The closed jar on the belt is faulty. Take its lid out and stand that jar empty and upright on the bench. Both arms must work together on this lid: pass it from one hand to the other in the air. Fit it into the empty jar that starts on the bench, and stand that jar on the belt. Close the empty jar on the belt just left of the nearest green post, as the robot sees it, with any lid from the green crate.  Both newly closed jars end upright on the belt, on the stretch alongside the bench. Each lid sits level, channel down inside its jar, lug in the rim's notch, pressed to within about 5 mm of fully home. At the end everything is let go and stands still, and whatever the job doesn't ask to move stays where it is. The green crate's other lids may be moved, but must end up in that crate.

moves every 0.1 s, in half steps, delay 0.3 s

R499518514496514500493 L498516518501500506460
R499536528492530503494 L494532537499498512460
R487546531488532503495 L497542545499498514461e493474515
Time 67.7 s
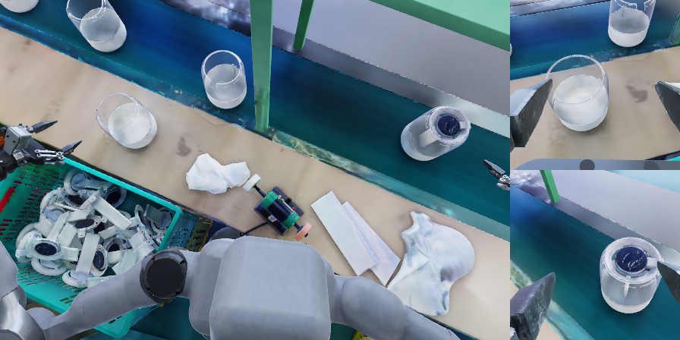C578 R661691302472556578594500534089e632672171 L374692321549557566578505438088e370683196

R485546530488532503500e484444486 L497542545499498514480e495470513
R487548529488532501500 L494546543497498514492
R493558525484532500500 L497544545499500514500
R487556527484532502500e494430521 L496542543499500514500
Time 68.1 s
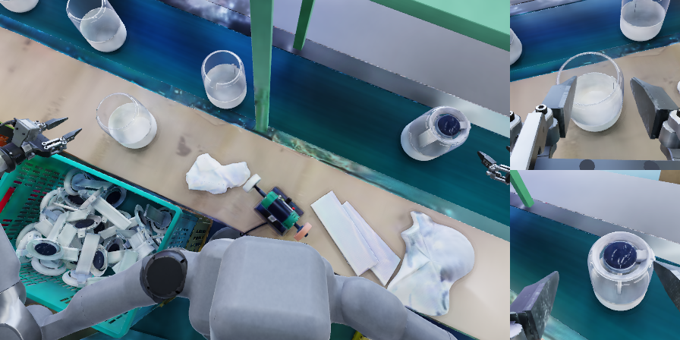C578 R661697308487559580599504513083e631670169 L373698329543560567579512439045e369681198

R487554527486532501500e501444530 L496542543499498512500
R487552529486530501500 L499542544499498512500
R487550531486532501500 L496544543497498514500
R484548538488530503500 L497542545497500514500
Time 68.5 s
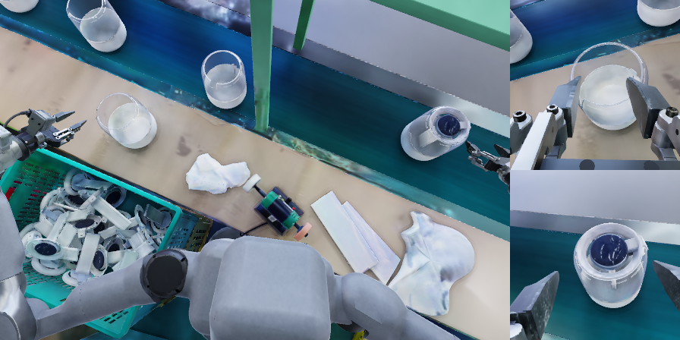C578 R661706315507565575599506486083e629658171 L371706338535564568578520441041e367679203

R480546538490530503500 L497542545499500514500
R482546540490530503500e534526573 L495542545499498514500
R480544542490530503500e537550583 L494544543499498514500e493510533
R488544535490528503500 L498540538499498512500e493512533
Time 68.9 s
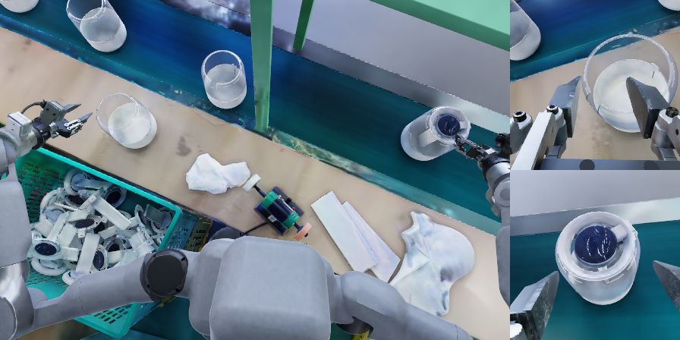C578 R661716320524572565592505461083e634658181 L370715347527568568576528442041e366679209

R483538534494524505500 L497532532499498508500
R487528529496520504500 L497522528501498508500
R482516524501508506500 L496514517
R486508522503506506500e500542536 L499514510498500504500
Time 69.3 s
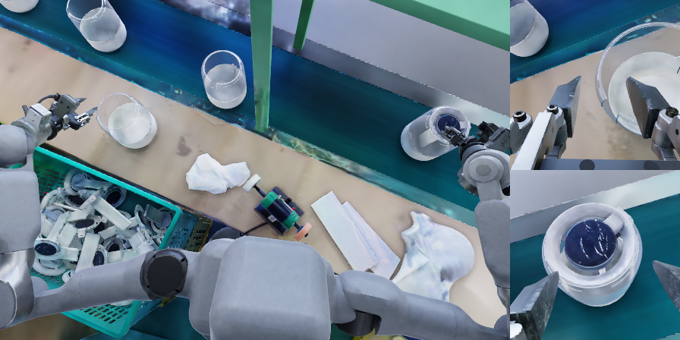C578 R661724326538576552580501440083e641671196 L369723356520570568574535443041e364680215

R499506514498510502500 L497514512
R494514517498510502500 L499514514498500504500
R491512515498508502500e499508528 L495514511
R495508511498508502500e502490520 L499512510500498504500
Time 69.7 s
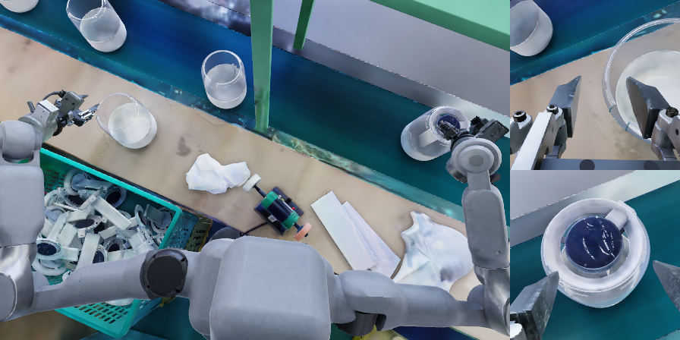C578 R659728329541578547574501433083e642690207 L368725360517571569573538443041e364680218

R503504508498508500500 L497510508
R501504508500506500500 L501510508
R497510510498506500500 L499510508498500502500
R501506506 L497508506
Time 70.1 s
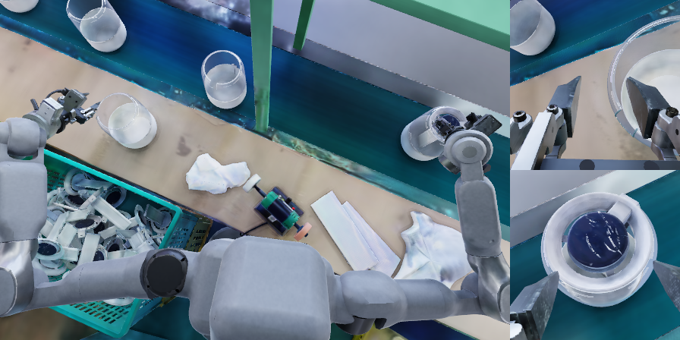C578 R658730331543579543570501428083e642693213 L367728362514571569573540444041e364680220

R497504506e502482502 L498504502
Re505476493
R506498497
hold
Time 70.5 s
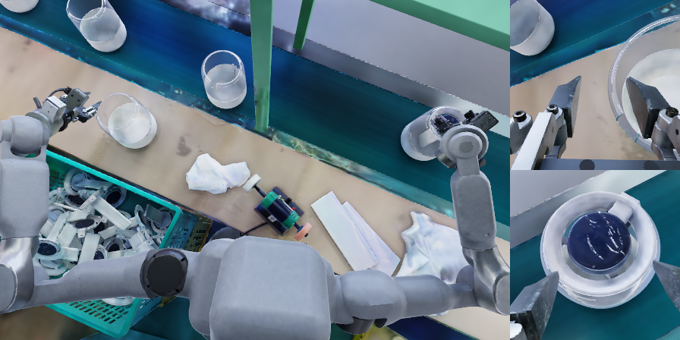C578 R658732333544580541568500426083e641695217 L368729363514572569572540444041e363680222

hold
hold
hold
hold
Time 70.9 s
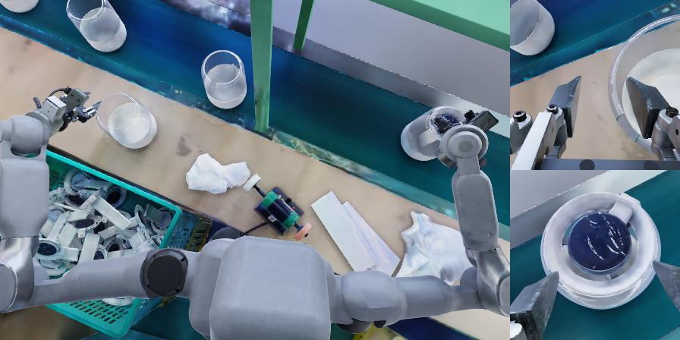C578 R658732333545580541567500426083e642693216 L368729363513572569572540444041e363680222

hold
R509516509 L501526512
R518534520500502500500 L502550524
R518546522 L507562525
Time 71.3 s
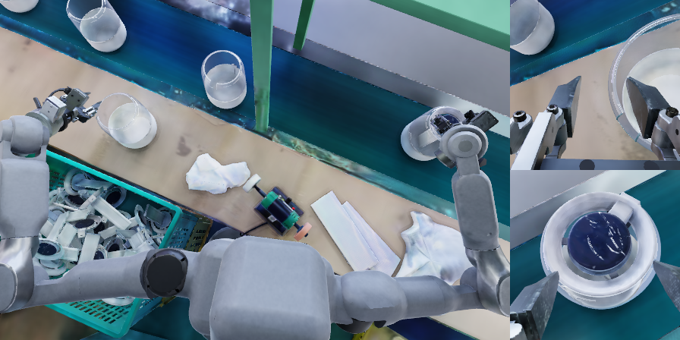C578 R658732333545580540567500426083e642693217 L367729363513572568572540444041e363679222

R514548521498502502500e499496514 L504554524
R514538517e501488510 L502544518
R517524510 L503536514
R513514507 L501522510
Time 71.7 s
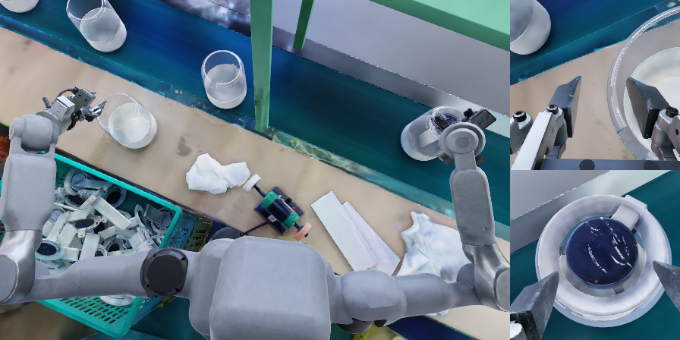C578 R661737337545580541567500425083e641695219 L368738368513572569572541444041e363679226

R503512506500502500500 L503514508
R500508504500502500460 L500504504502500500460
R498506502500500500460e502490502 L502502502500500500460
R498504500500500500460e502490500 L504500500500502500472
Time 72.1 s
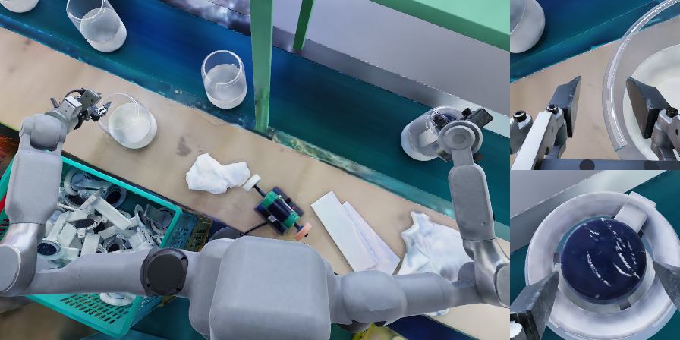C578 R664742339545580540566500425083e641694220 L368744370513572568572540444041e363679229

R496504500498498500460 L502498502500502500491
R496504500498498500460 L502498502500500500493
R496504500498500500460 L502498502500500500493
R496504500 L502498500500500500493
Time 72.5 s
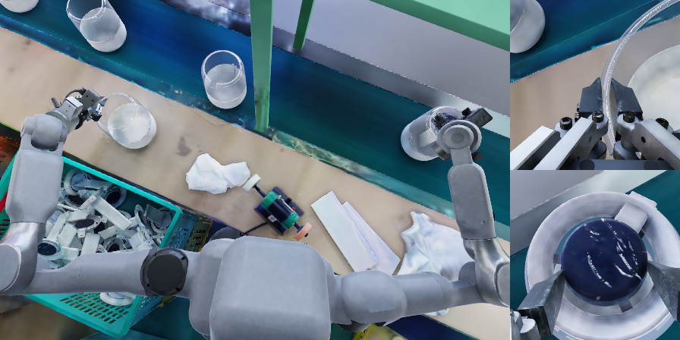C578 R665742339546579540565500424072e642693220 L368745371513572568572541444008e363679230

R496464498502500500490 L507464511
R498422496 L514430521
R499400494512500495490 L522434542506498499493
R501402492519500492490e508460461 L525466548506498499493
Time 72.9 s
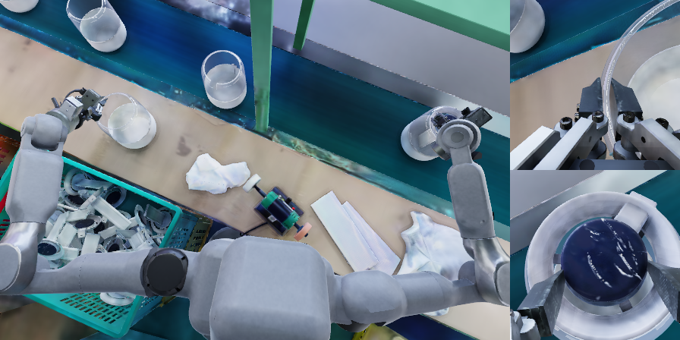C578 R664742339546580539565500424072e642692220 L368745370513573568572540443008e363679230

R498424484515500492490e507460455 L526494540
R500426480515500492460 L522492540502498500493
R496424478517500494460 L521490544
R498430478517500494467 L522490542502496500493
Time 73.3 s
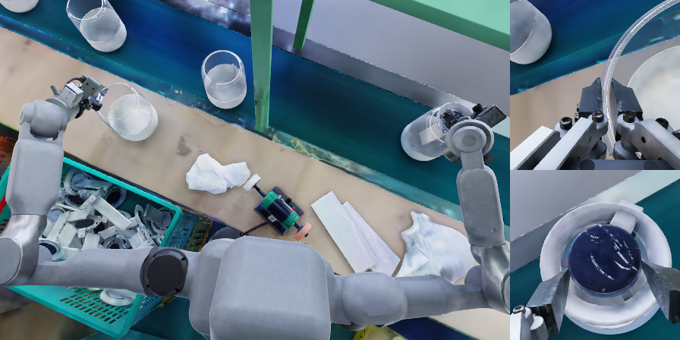C578 R663726338547576545566504425055e642688217 L373737377512572568572540444008e363680236

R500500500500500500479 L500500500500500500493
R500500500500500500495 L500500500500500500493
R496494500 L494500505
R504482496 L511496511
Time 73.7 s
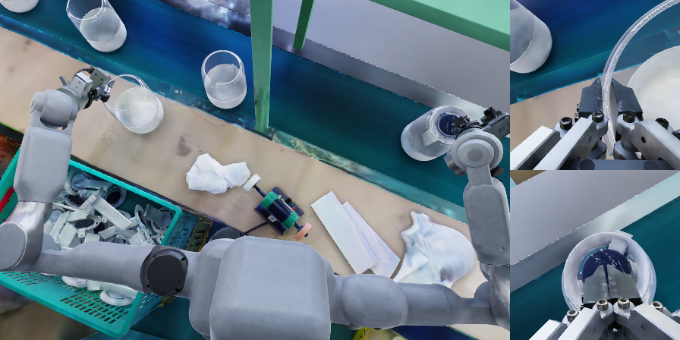C578 R662715334549570552566509425002e643683209 L377737383511572568573540445008e364681242

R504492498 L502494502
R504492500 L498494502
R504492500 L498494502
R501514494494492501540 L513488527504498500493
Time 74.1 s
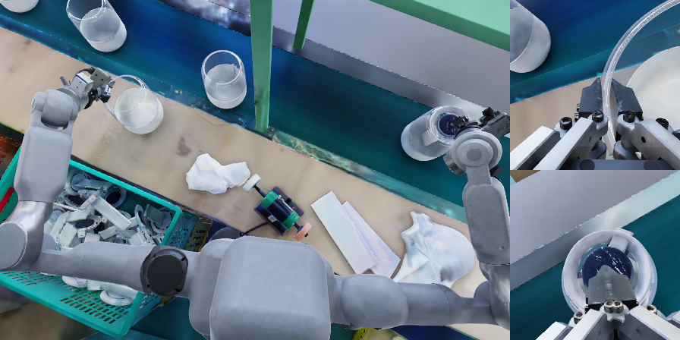C578 R661716335549570552566509426000e643683209 L377738384511573568573540445008e364681243

R497536488486482501540 L527480551
R503538486486486501540 L533480549504500498493
R503540486484486502540 L527484544504498498493
R499542486484482502540 L514492541
R501540486486486501533 L524494540502498500493
R505524489492494501519 L512492523
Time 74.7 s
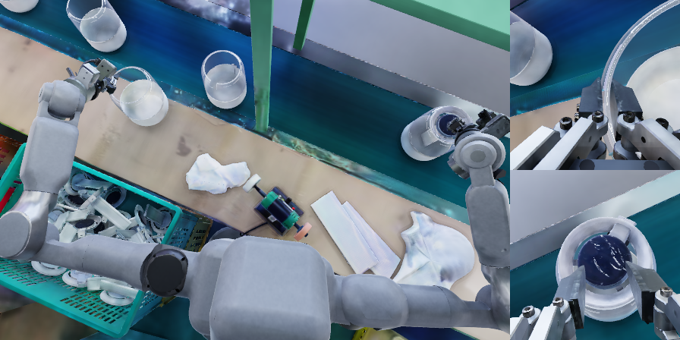C578 R660721333542575551574504433043e643683207 L382736391511572569574541446008e365681249

R504510496496498500508 L508494517
R504502498 L508494519
R504498498 L512494521
L510494517500498500493
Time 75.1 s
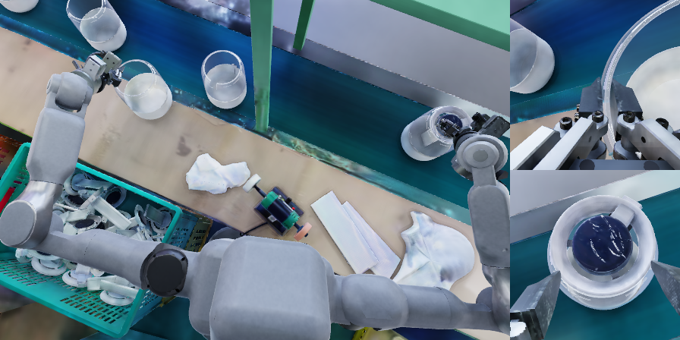C578 R660727332537579549579500439081e643682206 L385736397510571569575541448008e367681255

L506492516e505488514
L508490515e505486512
L505492514
L505496514
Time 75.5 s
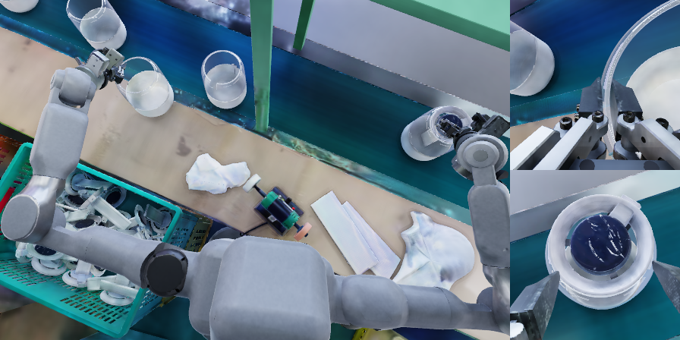C578 R660728331537579548579500439082e643682206 L387736400509572569575540448008e368681258

L507496513
L503494508
L500494504
L500494502
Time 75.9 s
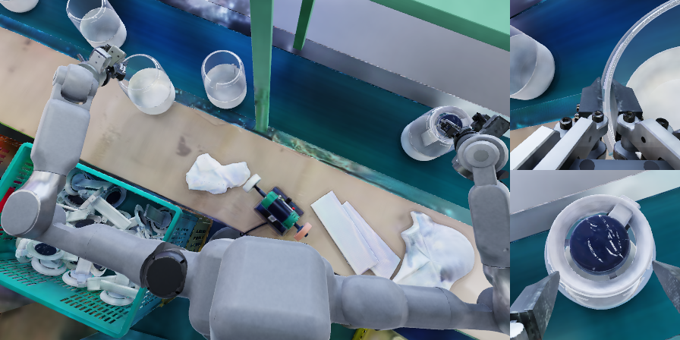C578 R660727331537579548579500439082e643682206 L388736402509572569575541448008e369680260

L500494502
L500494502
L500494502
hold
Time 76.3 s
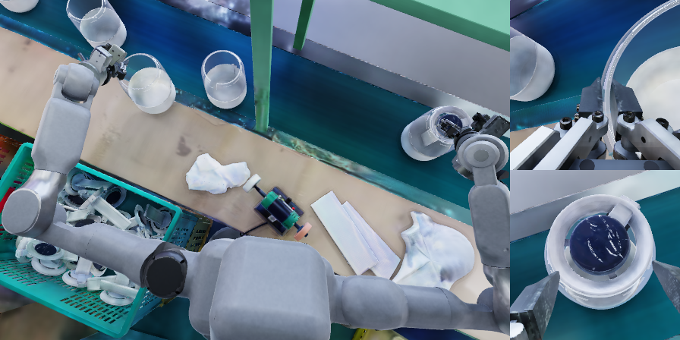C578 R660727331537579548579500439082e643682206 L388736403509572569575541448008e369680261

hold
hold
hold
R509524513502502498500
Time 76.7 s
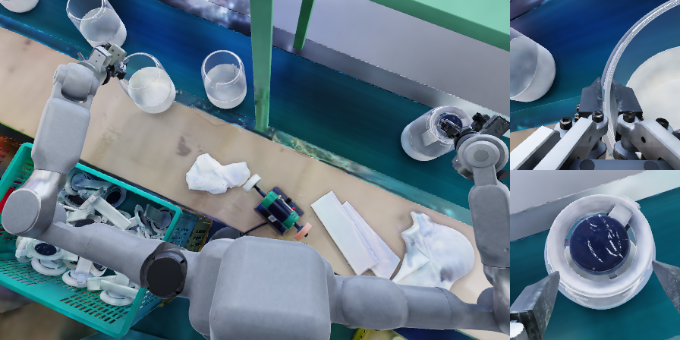C578 R660727331537579548579500439082e643682206 L388735403509571569575541448008e369680261

R515540525504504496500
R508542517
R503534514502502498500
R510528515
R503532514500502498500
R503524512
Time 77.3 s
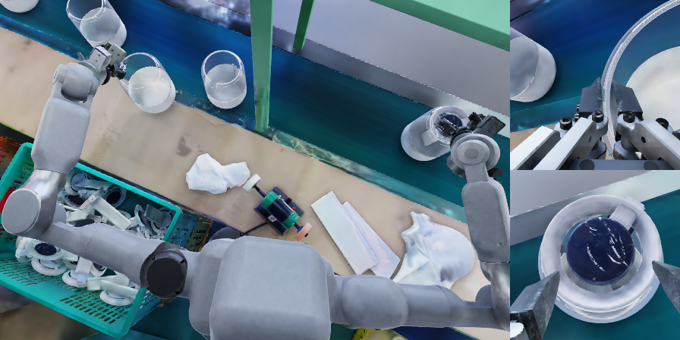C578 R663733335540577549578499437082e643683208 L388735403509571569575541448008e369680261

R501520510502502498500
R503516508
R499518508
R501516510
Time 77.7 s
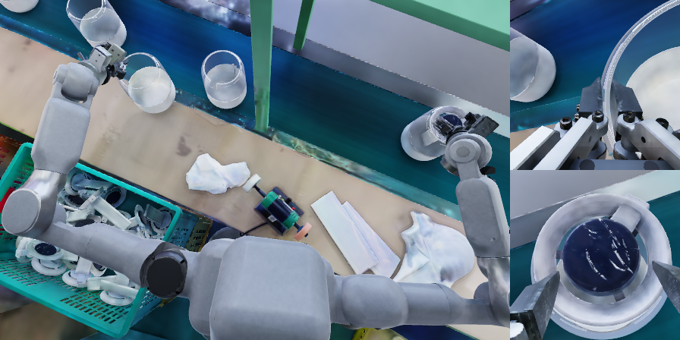C578 R664737337542576549577499436082e643684210 L388735403509571569575541448008e369680261

R501512508
R501510506
R501510506502502498500
R500510504502502498460
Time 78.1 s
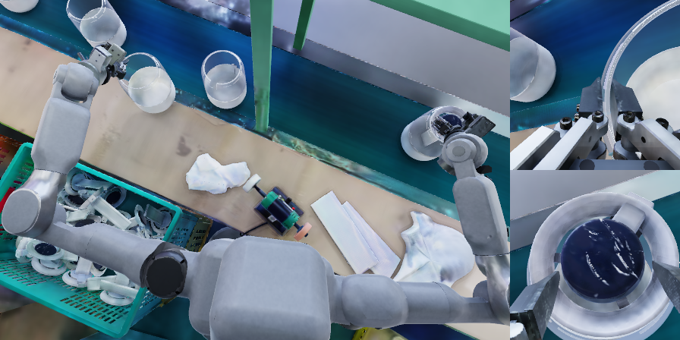C578 R665740338543575550577499436082e643684211 L388735403509571569575541448008e369680261

R494508503500500500460
R494504501498498500460
R496506500498500500460
R496504500500500500460
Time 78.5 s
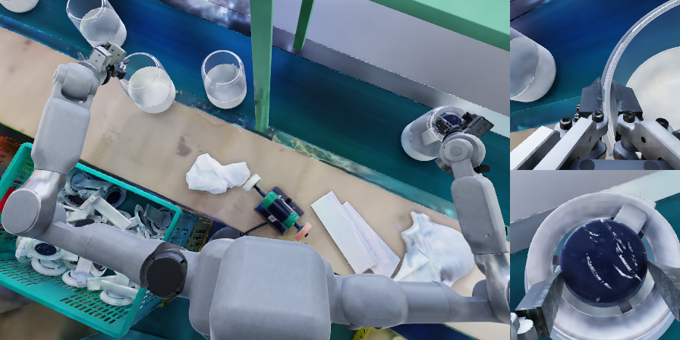C578 R666741339544574550576499435073e643684211 L388735403509571569575541448008e369680261

R498504500500500500460
R498504500
R498504500
hold
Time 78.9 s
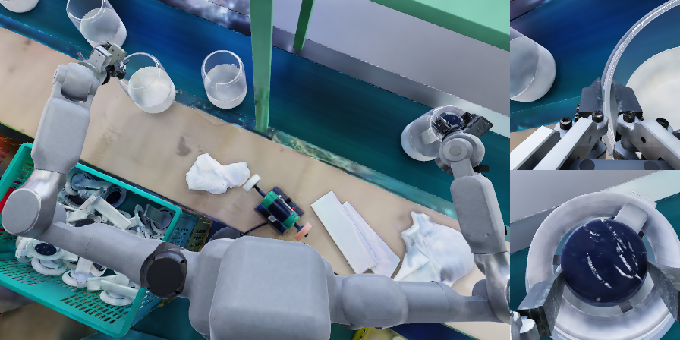C578 R666741339544574550576498435073e643685211 L388735403509571569575541448008e369680261

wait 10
R500496500
R500488500
R498472500
R500458502
R500420502506500499490
R498392498510500499490
R497376486520500496490
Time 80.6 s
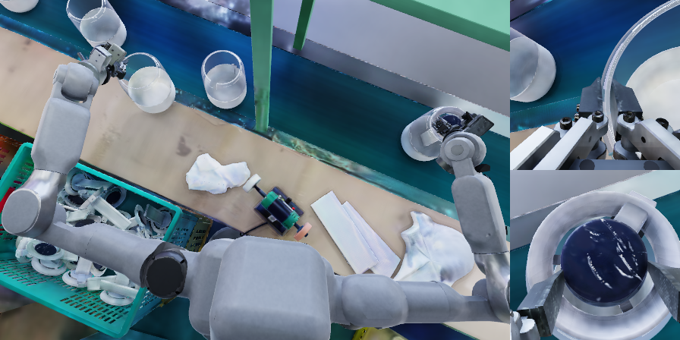C578 R665739338544576549576498435073e643684211 L388735403509571569575541448008e369680261

R493378473528500495490
R490386461528500495490
R488390457524500496490
R485390455519500494490
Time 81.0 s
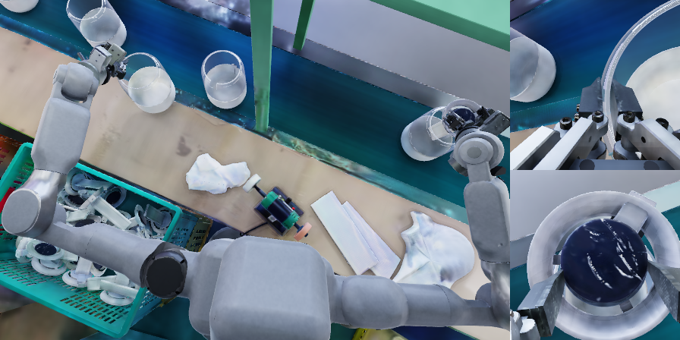C578 R664721336544571555576502435072e643682207 L388735403509571569575541448008e369680261

R485388453517500492490
R485388451517500492490
R485390451517500492490
R493428471512500495490
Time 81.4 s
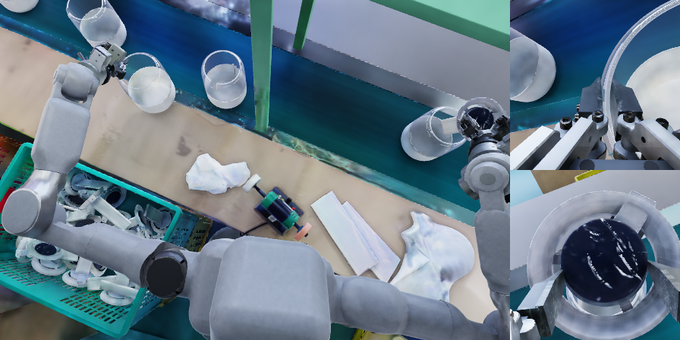C578 R661702328546562564577509436072e641677193 L388735403509571569575541448008e369680261

R499468490506500497490
R500490498
R500490498
R500490498
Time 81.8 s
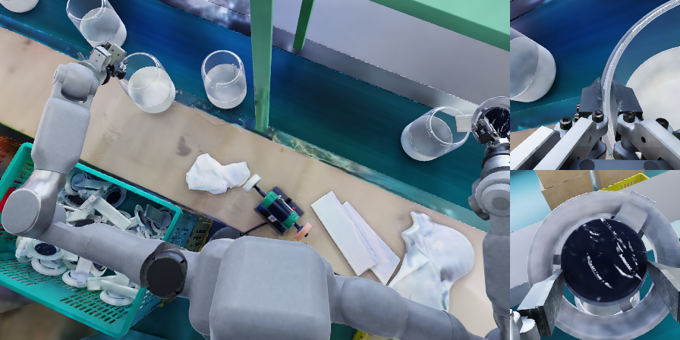C578 R659687321547555569577512437072e638676185 L388735403509571569575541448008e369680261

R502490498
R502492498
R500496500
R500498500
hold
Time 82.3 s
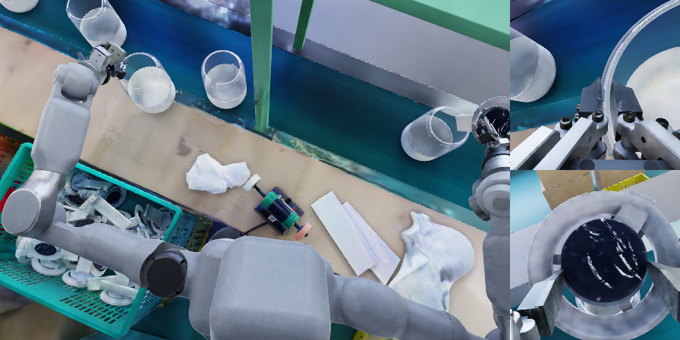C578 R659686320547555569577512437072e638676185 L388735403509571569575541448008e369680261

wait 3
R470502499498488498490 L515500525500498500493
R442504500498476496490 L529500547500496500493
R429506497497470494490 L542502558
R431510495495470494490 L536504555500496500493
R431510495493472495490 L528506555
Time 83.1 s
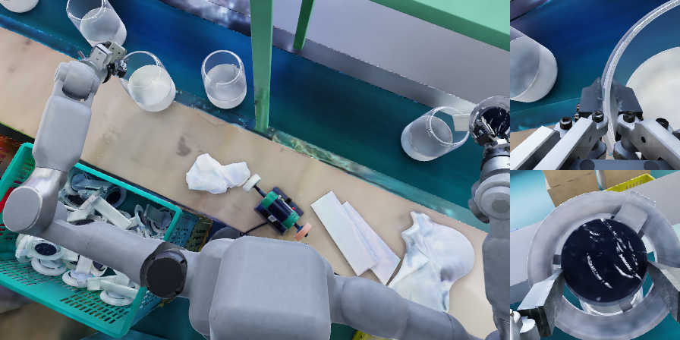C578 R654686321544554572581511442072e638676183 L390735406508571570576541450008e370680264

R431510497495472494490e478448462 L532504557500496500493
R431510495495470492490 L532504557e540484558
R433516493493472493490 L532504555498496500493e542482558
R433516495493472495490 L526500558
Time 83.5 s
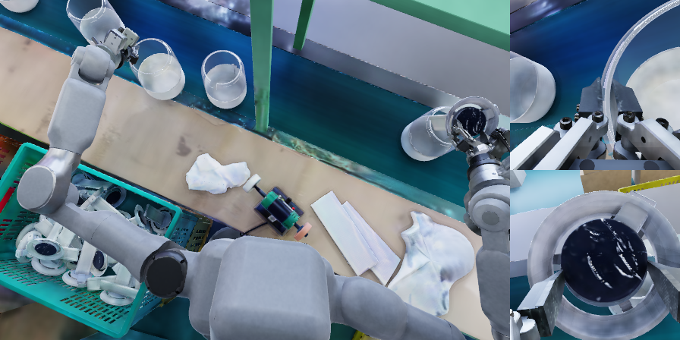C578 R639687321529555579592507461072e635673177 L398735418507571570577541451008e376679276

R431514495493472495490e474436479 L528498557500494502493
R433512495493472495490e474440485 L528506555
R433512495493472493490 L530514553
R433514497493472495490 L516538535500498500493
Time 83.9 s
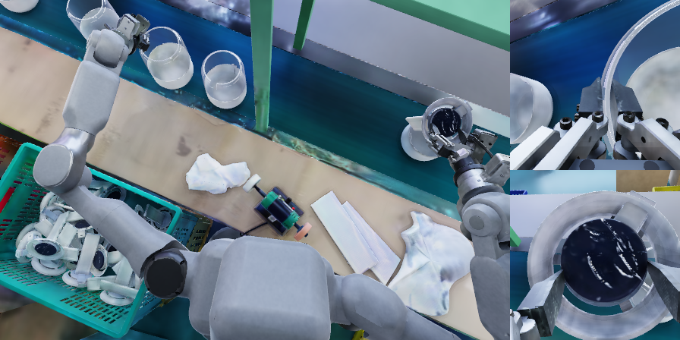C578 R624688320513556582598503482072e630662170 L405735429505571570578541453008e385677287

R429512497495470494490e488464503 L502560516e520508518
R431510497495470494490e490464505 L492560501e509502507
R431512497493472495490 L494540499
R431510497495472494490 L498518502
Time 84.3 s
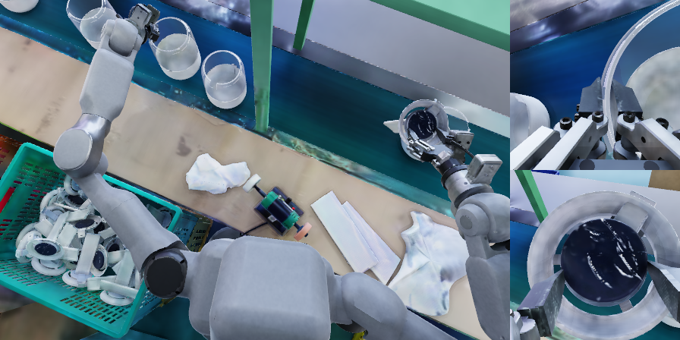C578 R610689320498558581600498504072e627654169 L411738438504570571579541455008e393678296

R426510500496470496490e502476522 L502518500
R428510499496470496490e500468524 L502514500498500500533
R434510499495470494490 L502508500498500500533
R432508499495470494490 L500506498500500500527
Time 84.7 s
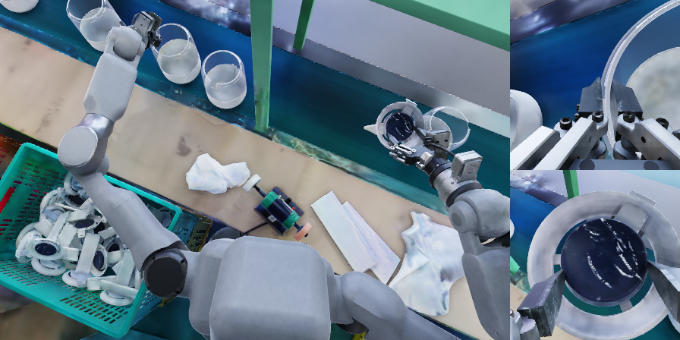C578 R595691319483561578597494525072e627650172 L410745438503571570579541455008e394679297

R428508499496470496490e504468540 L500506498500500500509e502484502
R438506500496474498490e489448531 L498482484e489468489
R456510501495480494490 L495454468
R458508500496482496490 L501434466
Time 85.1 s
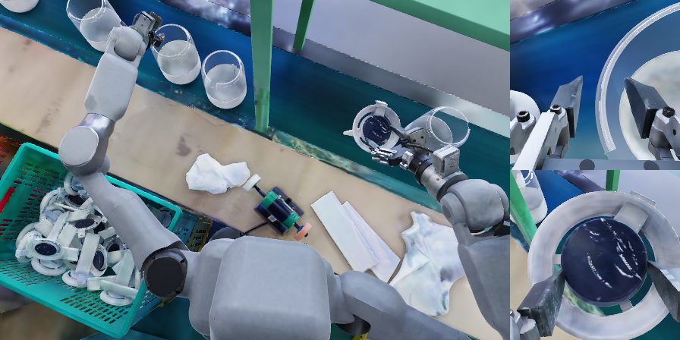C578 R580692318469564570588491547072e629647178 L410745438504571571580540455039e394679296

R472504501498488498490e480452516 L504462479
R468504501498486498490e470436519 L511472471498502496540
R460510498495482494490 L509466455495502494540
R460510500496484496490 L506460461497502494538e476464466
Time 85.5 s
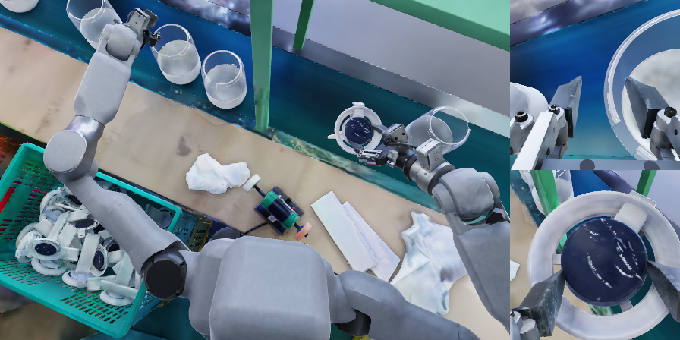C578 R570693318460566564580490560072e628640184 L409736434503571571579541455040e390673292

R450506501496480496490e472444539 L518470456497504490520e476464466
R438506500496472496490e463430550 L518478444495506488509
R436512501495470492490 L514480436494504484500
R434512501495472494490 L522480437494506484500
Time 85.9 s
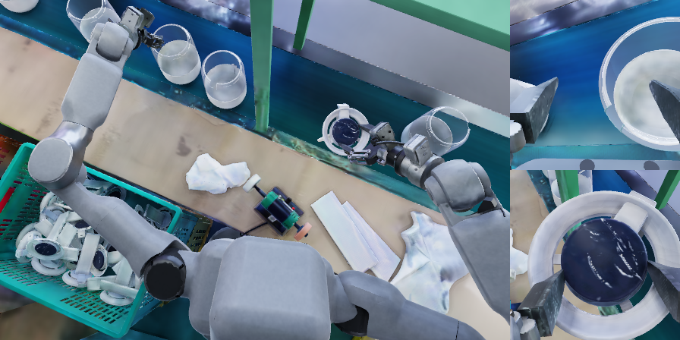C578 R561694317454568557571490569072e624631189 L411728427507572569580537454083e385669286

R430510499495472494490 L526480437494506484500e471484453
R430510499495470494490e471460569 L526478437494506484500e475480452
R430508501495470494490e467460572 L520480436494506484500
R432510501495470494490 L520482436494504484500
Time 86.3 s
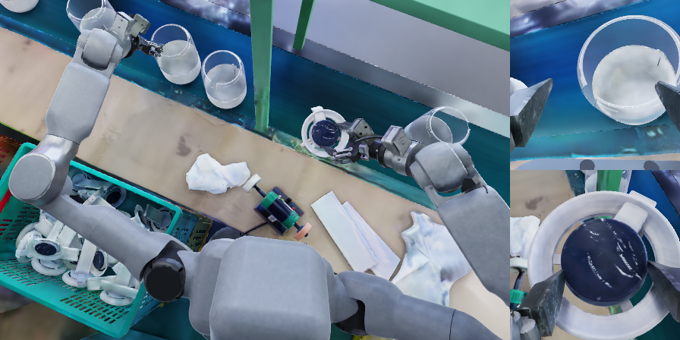C578 R547696317446571545555490583072e619621200 L414723415516573567582528450088e379666277

R430508501495470494490 L522482435494504484500
R430508501495470494490 L524482435494506484500
R460506504498484496490 L512494461495504490500
R466506503498486498490 L511496467495502492500
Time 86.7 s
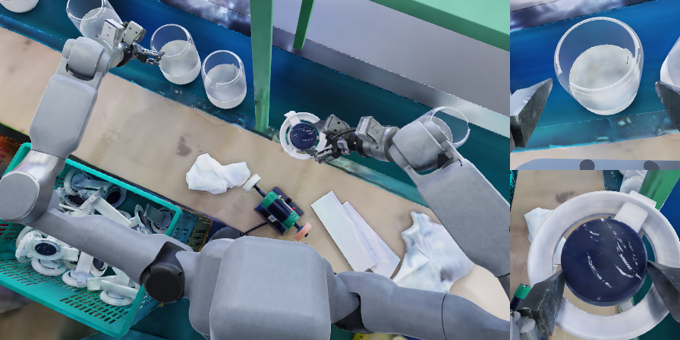C578 R533697316441575530535490593072e613614213 L418717402526572564583517446088e374664268

R458504502498482498490 L516494460495502490500e493482473
R456504503498482496490 L512492459495502490500
R476502502498490498490 L507500473495502492500
R480502502498492500490 L506502479497502494500
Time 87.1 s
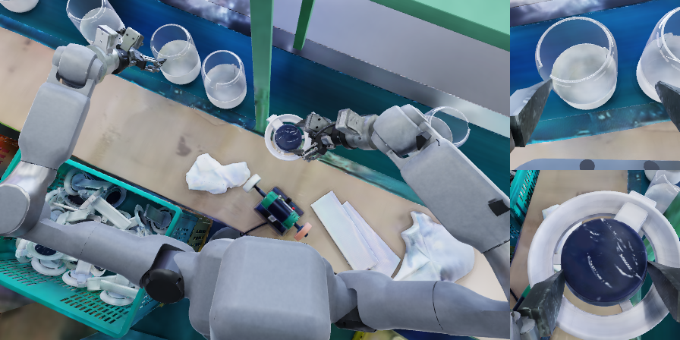C578 R523698316439577519520491598072e608610224 L421713394533572561582510444088e371662262

R478502502498492500490 L506502477497502494500
R478502502498492498490 L508502477495500494500e498486484
R482502504500492498490 L508502481495500494500e501482488
R484500504500494500490 L505504485
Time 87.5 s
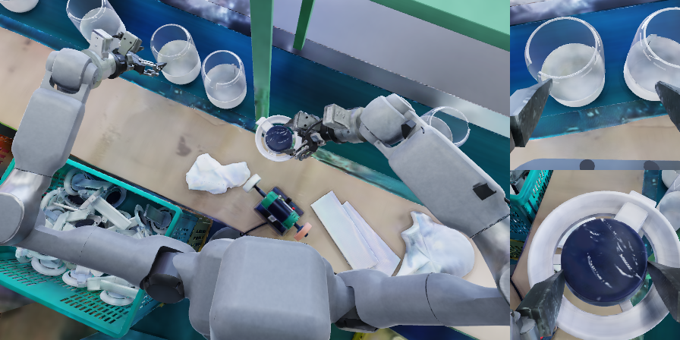C578 R517699315439578513512493599072e604609230 L423711389537571560581506442088e370660257

R488500501500496500490 L505504485498500496500
R488500501500496500490 L505504485497500494500
R488500501498494500490 L505506485497502494500e503478490
R488502503 L505506485495502494500e505470489
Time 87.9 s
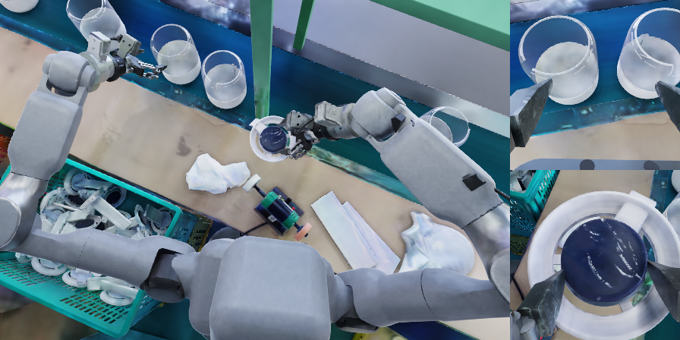C578 R514699315439579509506493600072e601608234 L424709386539571559581504442088e370658255

R492500505 L499508490
R496500504 L500506496
R498498504 L500508498
L500506498
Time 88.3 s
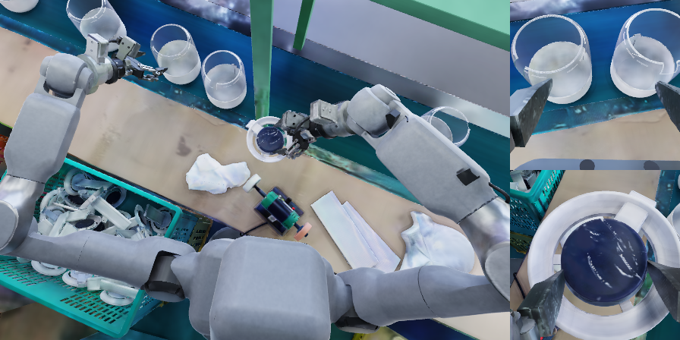C578 R512699315439579507503494600072e600608236 L424709384541570558581501441088e370656253

L500506500
hold
hold
hold
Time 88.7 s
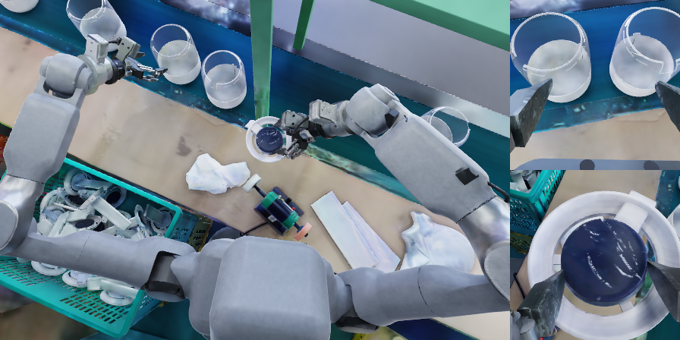C578 R511699315439579507503494600072e600608236 L424709384542571557581500441088e370656253

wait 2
L549476487504512500500e504486502
L673418442510546499500e521446506
L801368356514584501500e545398505
L707408386510560503500e532426501
L697442327505566508500e541420490
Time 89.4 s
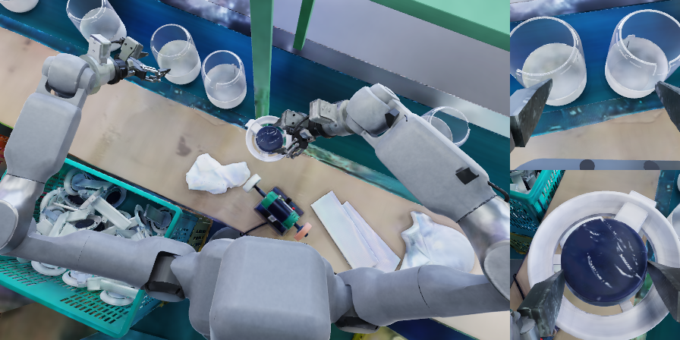C578 R511699316439579507504494600072e600608236 L433706381547569555576500435088e371653253

L719468240497588514500e560394478
L653476305501564514500e548420481
L582510339497546514500e538444478
L556518360493538513500e534452478
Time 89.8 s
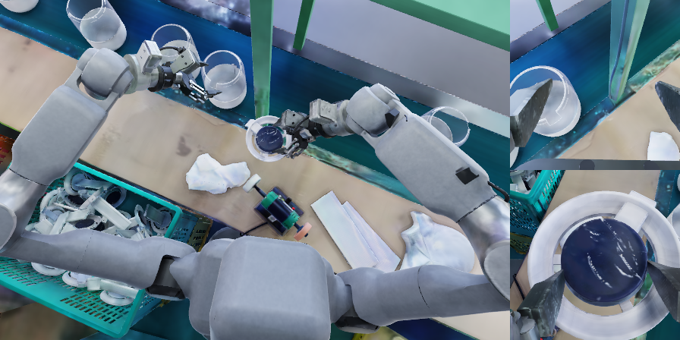C578 R511699316439579507504494600072e600608236 L481688349568568527533505406088e379636254

L533510412497524510500e523470486
L504504481
hold
hold
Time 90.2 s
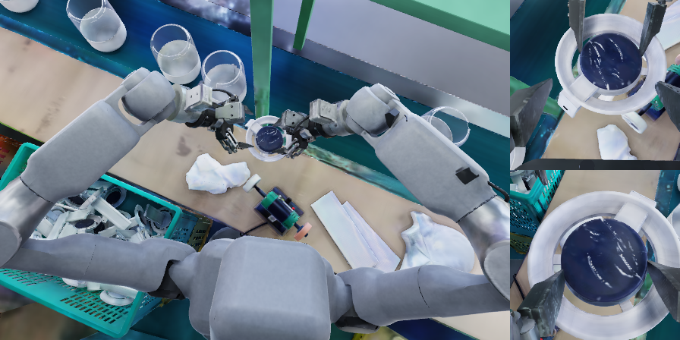C578 R511699316439579507504494600072e600608236 L500688316566575503499505400088e388623250

hold
L516520498500500500494
L532538499502502502494
L536546494
L534542495
L526534495500502502500e526484519
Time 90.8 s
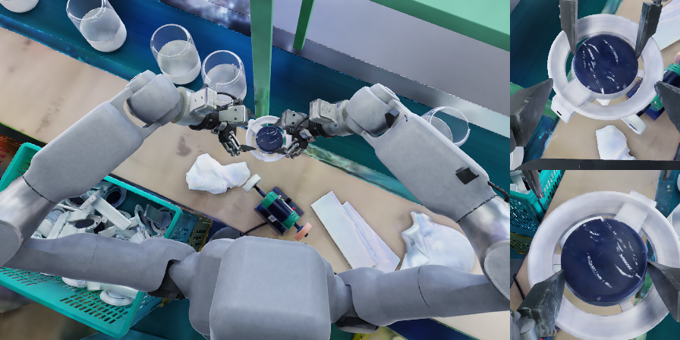C578 R511699316439579507504494600072e600608236 L502691316566575503498505400086e389621251

L522528496e524484516
L514520499
L510514497
L506504497500502500460
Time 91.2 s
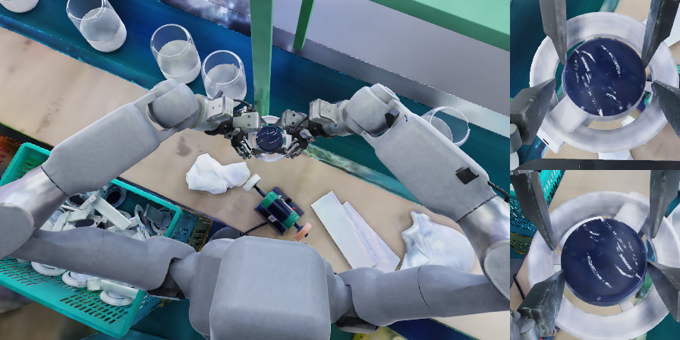C578 R511699316439579507504494600072e600608236 L509698315565576503497506400083e394619255

L502500500500502500460
L500502500500500502460
L500502500500500500460
L500502500500500500460
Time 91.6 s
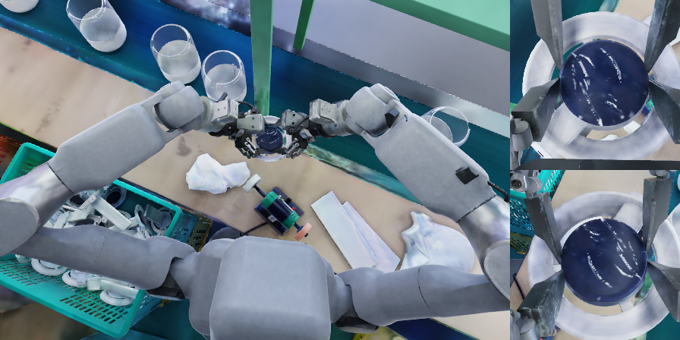C578 R511699316439579507504494600072e600608236 L510700315565576502496506400074e395618257

hold
R500500498500498500514
R500500498500498500511
R500500500500500500509
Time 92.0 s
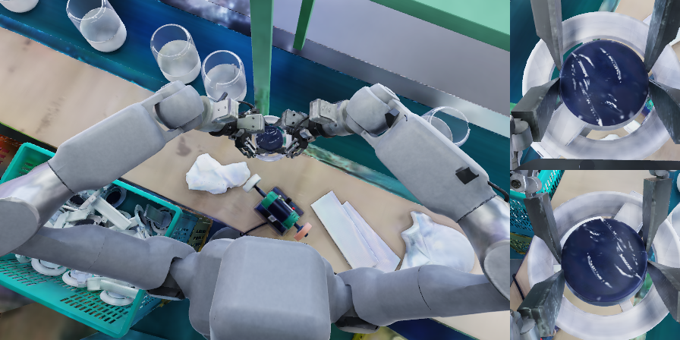C578 R511699316439579507504494600072e600608236 L510700315565576502496506400074e396618257

hold
R522480500
R542456498
R551440503
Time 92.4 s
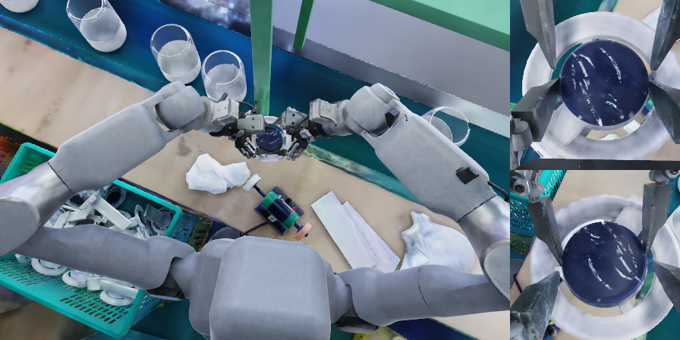C578 R511699315439579507503494600082e600608236 L510700315564576502496506400074e396618257

R535460504
R545480509500510502460 L480492516502494498490
R565494509496518502460 L457486533504490498490
R551496507496514502467 L464488526502492498490
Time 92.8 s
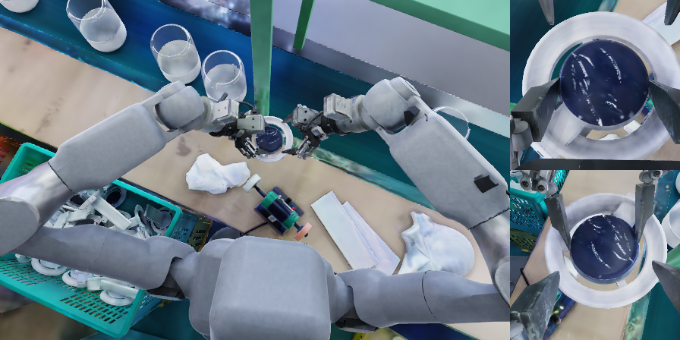C578 R518691314439579506503494600082e602608231 L510700315565576502496506400074e395618257

R547508507496514504485 L464486526502492496490
R558518512494520505495 L453484533502488496490
R572524513492524505500 L444480542504486496490
R569524511494524505500 L444480540504486496490
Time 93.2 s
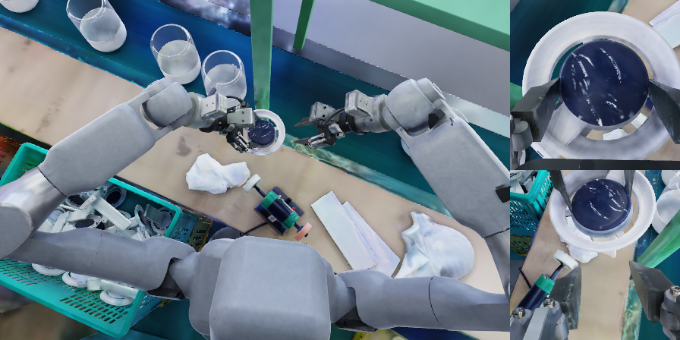C578 R527690316438578510512496599043e607610226 L504698320566575507501508400074e391621254

R570526513494524505500 L444478542504486496490
R569526511492522505500 L444480542504486496490
R569526511492524505500 L444478542504486496490
R572524515494524505500 L444480540504486496490e486512477
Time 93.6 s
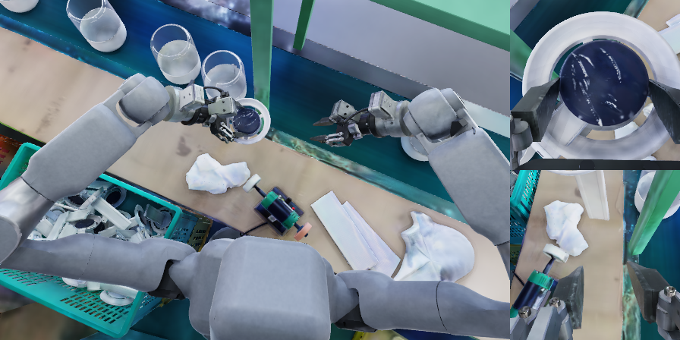C578 R540694319438577517527500596040e612614222 L493695328567573514510510401074e385625249

R570522513495524507500 L444480542504486496490e490508479
R572524515493524507500 L444480542504488496490
R570524513492524505500e512512485 L444482544503488494490
R570524515494524505500e511510485 L444482546503486494490
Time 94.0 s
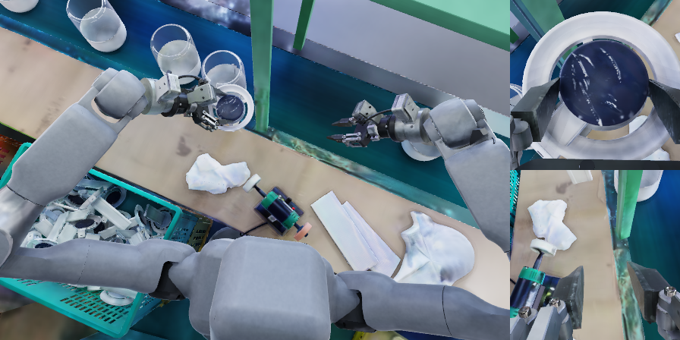C578 R554699321439575523542506591040e617618218 L482691336567571523520512403074e381629245

R572522513494524505500 L447484548504486496490
R574524513492524505500 L447486548504486496490
R572524515494524505500 L447488548504486496490
R570524515495524507500 L447490550504486496490
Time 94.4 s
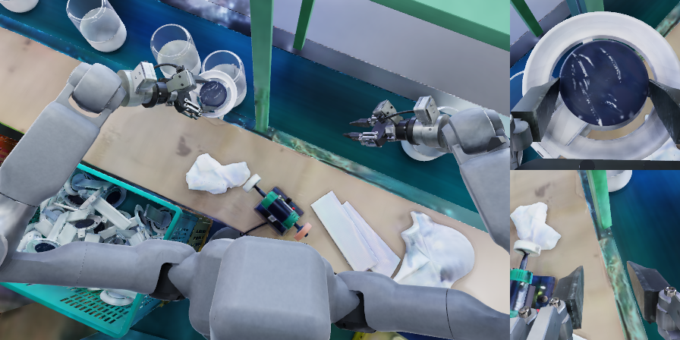C578 R567703324440574530556512582040e620621215 L471688345567568531529514405074e379632243

R570524513493524507500 L449490551504486496490
R572526513492524505500e502502500 L447494552503486494490
R572526513494524505500e498498502 L449498553503486494490
R573528511492524503500 L449498555504486496490e501500510
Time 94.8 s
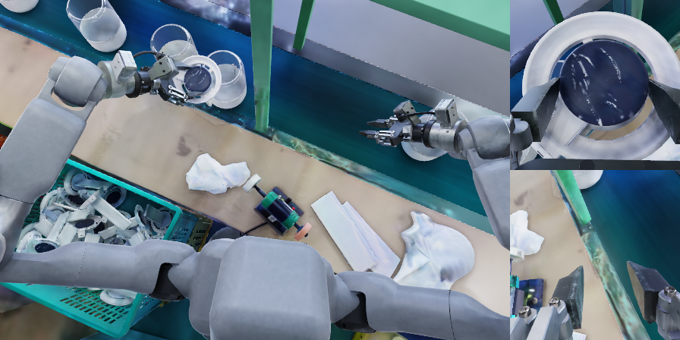C578 R581708327443574536568518571040e623624213 L460686355565565539539515409074e377635243

R573528511492524503500 L451500555504486496490e503498514
R574528513494524505500 L451502555504486496490
R571528511493524507500 L453504555502486496490
R571528511492524505500e498498518 L454504557502486496490
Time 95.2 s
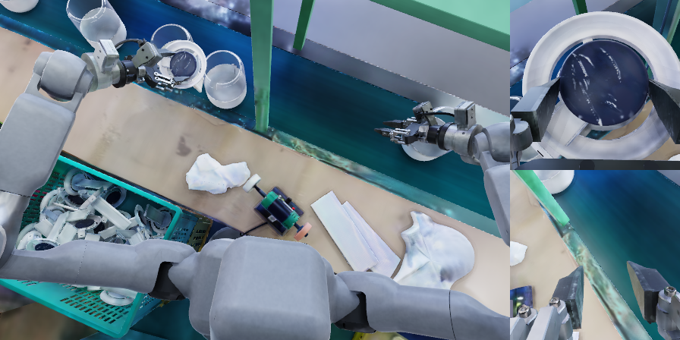C578 R594712329447573542578523558040e623625213 L450685366564561547548516414074e376636245

R572528513492524505500e492492523 L456502559504486496490
R575532510492524503500 L458504559504486496490
R575532508492524503500 L458506557504486496490
R571530509492522505500 L458506557504486496490
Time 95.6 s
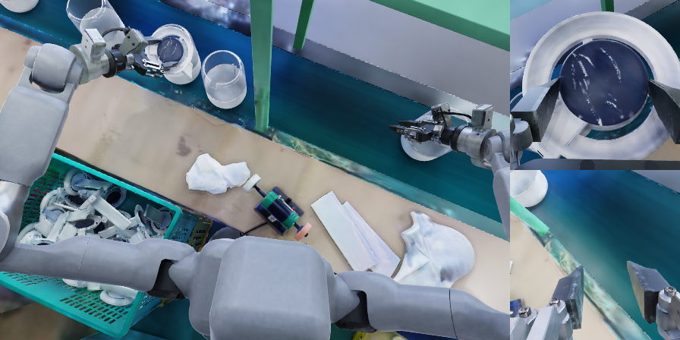C578 R608716332451573548585529543040e625626215 L441686378560558554557516419074e377637249

R571528511492522505500e497500530 L458506559504486496490
R573530511492524505500e494496537 L458506559504488496490
R575532508492524501500 L458506559504488496490
R575532508492524503500 L456506559504486496490
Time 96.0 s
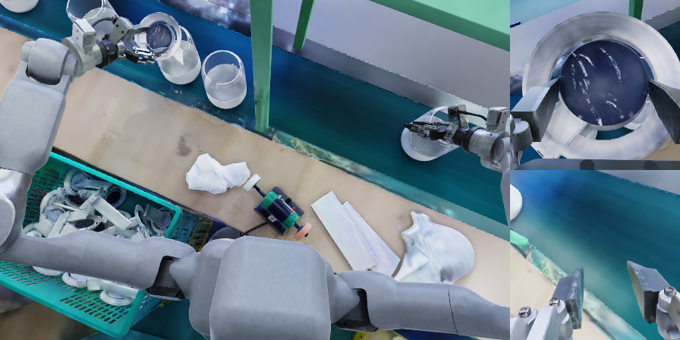C578 R622721335457573552590534528040e625627218 L432687389556555562565516426074e378638254

R565526507492520505500 L459504552504486496490
R557524506494518503500e494500539 L466504546502490498490
R545518507496514502500e486492540 L476502537502492498490
R530516497494508499500 L486500522
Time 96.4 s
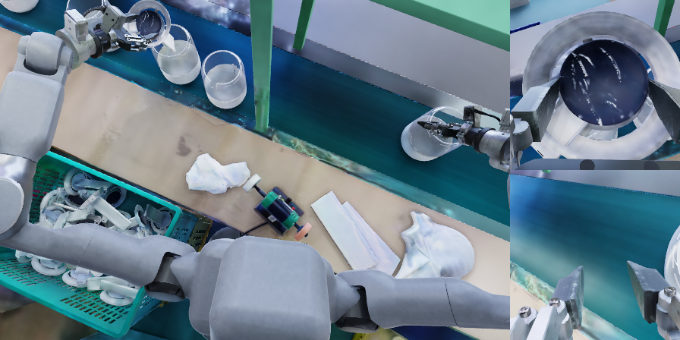C578 R636726337463575555592537511040e625628224 L424688401552551568572516433074e380639260

R526514497496506498500 L495500507
R524510502496508500500
R524512502496508502500e489496529 L504498500
R518510502e485492532 L504498500
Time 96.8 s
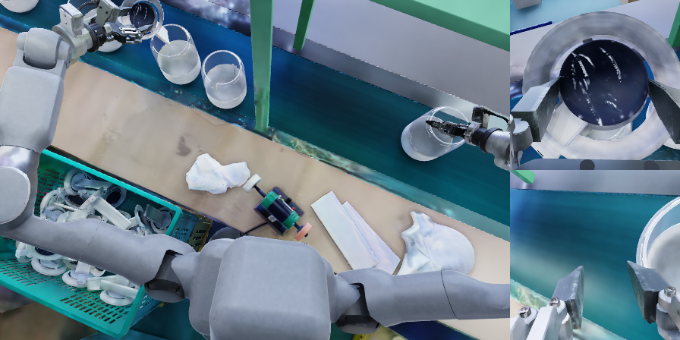C578 R643729339467575557592539502040e624628230 L419689407549550571576516437074e381639264

R520512496496504498500 L504498500
R516510498
R514508499498504500500
R514506501498506500500e488494521
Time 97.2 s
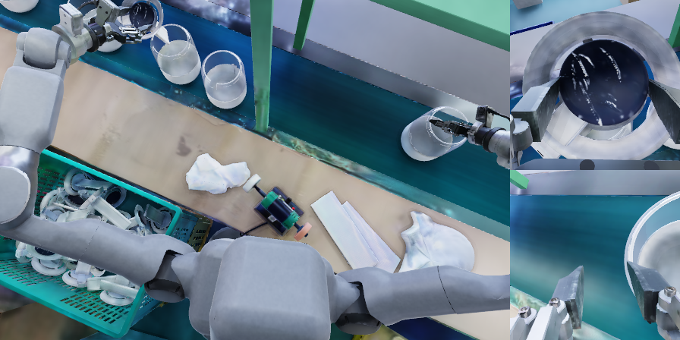C578 R647730340468576557591541498040e623628234 L419689407549550571576516437074e381639264

R514506501e485492526
R510508495
R506508495
R502504498
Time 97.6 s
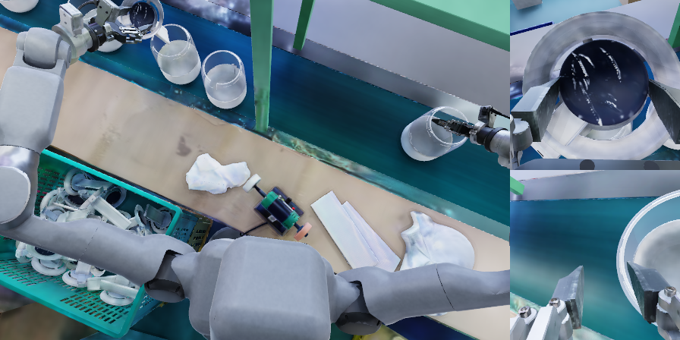C578 R649730340469576558591541495040e622628236 L419688407549550571576516437074e381639264

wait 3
R495528511 L503524510498500500490
R488556521 L504548522496502500490
R484566522 L501562528494500501490
R486562518 L497562528494500501490
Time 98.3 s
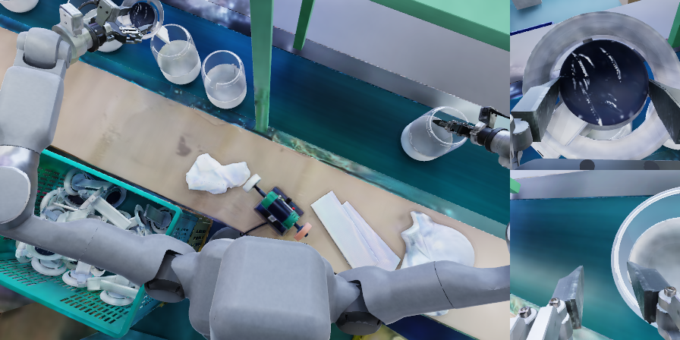C578 R650732340470576557591540494040e621628238 L420689407550550571576516436074e381640265

R490548517 L499560528494500501490
R489538513 L499560528
R495526509 L501560528494500501490
R497518506e496508517 L501560528494500501490
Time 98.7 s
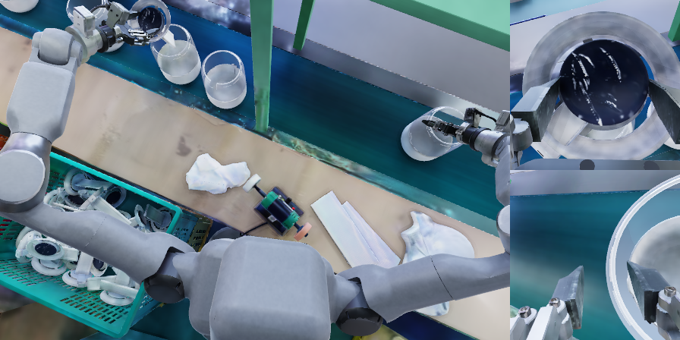C578 R647743344470577557591540494040e622633244 L421700412551552569575513435074e385642272

R500506504500502500460e495502513 L501558528494500501490
R500502500500500500460 L501560526
R500500498500500500471 L501560526494500501490
R500500498500500500490 L501560526494500501490
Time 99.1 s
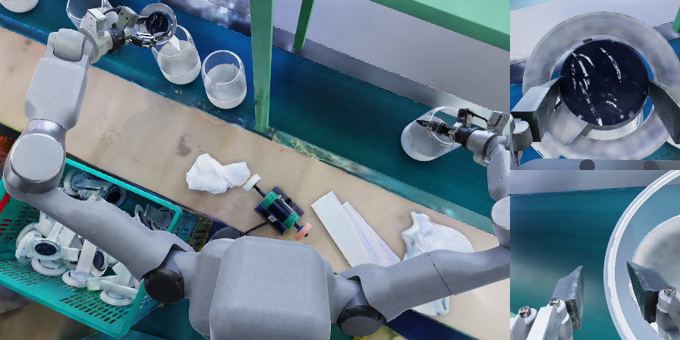C578 R646748346470576557591540494035e623636247 L423712418551555566574510434074e389646281

R498500498500500502492 L501558528494500501490
R498500498500500502492 L503560526494500501490
R493470493500500502492 L498552516
R491442487 L493544507
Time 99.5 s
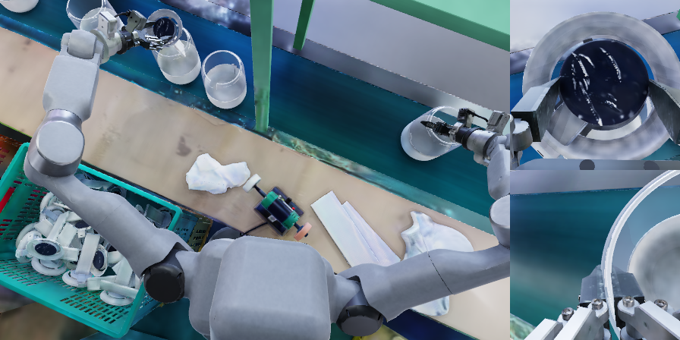C578 R647748346471576557591540494009e622635247 L424724423552557563574507433074e394652290

R493428491 L492536503
R481448476e477454472 L494532503500496500490
R471474453e480454462 L496526504500494500490
R463492437 L497518494500494500490
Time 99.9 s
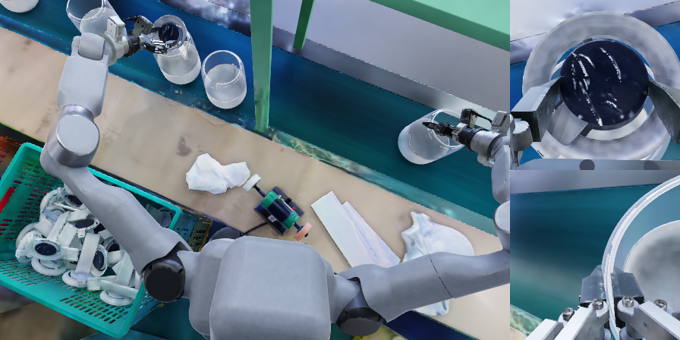C578 R646742344470577557591541493008e621631244 L425734425552559562573506432074e397657295

R464492439 L494514483498494500490
R462490442 L494512483490494503490
R462490442 L495510490485494508490
R462492440 L498508498485498510490
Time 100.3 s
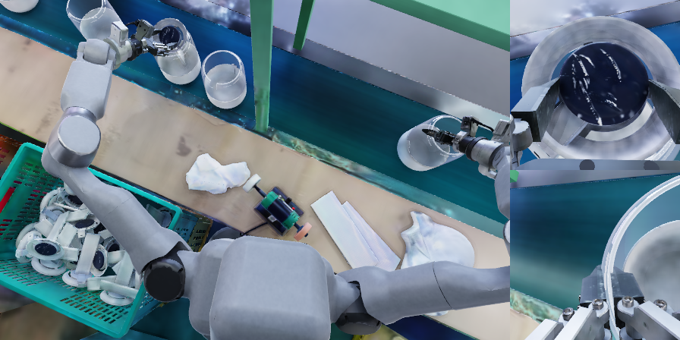C578 R640738334470577557591541493008e618623237 L424738426550558565576507435074e397658295

R462492442 L496506500485500510490
R466494445e489478447 L492508501485500508490
R471494455e491484453 L492510501487502507490
R476492466 L490510501489502507490
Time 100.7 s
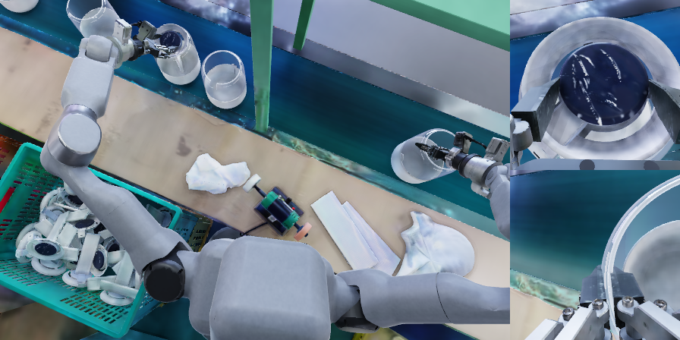C578 R633738322470577557591541493008e615617228 L424740423546566559577503437074e399656296

R486494481 L490510499492500505490
R490494485 L490510499
R490494485 L492512499
R490496485 L496512498
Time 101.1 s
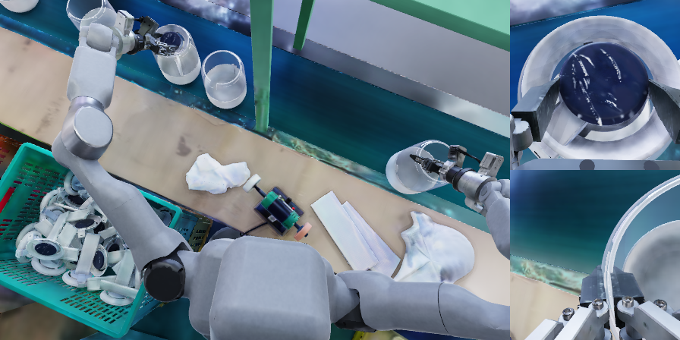C578 R628738313470576557591541493008e613614220 L424741424544573553576501435074e404657300

R491494489 L498512496
R493494491 L498510496
R495494492 L498510498
R495496492 L498510498
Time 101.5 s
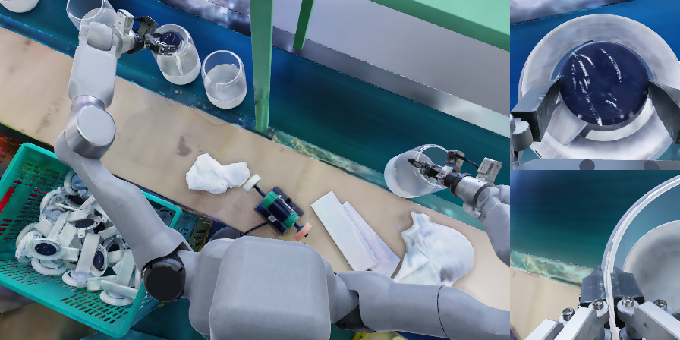C578 R626738310470576557591541493008e611612218 L424742424543573553576501435074e404658300

R493496493 L498510498
R493496493 L496510498
R498494496 L496510498
R500494500 L496510496
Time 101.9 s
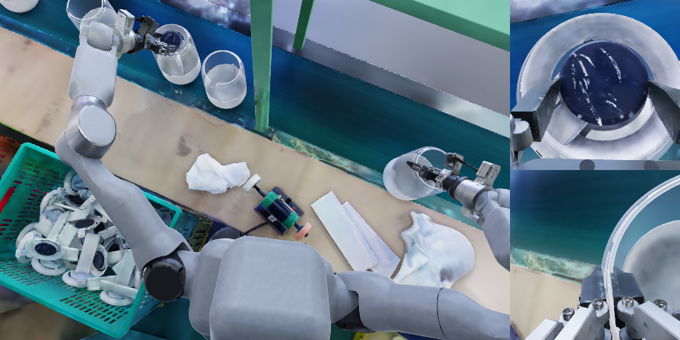C578 R624738307470576557591541493008e610612217 L424742425544573553576501435074e405658301

R500494504 L496510496
R500496504 L496510496
R500496504 L496510496
R500496504 L498508496
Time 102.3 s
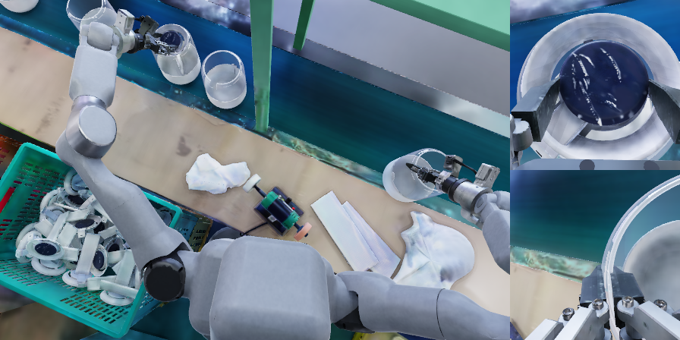C578 R624738306470576557591541493008e610611216 L424742425544573553576501435074e405658301

R500496504 L498508496
R500496502 L496508496
L496508496
L496508496
L496508496
L496508496
L496508496
R488500477500500498493 L496504496498502500514
R473500455500500496493 L496500496498502500510
R464502439 L498500498500500502508
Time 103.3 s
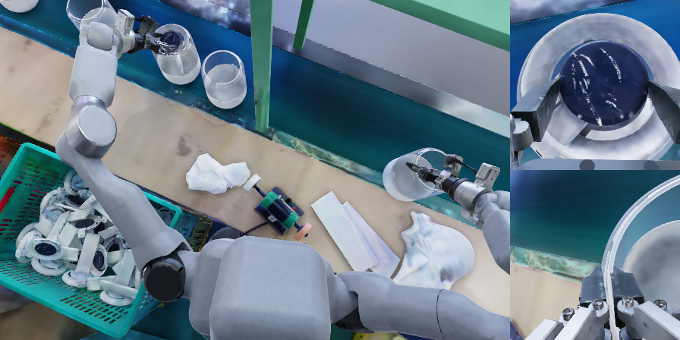C578 R624737307470576557591541494008e609611216 L424742425544573553576501435074e405658301

R463502437498500498493
R466502439500500496493 L486478483
R466502439e467482457 L473456469
R463504437498502498493e469484455 L464440465500498498506
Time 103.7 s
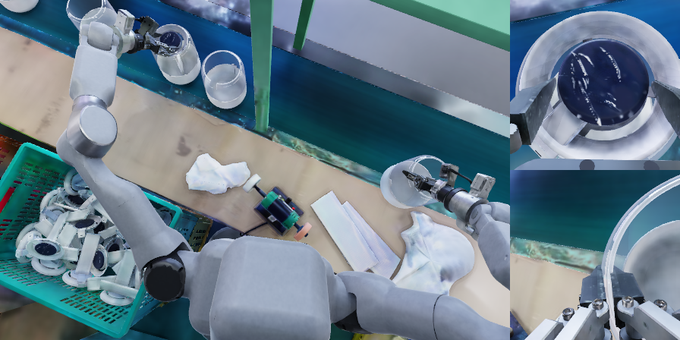C578 R619737298471577557592539494008e605607211 L424743424543574552576501435083e404658300

R466502439500502496493 L468438465500500498506
R464502441 L470440465
R464504439498502498493 L468440465
R474528458 L470440465
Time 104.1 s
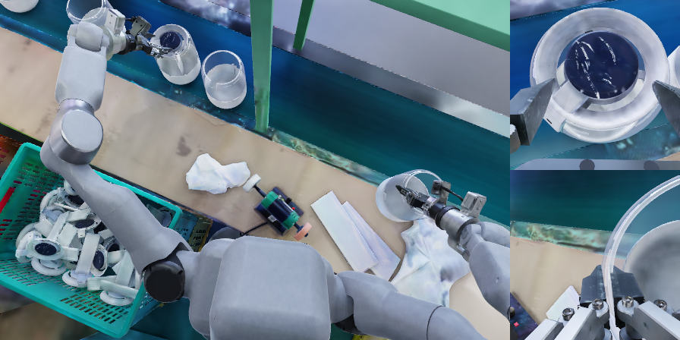C578 R613737287474578557593536495008e598604204 L419735418543574551576501435085e400652295

R486550477 L468442465
R491550487e546524499 L468442465
R491536491e536520496 L468440465
R494522499 L468440465
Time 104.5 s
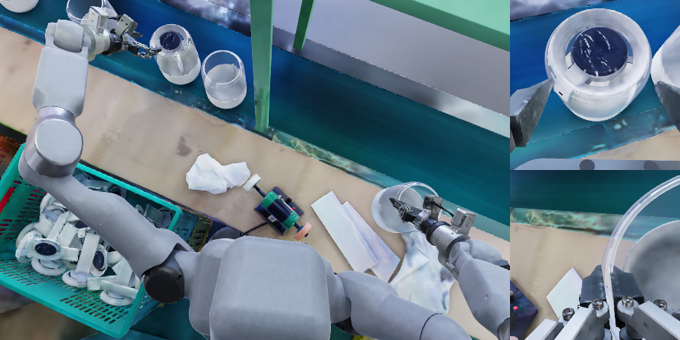C578 R608740278476578557594533494008e594602200 L413725411543574551576501435088e395645287

R496516498 L468440465
R498512496500500500533 L468440465
R500510496498500500532 L468440465
R497508494498502500527 L480462480
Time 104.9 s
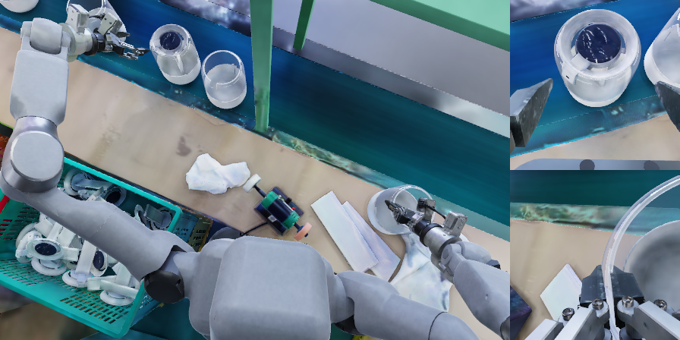C578 R607745277475578557594534494008e600605200 L407714404543574551576501435088e390640279

R495506494498500502510 L491484495
R498478484 L498496498
R505452473 L498496498
R516442476 L498496498
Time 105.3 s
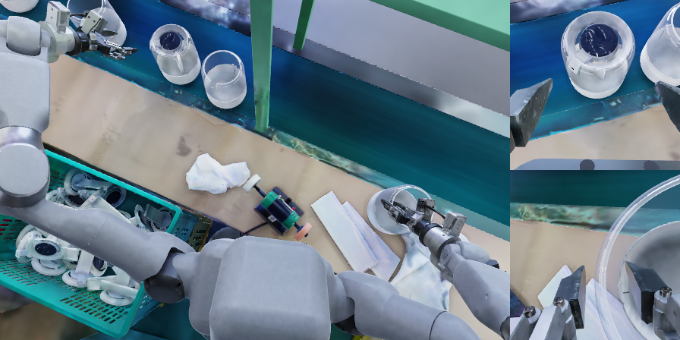C578 R607746277476578558594533494038e600605200 L402706399543574552576501435088e388637273

R516440478 L498496498
R512438481 L498496500
R512442485e442486464
R509466489e467494471
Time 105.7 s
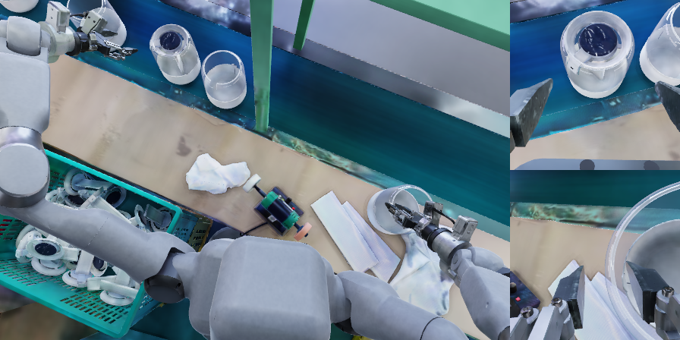C578 R608737273474578557594535495039e591601197 L402706398544574551576501435088e388637273

R506472495
R502472496
R502470500
R500474500e479500476
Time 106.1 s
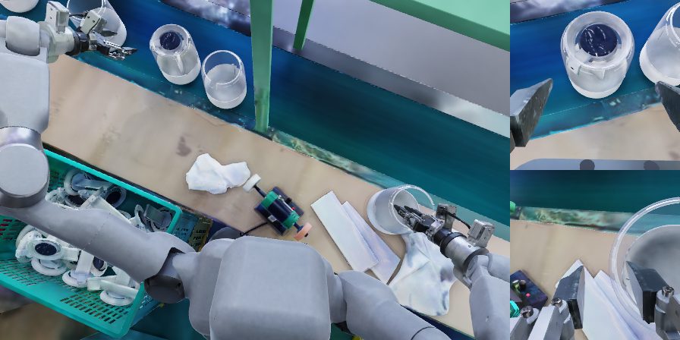C578 R609727271475578557594534495039e582599192 L402706398544574552576501435088e388637273

R500480500e485504471
R500484502
R500486500
R500488498
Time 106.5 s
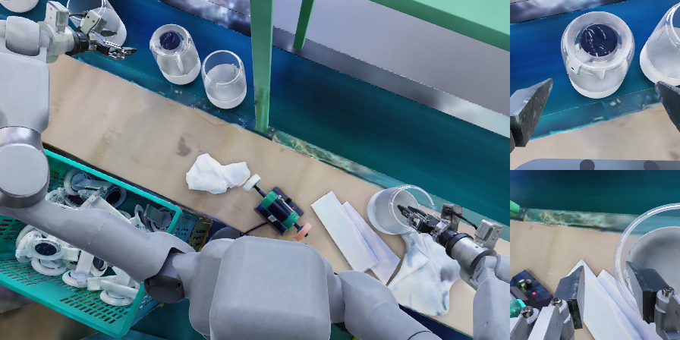C578 R610722270475578557594534494039e577598190 L402706398544574552576501435088e388637273

R500490498e494506477
R500490498e495508472
R498490502
R498496500
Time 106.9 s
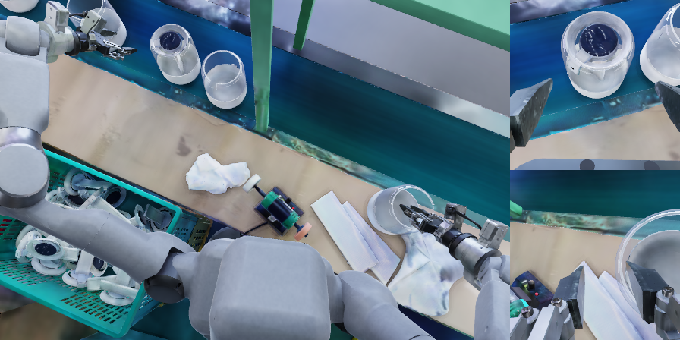C578 R610719270475578557594534494039e575598187 L402706398544574552576501435088e388637273

hold
hold
hold
L496500496e500498496
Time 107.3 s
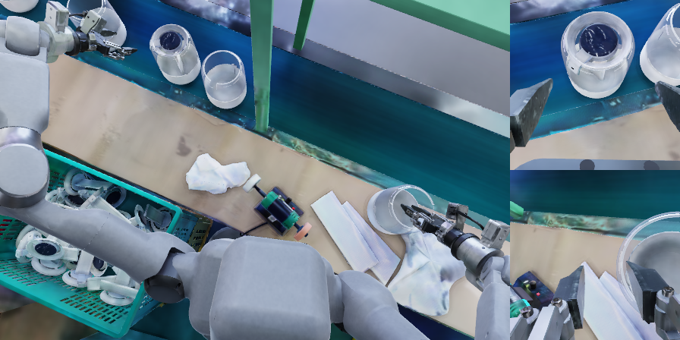C578 R610718270475578557594534494039e575599184 L402706398544574552576501435088e388637272

L486498485499500506500e501490488
L471496471497500512500e502478480
L457492456496502517500e505468469
L440488440494502523500e506460459
L422486424493498525500e507454447
L406482407491496525500e508452437
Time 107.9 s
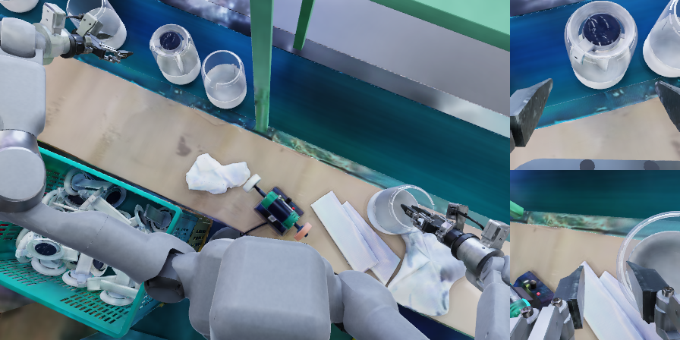C578 R610718270475578557594534494039e575599184 L397705394539577550576504435088e388634269

L390484387489494525500e506452425
L380486366487492526500e505454415
L374490346484488524500e506460405
L374494330484486518500e505466397
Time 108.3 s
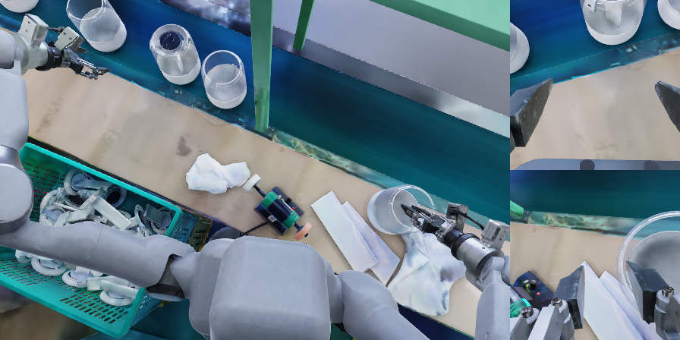C578 R610718270475578557594534494039e575599184 L380703377524586546575513435088e389626258

L382504315483484514500e507476391
L393516304485480510500e506484387
L413530300484480504500e506496385
L431544300484482498500e505506391
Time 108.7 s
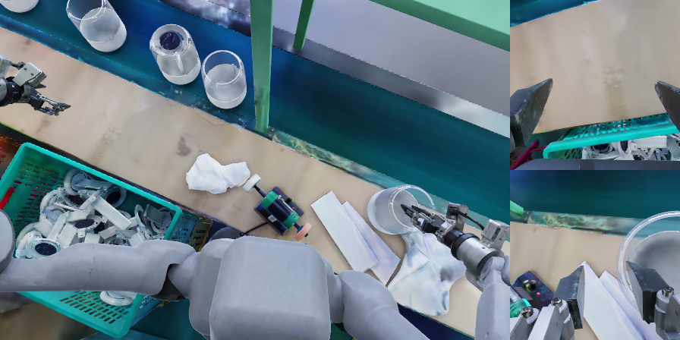C578 R610718270475578557594534494039e575599184 L354701345506593536578518440088e390618239

L454554310485482493500e505514397
L474560324489484491500e506520403
L492564346491486487500e505524415
L505562371491490487500e503526429
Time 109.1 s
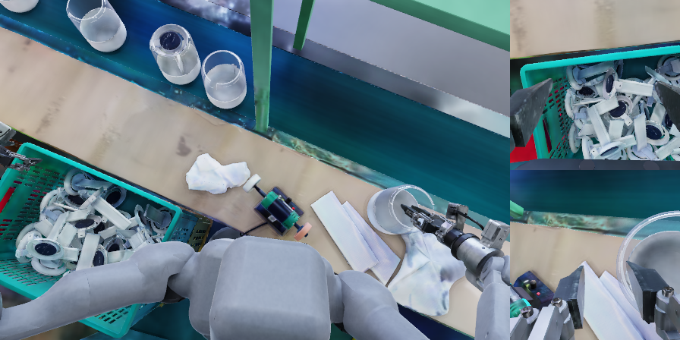C578 R610718270475578557594534494039e575599184 L336707305499597525585514449088e391618217

L512554398493492489500e504524443
L515540428497494490500e504518457
L512526459499498494500e503512474
L506510483e501504490
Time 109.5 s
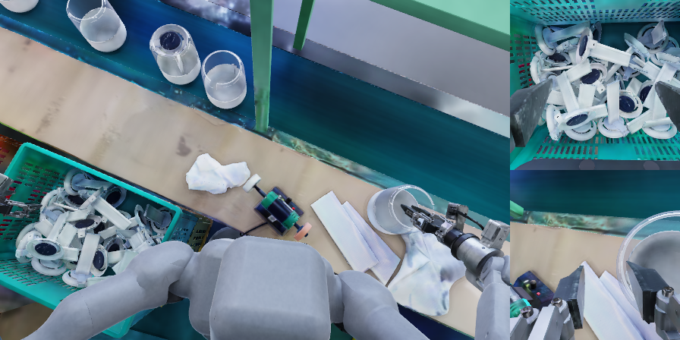C578 R610718270475578557594534494039e575599184 L334720275505598518590504457088e392622201

L502502496
hold
hold
hold
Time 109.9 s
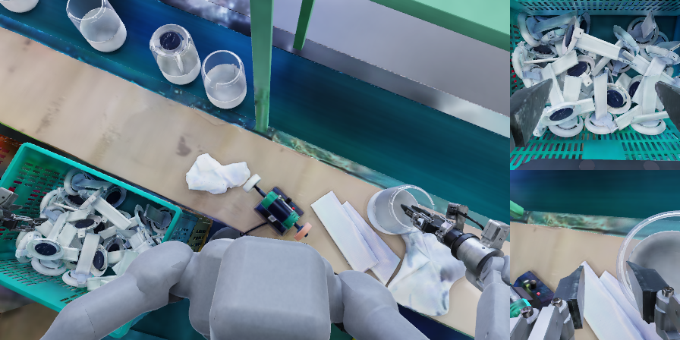C578 R610718270475578557594534494039e575599184 L336724268508598518591500458088e393624196

L500504504502498500500e498500502
L500518516506496497500e492506503
L501538530512492495500e484516502
L503558546519488492500e476526502
L504572556523482490500e470532503
L502586562525476487500e464540506
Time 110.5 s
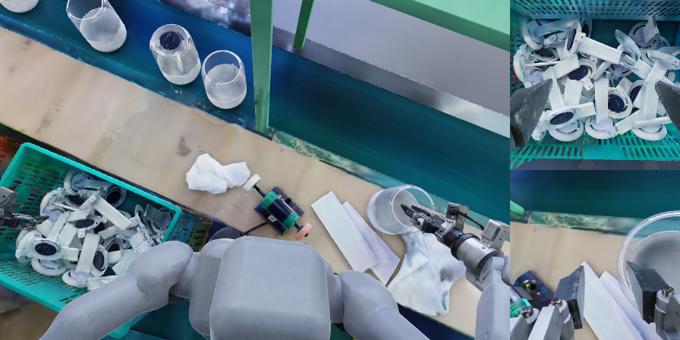C578 R610718270475578557594534494039e575599184 L335726270508597521592501460088e391625197

L501594566527472487500e461546508
L498600562525466487500e461550510
L496608557523460486500e459554514
L495616545517454486500e460556518
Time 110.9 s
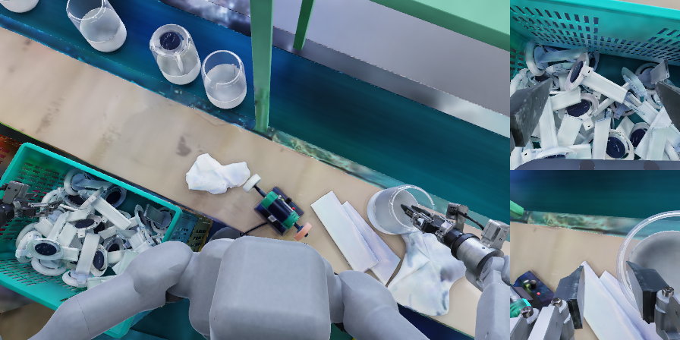C578 R610718270475578557594534494039e575599184 L335741283510591540597500475088e385632198

L493622529511450487500e462556522
L495628513505450485500e464558526
L497632492497450486500e465558530
L502630476491452489500e471554529
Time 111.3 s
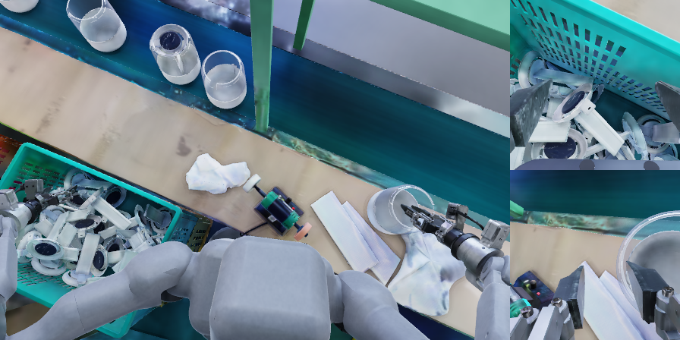C578 R610718270475578557594534494039e575599184 L332763295501583556600493507088e377643201

L510626459487454491500e475548531
L517618448483458492500e477544533
L522606441479464492500e481540530
L522588441479470494500e485534526
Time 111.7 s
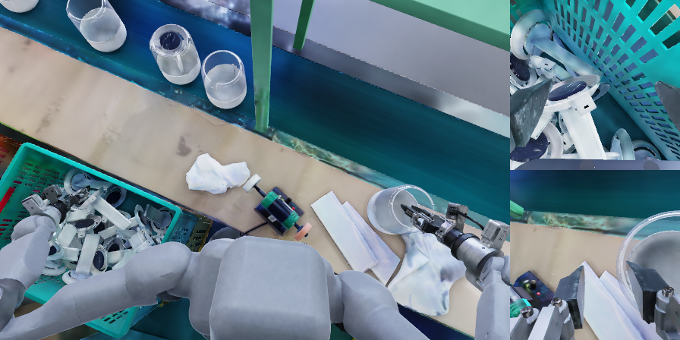C578 R610718270475578557594534494039e575599184 L330789293487584552589487544088e371654207

L523568447481476496500e488526523
L520550458486484497500e492518517
L516528476492490499500e495512511
L507510491e498504504
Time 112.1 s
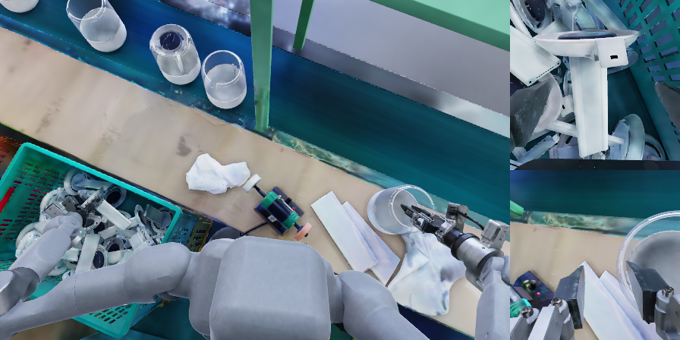C578 R610718270475578557594534494039e575599184 L333809281479591535574491567088e367661212

L504502502
hold
hold
hold
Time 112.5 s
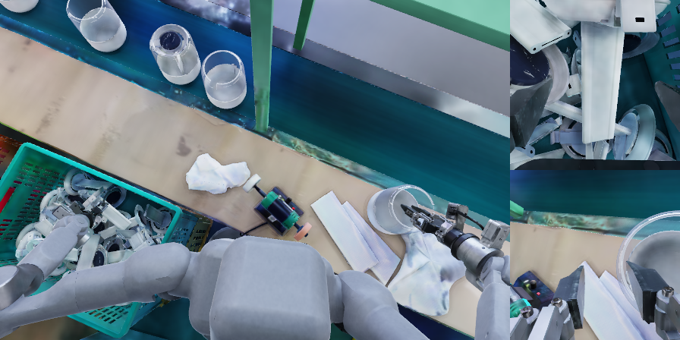C578 R610718270475578557594534494039e575599184 L335814276478593529569494572088e366663214

R473494511502496502496 L497520506500502500488
R448488521504492504500 L491540513500502500488
R434484527506488503500 L485550514500500500490
R432484527506488503500e500516460 L481550512
R432484527506488503500e509520453 L481546510
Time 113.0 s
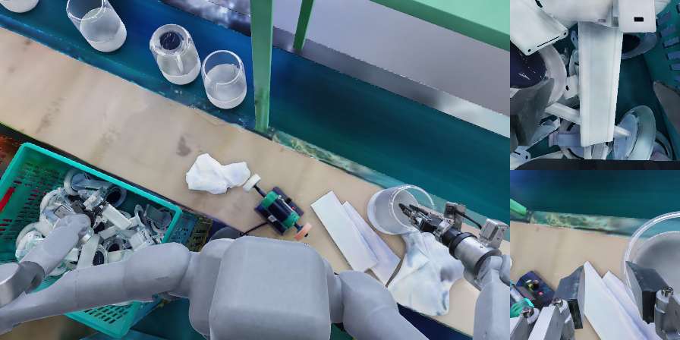C578 R607717271474578557594535496037e574599183 L335817278478593529570494571082e365665217

R431480531509486505500 L483542510
R433482529507486505500 L483534508
R432484527507486505500 L486528505
R432486527506488503500e523520469 L488518503
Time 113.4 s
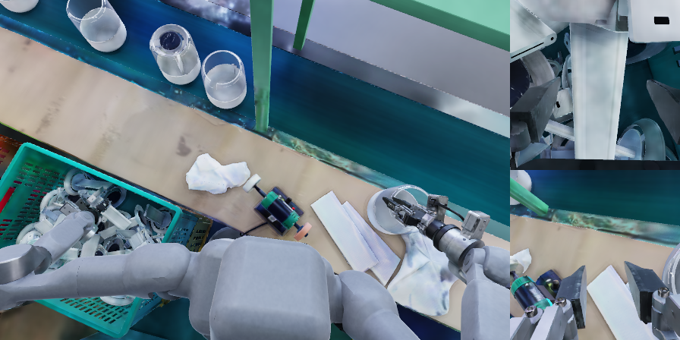C578 R594714276467575558593537505036e573601178 L333826281479593529569493572076e364672227

R432486527506488503500e529524467 L492512499
R429480529509486505500 L494506497500500502460
R432482527507486505500 L497502494500500502460
R432486525505486506500 L499500494500500500460
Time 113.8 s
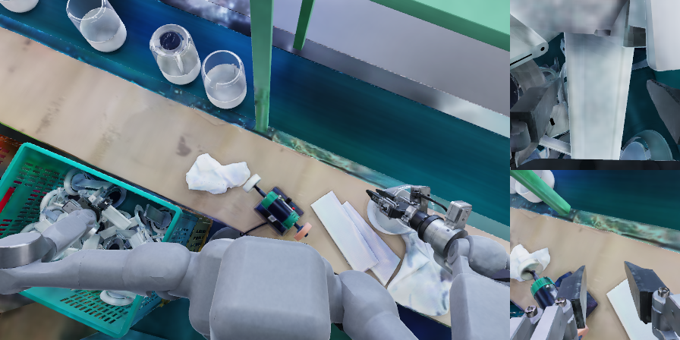C578 R581711282460571558591540513036e575603175 L331831283478593529570494572076e363676234

R432488525504486504500e532510501 L500502496500500500460
R432490525506486503500e534510502 L500502496498500500460
R430486527509486505500 L500502496498500500460
R442490522504490504500 L500470498
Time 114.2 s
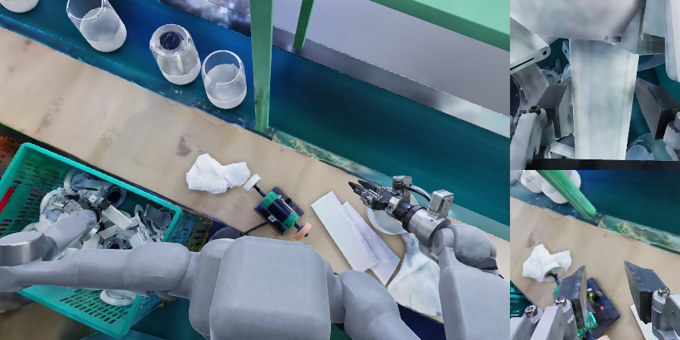C578 R568708287453568557588542523036e579604174 L330832283477593530570494572053e363676234

R449494517502490504500 L500440498
R455496515504490504500 L498424504
R469498511502494502500 L505450514
R469498511502494502500 L507450513
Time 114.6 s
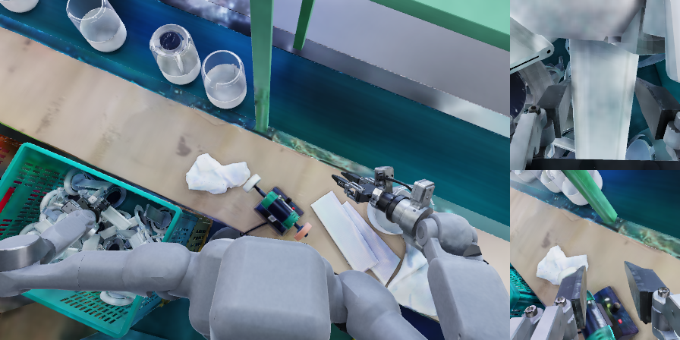C578 R556706292447564556585544531036e584605176 L330828281477593528570495571053e363674231

R463496514504494502500 L507436505
R457496514504492504500 L502424504
R469498509502494502500e524504516 L505450508
R469498511502494502500 L510450503
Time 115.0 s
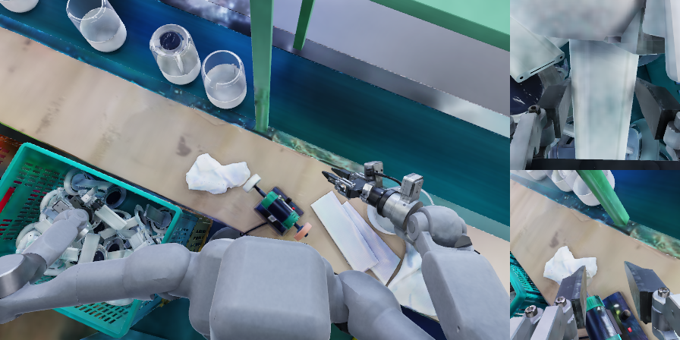C578 R549705295444562555583544535036e587605180 L330817281477593528570495572053e365667219

R461496514502492504500 L513438493
R455496517504492504500 L511426491
R471496513502494502500 L512452497
R471498511502494502500 L514452497
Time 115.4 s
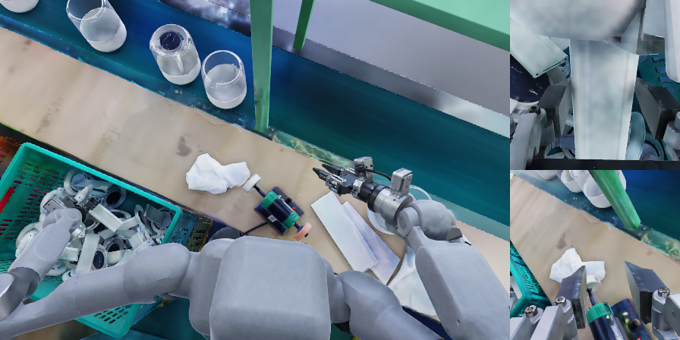C578 R542704297440560553580544540036e590605183 L331805281478593529569495572053e368661209

R463496516504494504500 L517440490
R457496516504492504500 L515428488
R471498511502494502500 L514452495
R471498513502494502500e527508529 L513452493
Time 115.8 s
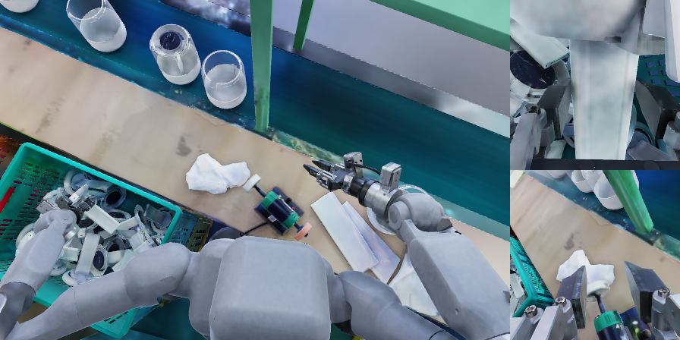C578 R536704300437558552578545544036e593604189 L334793279478593529569494572053e372655201

R464498518504494504500e532510537 L517440488
R456496519505492506500 L515428486
R471498511502494504500 L514452495
R471498513502494502500 L511452493e527460491
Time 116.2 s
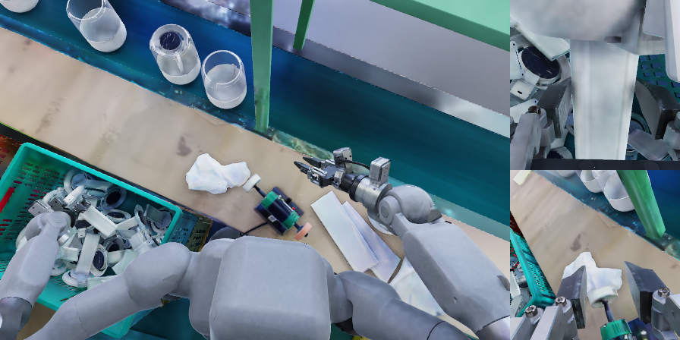C578 R529704302434556550575545548036e597604195 L337782276478593529569494572053e377649194

R464498518504494504500 L517440488e537448490
R458498518504492504500e523510550 L514428484
R471500513e526512534 L513452493
R469496513502494504500 L512452495e534454501
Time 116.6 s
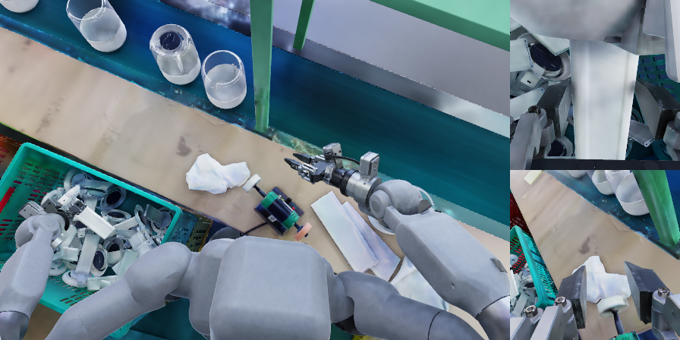C578 R522704305431554548572545552036e600605202 L339770274478593529569494572053e384642189

R463498516504494504500 L517440488e545440505
R460500520504494504500 L512428483
R471502513 L511454491
R471502513502494502500e518514538 L511454493e542450514
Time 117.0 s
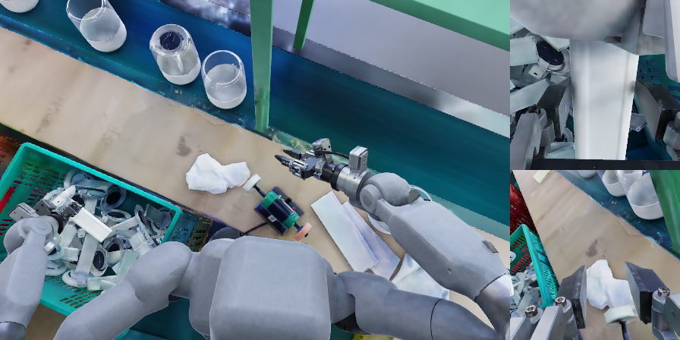C578 R515704307428552546569546557036e603606210 L342759272478593530569494572053e391633186

R465502516504494502500e519518546 L517440488e559434522
R458498520505494506500 L510428483
R469498513502494504500 L511454489
R462504518502492504500 L504482498e525462532
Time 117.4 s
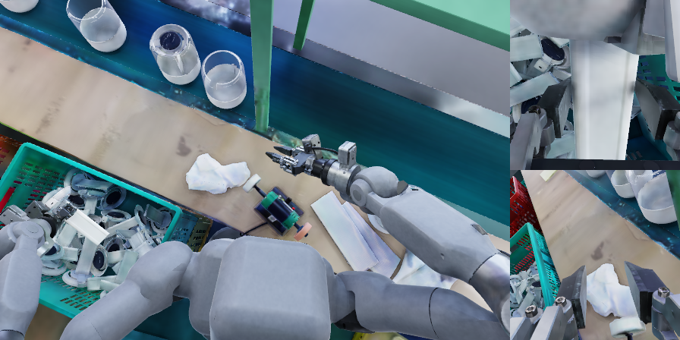C578 R509705310426550544566545560036e604607219 L345747269478593530569493572053e401623186

R446504524504490504500 Le515460549
R434508527504488504500e492518583 L497502492
R432508527507488505500e492524583 L498500496
R433506529507488507500 Le509480529
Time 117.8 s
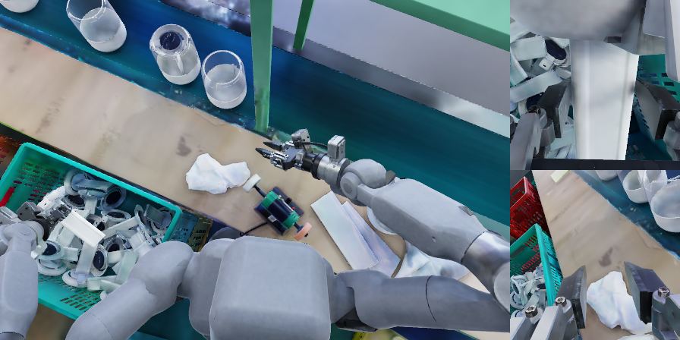C578 R501705313422547542562545564036e603609229 L347740268478593530570493571053e409615189

R434508527505488506500 Le512474537
R432508527504488504500 L497500494
R432506527504488504500
R438506526505490506500e478530565
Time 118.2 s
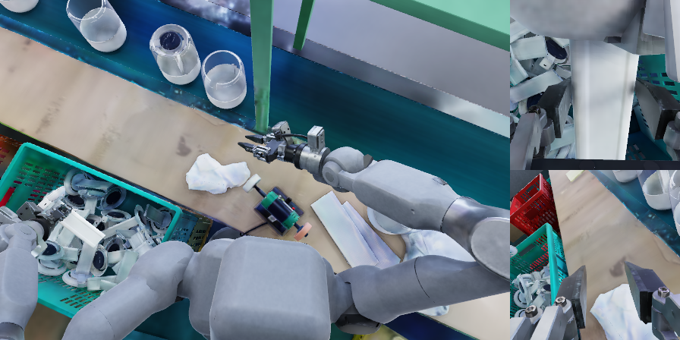C578 R488707318417543537554544571036e600612245 L347740268478593530570494572053e410611194

R448504523505492506500e490532555 Le510478539
R458502520504494504500 Le511474545
R475500513 L499502494
R479500512502498502500
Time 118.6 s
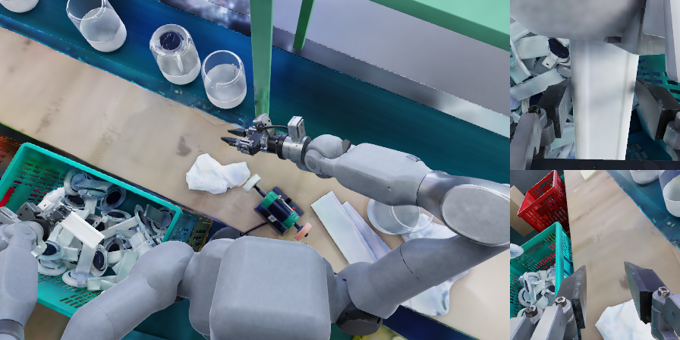C578 R476708323414540531547543577036e594615258 L347740268478593530570494572053e411610197

R479500512502496502500e502520522
R479498512e504522522 Le507486529
R483496512502498504500 Le507484533
R487496509
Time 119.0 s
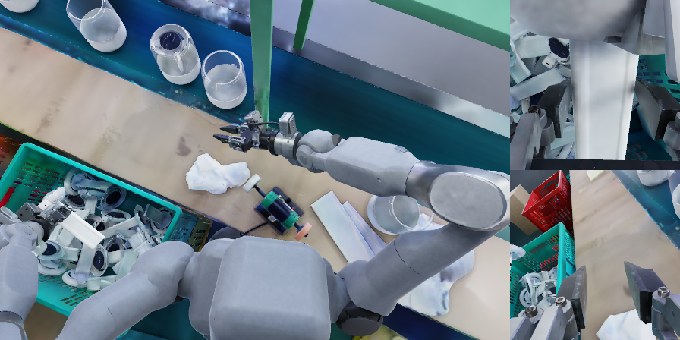C578 R470709325412538529544542579036e591618263 L346740267477593529569495572053e412607201

R489500507
R487498507
R487498509502498502500
R489498509e505516514 Le504490524
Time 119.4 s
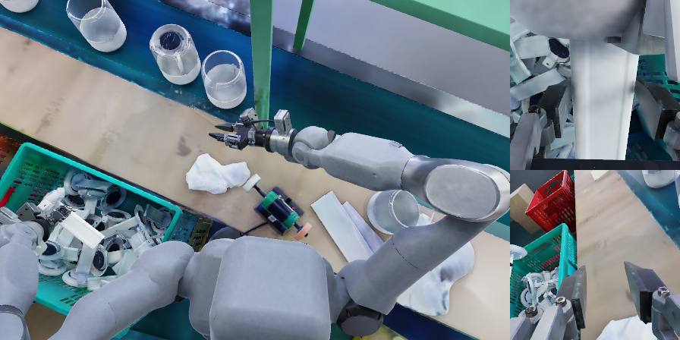C578 R467709326411537528542542580036e591621267 L347740267477593529569495572053e413606204

R493498507e509514509 Le504490522
R498494504
R500496504
R501496506
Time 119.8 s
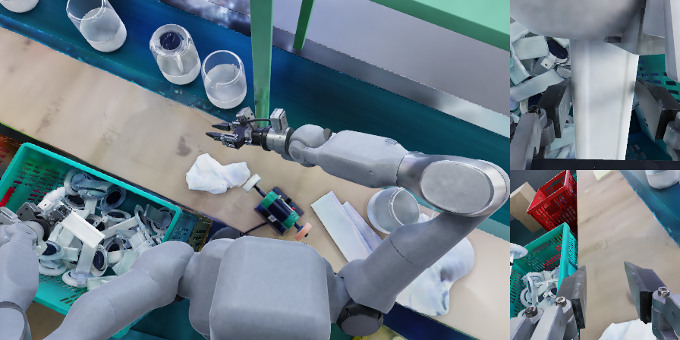C578 R465710327411537527541541581036e590623269 L347740268477593529570494572053e413605206

R500496504
R500498504
hold
hold
hold
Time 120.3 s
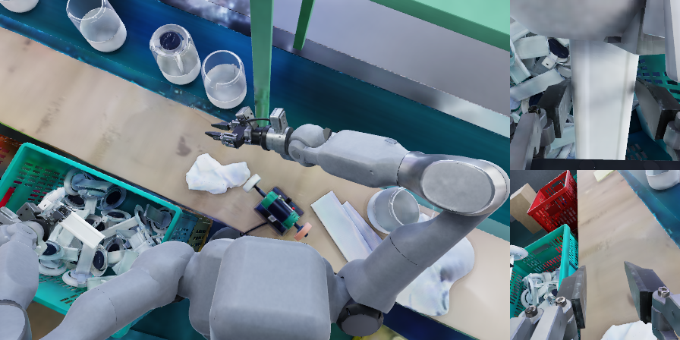C578 R465709327411536527541541581036e591623269 L347740267477593529570494572053e413605207

hold
L508502521504506500490e494504501
L536506579510522497490e476512500
L584510650522544496490e452524503
L640500711533564493490e436536505
L697478735543576490490e424546508
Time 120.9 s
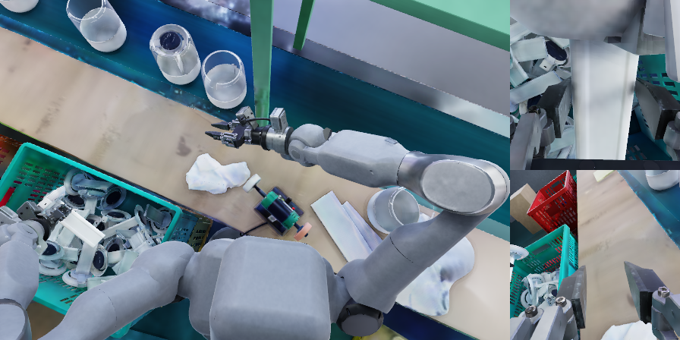C578 R465709327411536527541541581036e591623269 L348740271479592532572493569053e412605207

L745442736553584489490e419556512
L658454633531550493490e452536507
L674432609535550490490e455538509
L736390621551570489490e437556515
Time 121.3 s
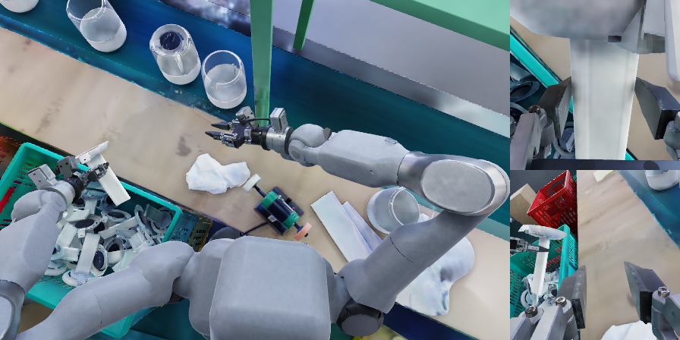C578 R465709327411536527541541581036e591623269 L379738313504581559594477525053e400612209

L679416576537550490490e455540511
L655408544535542490490e465536510
L685384535543552490490e457546516
L685378517543550490490e459546516
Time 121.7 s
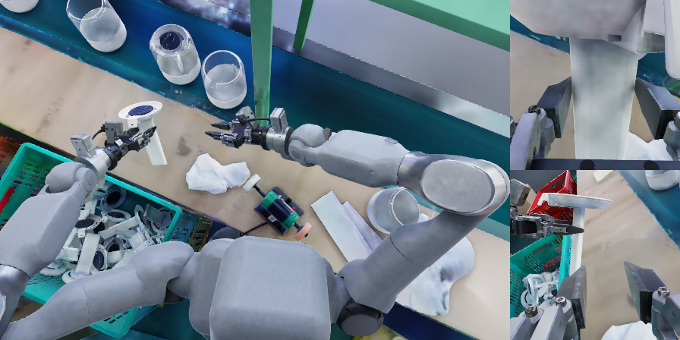C578 R465709327411536527541541581036e591623269 L419722337537560571593470478053e388622212

L607422501527530493490e477530508
L544466497512512497490e490514503
L508490501
L502496502
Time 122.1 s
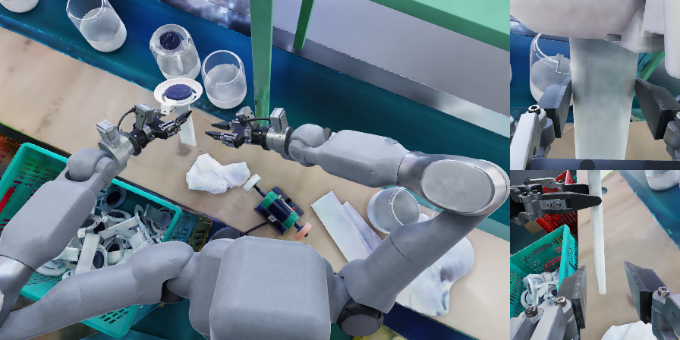C578 R465709327411536527541541581036e591623269 L451702342562539568578475443053e382629214

L500496502
L500496502
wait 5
R479510506
R455518513
R441526512
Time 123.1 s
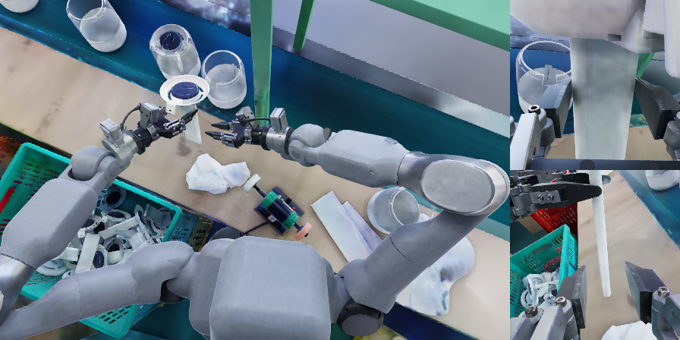C578 R465709327411536527541541581036e591624270 L454700342564536568576476440053e380630215

R441528512
R447526511500500498500e476538541
R451524509e486544538
R460514504
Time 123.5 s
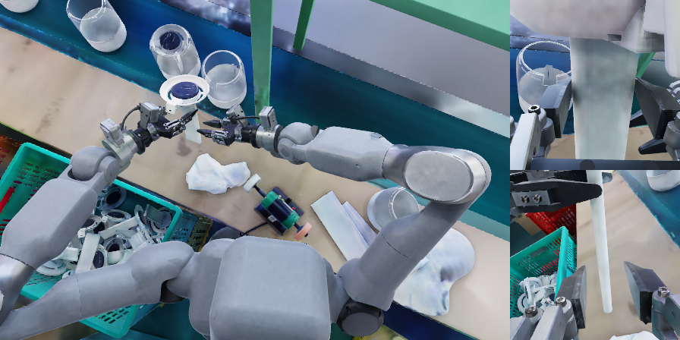C578 R457712330411536528542541581036e585626275 L454700342564536568576476440053e380630215

R468514501
R480510502
R488506501e514530515
R494502501500502500464e525534511
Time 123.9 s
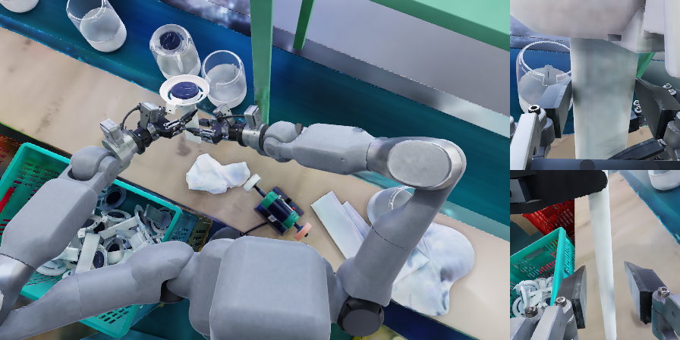C578 R448716333411536528542541581036e581633282 L454700342564536568576476440053e380630215

R498498498498502502465
R497500492498500500475
R500504496498500500491
R500504496498498500491e519524506
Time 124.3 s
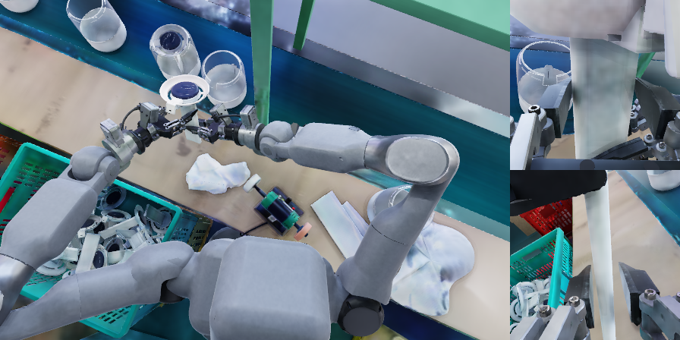C578 R446717334411536529543540581018e583637284 L454700342564536568576476440054e380630215

R500504496500498500491e523530508
R500504496 L500500500500500500523
R500504498 L500500500500500500523
L500500500500500500520
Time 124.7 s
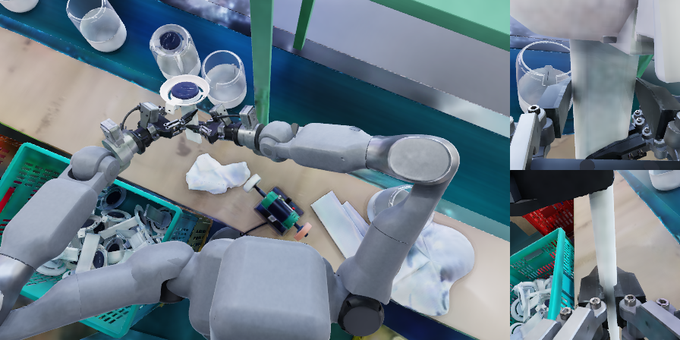C578 R446717333411536528542541581010e584639284 L454700342564536568576476440053e380630215

Re519524504 L502500498498500500507
R500496502e521526504 L482490480
R503494506 L464480460
R503500506504502498491 L453474455498500502500
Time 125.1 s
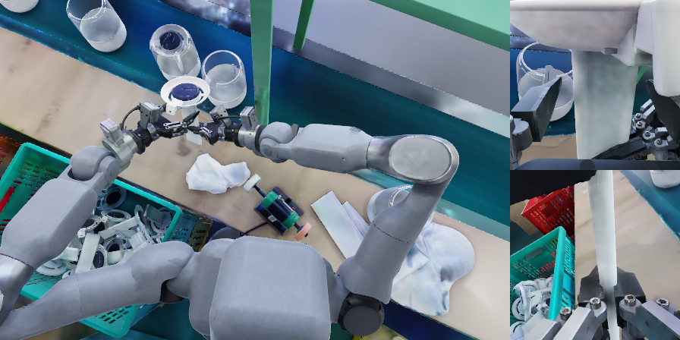C578 R446718333411537528542541581010e585641285 L454699342564536568576476440074e381630214

R505502508506502495491 L457472454496502504500
R505502508508500495491e512514501 L457464458493504509500
R507506507510500495491e512518503 L460458462489506511500
R509504509510502495491 L466444477488508515500
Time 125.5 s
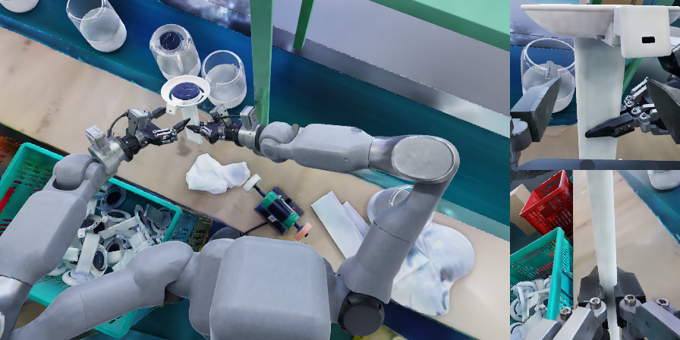C578 R447718334412537529543540581010e587643285 L447695334565537566576476439075e387626205

R509504511512502495491 L471436487486510520500
R511506513513502493491 L487436511482514522508
R514510515513502491491 L499442532480514524508
R511506511513500491491e508508501 L511460547482514522506
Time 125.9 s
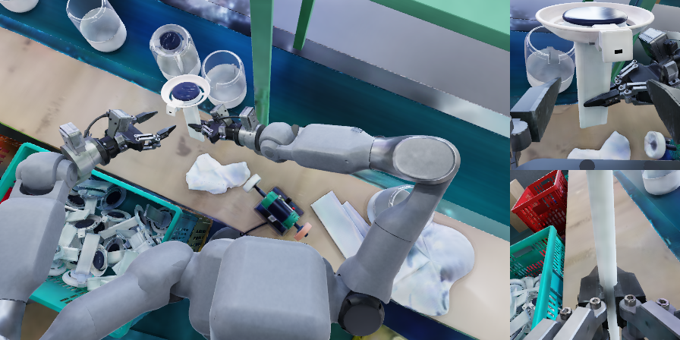C578 R448718336413538532545533583010e588643285 L441686327565549559574477437075e395620199

R509504511511500493491e512514503 L517480547486512520500
R507502509508502497491 L516494541488508515500e546450578
R505502506 L510496523493504509500e547460549
R504502504506500497491 L510506517493504507500
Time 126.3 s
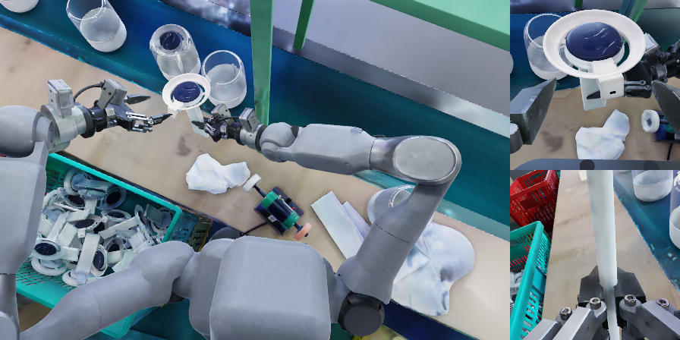C578 R450720338416540536547522585010e587642285 L441676332561565545571480433082e401611210

R505502506506500497491 L513510513493504507500
R505502506506500497491e512516503 L515510512493504507500e536476539
R504502504e514520503 L511508511493504507500e542476536
R504500504502502498491 L507508509495504507500
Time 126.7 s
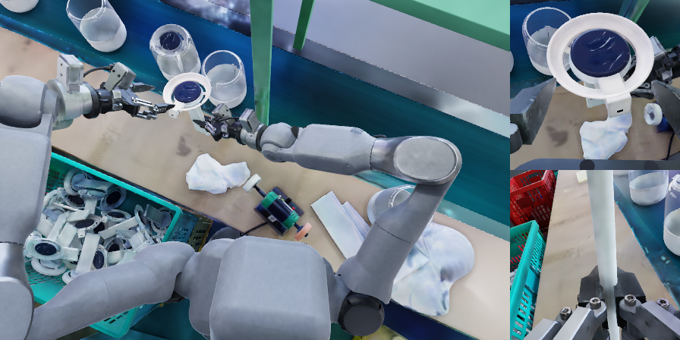C578 R451720340416539538548518586010e588643285 L444676337558571539570481431082e408605220

R502500504 L509506509494502505500
R500498502504500498491 L509506507494502503500
R502498502e512518503 L509506507496502502500e531486525
R502500502e514520503 L507506505496502504500e537484524
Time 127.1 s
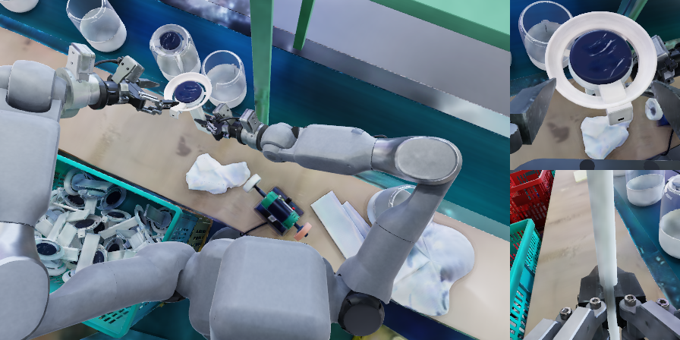C578 R452720341417540540549515586010e589644285 L446677340556575535569481430082e414601226

L502506502
L500504502
hold
hold
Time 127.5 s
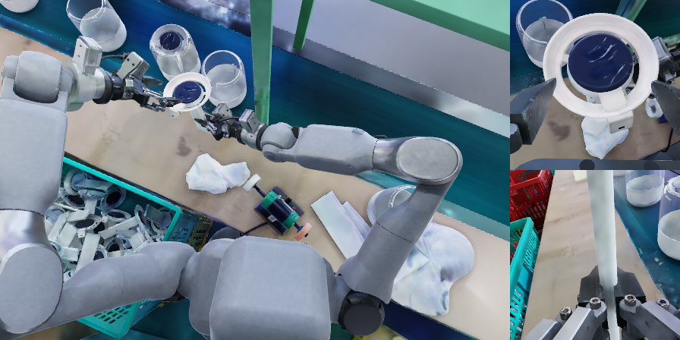C578 R452720341417540540548514586010e590645285 L447677341554577532568482429082e419599230

L502502498
L502502498
hold
hold
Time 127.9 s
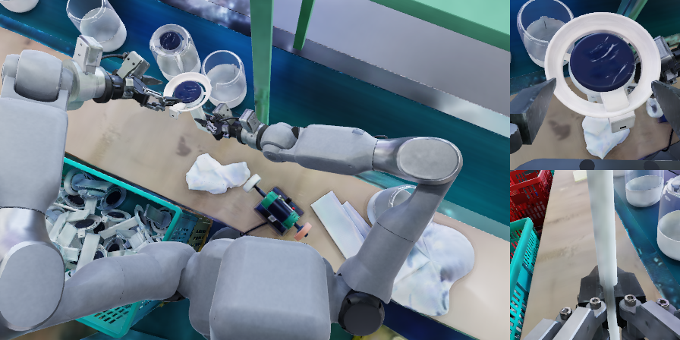C578 R452720341418540540549514586010e590646285 L447677341554578532568482429082e419599231

L513520507498502498500
L526536513
L530544515496502498500
L527538513
L521532512
Re508516503 L517526508e510498521
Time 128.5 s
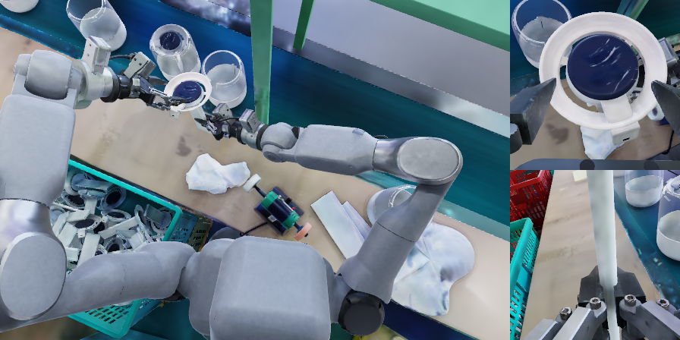C578 R452720341418540540549514586010e591646285 L450682343555578531568480429082e419599234

Re510518503 L511516505498502500500e510498517
L504512504
L502504502500500500460
L500500502500500500460
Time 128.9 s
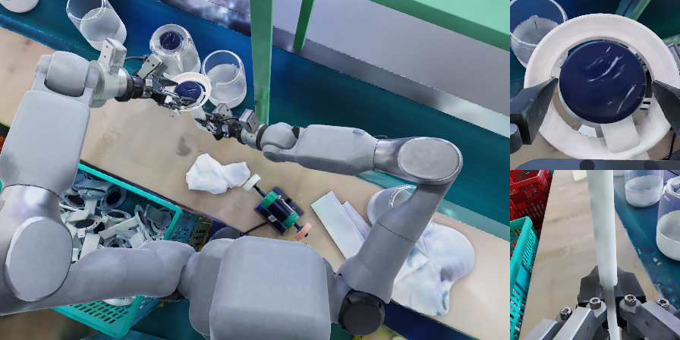C578 R452720341418540540549513586010e591647285 L455688345556578529567479429082e420599238

L500500500500500500460
L500500500500500500460
L500502500500500500460
Re508516501
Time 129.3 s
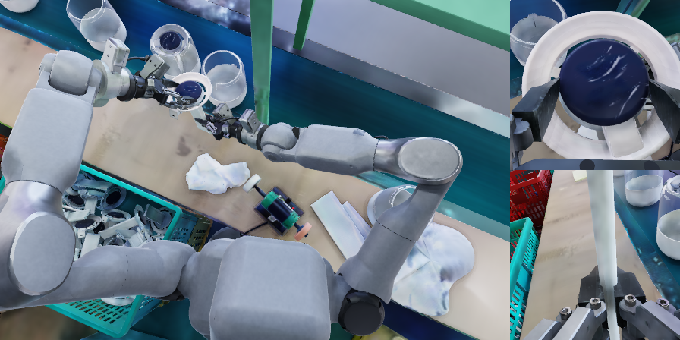C578 R452721341418540540549514586010e592648286 L455688346556578529567479429073e421599240

R500498500502500500525e508516503
R498498500502500500525
R500500500500500500521
R502502500500500500508
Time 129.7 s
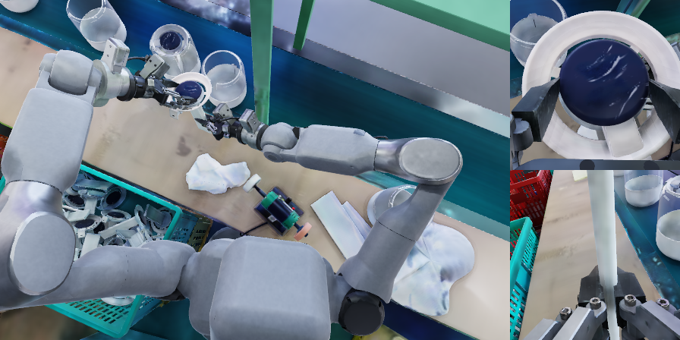C578 R452720341418540540549513586011e593649286 L455689346556578529567479429073e421599240

R523492490
R546480479
R560472474 L511500527512498501490
R560474474 L520498554526498499490
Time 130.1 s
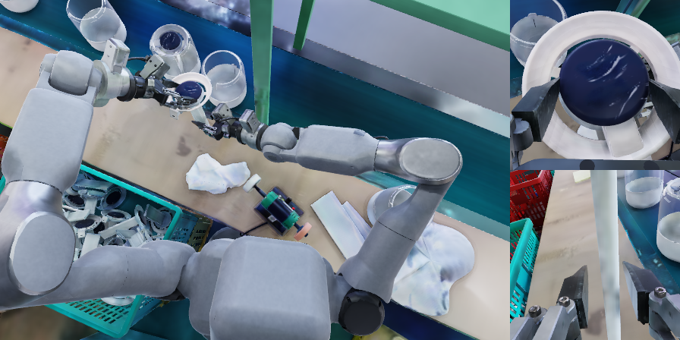C578 R453720340417540540549513586033e594650285 L455689345556578529567479429073e420599240

R560476474 L526500560530498499490
R559478472 L524502558528496499490
R564480475 L528502555526498499490
R564482477 L528502557528498499490
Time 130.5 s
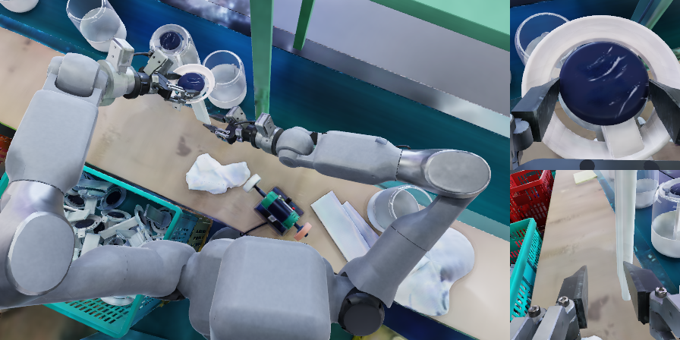C578 R463715336417539540549513586034e604647277 L457688353555574539568488428074e420599240

R566486479e548484439 L526502560528498499490
R566488479e546484435 L526504558528498499490
R568488481502500498500 L526504558528496499490
R568490481 L528504557526498499490
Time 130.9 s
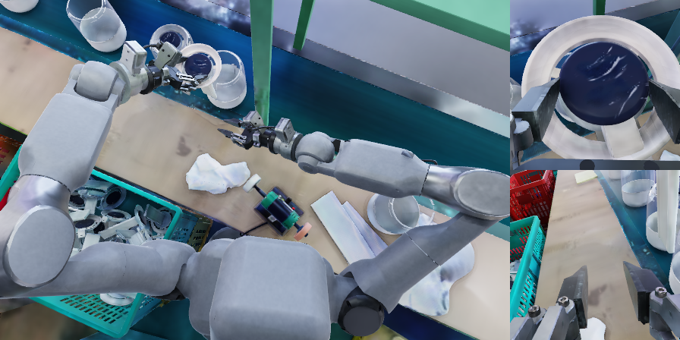C578 R475710330417539540548513587034e615645266 L462688367554563556570504429073e418600244

R569488483502500500540 L517504530514500499490
R566490481502500500540 L505506508
R563490485502502500540
R553492487500502500527
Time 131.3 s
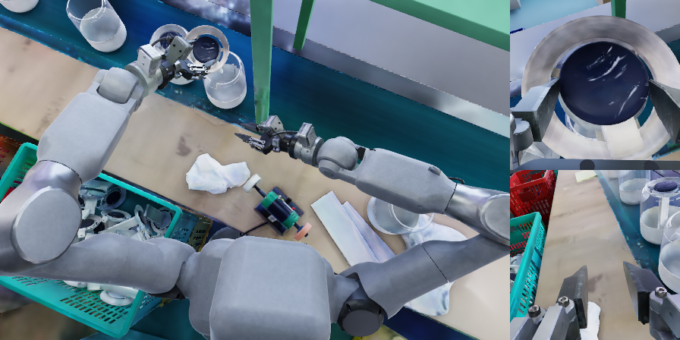C578 R488708326417540539547512587038e624644253 L467688378553551568571517432073e418602250

R543494490500502500515e519504452
R524496496500500498507e509496473
R520498496
R522498496
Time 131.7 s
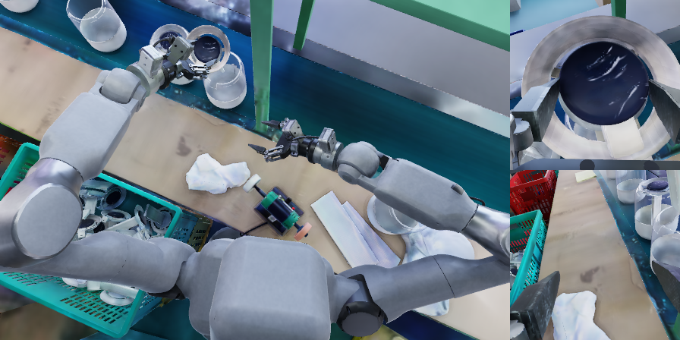C578 R499706323417539540547512587084e632648241 L467689379553550568571517432073e418602251

R524496498
R519498494
R516500496
R514500497
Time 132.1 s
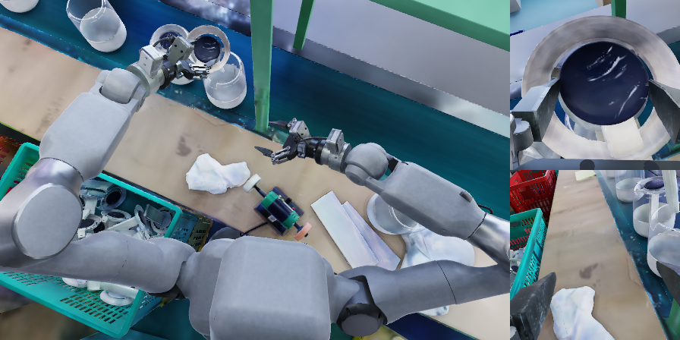C578 R503705321417540539547512587088e633648236 L467688379553550568571517432073e418602251

R514500497
R514500497
R512502497
R508502497
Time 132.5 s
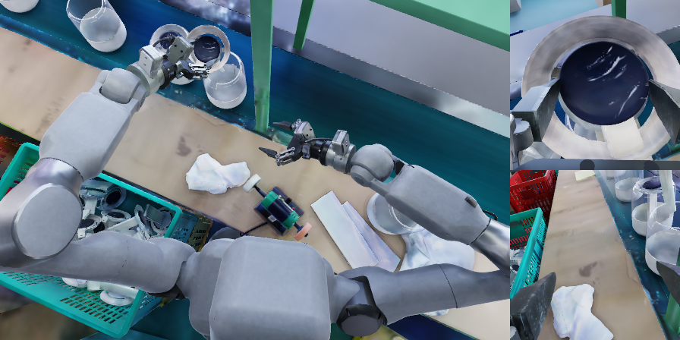C578 R506704321417540540547512587088e635650233 L467688379553550568571517432073e418602251

R504502500
hold
hold
hold
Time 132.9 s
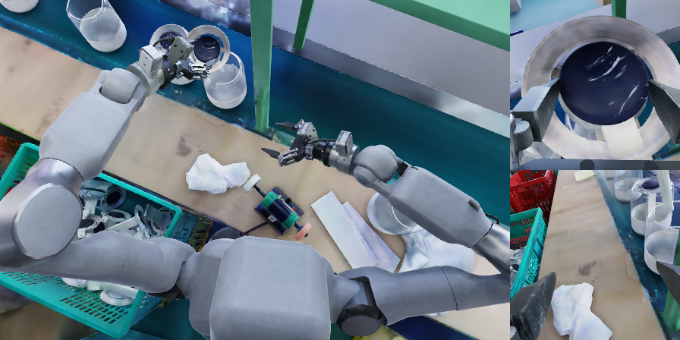C578 R508704320417540540547512587088e636651231 L467688379553550568571517432073e418602252

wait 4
L501522514496500498490
L503544528493500495490
L505558532491500493490
L505556534489500493490
L505554534489500493490
L505556534491500493490
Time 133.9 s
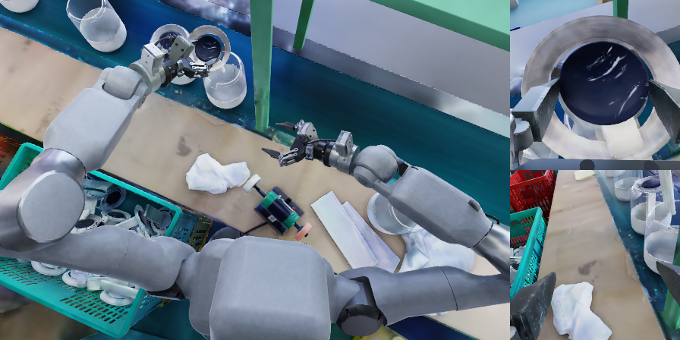C578 R508704320417540540547511587088e636651231 L467694383554551567572514432073e417604257

L507560529489500493490
L509560527489500493490
L510560523489500493490
L512562521489500491490
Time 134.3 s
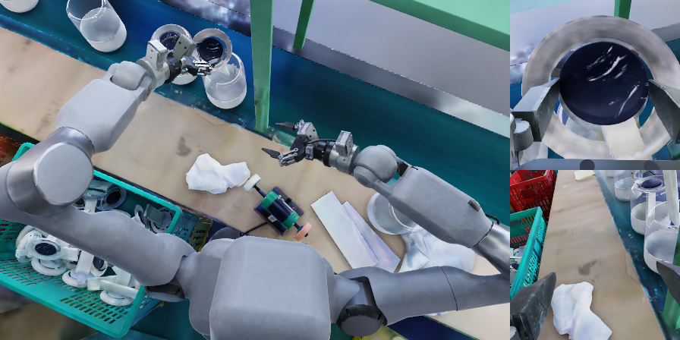C578 R508704320417540540547511587088e636651231 L468705389556553564573506432073e416610269

L514562517489500491490
L516562514489500491490
L518562514489500491490
L516564514489500493490
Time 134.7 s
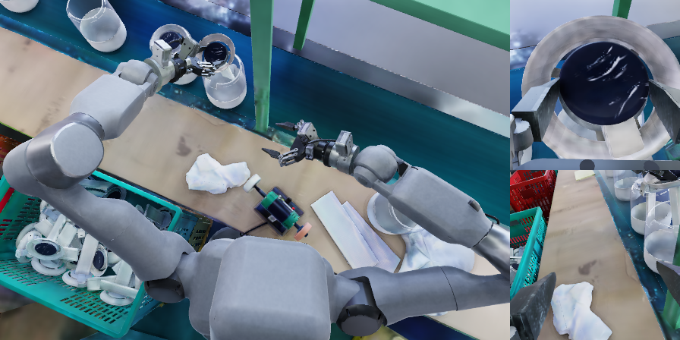C578 R508704320417540540547511587088e636651231 L469717394559554560573497432073e416618280

L509562507494500497490
L504554502
L502534500
L504524500498504500490
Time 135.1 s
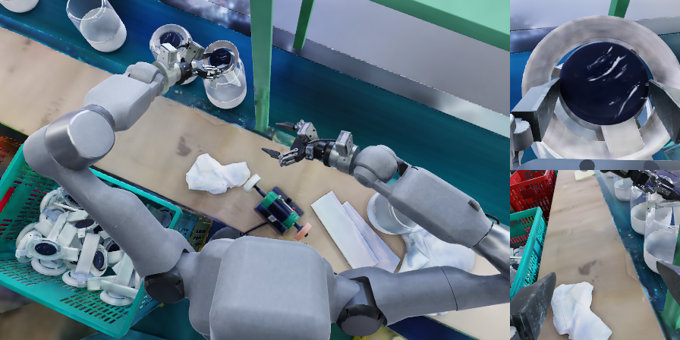C578 R508704320417540540547511587088e636651231 L472730397561555557573488432073e416626289

L506520499500508498490
L498516498500508498490
L486510497500506500490
L488508497499506508490
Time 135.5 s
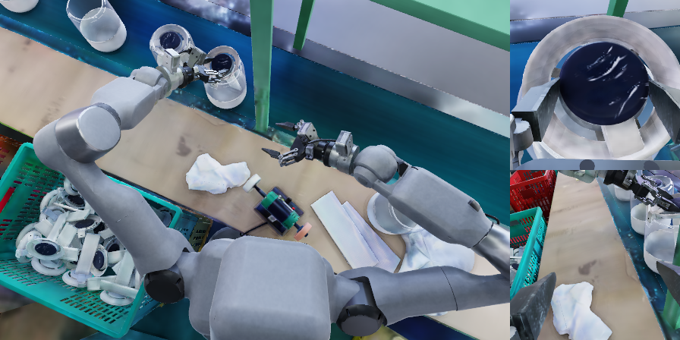C578 R508704320417540540547511587088e636651231 L472737397563555555572488431073e416630292

L494510499498506516490
L498510498498502520490
L496510498498500520490
L496514496496498519490
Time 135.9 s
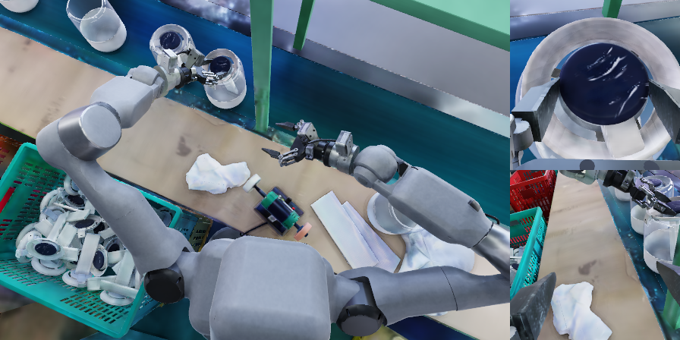C578 R508704320417540540547511587088e636651231 L471739397563557552568489428073e416632294

L500514498498498518490
L502510496499498512490
L504508496
L502512496
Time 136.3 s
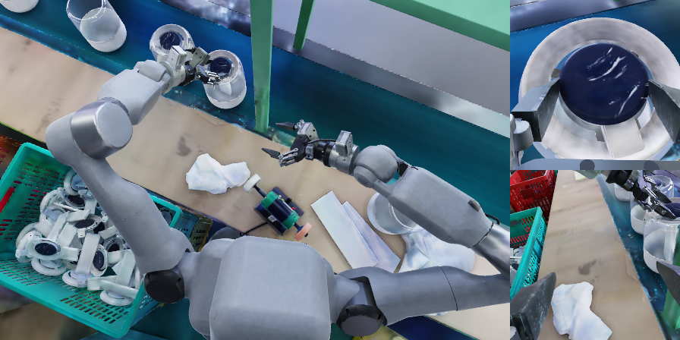C578 R508704320417540540547511587088e636651231 L470741397555566551570498428073e423628294

L502512496498498500490
L500510496
L499510494
L499508494
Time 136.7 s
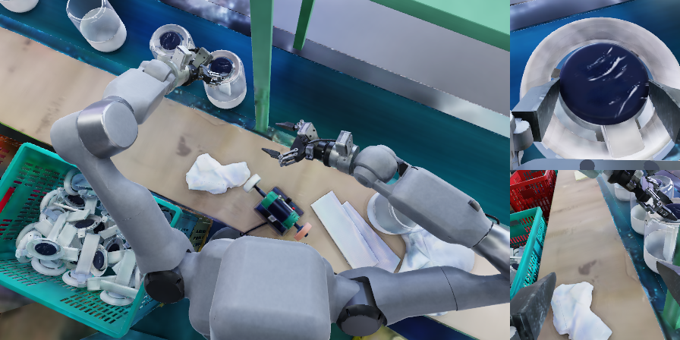C578 R508704320417540540547511587088e636651231 L471742397552568552570501429073e425627294

L499508494
L499508494
L500508496
L500508496
L500508496
L500506496
L500506496
L500506496
L500506496
L500506496
L498506496
L498506496
L500504496
L500506496
L498504496
L498504496
L500502496498500502514
L500500496498500502510
L500500496498500500508
hold
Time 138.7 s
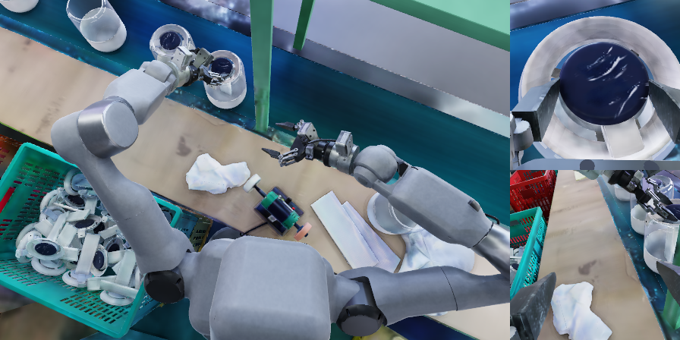C578 R508704320417540540547511587088e636651231 L471742397552568552571500429074e426627294

L486478483
L471458471
L463442470502500500506
L467438471504500500506
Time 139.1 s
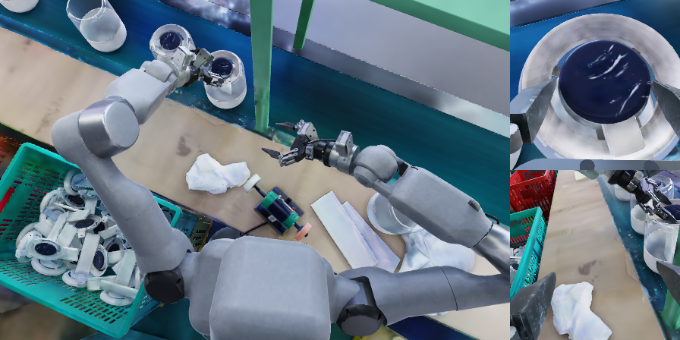C578 R508704320417540540547511587088e636651231 L471743396551569551571500429082e425626293

L469436471504500498505
L469438471
L467438471
L467436471
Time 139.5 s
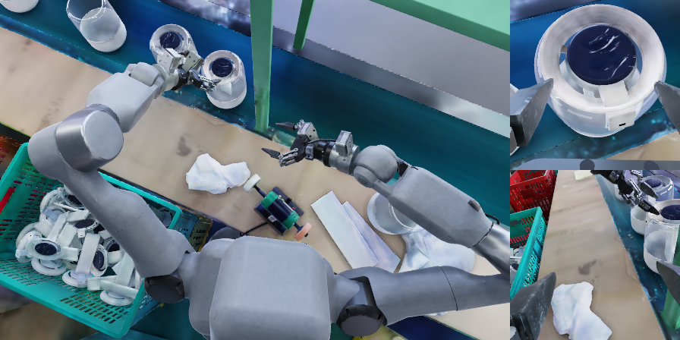C578 R508704320417540540547511587088e636651231 L463735388551570551571500429087e422619285

L467436471
L467436471
L467438471
L467438471
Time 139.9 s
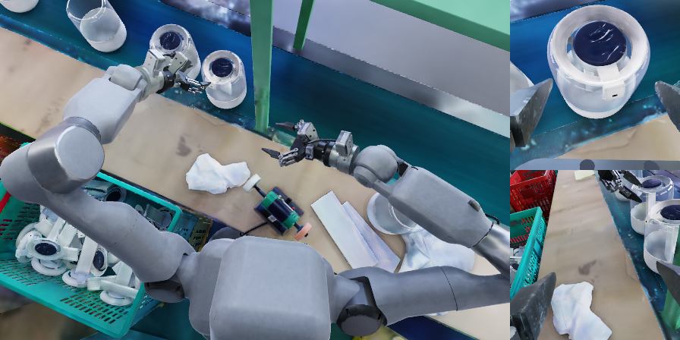C578 R508704320417540540547511587088e636651231 L456725381551570550571500429088e418613275

L482456486
L496476500
L504488504
L502486504
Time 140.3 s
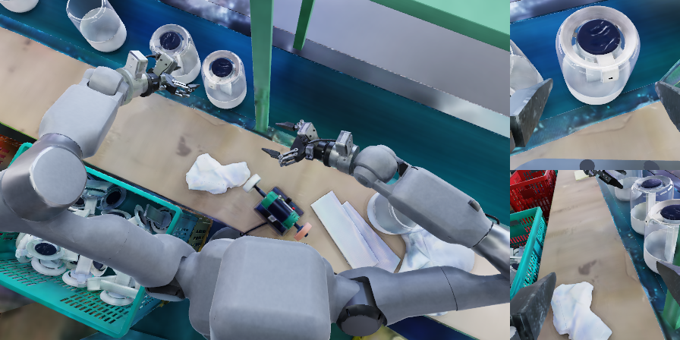C578 R508704320417540540547511587088e636651231 L449716374551570551571500429088e415608265

L502486504
L503486506
L503490506
L502492504
L502494502
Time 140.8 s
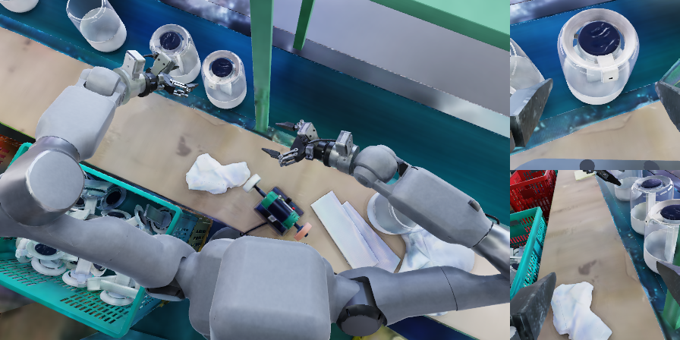C578 R508704320417540540547511587088e636651231 L449715374551569551571500429088e415608263

hold
hold
hold
hold
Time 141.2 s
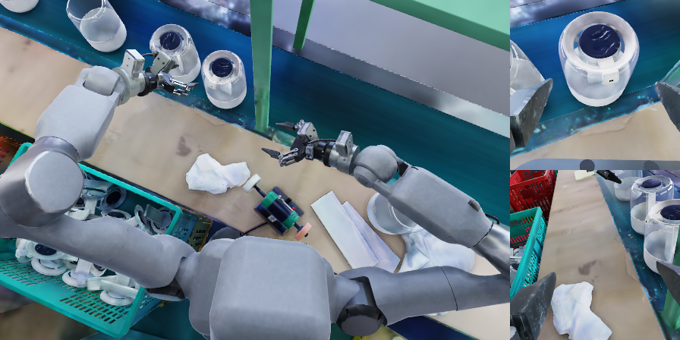C578 R508704320417540540547511587088e636651231 L449714374551569551571500429088e415608263

hold
hold
hold
hold
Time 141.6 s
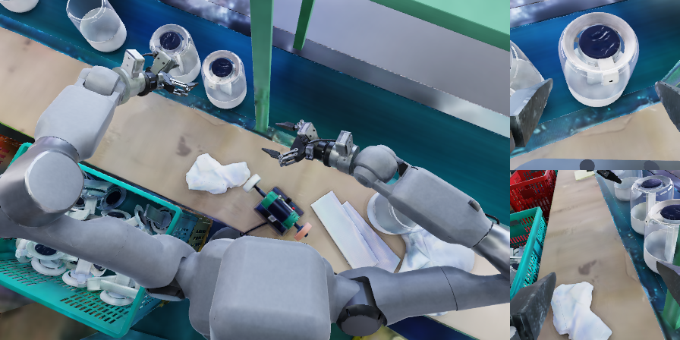C578 R508704320417540540547511587088e636651231 L449714374551569551571500429088e415608263

hold
hold
hold
hold
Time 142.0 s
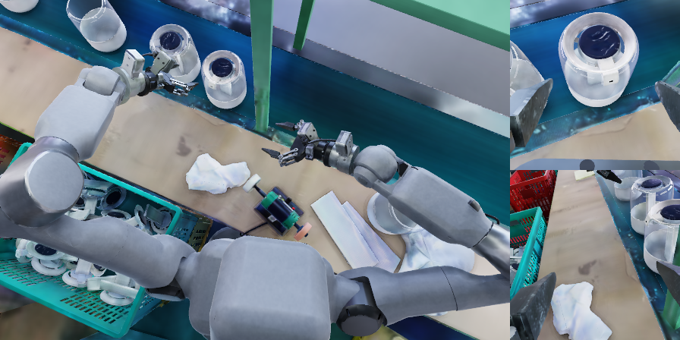C578 R508704320417540540547511587088e636651231 L449713374551569551571500429088e415608263

hold
hold
hold
hold
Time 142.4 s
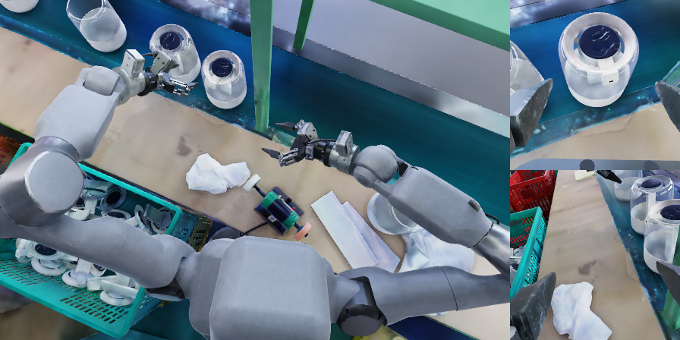C578 R508704320417540540547511587088e636651231 L449713374551569551571500429088e415608263

done
